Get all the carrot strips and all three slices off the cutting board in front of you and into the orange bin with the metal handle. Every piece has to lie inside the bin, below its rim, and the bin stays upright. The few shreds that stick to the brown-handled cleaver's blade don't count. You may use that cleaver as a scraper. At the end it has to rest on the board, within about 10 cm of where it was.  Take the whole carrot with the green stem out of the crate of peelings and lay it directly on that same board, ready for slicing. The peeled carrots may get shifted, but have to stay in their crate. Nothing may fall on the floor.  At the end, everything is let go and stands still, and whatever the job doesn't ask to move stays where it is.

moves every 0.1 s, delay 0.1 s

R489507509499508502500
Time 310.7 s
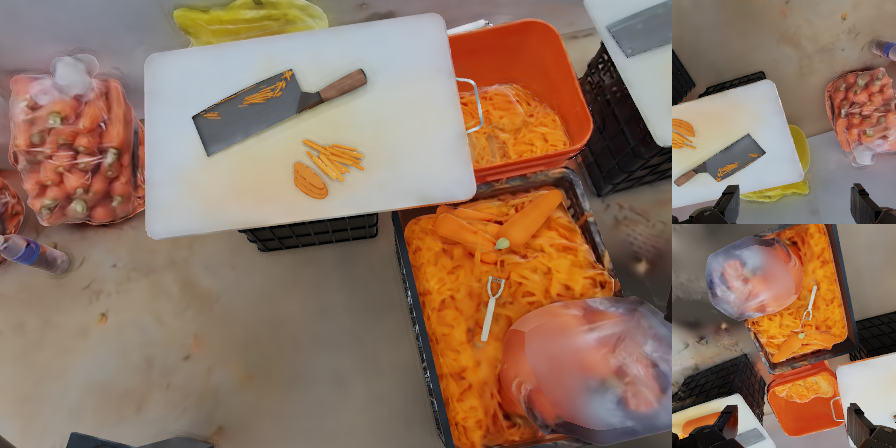C571 R571604271506590544401498517087 L393600309507588547402498519087

R478514518499515504500
R461525532498527508493
R448534543497536511493
R437540552497543512493
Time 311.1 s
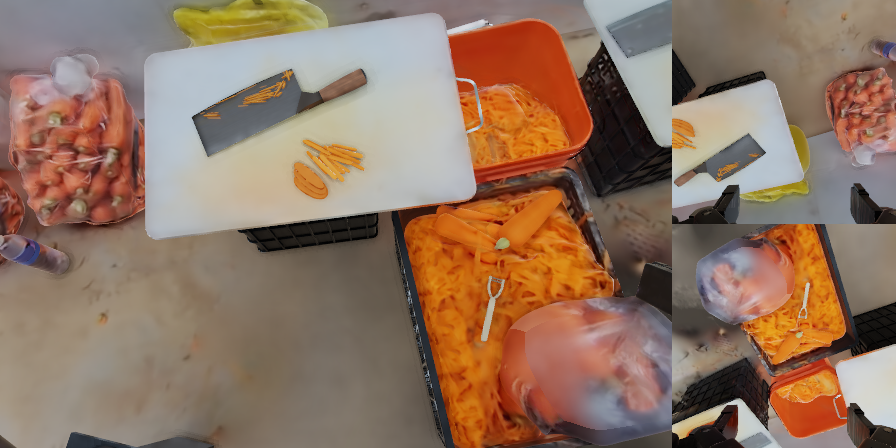C571 R565608276508591541405494531087 L393600309507588547402498519087

R431544557497547513490
R427546560497550514500
R423547562497552514500
R420549563497554515494
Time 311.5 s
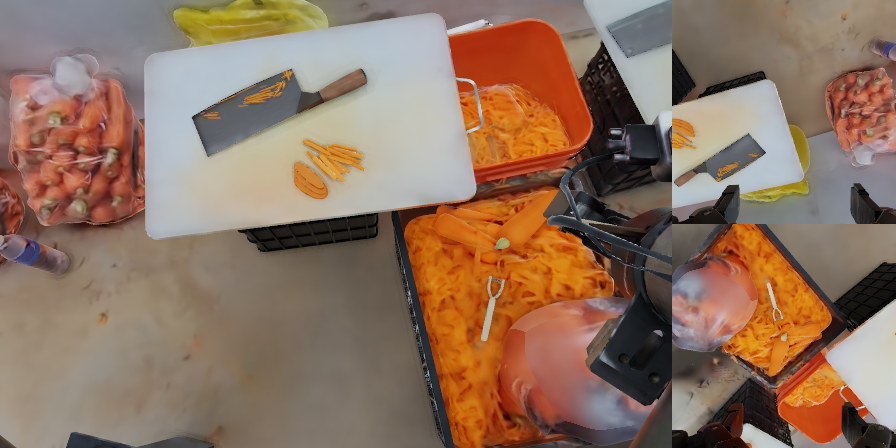C571 R550618289512593535424486563079 L393600309507588547402498519087

R419549565497555515495
R417550565496555515500
R417550566496555515500
R418550565496554514500
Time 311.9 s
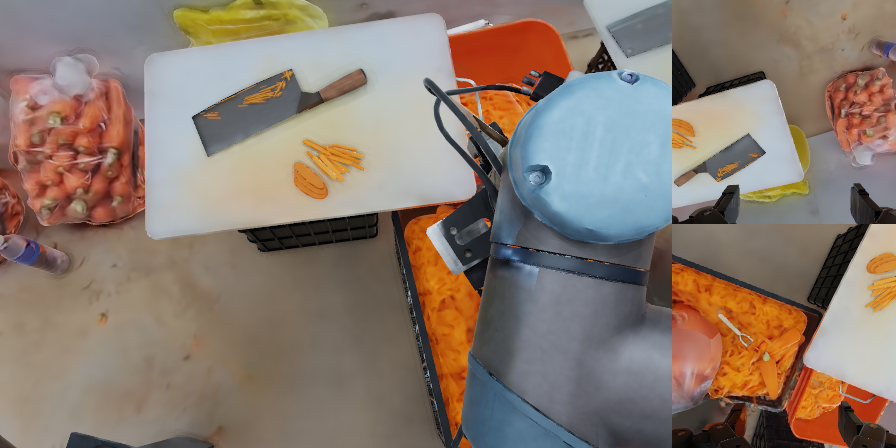C571 R532629304514596526460481590074 L393600309507588547402498519087

R419549564496554514500
R421549563496553514493
R422549561496552514493
R423549561496551514493
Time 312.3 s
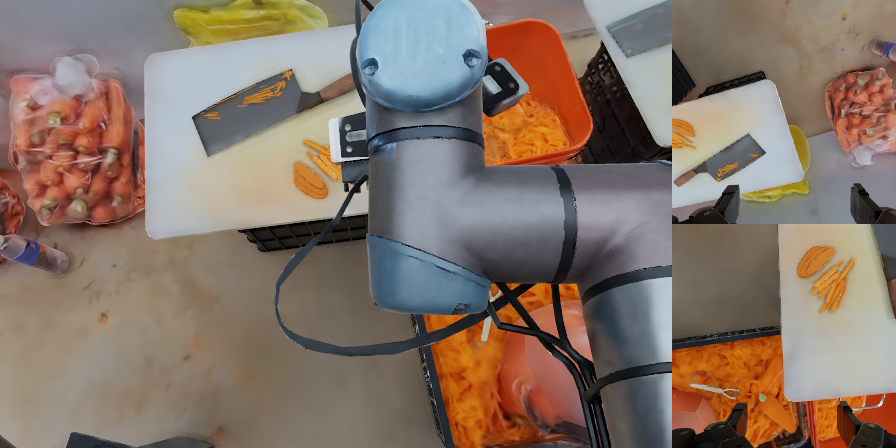C571 R513640320511598517506483598074 L393600309507588547402498519087

R423549561496551514490
R426557559496549514500
R428564558496548514500
R438577551497541512500
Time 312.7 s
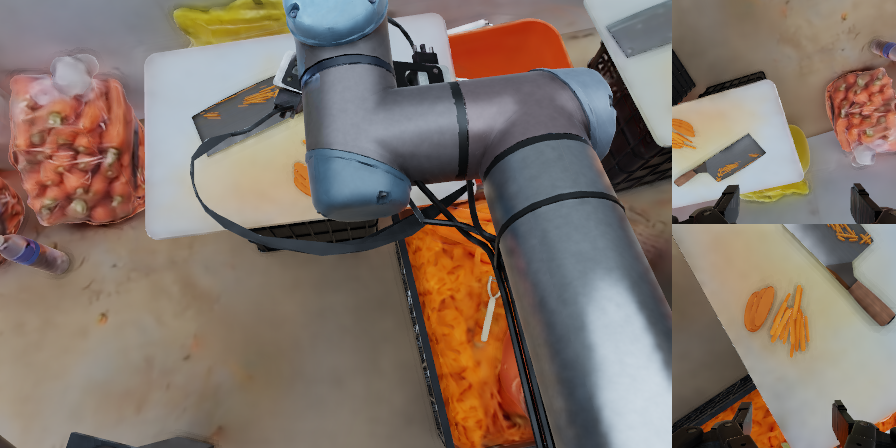C571 R495653334505599510548489587066 L393600309507588547402498519087

R448588545497534510500
R463586533498524507500
R475580523499516504500
R485558514499509503500
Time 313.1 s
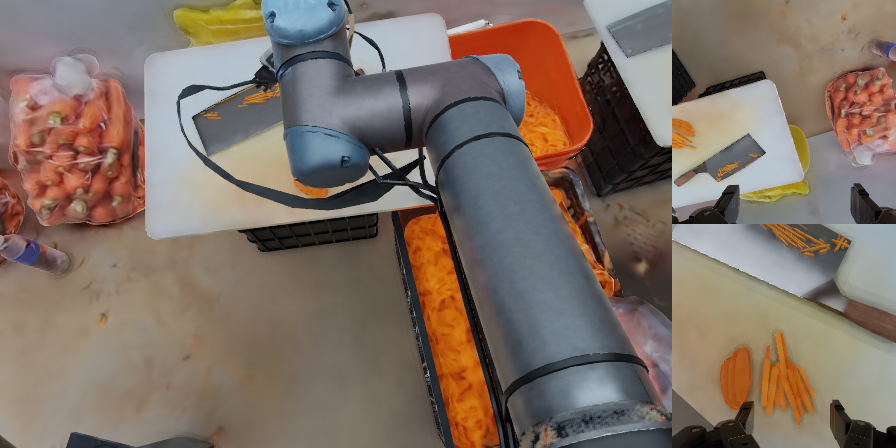C571 R483673344500600507570495572064 L393600309507588547402498519087

R492538507499505501500
R496523503
R498512501
R499506500
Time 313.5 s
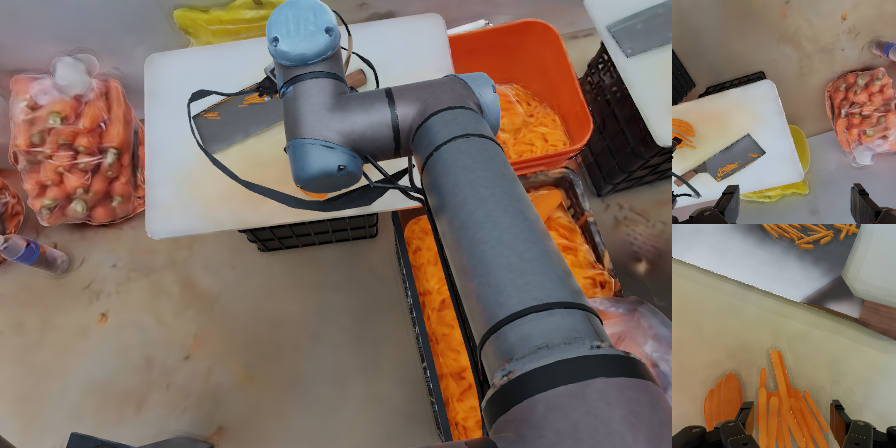C571 R481681346499600507573496569064 L393600309507588547402498519087

R499503500
hold
hold
hold
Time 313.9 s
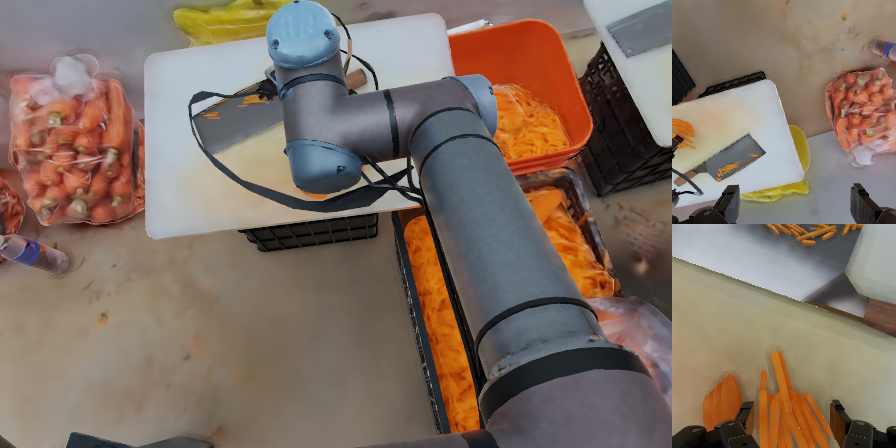C571 R481682346499600506573496568064 L393600309507588547402498519087

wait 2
R500504501
R499512501
R499517501
R499516501
R499512499
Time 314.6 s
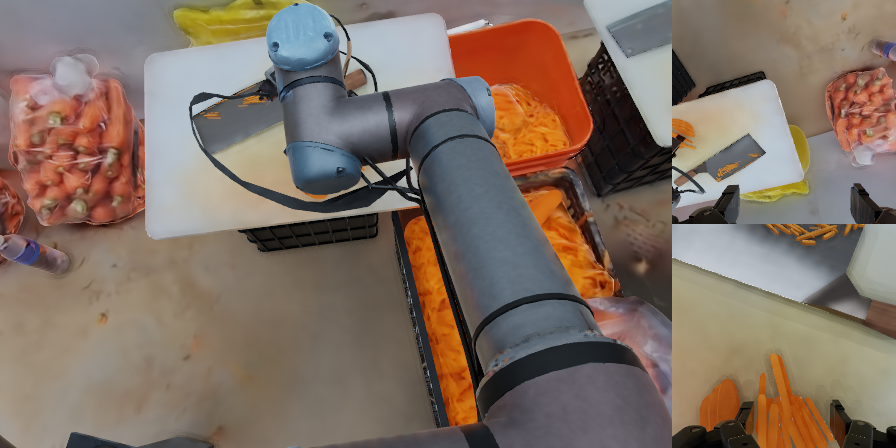C571 R481685347499600507573496569064 L393600309507588547402498519087

R500508499
R500505499
R500503499
R500502499
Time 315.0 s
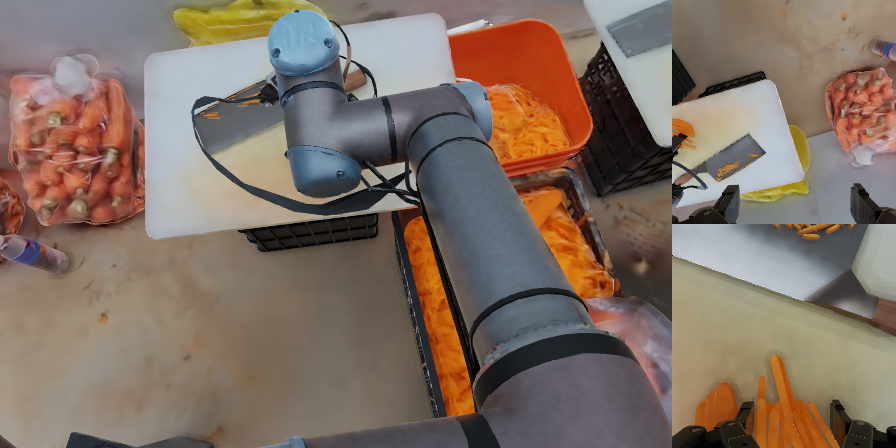C571 R480686347499600507573496569064 L393600309507588547402498519087

R500502499
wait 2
R500497498
R500492498
R500492498
R500492498
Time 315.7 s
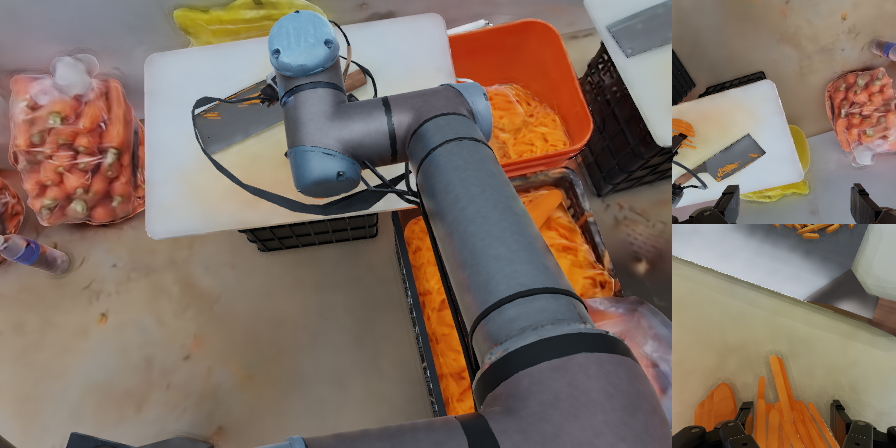C571 R481686347499600506573496568065 L393600309507588547402498519087

R500492500
R500493501
R500494501
R500497501
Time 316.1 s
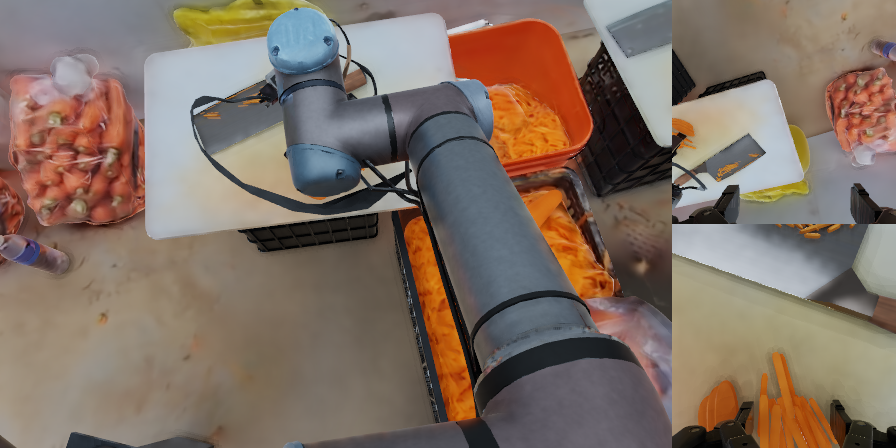C571 R481685346499600506573496569065 L393600309507588547402498519087

hold
hold
hold
hold
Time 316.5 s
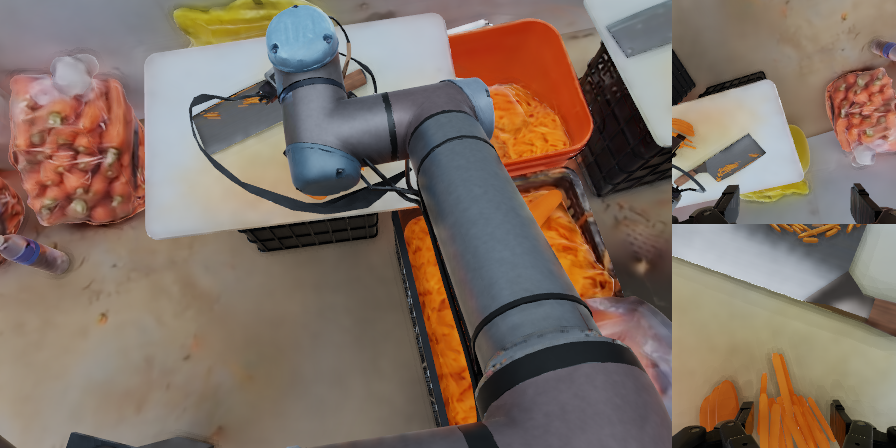C571 R480684347499600507573496568065 L393600309507588547402498519087

R500503500
R500506500
R500508500
R500508500
R500508499
R500505499
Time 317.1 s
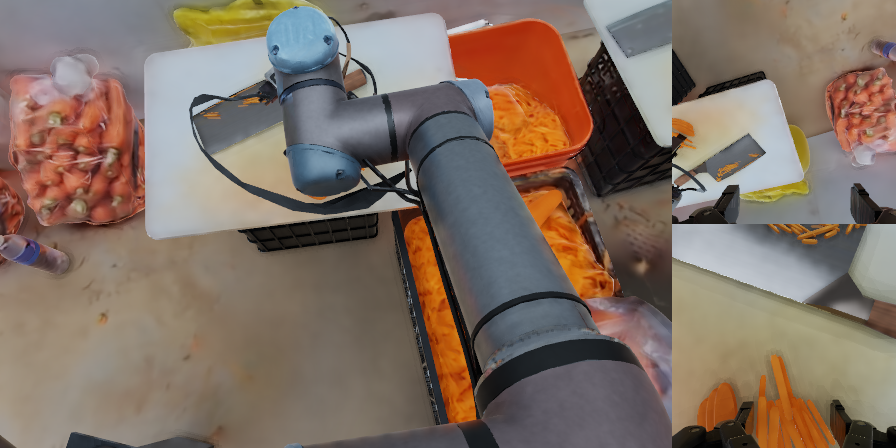C571 R480685347499600507573496568065 L393600309507588547402498519087

R500504499
R500503498
R500503498
R500502499
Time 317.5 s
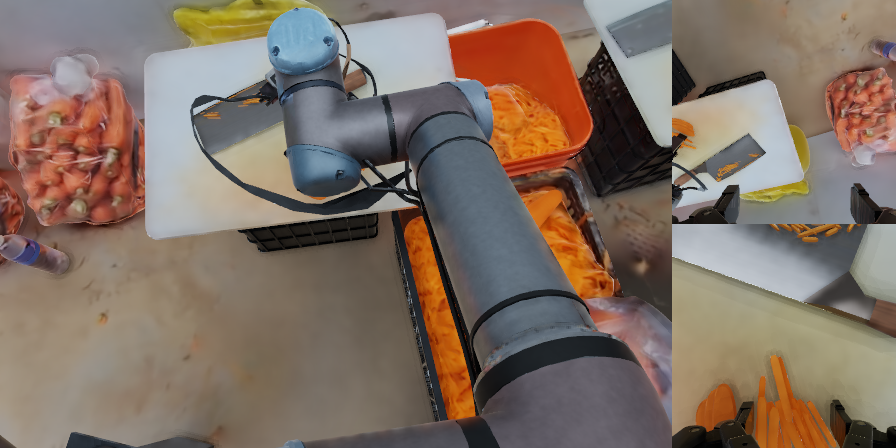C571 R480685347499600507573496569065 L393600309507588547402498519087

hold
hold
hold
hold
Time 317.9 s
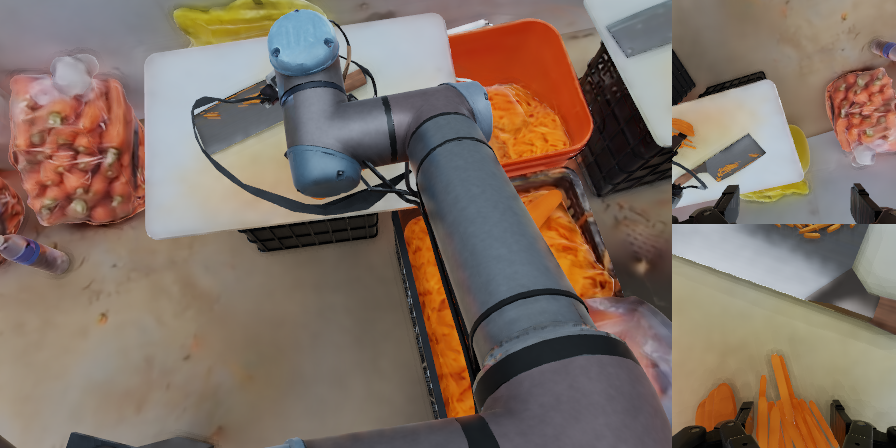C571 R480686346499600506573496569065 L393600309507588547402498519087

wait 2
R500498500
R500498500501501500494
R500497500501501500494
R500497500501501500489
R500497500501500500489
R500497500500500500487
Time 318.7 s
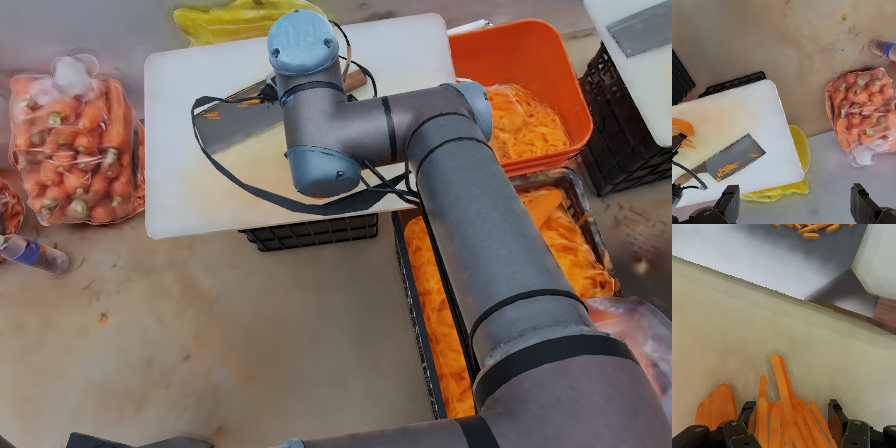C571 R480686347499600507573496568058 L393600309507588547402498519087

R500497499500500500490
R500497499500500500487
R500498499500500500489
R500498500500500500486
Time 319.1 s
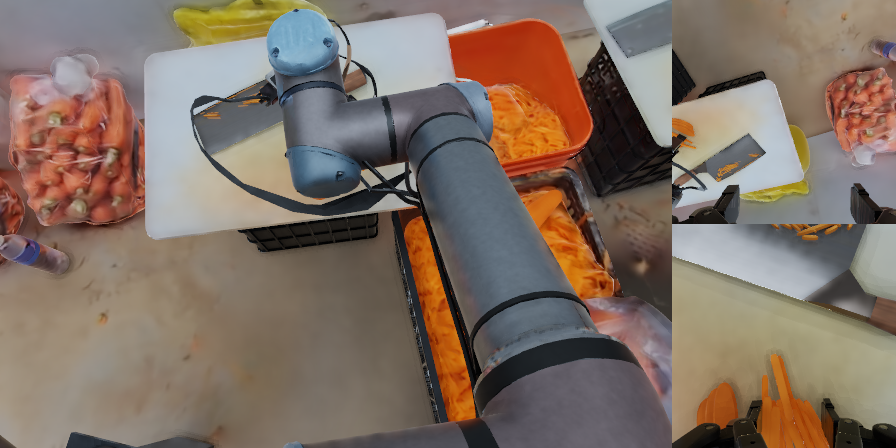C571 R480685347499600507573496568048 L393600309507588547402498519087

R500499500500500500489
R500500500500500500460
R500501500500500500460
R500501500500500500461
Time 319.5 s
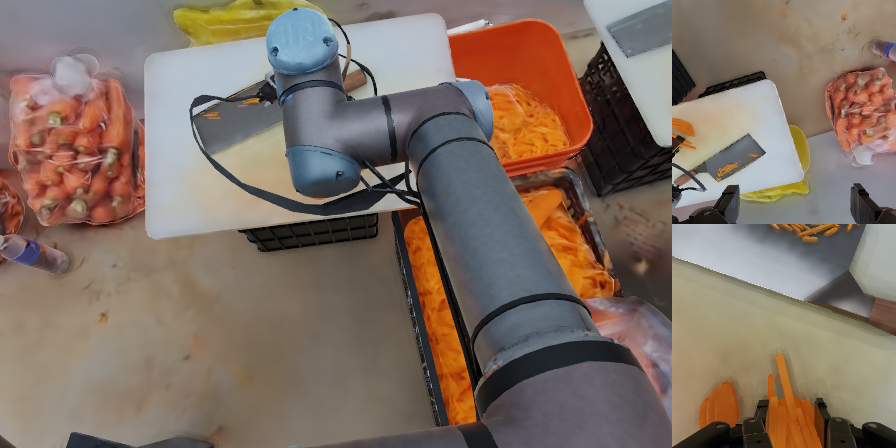C571 R480684346499600507573496568037 L393600309507588547402498519087

R500501500500500500463
R501502500500500500472
R500503500499500500484
R500503500499500500484
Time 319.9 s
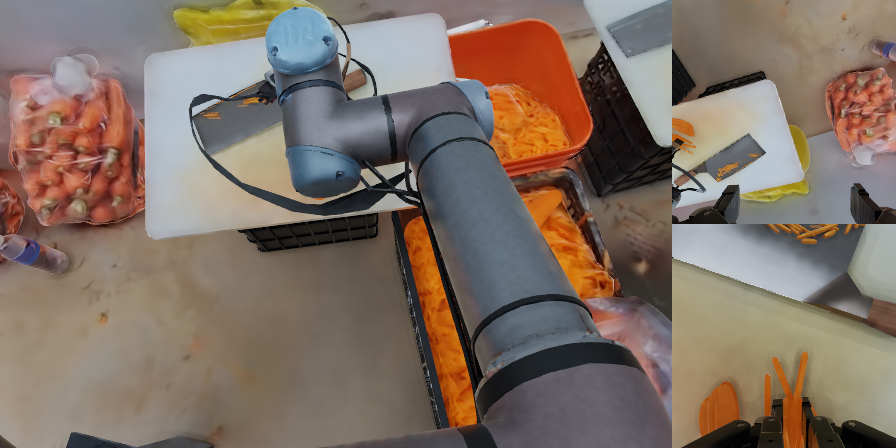C571 R480684347499600507573496568017 L393600309507588547402498519087

R500503500499500500484
R500503500
R500503500
R500503500
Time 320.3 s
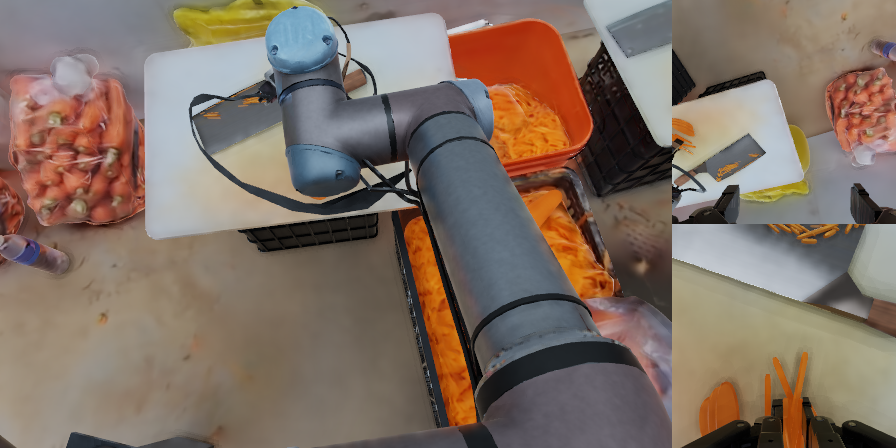C571 R480684347499600507573496568017 L393600309507588547402498519087

R500503500
R500492499
R500482498
R501470498
R501459498
R501464499
R501474499
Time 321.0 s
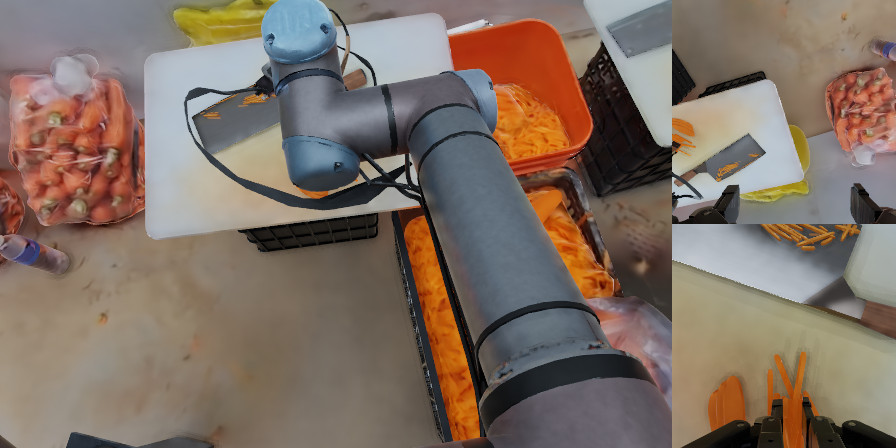C571 R480678346499600506573496568017 L393600309507588547402498519087

R500484500
R500491501
R500495501
hold
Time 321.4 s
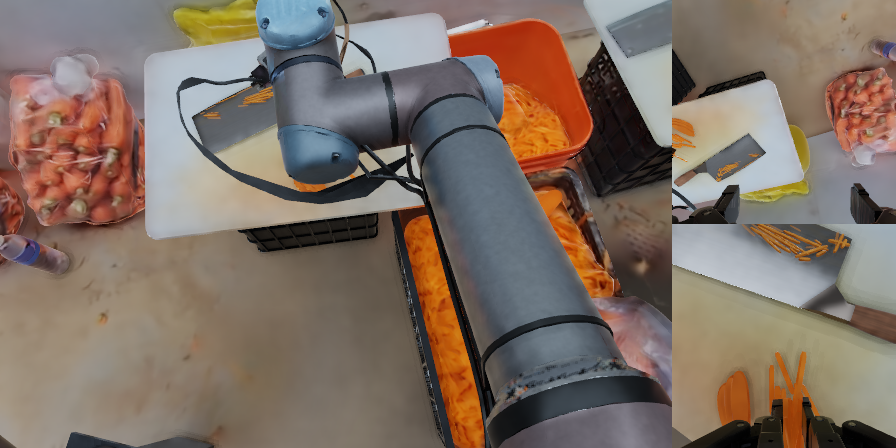C571 R481673346499600506573496568017 L393600309507588547402498519087

hold
R500503500
R500503500
R500503500
R500503500
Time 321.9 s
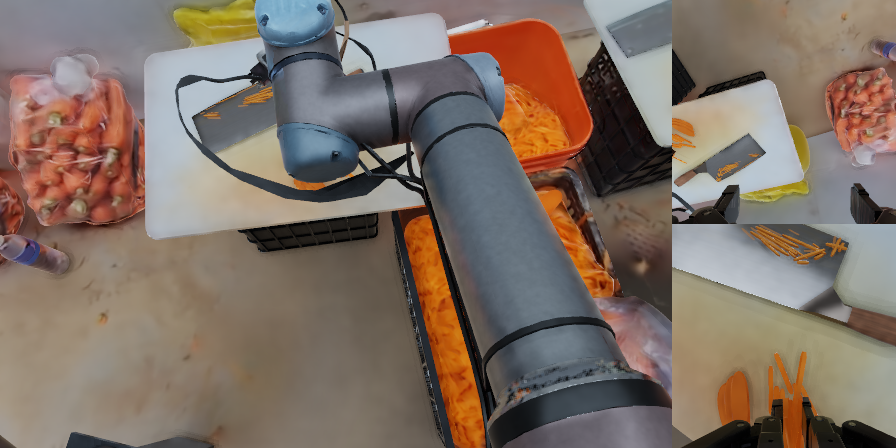C571 R481673346499600507573496568017 L393600309507588547402498519087

R500503499
R500503499
R500503499
hold
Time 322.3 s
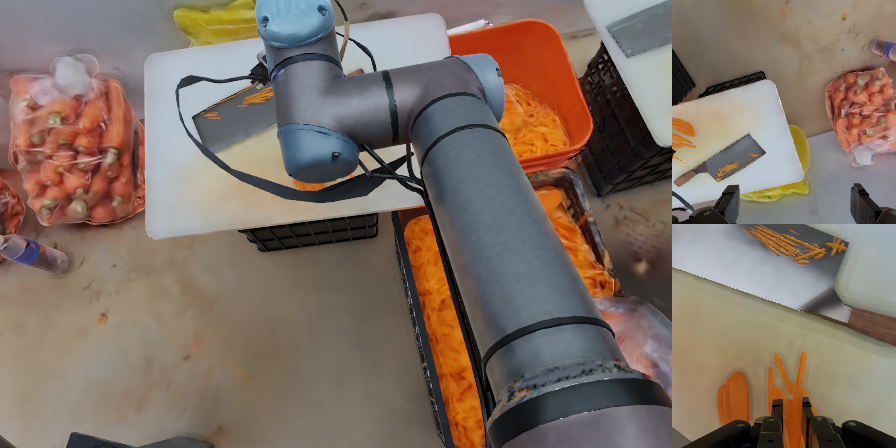C571 R481673346499600507573496568017 L393600309507588547402498519087

hold
hold
hold
hold
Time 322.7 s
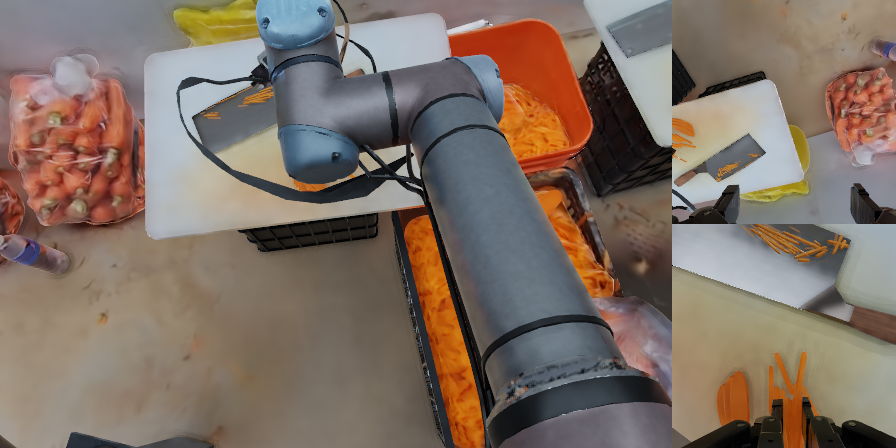C571 R481674346499600506573496568017 L393600309507588547402498519087

hold
R515499509500496500490
R531499517500492500490
R555499531499486500490
R573499541499482500490
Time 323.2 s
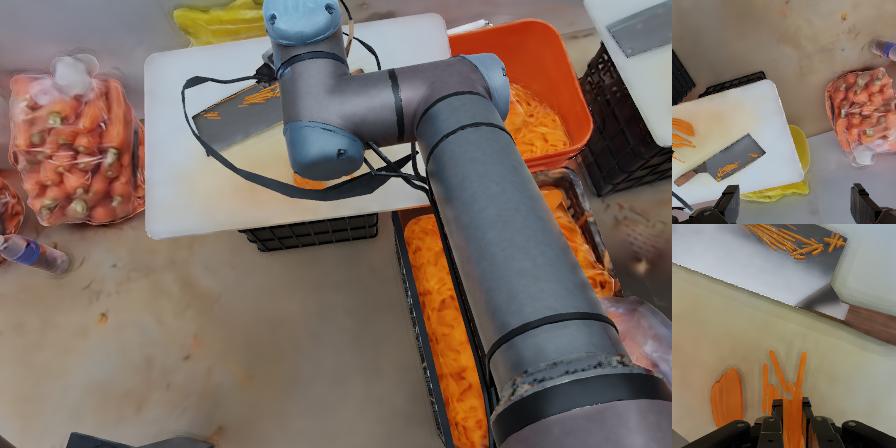C571 R485674348499600506570496571017 L393600309507588547402498519087

R587499549499478499490
R595500553499476499490
R600500555498475499490
R602500556498474499490
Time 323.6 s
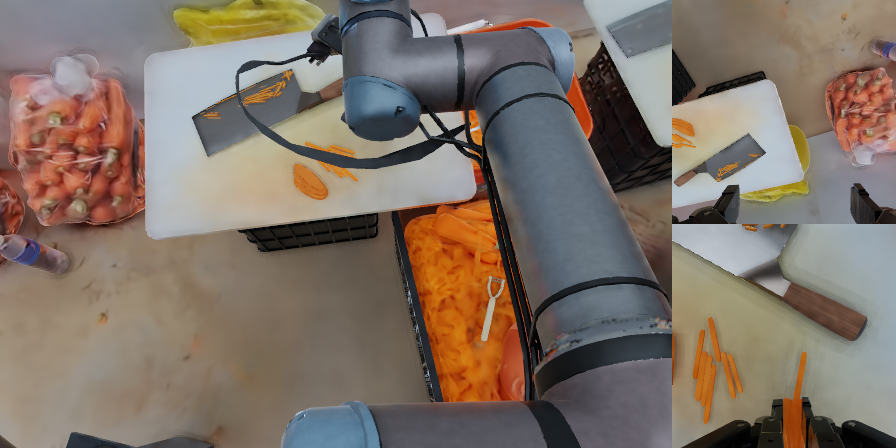C571 R506674360499600505556497583017 L393600309507588547402498519087

R603500557498474499490
R603500557498474499490
R603500557498474499490
R603501557498474499490
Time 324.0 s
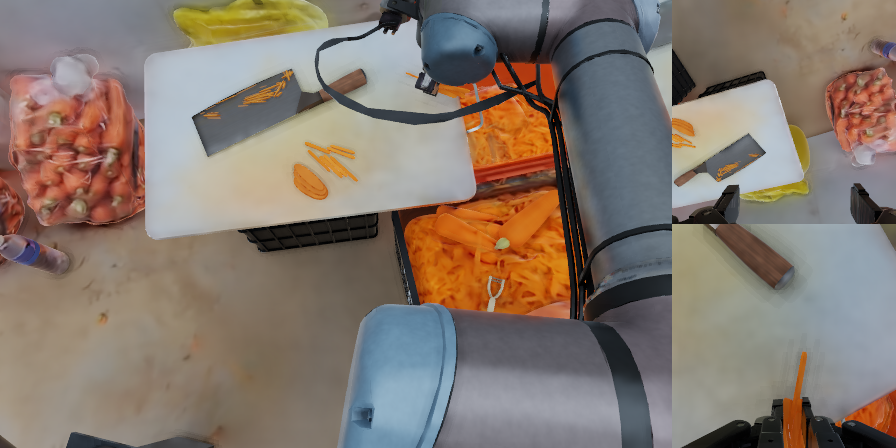C571 R530674374499600502537498593016 L393600309507588547402498519087

R602511555498475499490
R600521554498475499490
R587544546499478499490
R575564540499481499490
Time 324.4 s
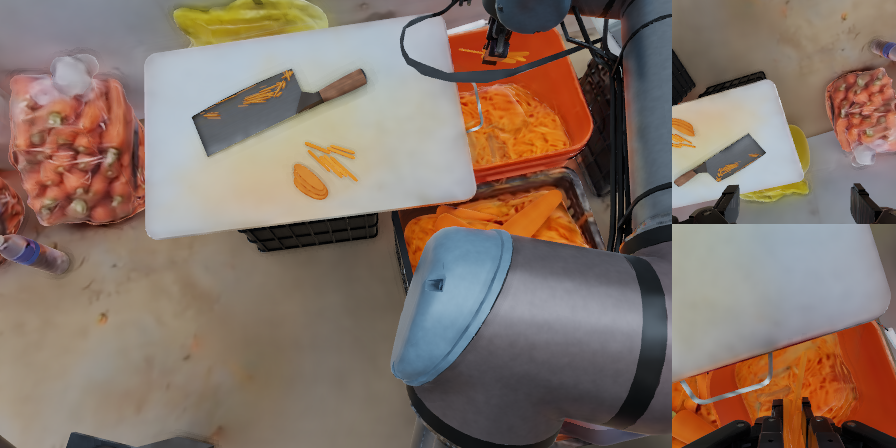C571 R554677387499600500516500599016 L393600309507588547402498519087

R553585528499487499490
R536599518500491499490
R521608510500495499490
R511613505
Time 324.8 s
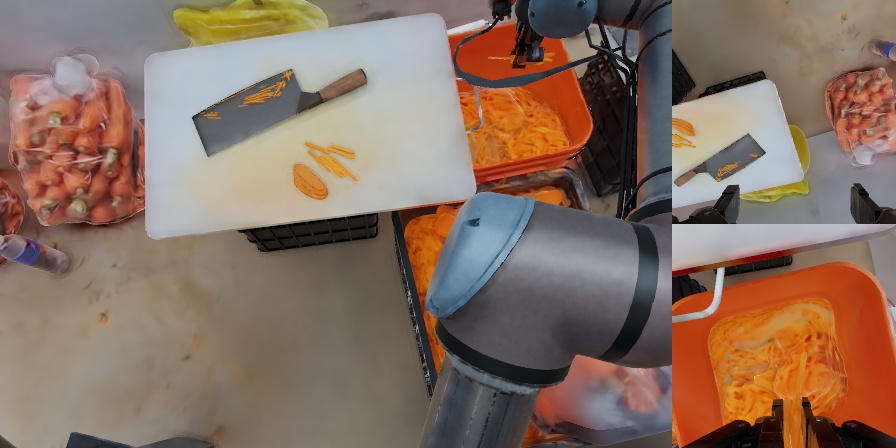C571 R567698394500600500505500600016 L393600309507588547402498519087

R506616501
R503616500
R502604499
R501591499
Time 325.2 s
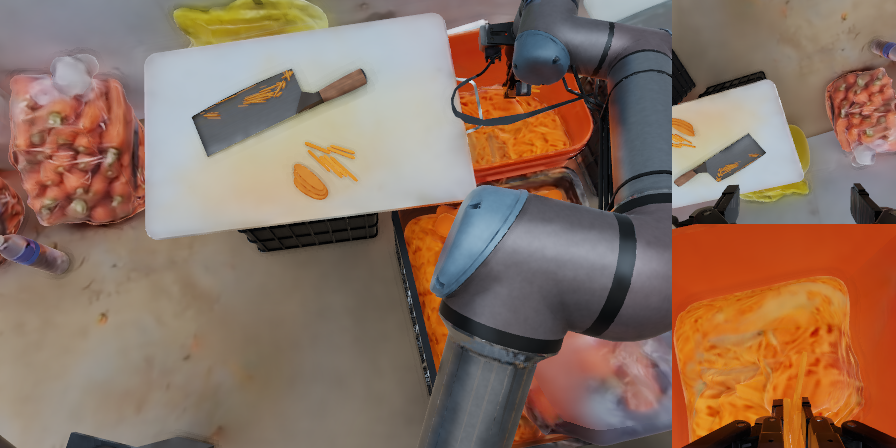C571 R568725394500600500504500600016 L393600309507588547402498519087

R501566499
R500545499
R501526500500500500536
R501512501500500500536
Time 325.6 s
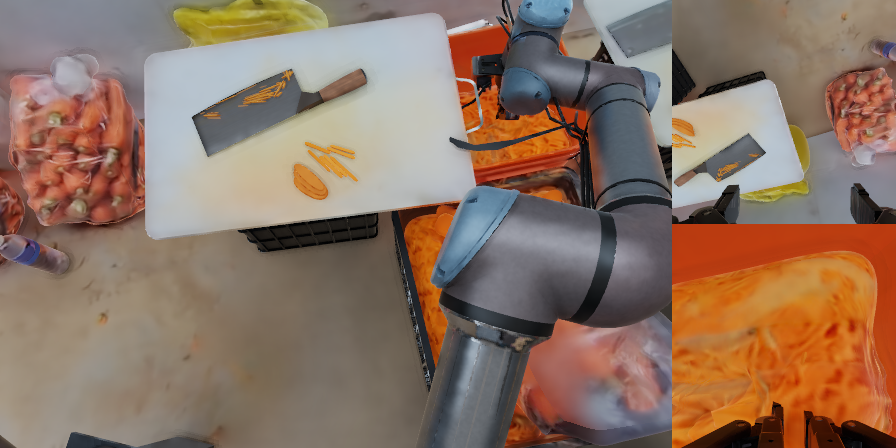C571 R568741394500600500504500600016 L393600309507588547402498519087

R501506501500500500536
R501502501500500500536
R501501501500500500533
R501500500500500500516
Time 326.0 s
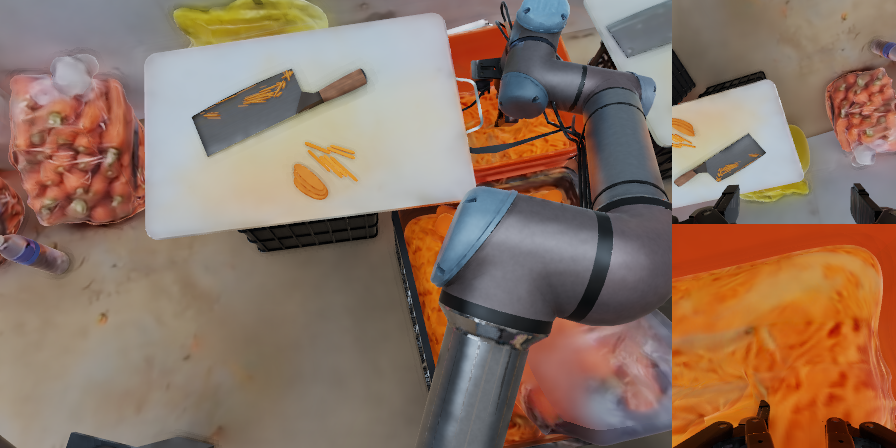C571 R568742394500600500504500600052 L393600309507588547402498519087

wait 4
R500483500
R500467500
R500440500
R500417501
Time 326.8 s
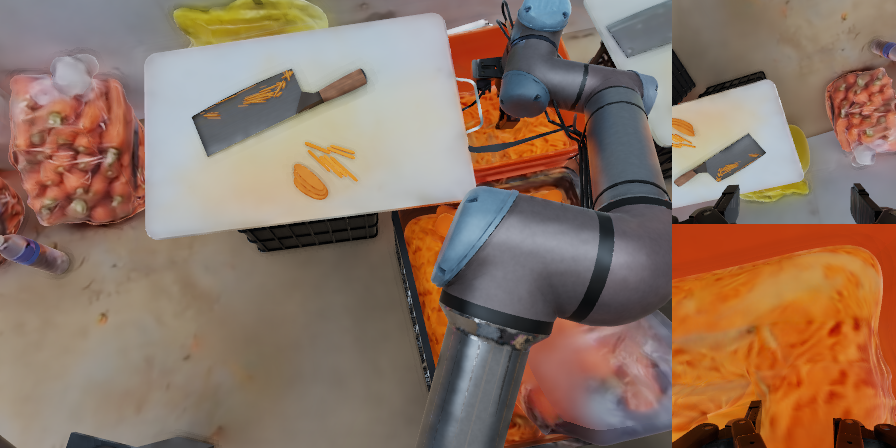C571 R568738394500600499504501600052 L393600309507588547402498519087

R500403501
R500394501
R499389500
R499385501
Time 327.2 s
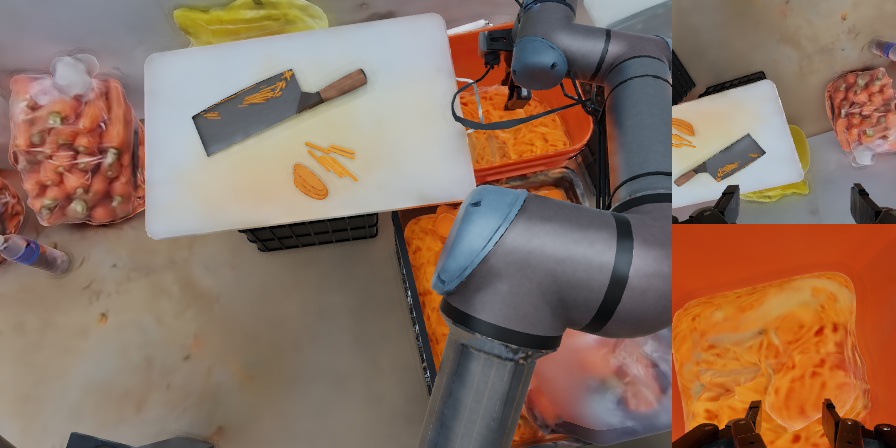C571 R568716394500600499504501600052 L393600309507588547402498519087

R490386495501502500508
R481388490501504500508
R461402479502508500508
R444416470502512500508
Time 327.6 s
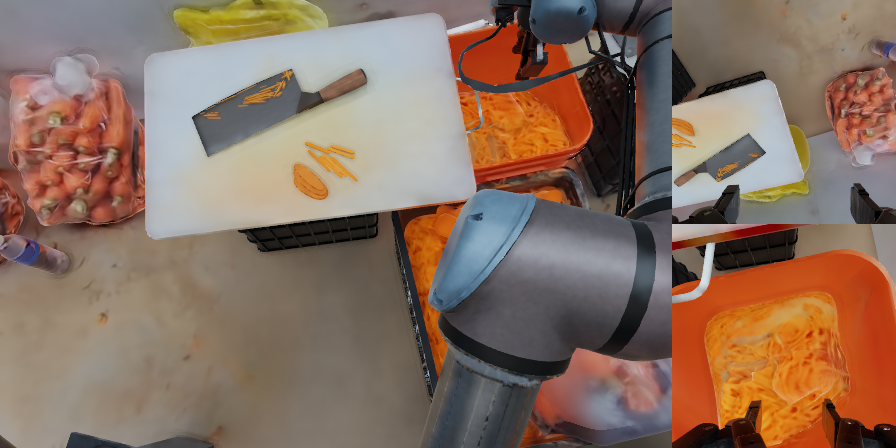C571 R565690393500600499506501600057 L393600309507588547402498519087

R428439460502515501500
R417459452502518501500
R410475448503519501500
R406485446503520501500
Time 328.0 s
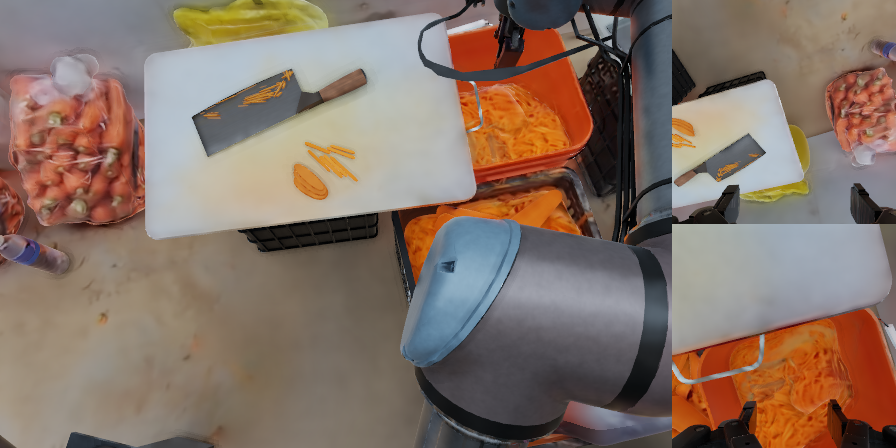C571 R548676383499600501519499598060 L393600309507588547402498519087

R404491445503520501500
R403494444502520501500
R402496444502521501500
R402496443502521501500
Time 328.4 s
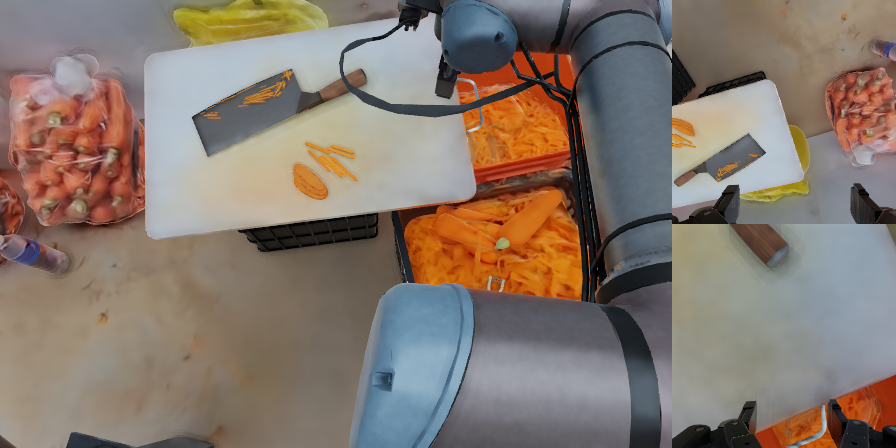C571 R525674370499600503535498594060 L393600309507588547402498519087

R402497443502521501500
R403497443503521501500
R405503445503520501500
R406510446503520501500
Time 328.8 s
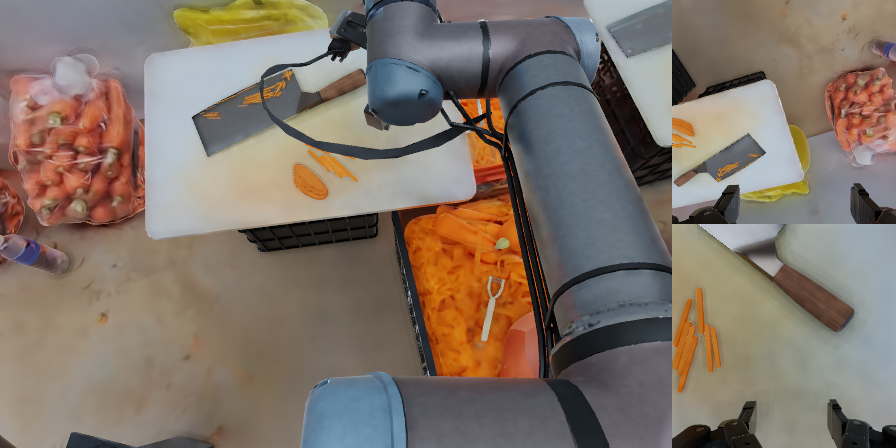C571 R501674357499600505551497586060 L393600309507588547402498519087

R424522458502516501500
R441532468502512501500
R463527480501508500500
R478520489501505500500
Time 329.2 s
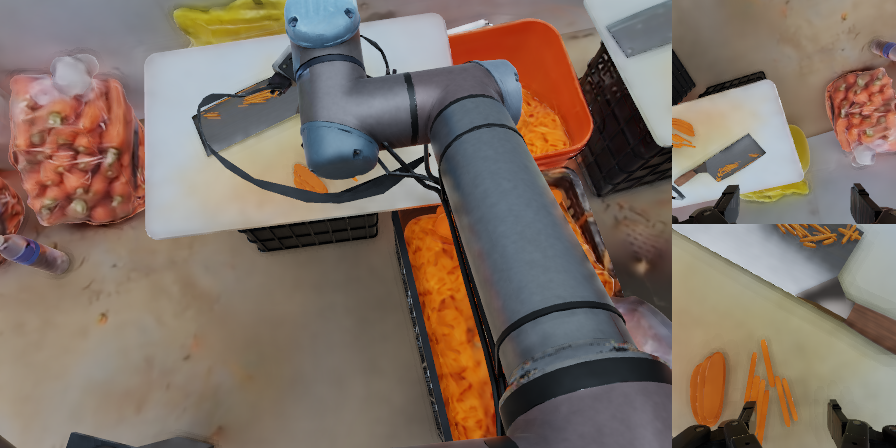C571 R484679347499600507562496578060 L393600309507588547402498519087

R489513494
R494508497
R497504498
R498502499
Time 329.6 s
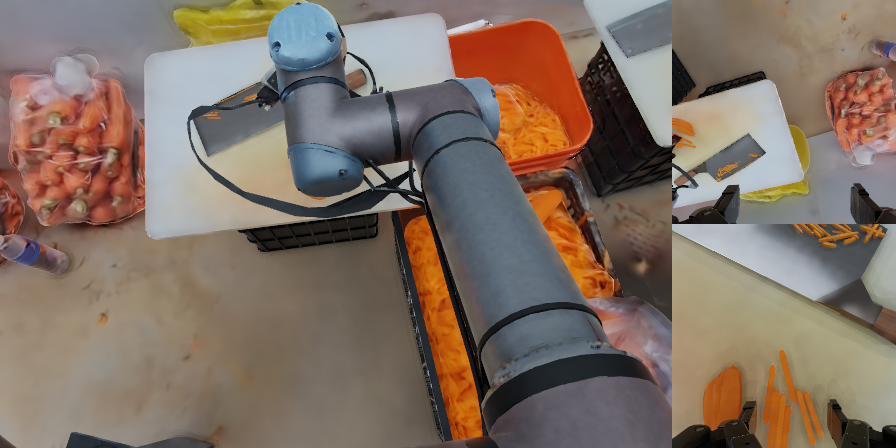C571 R481682346499600507564495577060 L393600309507588547402498519087

hold
hold
hold
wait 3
R501504501
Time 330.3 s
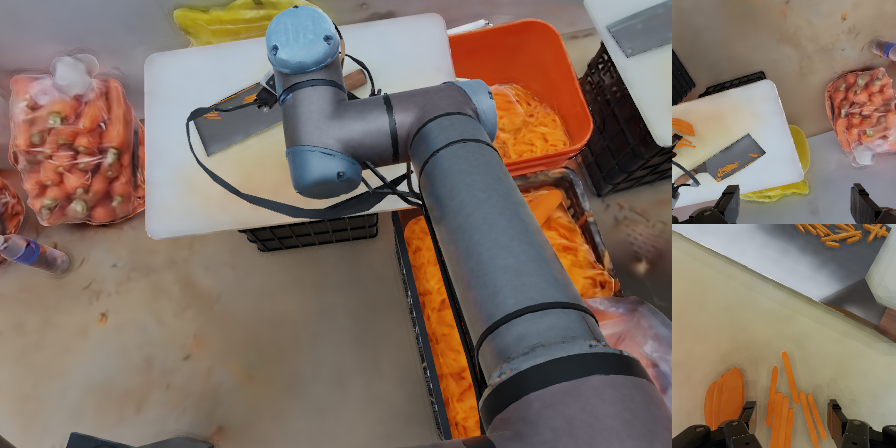C571 R481683345499600507564495577060 L393600309507588547402498519087

R501511503500499500500
R501515503
R501514503
R500510502
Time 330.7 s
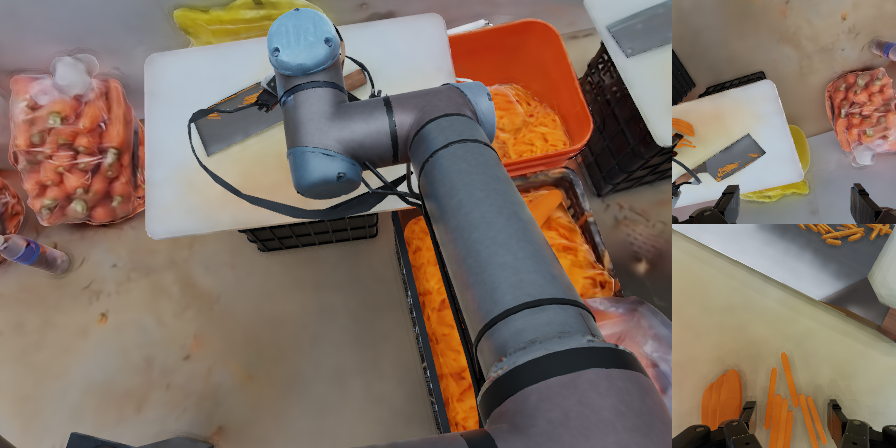C571 R481685346499600507563495577060 L393600309507588547402498519087

R500506501
R500503501
hold
hold
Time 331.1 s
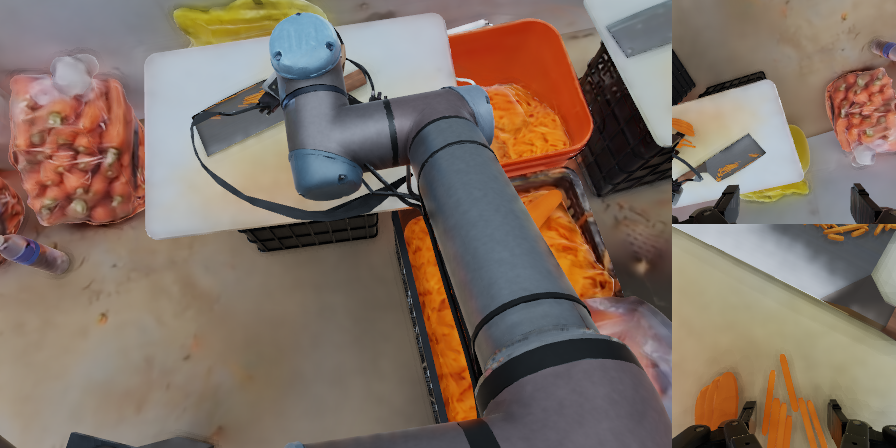C571 R481686346499600507563495577060 L393600309507588547402498519087

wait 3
R500497499
R500493499
R500493499
R500493499
R500493500
R500493501
R500495501
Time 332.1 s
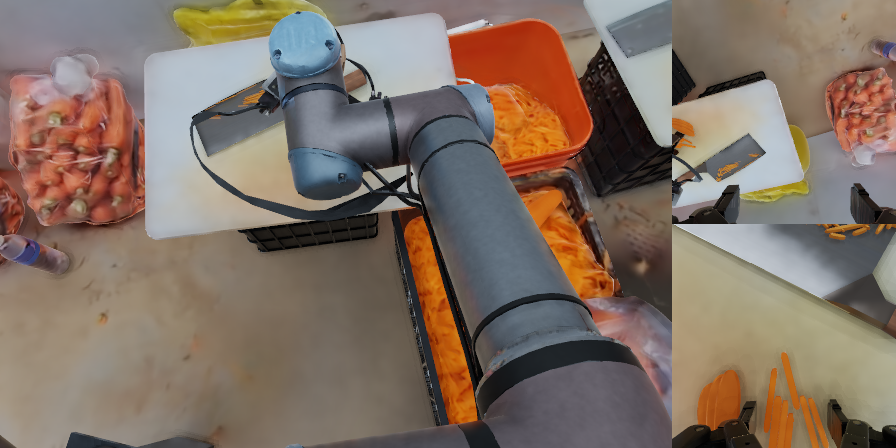C571 R481685346499600507563496577060 L393600309507588547402498519087

R500497501
hold
hold
hold
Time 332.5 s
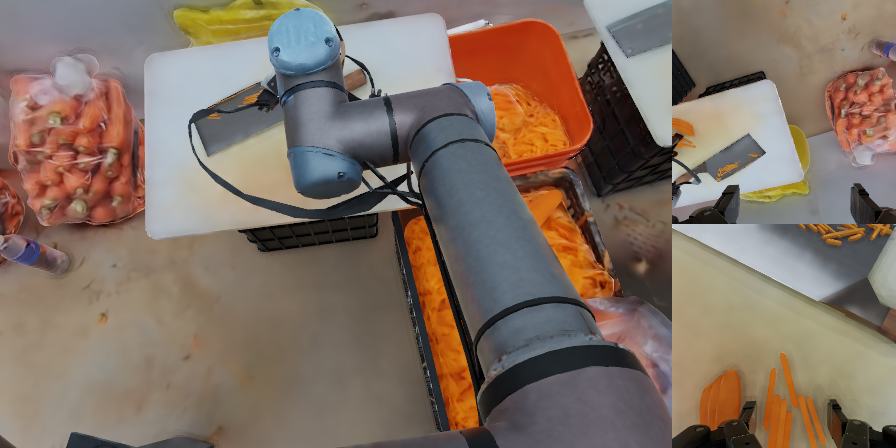C571 R481684346499600507563495577060 L393600309507588547402498519087

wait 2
R500503500
R500506500
R500508500
R500508500
R500507499
R500505499
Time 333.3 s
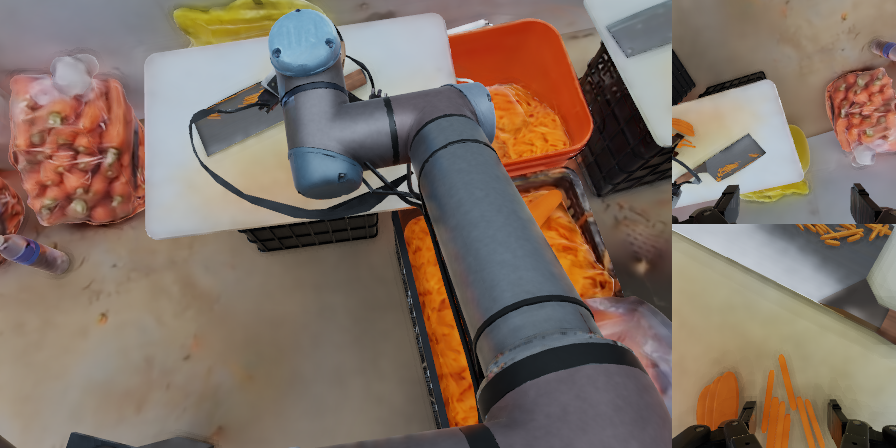C571 R481685347499600508563495577060 L393600309507588547402498519087

R500504499
R500503498
R500503498
R500502499
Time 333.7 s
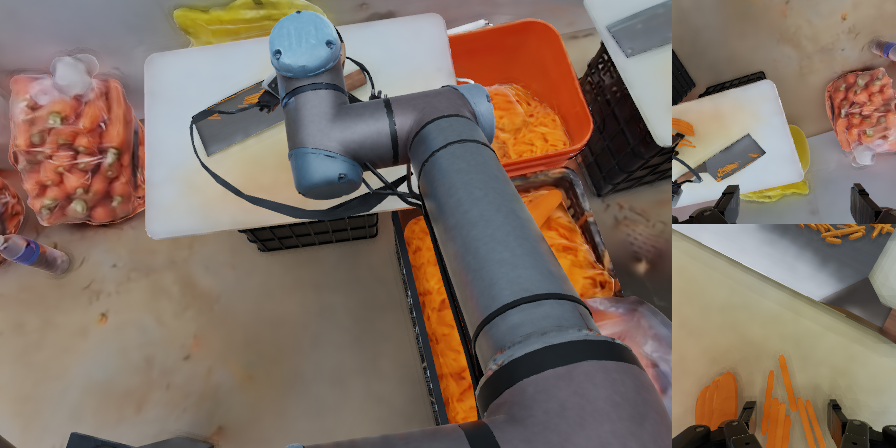C571 R481686346499600507563495577060 L393600309507588547402498519087

hold
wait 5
R500498500
R500498500499500501494
R500497500499500501494
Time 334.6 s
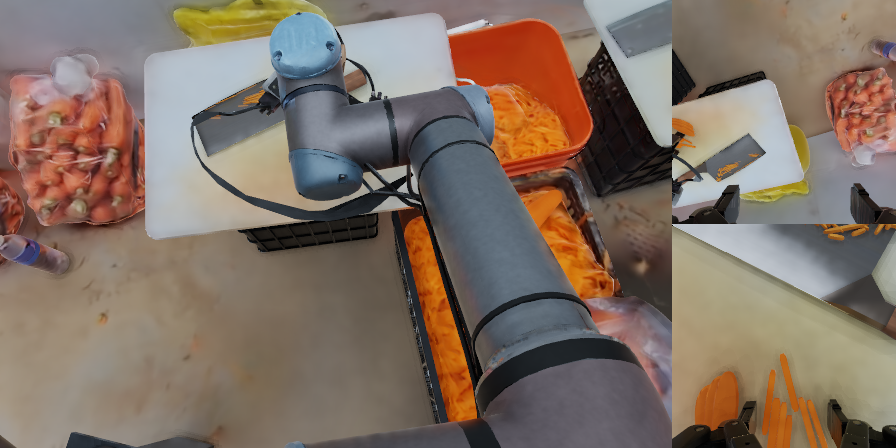C571 R481686346499600507563495577060 L393600309507588547402498519087

R500497500500500501489
R501497501500500500489
R501497501500500500487
R500498500500499500489
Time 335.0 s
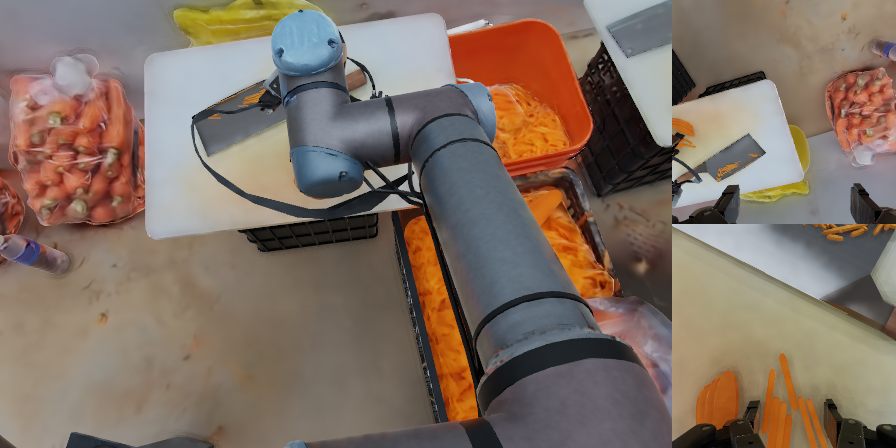C571 R481686346498600506563496577052 L393600309507588547402498519087

R500498500500499500486
R500498500500500500489
R500497500500500500460
R501496500500500500460
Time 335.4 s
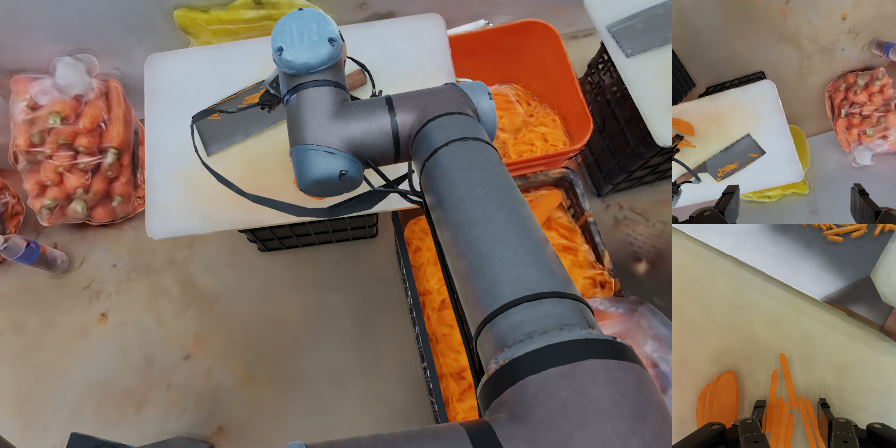C571 R481685346498600506563496578041 L393600309507588547402498519087

R500497500501500500460
R500497500501500500462
R500498501501500500470
R500498501501500500470
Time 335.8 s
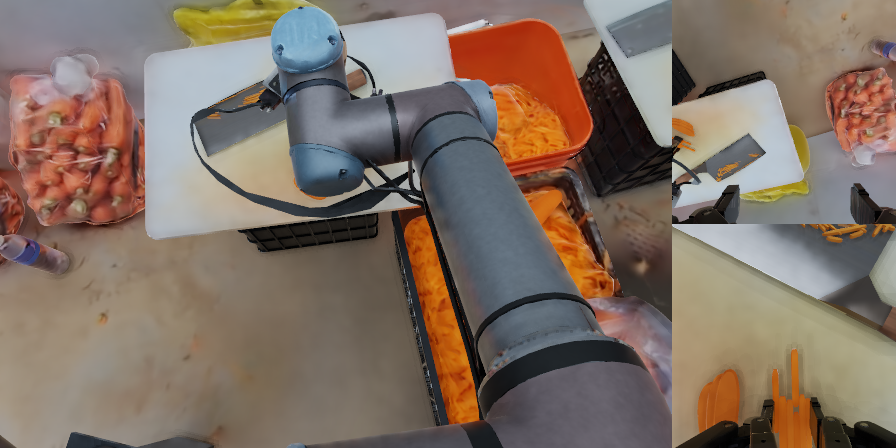C571 R481685346498600506563496578031 L393600309507588547402498519087

R500499500500500500470
hold
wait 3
R500489500
R500479499
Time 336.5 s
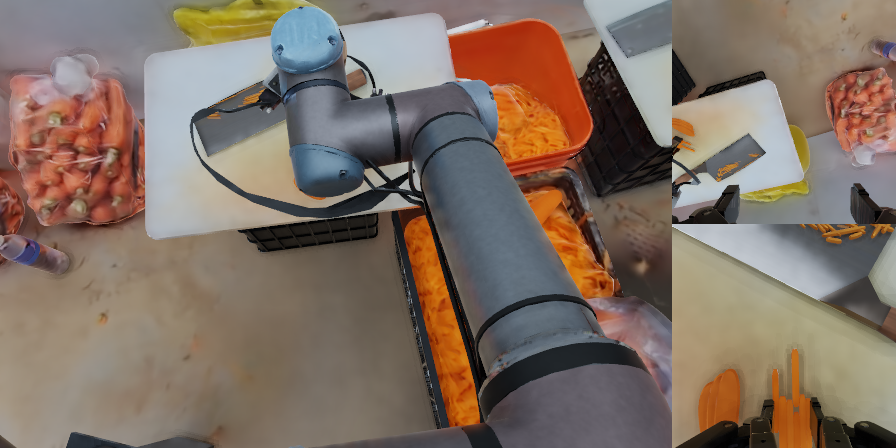C571 R481684346498600506563496578031 L393600309507588547402498519087

R501467499
R501459498
R501466499
R500476499
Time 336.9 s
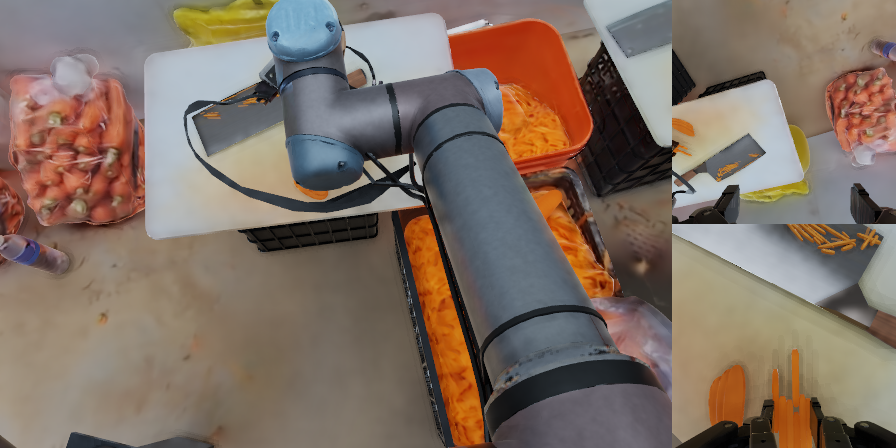C571 R481677345498600506563496578031 L393600309507588547402498519087

R500486500
R500493500
R500496500
R500498501
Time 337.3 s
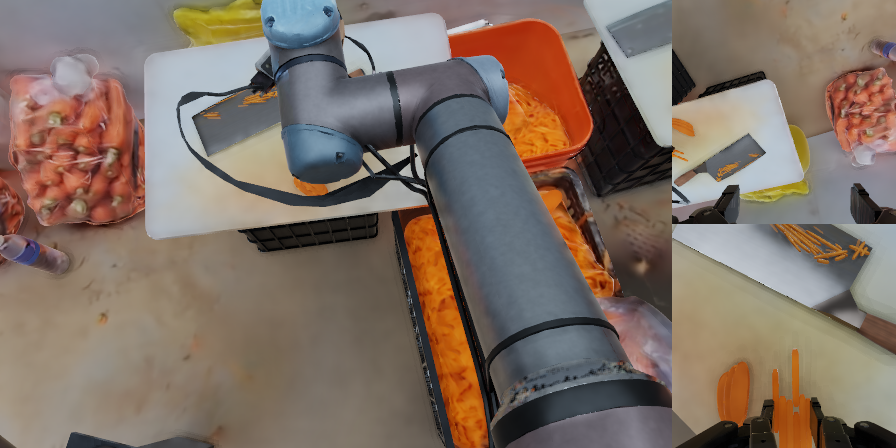C571 R481673345498600506563496578031 L393600309507588547402498519087

hold
hold
hold
hold
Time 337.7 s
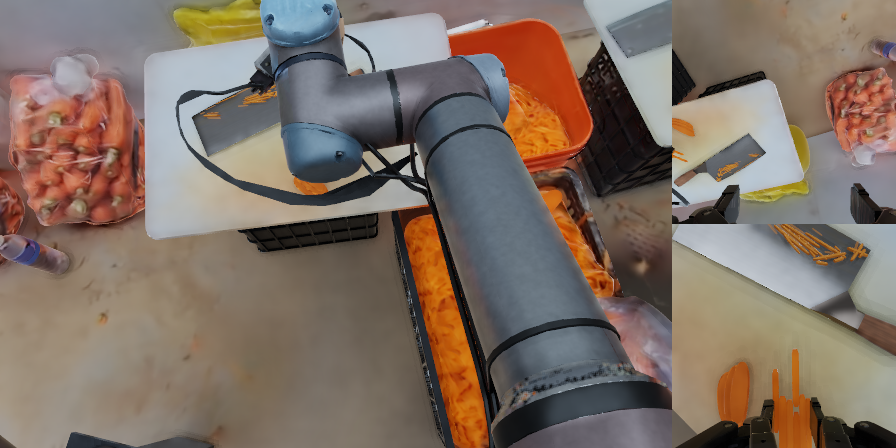C571 R481673346498600506563496578031 L393600309507588547402498519087

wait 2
R516501507500497500490
R532501514500494500490
R556502526499489499490
R575503535498485499490
R589503541498482499490
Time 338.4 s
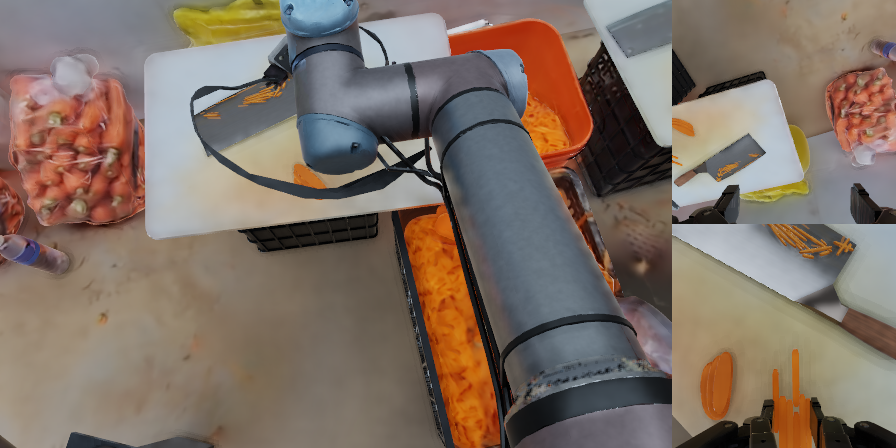C571 R490673350498600506558496581031 L393600309507588547402498519087

R597503545498480499490
R602503547498479499490
R604503548498478499490
R605503548498478499490
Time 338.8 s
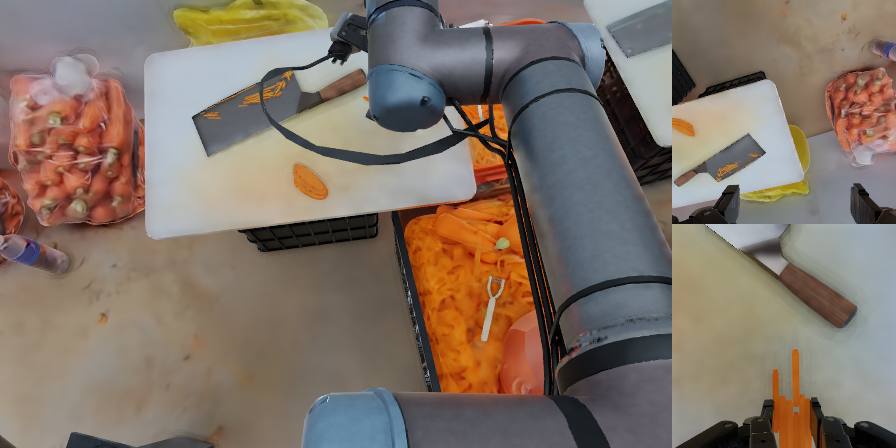C571 R514673361498600504544497590031 L393600309507588547402498519087

R605503548497478499490
R605504548497479499490
R605505548497479499490
R604515547498479499490
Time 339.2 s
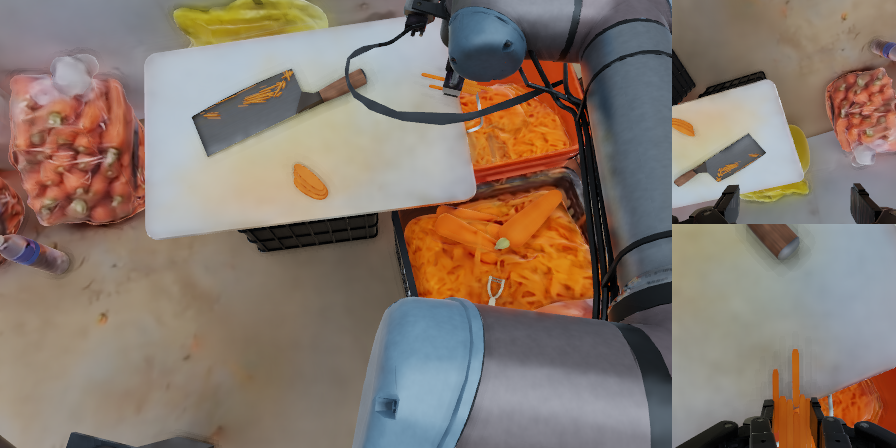C571 R539673373499600502527498596031 L393600309507588547402498519087

R602525546498479499490
R588548539498482499490
R575568533498485499490
R553588523499489499490
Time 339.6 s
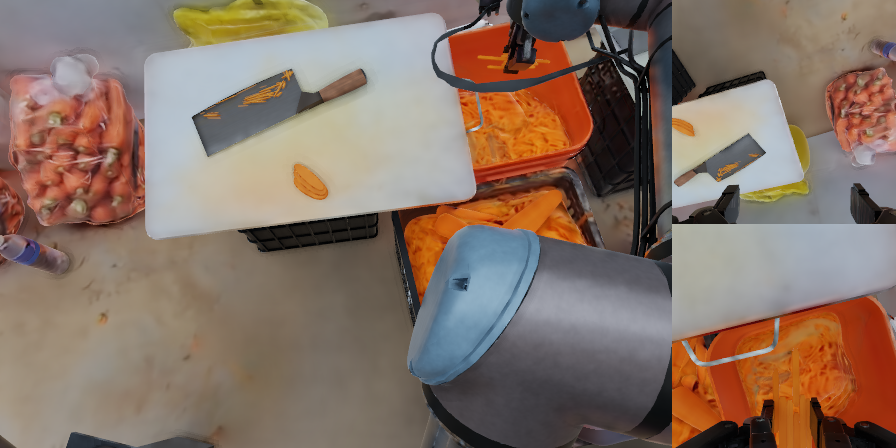C571 R562680384499600501511499599031 L393600309507588547402498519087

R535602515499493499490
R520611508499496500490
R510616503
R504619500
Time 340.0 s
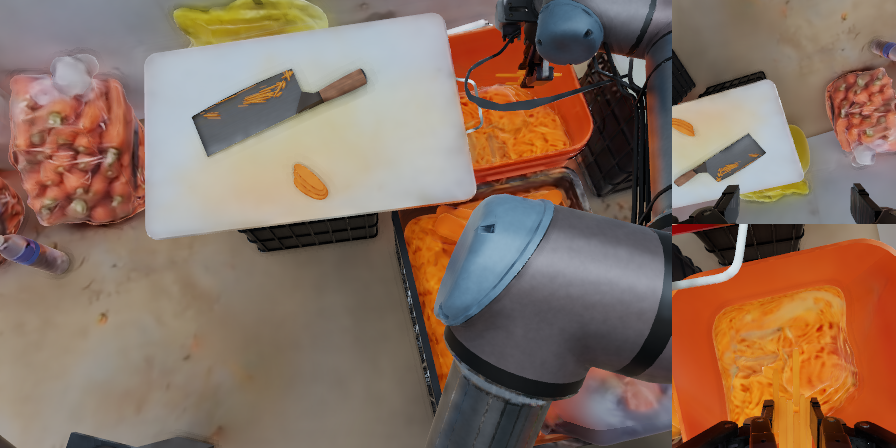C571 R570704388500600500505500600031 L393600309507588547402498519087

R501619498
R500606498
R499593497
R499568497
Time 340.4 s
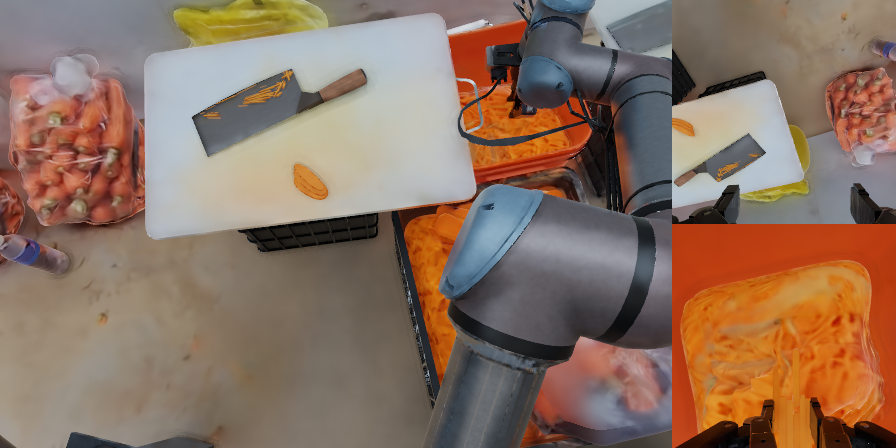C571 R571730388500600500505500600031 L393600309507588547402498519087

R499548497
R499529498500500500522
R499516499500500500522
R499508499500500500522
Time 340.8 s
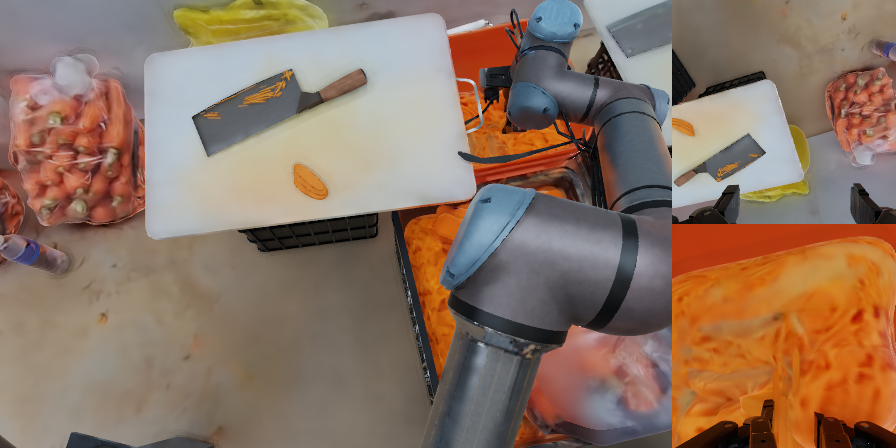C571 R571741388500600500505500600031 L393600309507588547402498519087

R499505499500500500522
R499504498500500500521
R499504498499500500505
R499504498
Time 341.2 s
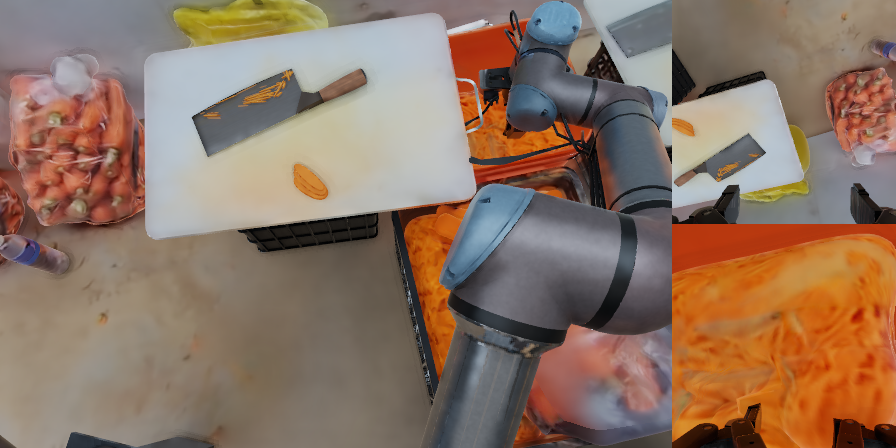C571 R571741388500600500505500600053 L393600309507588547402498519087

R499503498
R499502499
R500501500
hold
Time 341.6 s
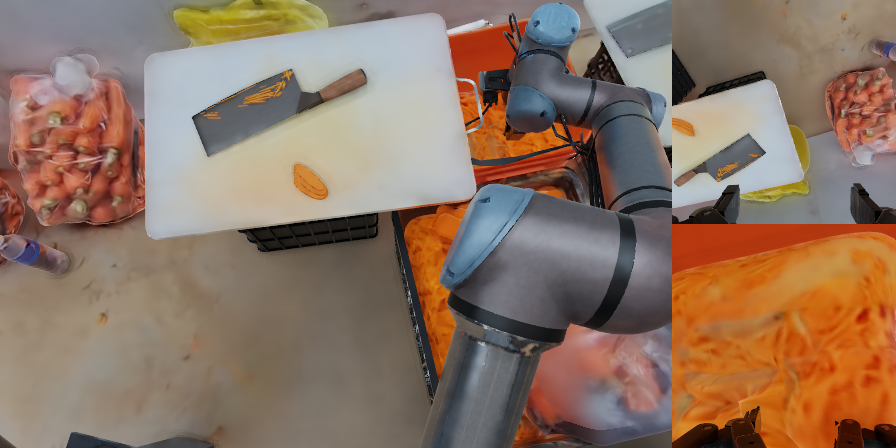C571 R571742387500600499505501600053 L393600309507588547402498519087

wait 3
R500481500
R500463500
R500435500
R500410501
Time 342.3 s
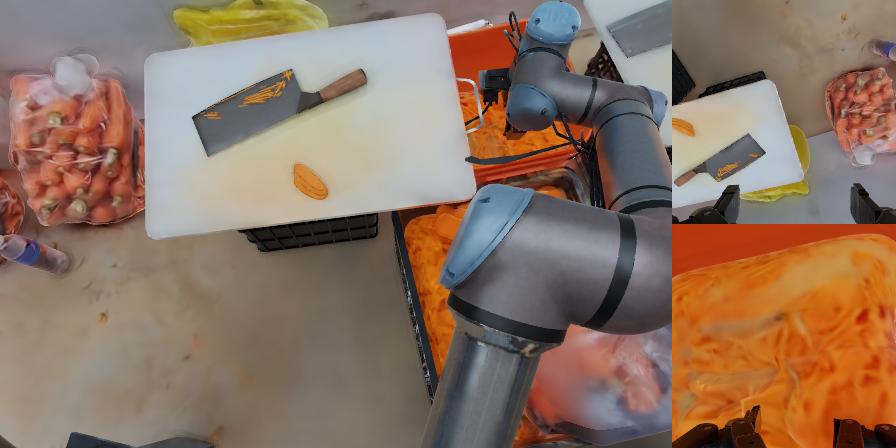C571 R571738388500600499505501600053 L393600309507588547402498519087

R500395500
R500386500
R498380499
R496377498
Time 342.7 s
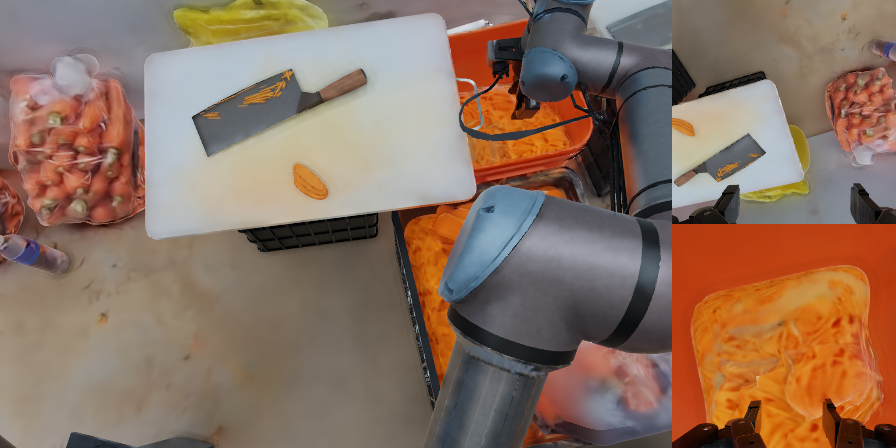C571 R571714388500600499505501600053 L393600309507588547402498519087

R483382490501502500500
R469387483502505500500
R448407470502508500500
R430426460502511501500
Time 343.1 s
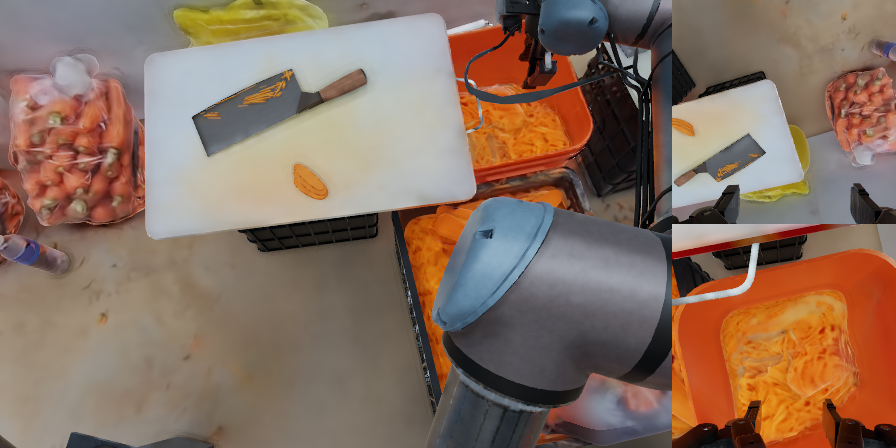C571 R566686385500600500507500600053 L393600309507588547402498519087

R415452451502513501500
R406470445502515501500
R400483442502516501500
R398490440503516501500
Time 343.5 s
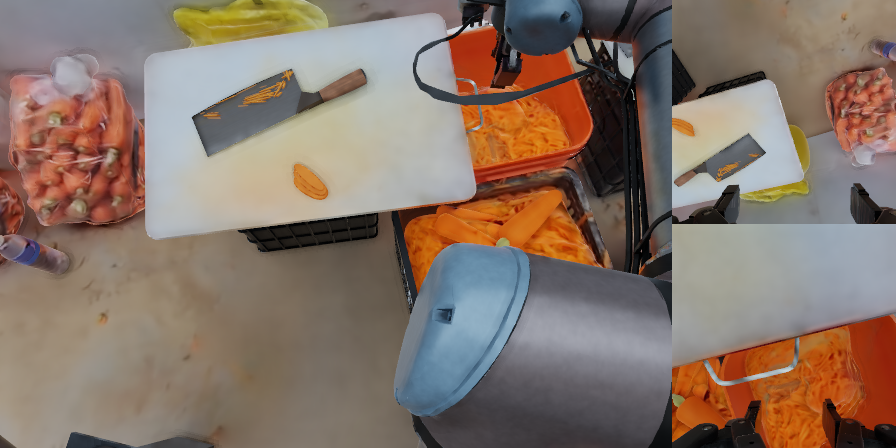C571 R545675374499600501518499598053 L393600309507588547402498519087

R397494440503516501500
R396496439503516501500
R396497439502516501500
R396497439502516501500
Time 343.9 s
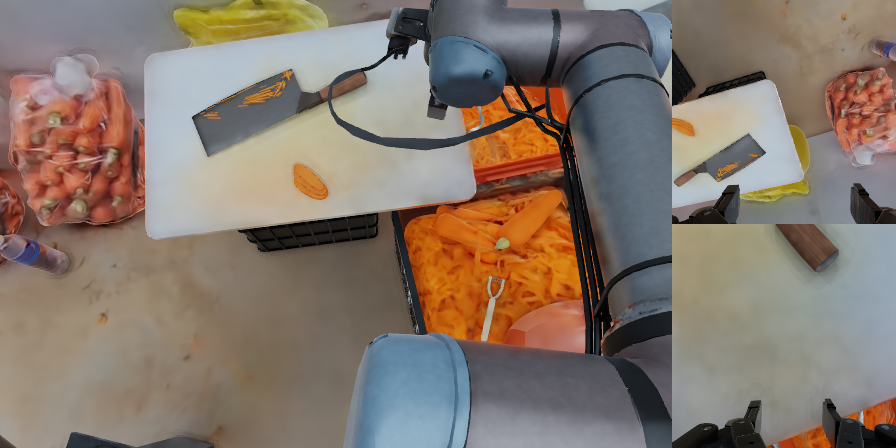C571 R520674360499600503531497595053 L393600309507588547402498519087

R397497439502516501500
R397497439502517501500
R398503440502516501500
R399509441502516501500
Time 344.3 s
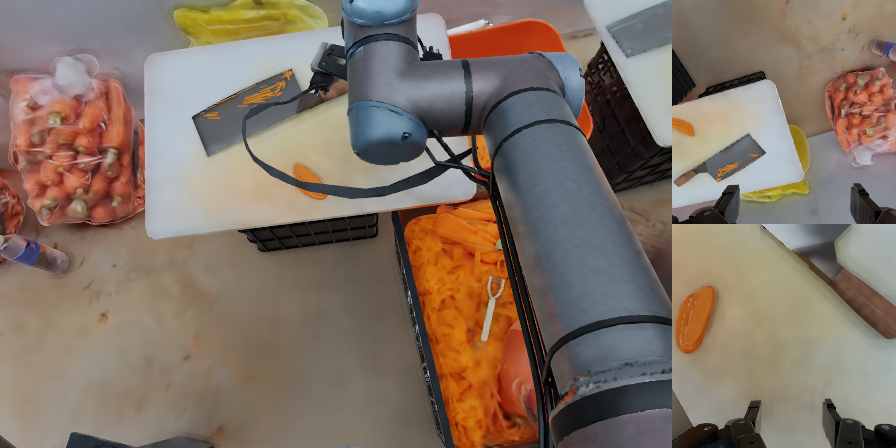C571 R495674345499600505544496590053 L393600309507588547402498519087

R417522452502513501500
R436533464502510501500
R459529477502507500500
R476522486501504500500
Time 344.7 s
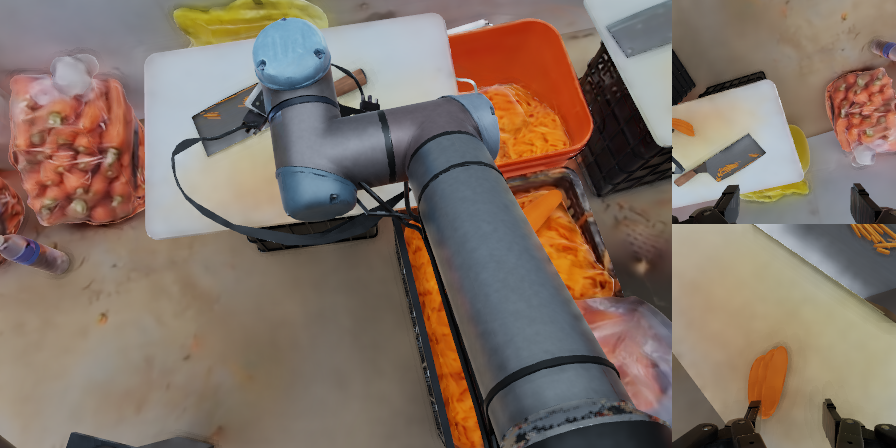C571 R476679335499600507553495585053 L393600309507588547402498519087

R488515492
R494508496
R497504497
R499502498
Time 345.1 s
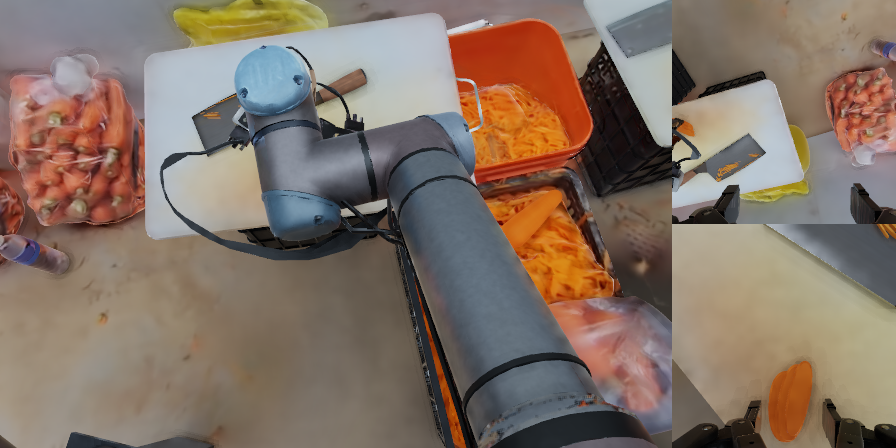C571 R473683333499600507555495584053 L393600309507588547402498519087

hold
hold
hold
hold
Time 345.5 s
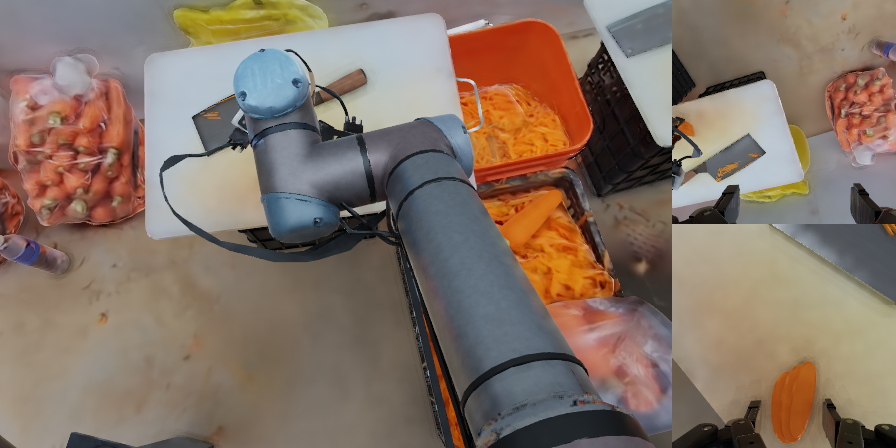C571 R473683333499600507555495584053 L393600309507588547402498519087

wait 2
R500502501
R500507500500502500500
R499509500
R499509500
R499508500
R499505500
R500503500
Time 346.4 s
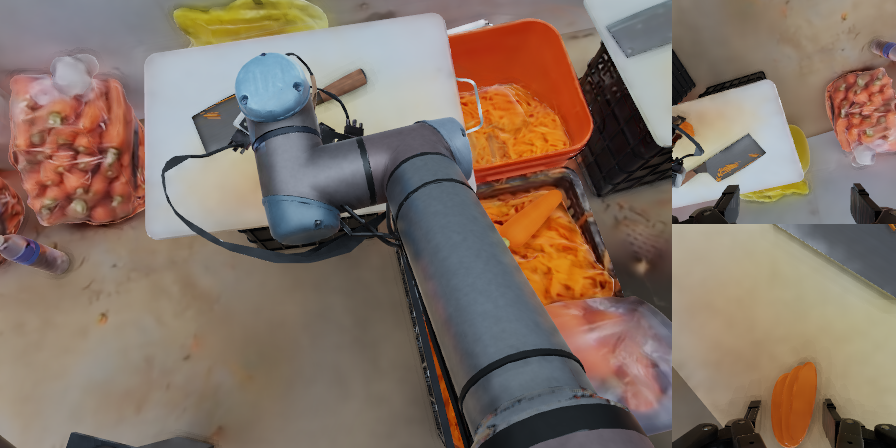C571 R473685333499600507556495583053 L393600309507588547402498519087

R500502500
hold
hold
hold
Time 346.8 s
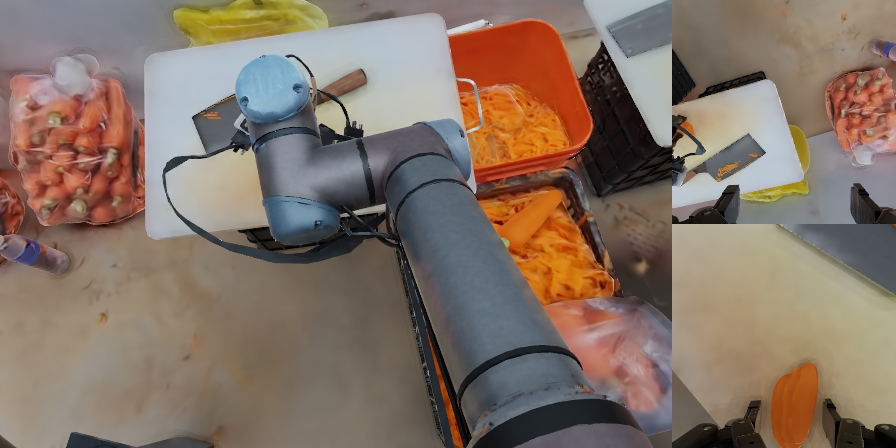C571 R473686333499600507556495582053 L393600309507588547402498519087

hold
R500499500500500500460
R500499500500500500460
R500499500500500500460
hold
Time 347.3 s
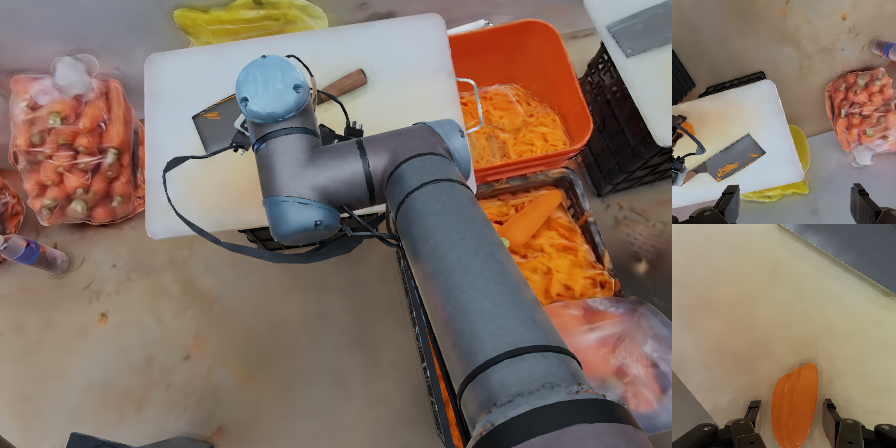C571 R473686333499600507556495582043 L393600309507588547402498519087

R500499500500500500460
R500499500500500500469
R500499500500500500469
R500499500500500500469
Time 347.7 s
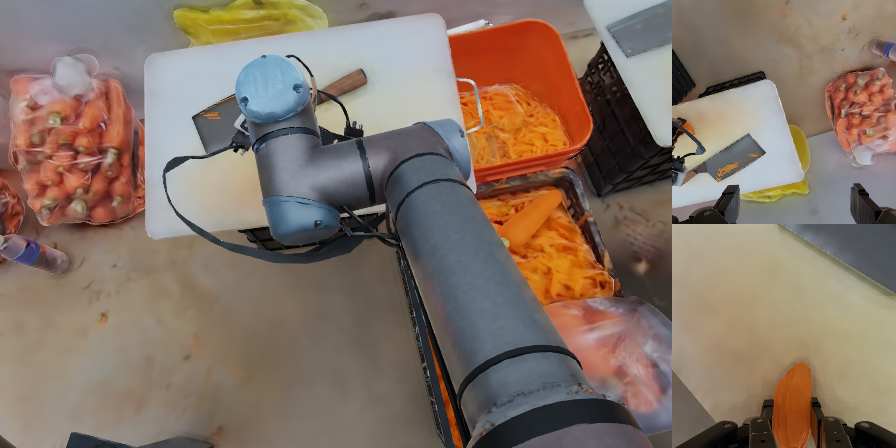C571 R473686333499600507556495582031 L393600309507588547402498519087

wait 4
R500489499
R500479498
R500467498
R500457498
R500464499
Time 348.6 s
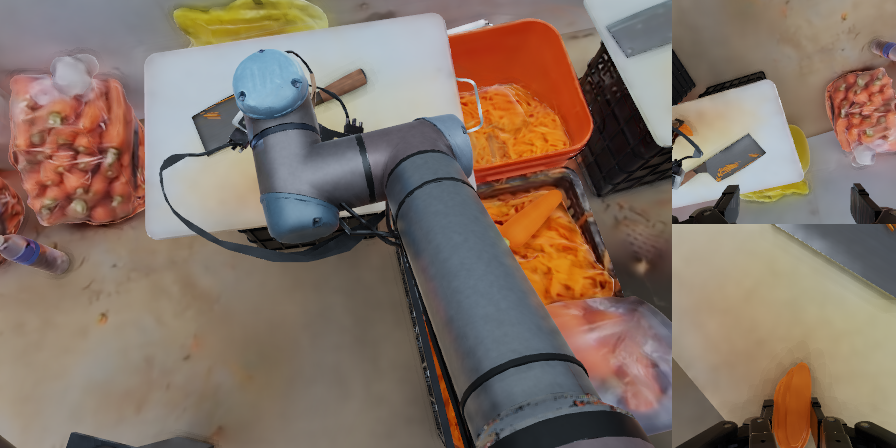C571 R473681332499600506556495583031 L393600309507588547402498519087

R500474500
R500484500
R499491501
R499494501
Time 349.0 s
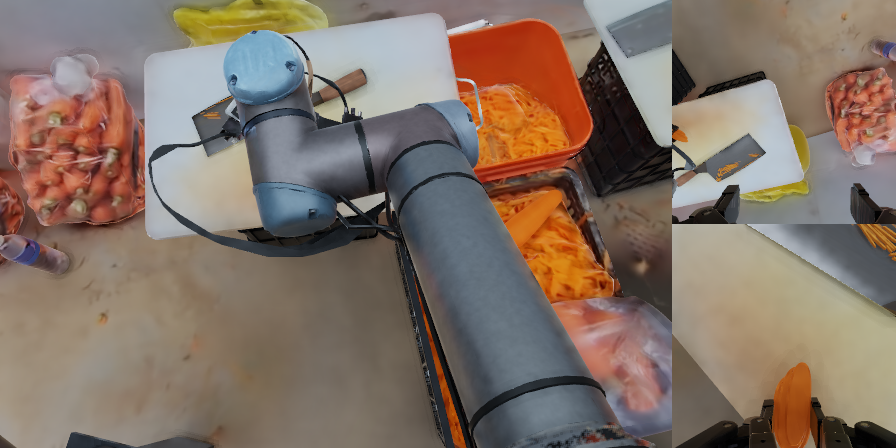C571 R473675332499600506556495583031 L393600309507588547402498519087

R499496501
R500497501
hold
hold
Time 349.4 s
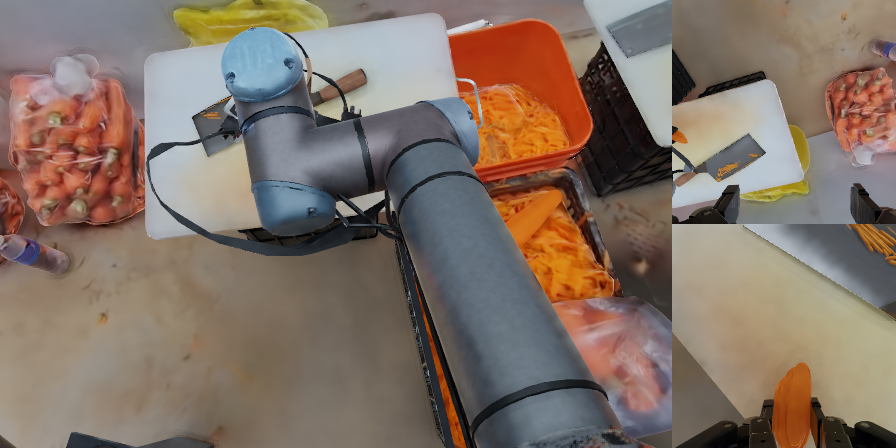C571 R473674332499600506556495583031 L393600309507588547402498519087

hold
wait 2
R515501509500498500490
R530501518500496500490
R553501532499492500490
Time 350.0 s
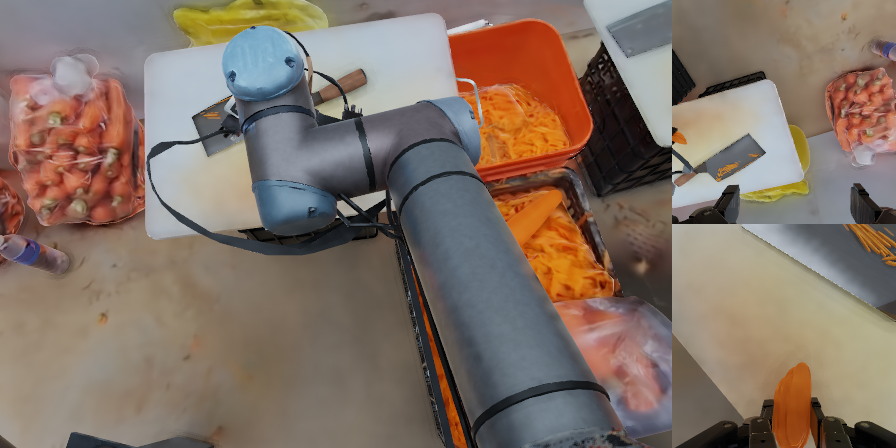C571 R474674333499600507556495583031 L393600309507588547402498519087

R571501543498488500490
R585503550498486499490
R593502555498485499490
R598503557498484499490
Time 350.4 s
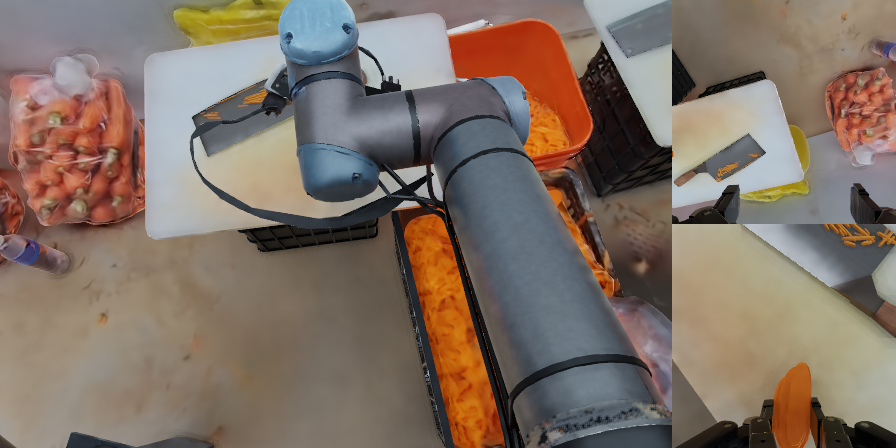C571 R492674344499600506547495588031 L393600309507588547402498519087

R600503559497484499490
R601503559497484499490
R601503559497483499490
R601503559497483499490
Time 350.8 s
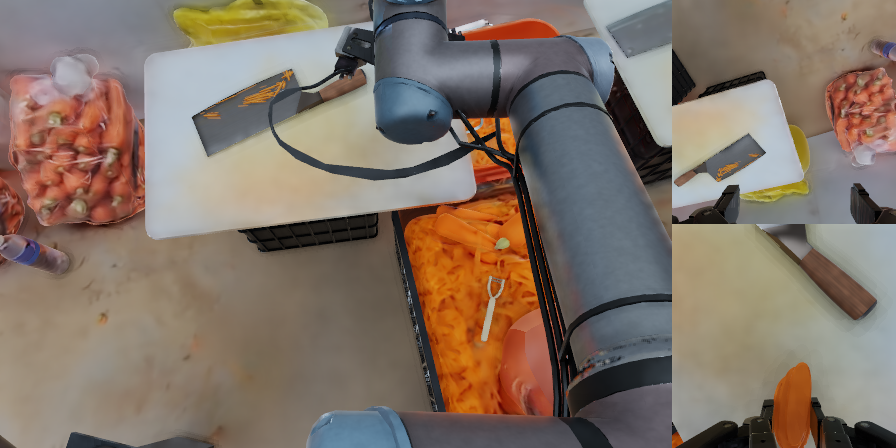C571 R516673358499600504535496594031 L393600309507588547402498519087

R601503559498483499490
R601503559498483500490
R601504559498484500490
R600513558497484500490
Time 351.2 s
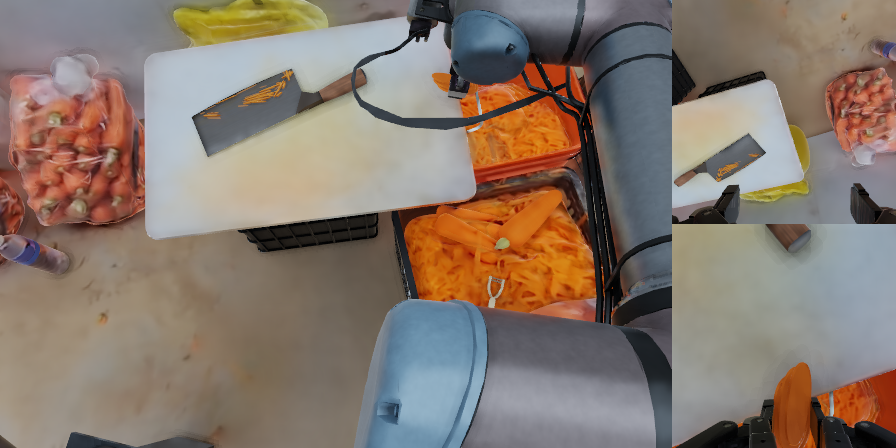C571 R540673373499600503522497598031 L393600309507588547402498519087

R598523557497484499490
R585547549497486499490
R573567542498488499490
R552588529498491500490
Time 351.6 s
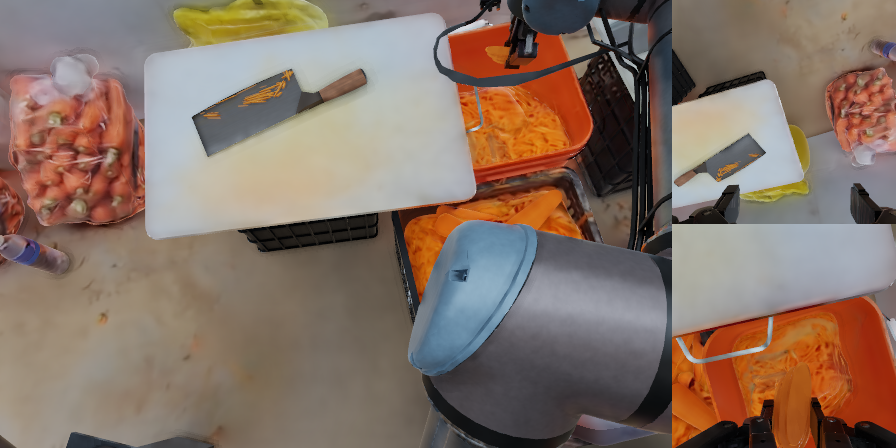C571 R562680387500600501509499600031 L393600309507588547402498519087

R535603518499494500490
R520612510499497500490
R510618504
R504621500
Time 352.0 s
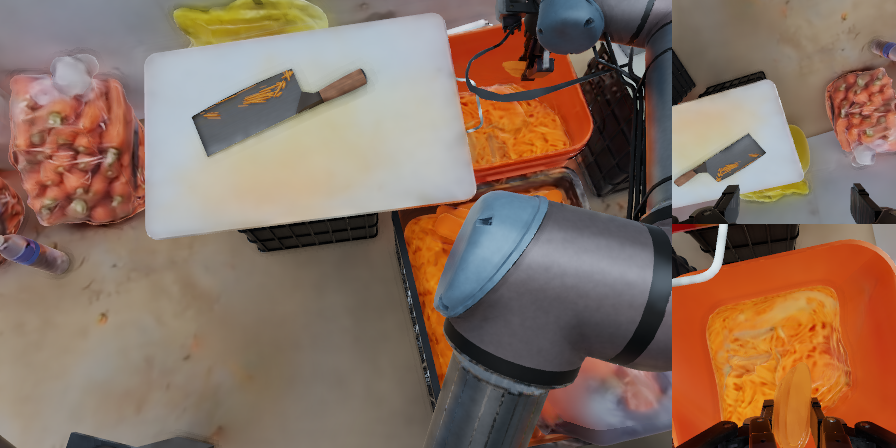C571 R571703392500600501505499600031 L393600309507588547402498519087

R501621498
R500609498
R500596497
R500571497
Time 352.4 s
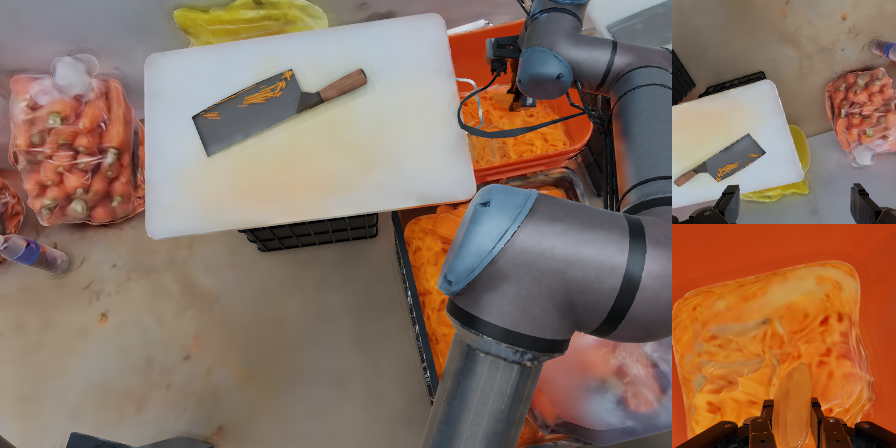C571 R571730392500600500505500600031 L393600309507588547402498519087

R499550497
R499530497500500500521
R500517498500500500521
R500510498500500500521
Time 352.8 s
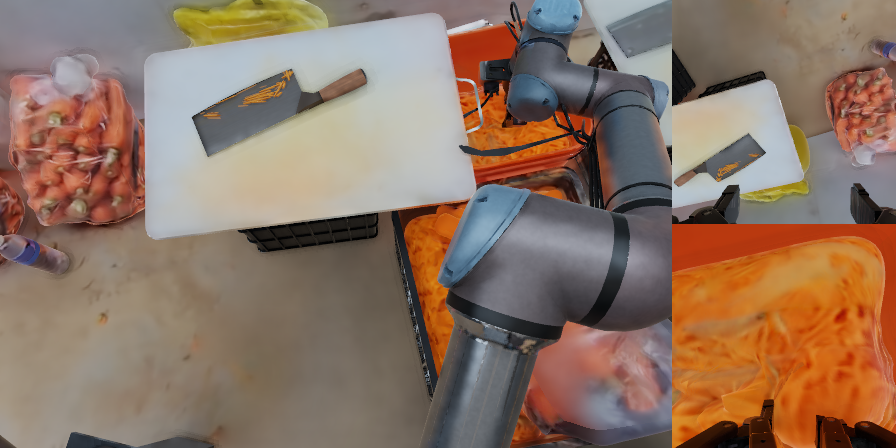C571 R571740392500600501505499600031 L393600309507588547402498519087

R499508497499500500521
R499506497499500500521
R499505498499499500505
R499503498
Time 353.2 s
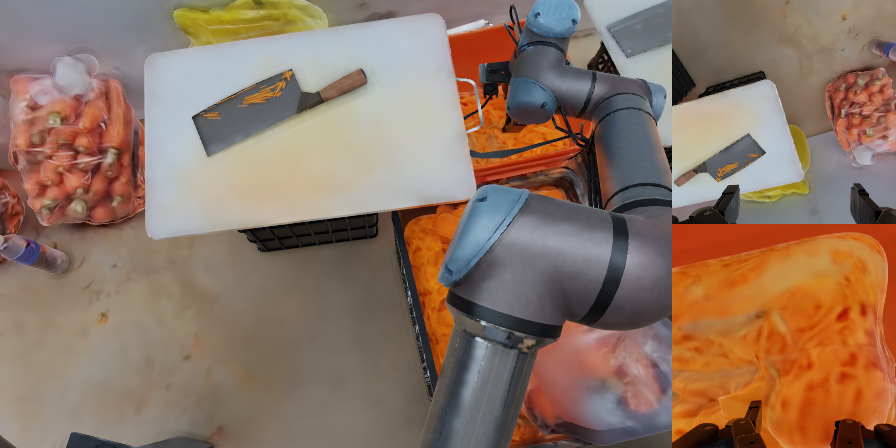C571 R571742391500600500505500600052 L393600309507588547402498519087

R499502499
hold
hold
hold
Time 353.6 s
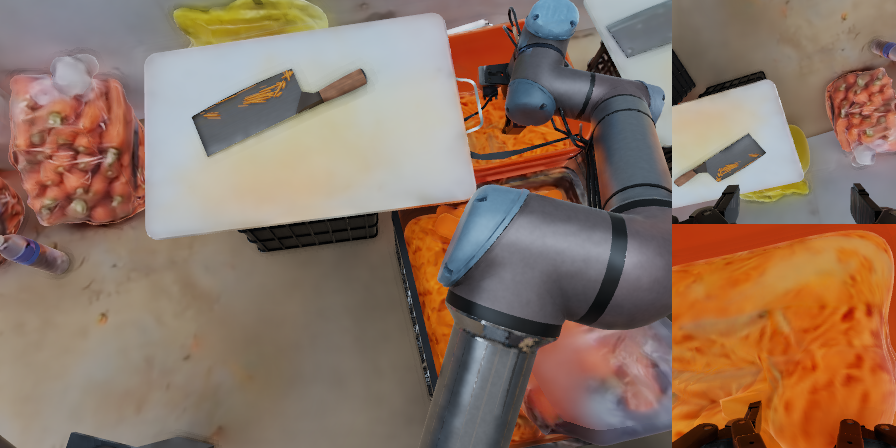C571 R571742391500600500504500600053 L393600309507588547402498519087

hold
R500498501
R501498501
R501498501
R501498501
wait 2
R500483501
R500467501
R500440500500501500507
R500420500500501500507
R500406495500499500507
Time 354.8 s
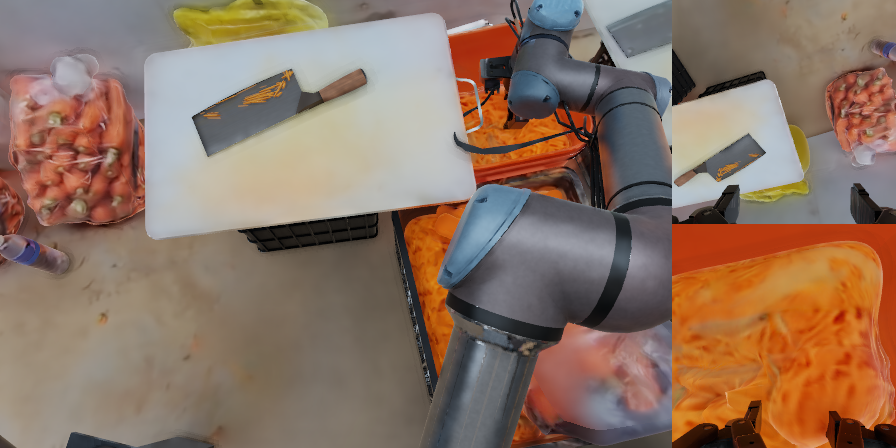C571 R571733391500600500504500600053 L393600309507588547402498519087

R500398492500498500507
R500411468501489497500
R499426445501481495500
R499451422502473493507
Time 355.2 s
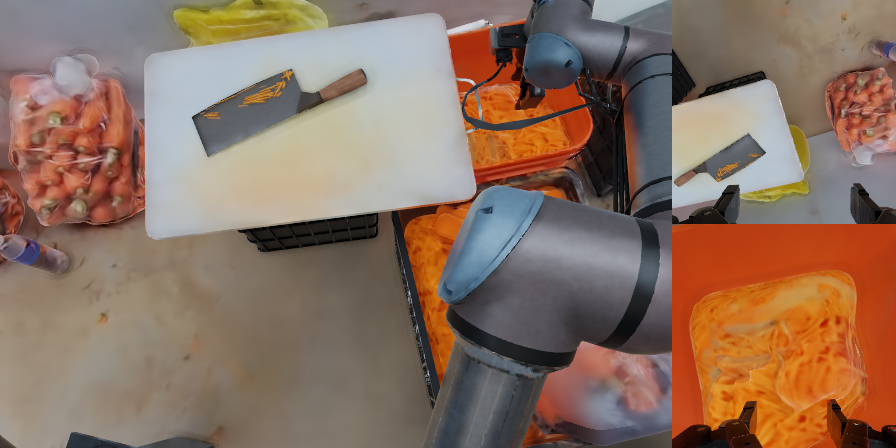C571 R571710388501600501499499600060 L393600309507588547402498519087

R499471406503467491507
R499486396503464490507
R499495390503462490507
R499501388503461489500
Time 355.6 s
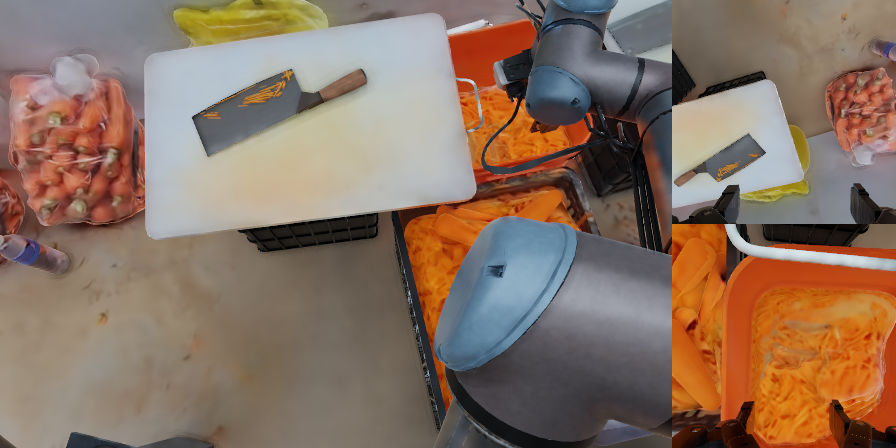C571 R571703366508600505472498596067 L393600309507588547402498519087

R499505387503460489500
R500524397503465491500
R502541408503470492500
R503553431502479494500
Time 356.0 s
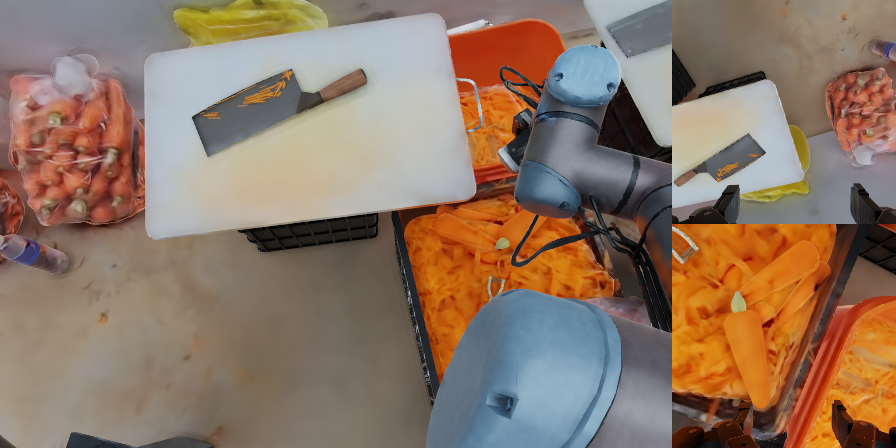C571 R571706340514598511443499582067 L393600309507588547402498519087

R504558452501487496500
R503545471500493498500
R502533482499496499500
R501520490
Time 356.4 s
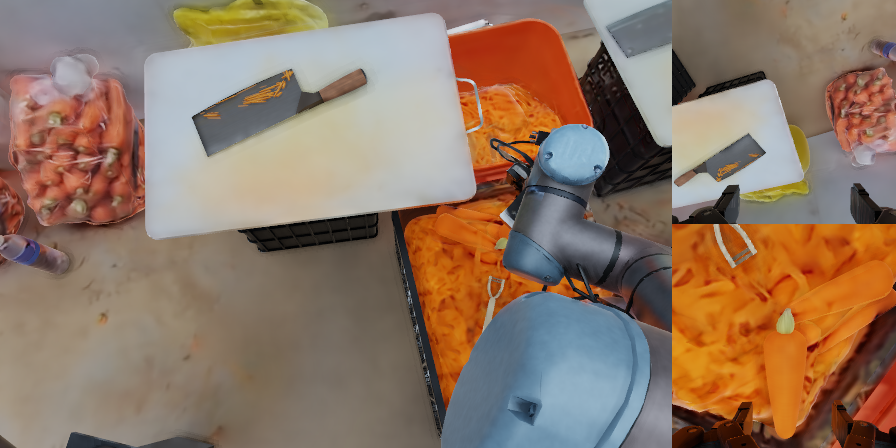C571 R572718330516598514435500576067 L393600309507588547402498519087

R500511494
R500507496
R499504497
R499503498
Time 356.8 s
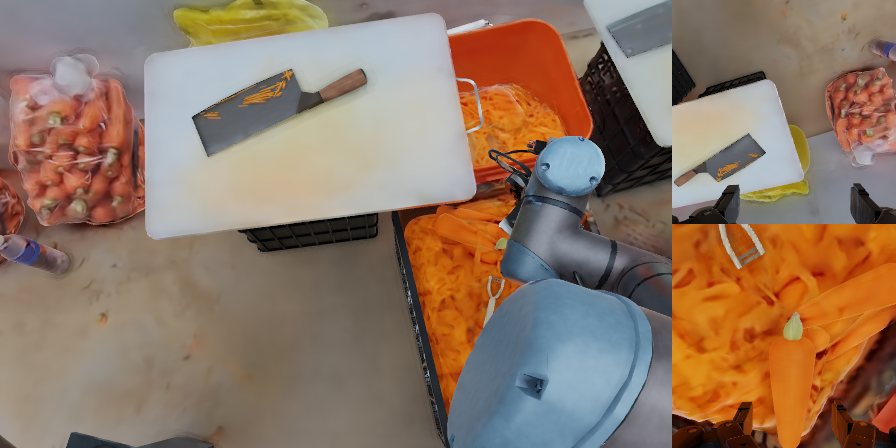C571 R572720329516598514434500575067 L393600309507588547402498519087

R500502498
hold
hold
hold
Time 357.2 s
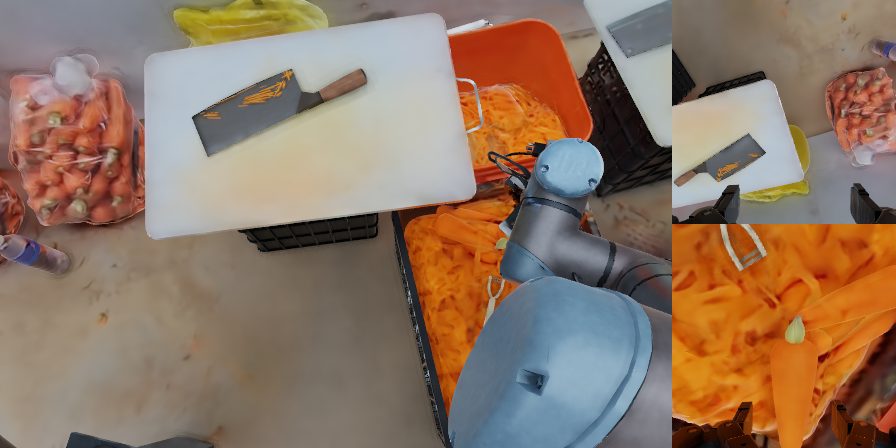C571 R572721328516598513434501575067 L393600309507588547402498519087

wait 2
R501514504
R503529508
R505544510
R507553512501501500500
R507549510
R506542508
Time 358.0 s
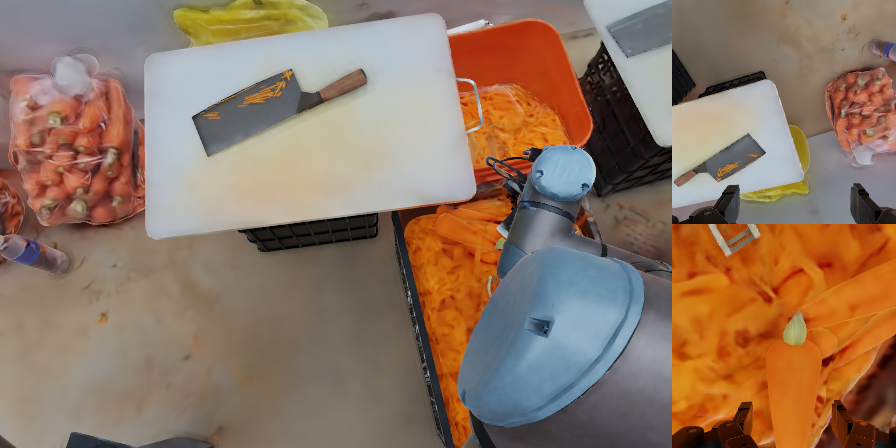C571 R574731330516598513434501575067 L393600309507588547402498519087

R504529505501501500460
R502518504500500500460
R501509502500500500460
R501504502
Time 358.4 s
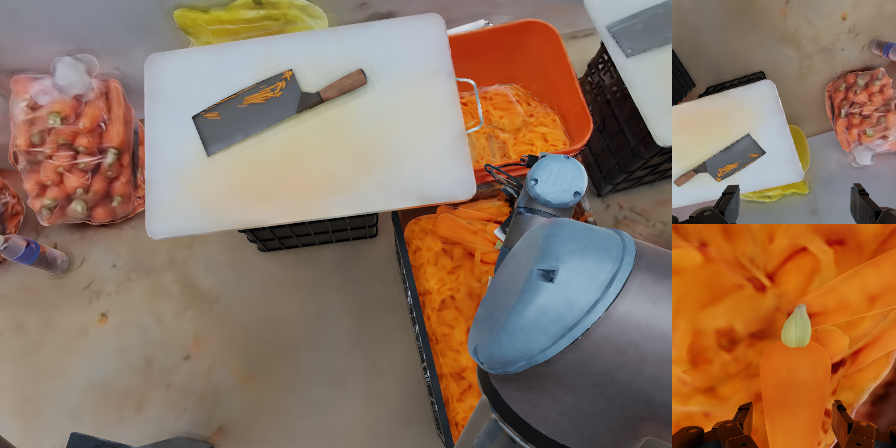C571 R575738331516598513435500576057 L393600309507588547402498519087

R501502501500500500460
R501501501500500500460
R500501501500500500460
R500500501500500500460
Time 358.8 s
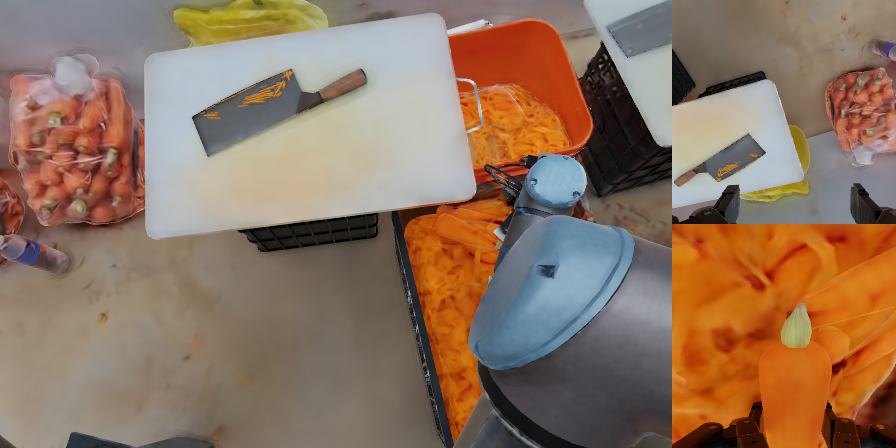C571 R575739331516598513435500576047 L393600309507588547402498519087

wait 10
R500491500
R500481500
R500466499
R500453499
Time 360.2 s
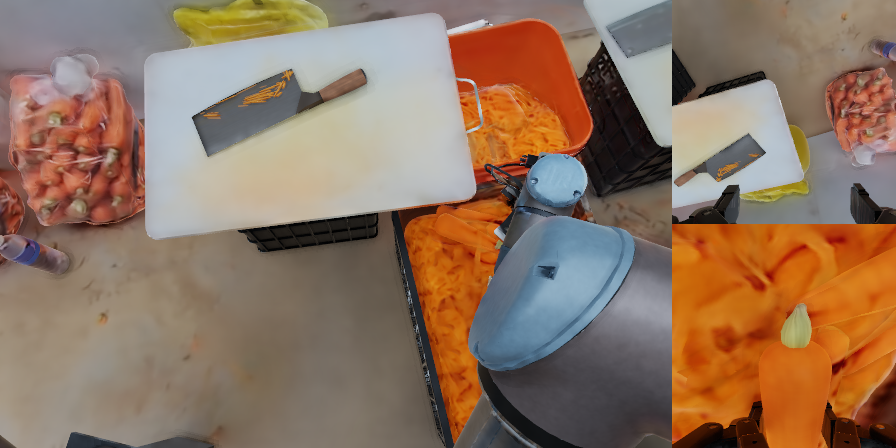C571 R575737331516598513435500576047 L393600309507588547402498519087

R500449498
R500448498
R500461499
R500473499
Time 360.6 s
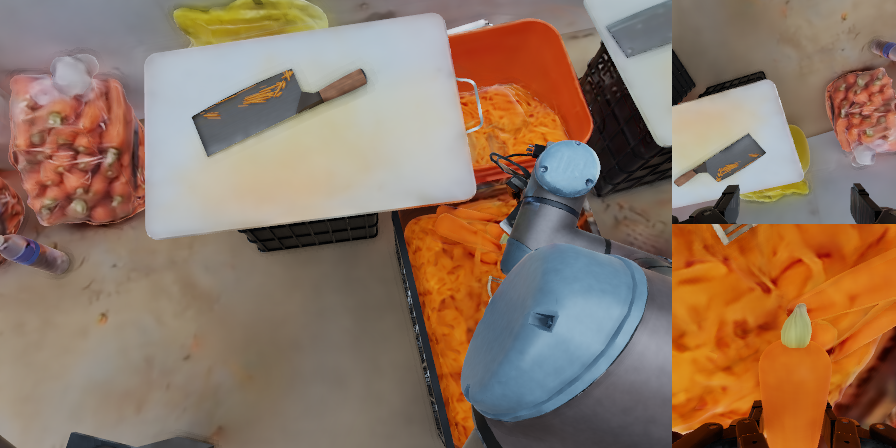C571 R575725331516598513435500576047 L393600309507588547402498519087

R500484500
R500491500
R500494500
R500496500
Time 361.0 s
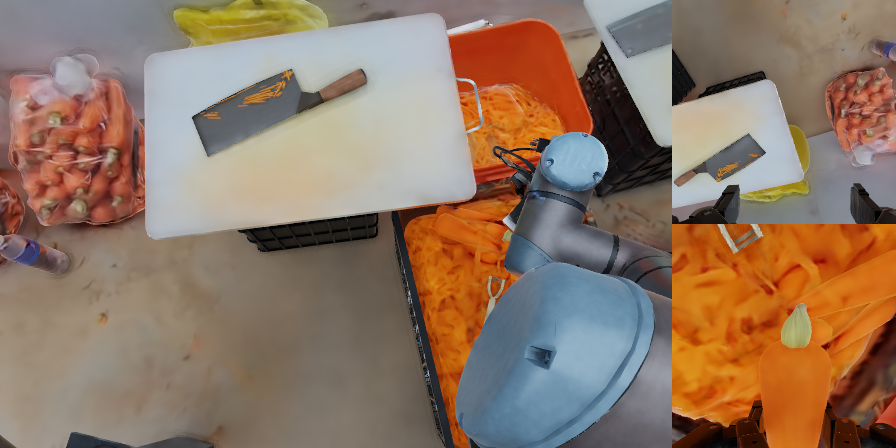C571 R575722331516598513435500576047 L393600309507588547402498519087

R500497500
R500498500
hold
hold
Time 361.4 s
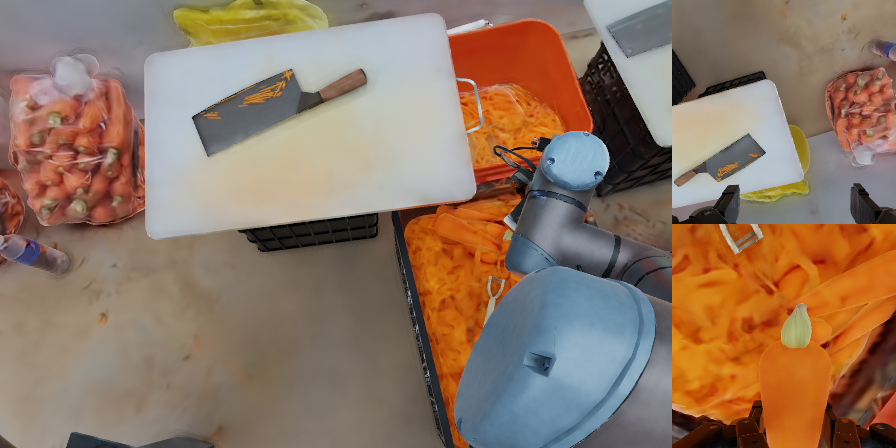C571 R575721331516598513435500576047 L393600309507588547402498519087

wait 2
R500483500
R500465500
R500437500
R500414500
R498397501501499500490
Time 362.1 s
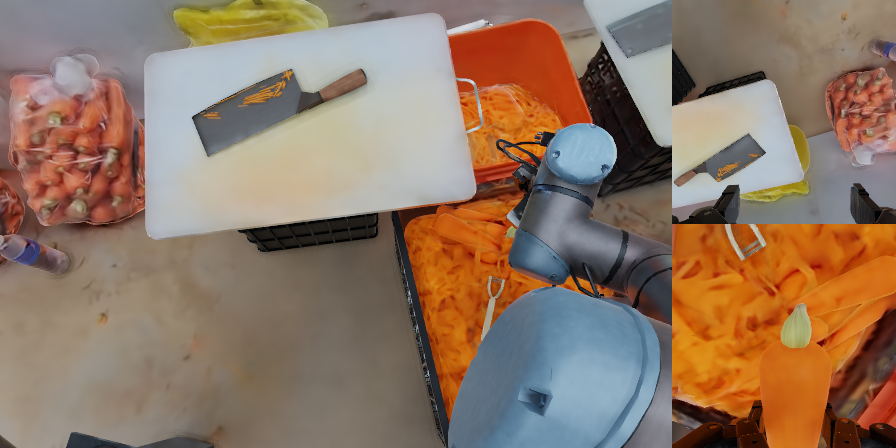C571 R575711330516598513435500576048 L393600309507588547402498519087

R495388502501498500490
R482388508502491500490
R468391515503484499490
R446409526504473499490
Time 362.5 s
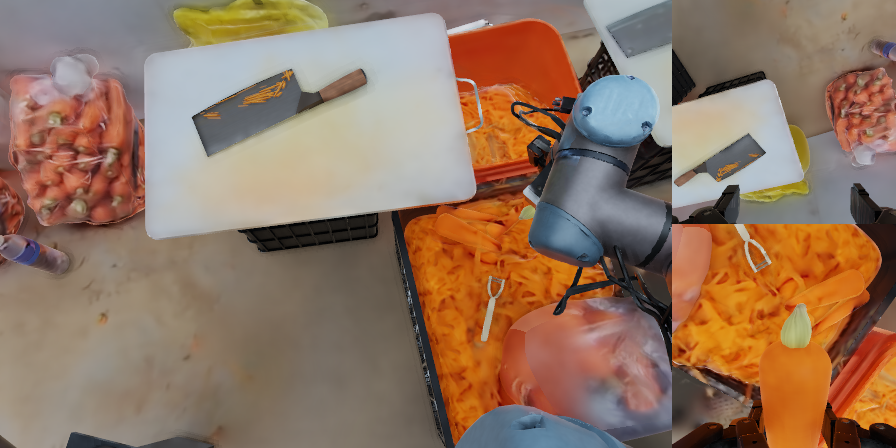C571 R572685332515598515432500573048 L393600309507588547402498519087

R428426535505464498490
R412451543506456498490
R403470548507451498490
R397484551508448497490
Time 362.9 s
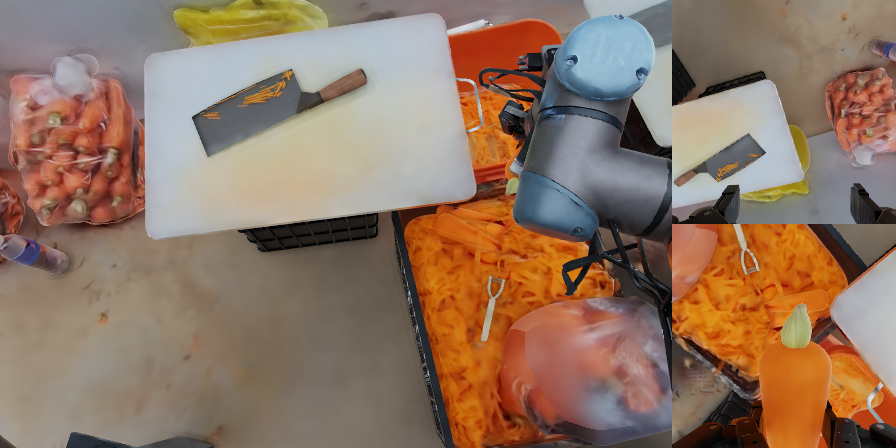C571 R555669340511597523413498549048 L393600309507588547402498519087

R394494553508446497490
R397506552507448497490
R401515550507450498490
R425529539505463498490
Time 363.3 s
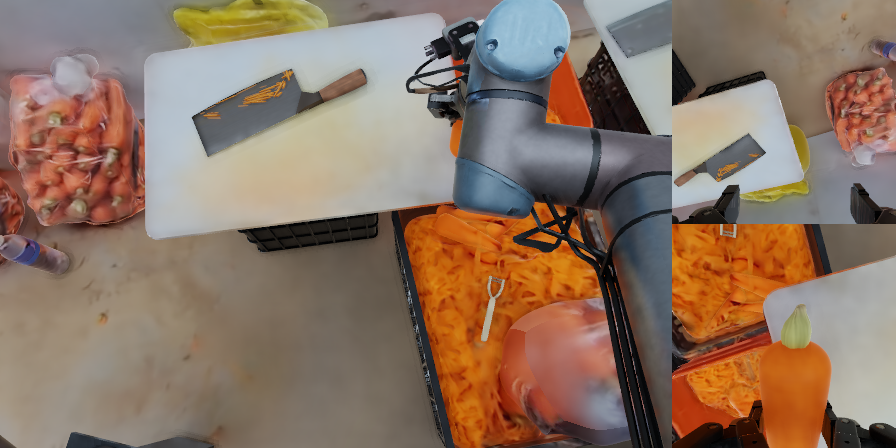C571 R530668353501595532400499506048 L393600309507588547402498519087

R448541528504475499490
R469540517502485499490
R484535510501492500490
R492525505501496500490
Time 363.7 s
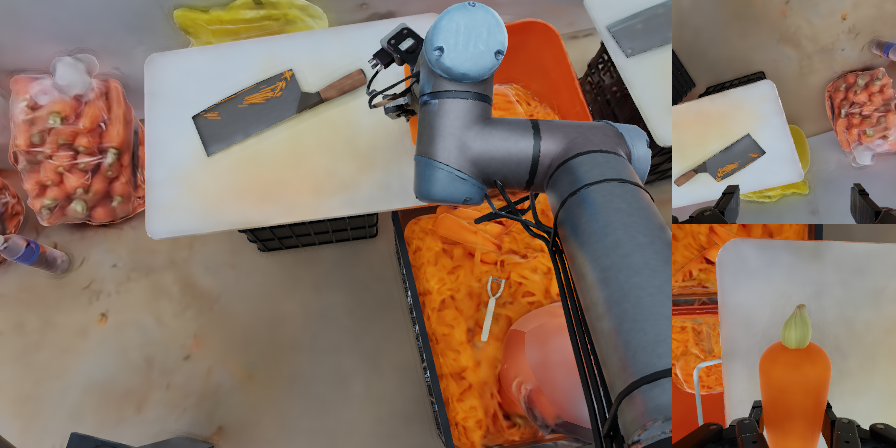C571 R518676359495594534401500485048 L393600309507588547402498519087

R496517502
R497510501
R498506500
R499504500
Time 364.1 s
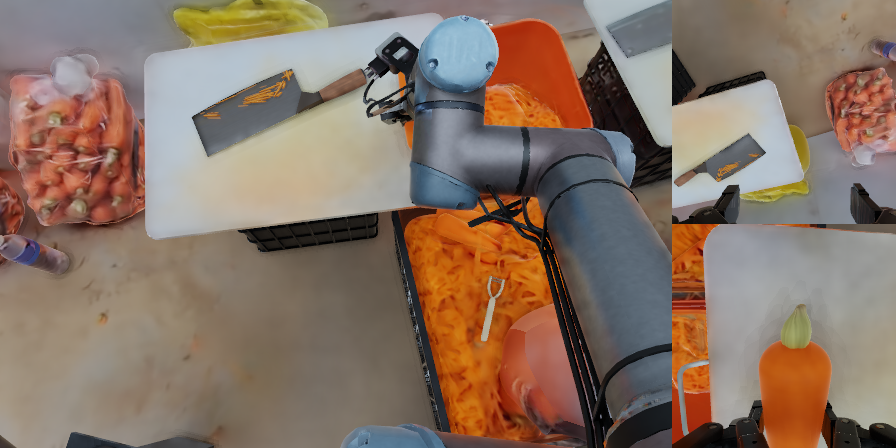C571 R518679360494594535401500484048 L393600309507588547402498519087

R499503500
R499502500
hold
hold
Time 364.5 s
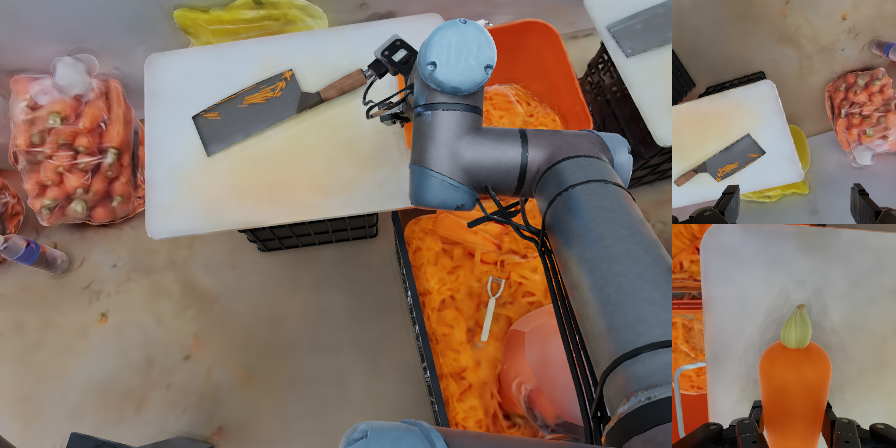C571 R517680360494594535401500484048 L393600309507588547402498519087

hold
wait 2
R501499500500500500514
R501499500500500500512
R501498500500500500523
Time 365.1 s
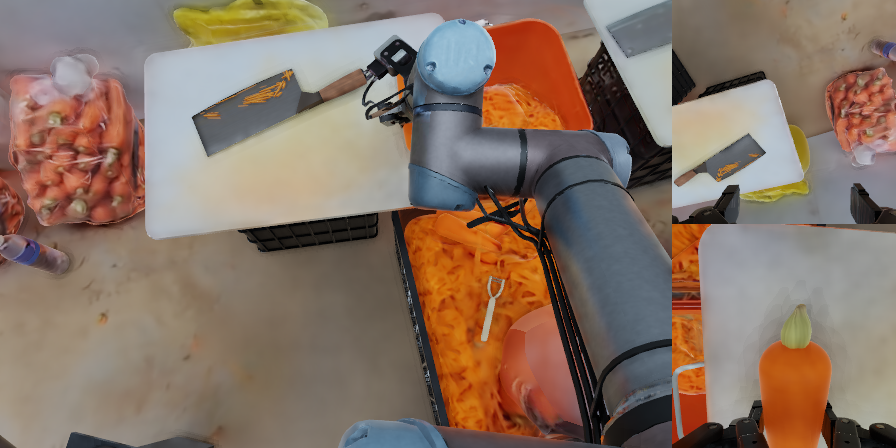C571 R517680360494594534401500484048 L393600309507588547402498519087

R501498500500500500523
R501485495500500500523
R502473491500500500510
R503450483500500500505
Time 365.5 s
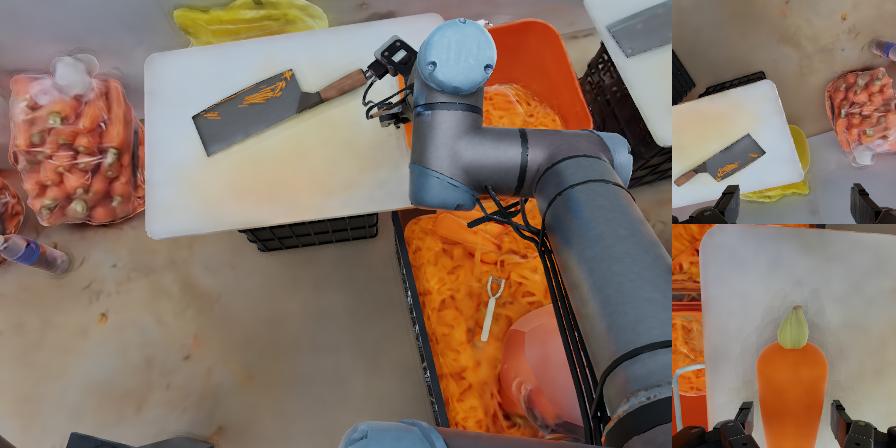C571 R517679359494594534401500484070 L393600309507588547402498519087

R504433476
R504428474
R504428473
R503445480
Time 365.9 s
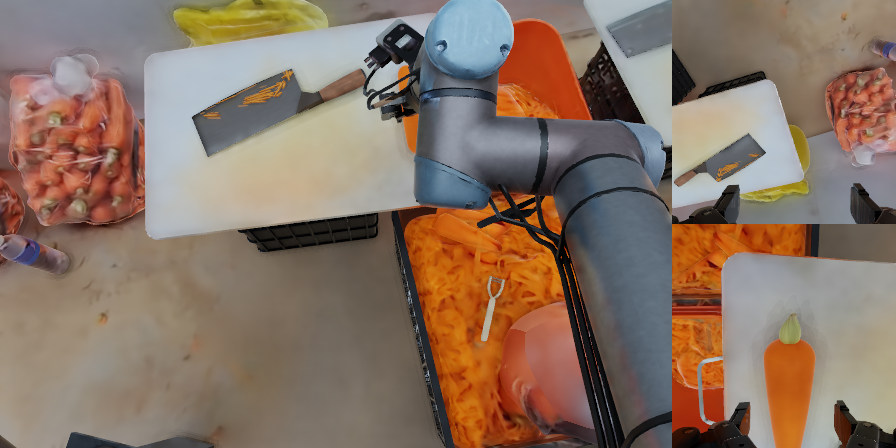C571 R518663354494594534401500484070 L393600309507588547402498519087

R502463487
R501479493
R501489497
R501495499
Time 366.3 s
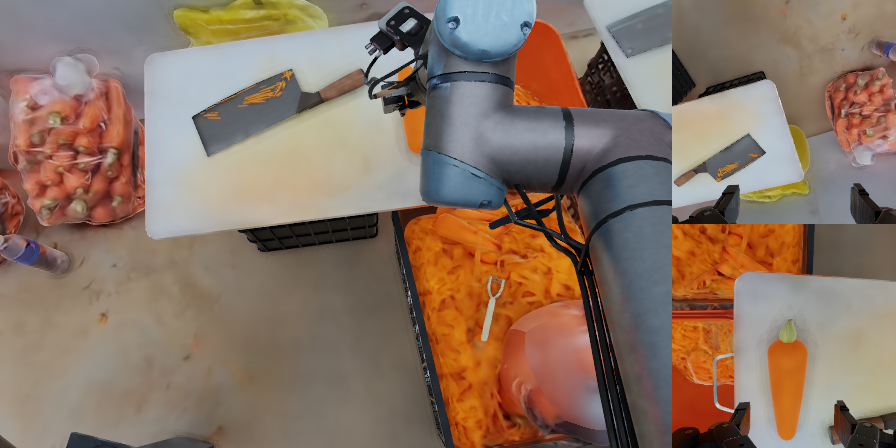C571 R519655351494594534401500484070 L393600309507588547402498519087

R500498500
hold
hold
hold
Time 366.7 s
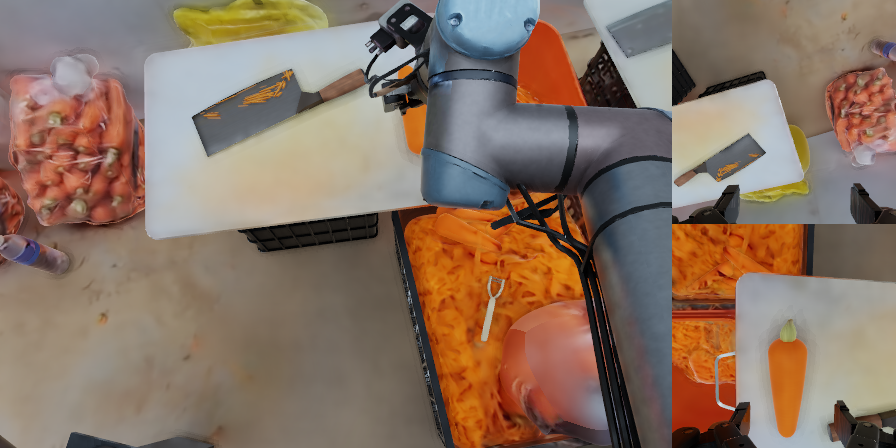C571 R519654351494594534401500484070 L393600309507588547402498519087

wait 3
R500502500
R500502499
hold
hold
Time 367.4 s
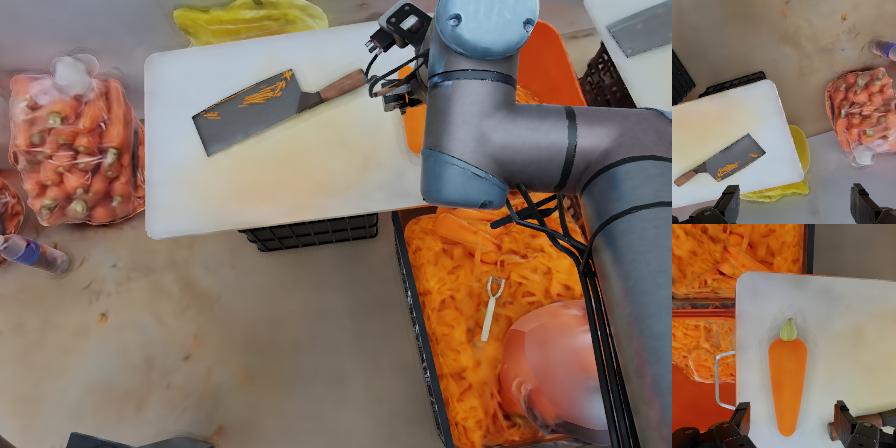C571 R519654351494594534401500484070 L393600309507588547402498519087

hold
hold
hold
hold
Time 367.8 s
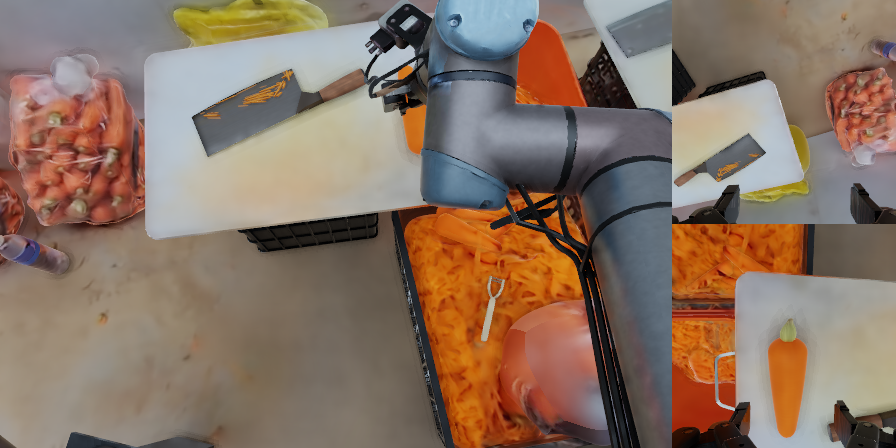C571 R519654351494594534401500484070 L393600309507588547402498519087

hold
hold
hold
hold
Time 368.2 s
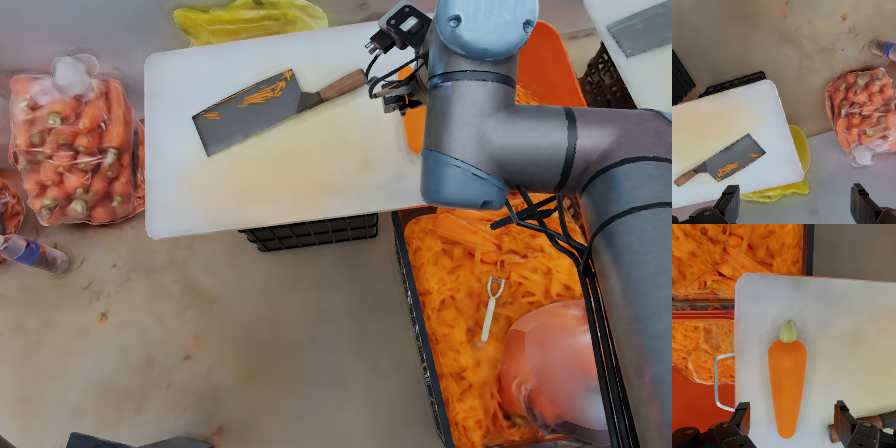C571 R519654350494594534401500484070 L393600309507588547402498519087

hold
hold
hold
hold
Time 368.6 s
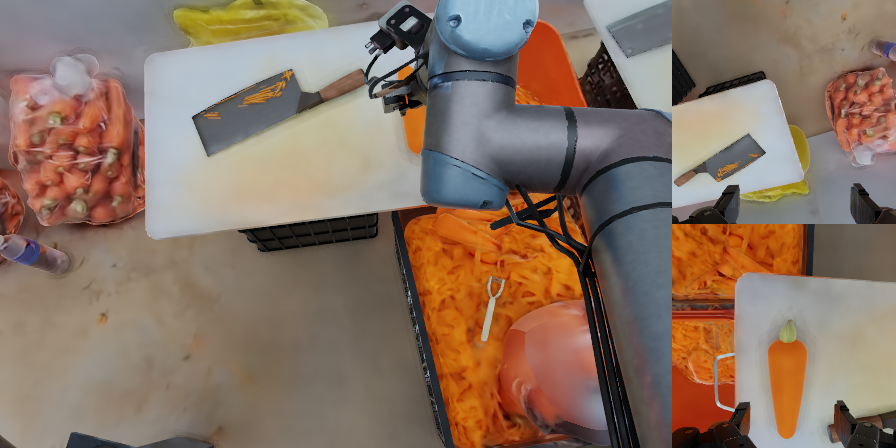C571 R519654350494594534401500484070 L393600309507588547402498519087

done
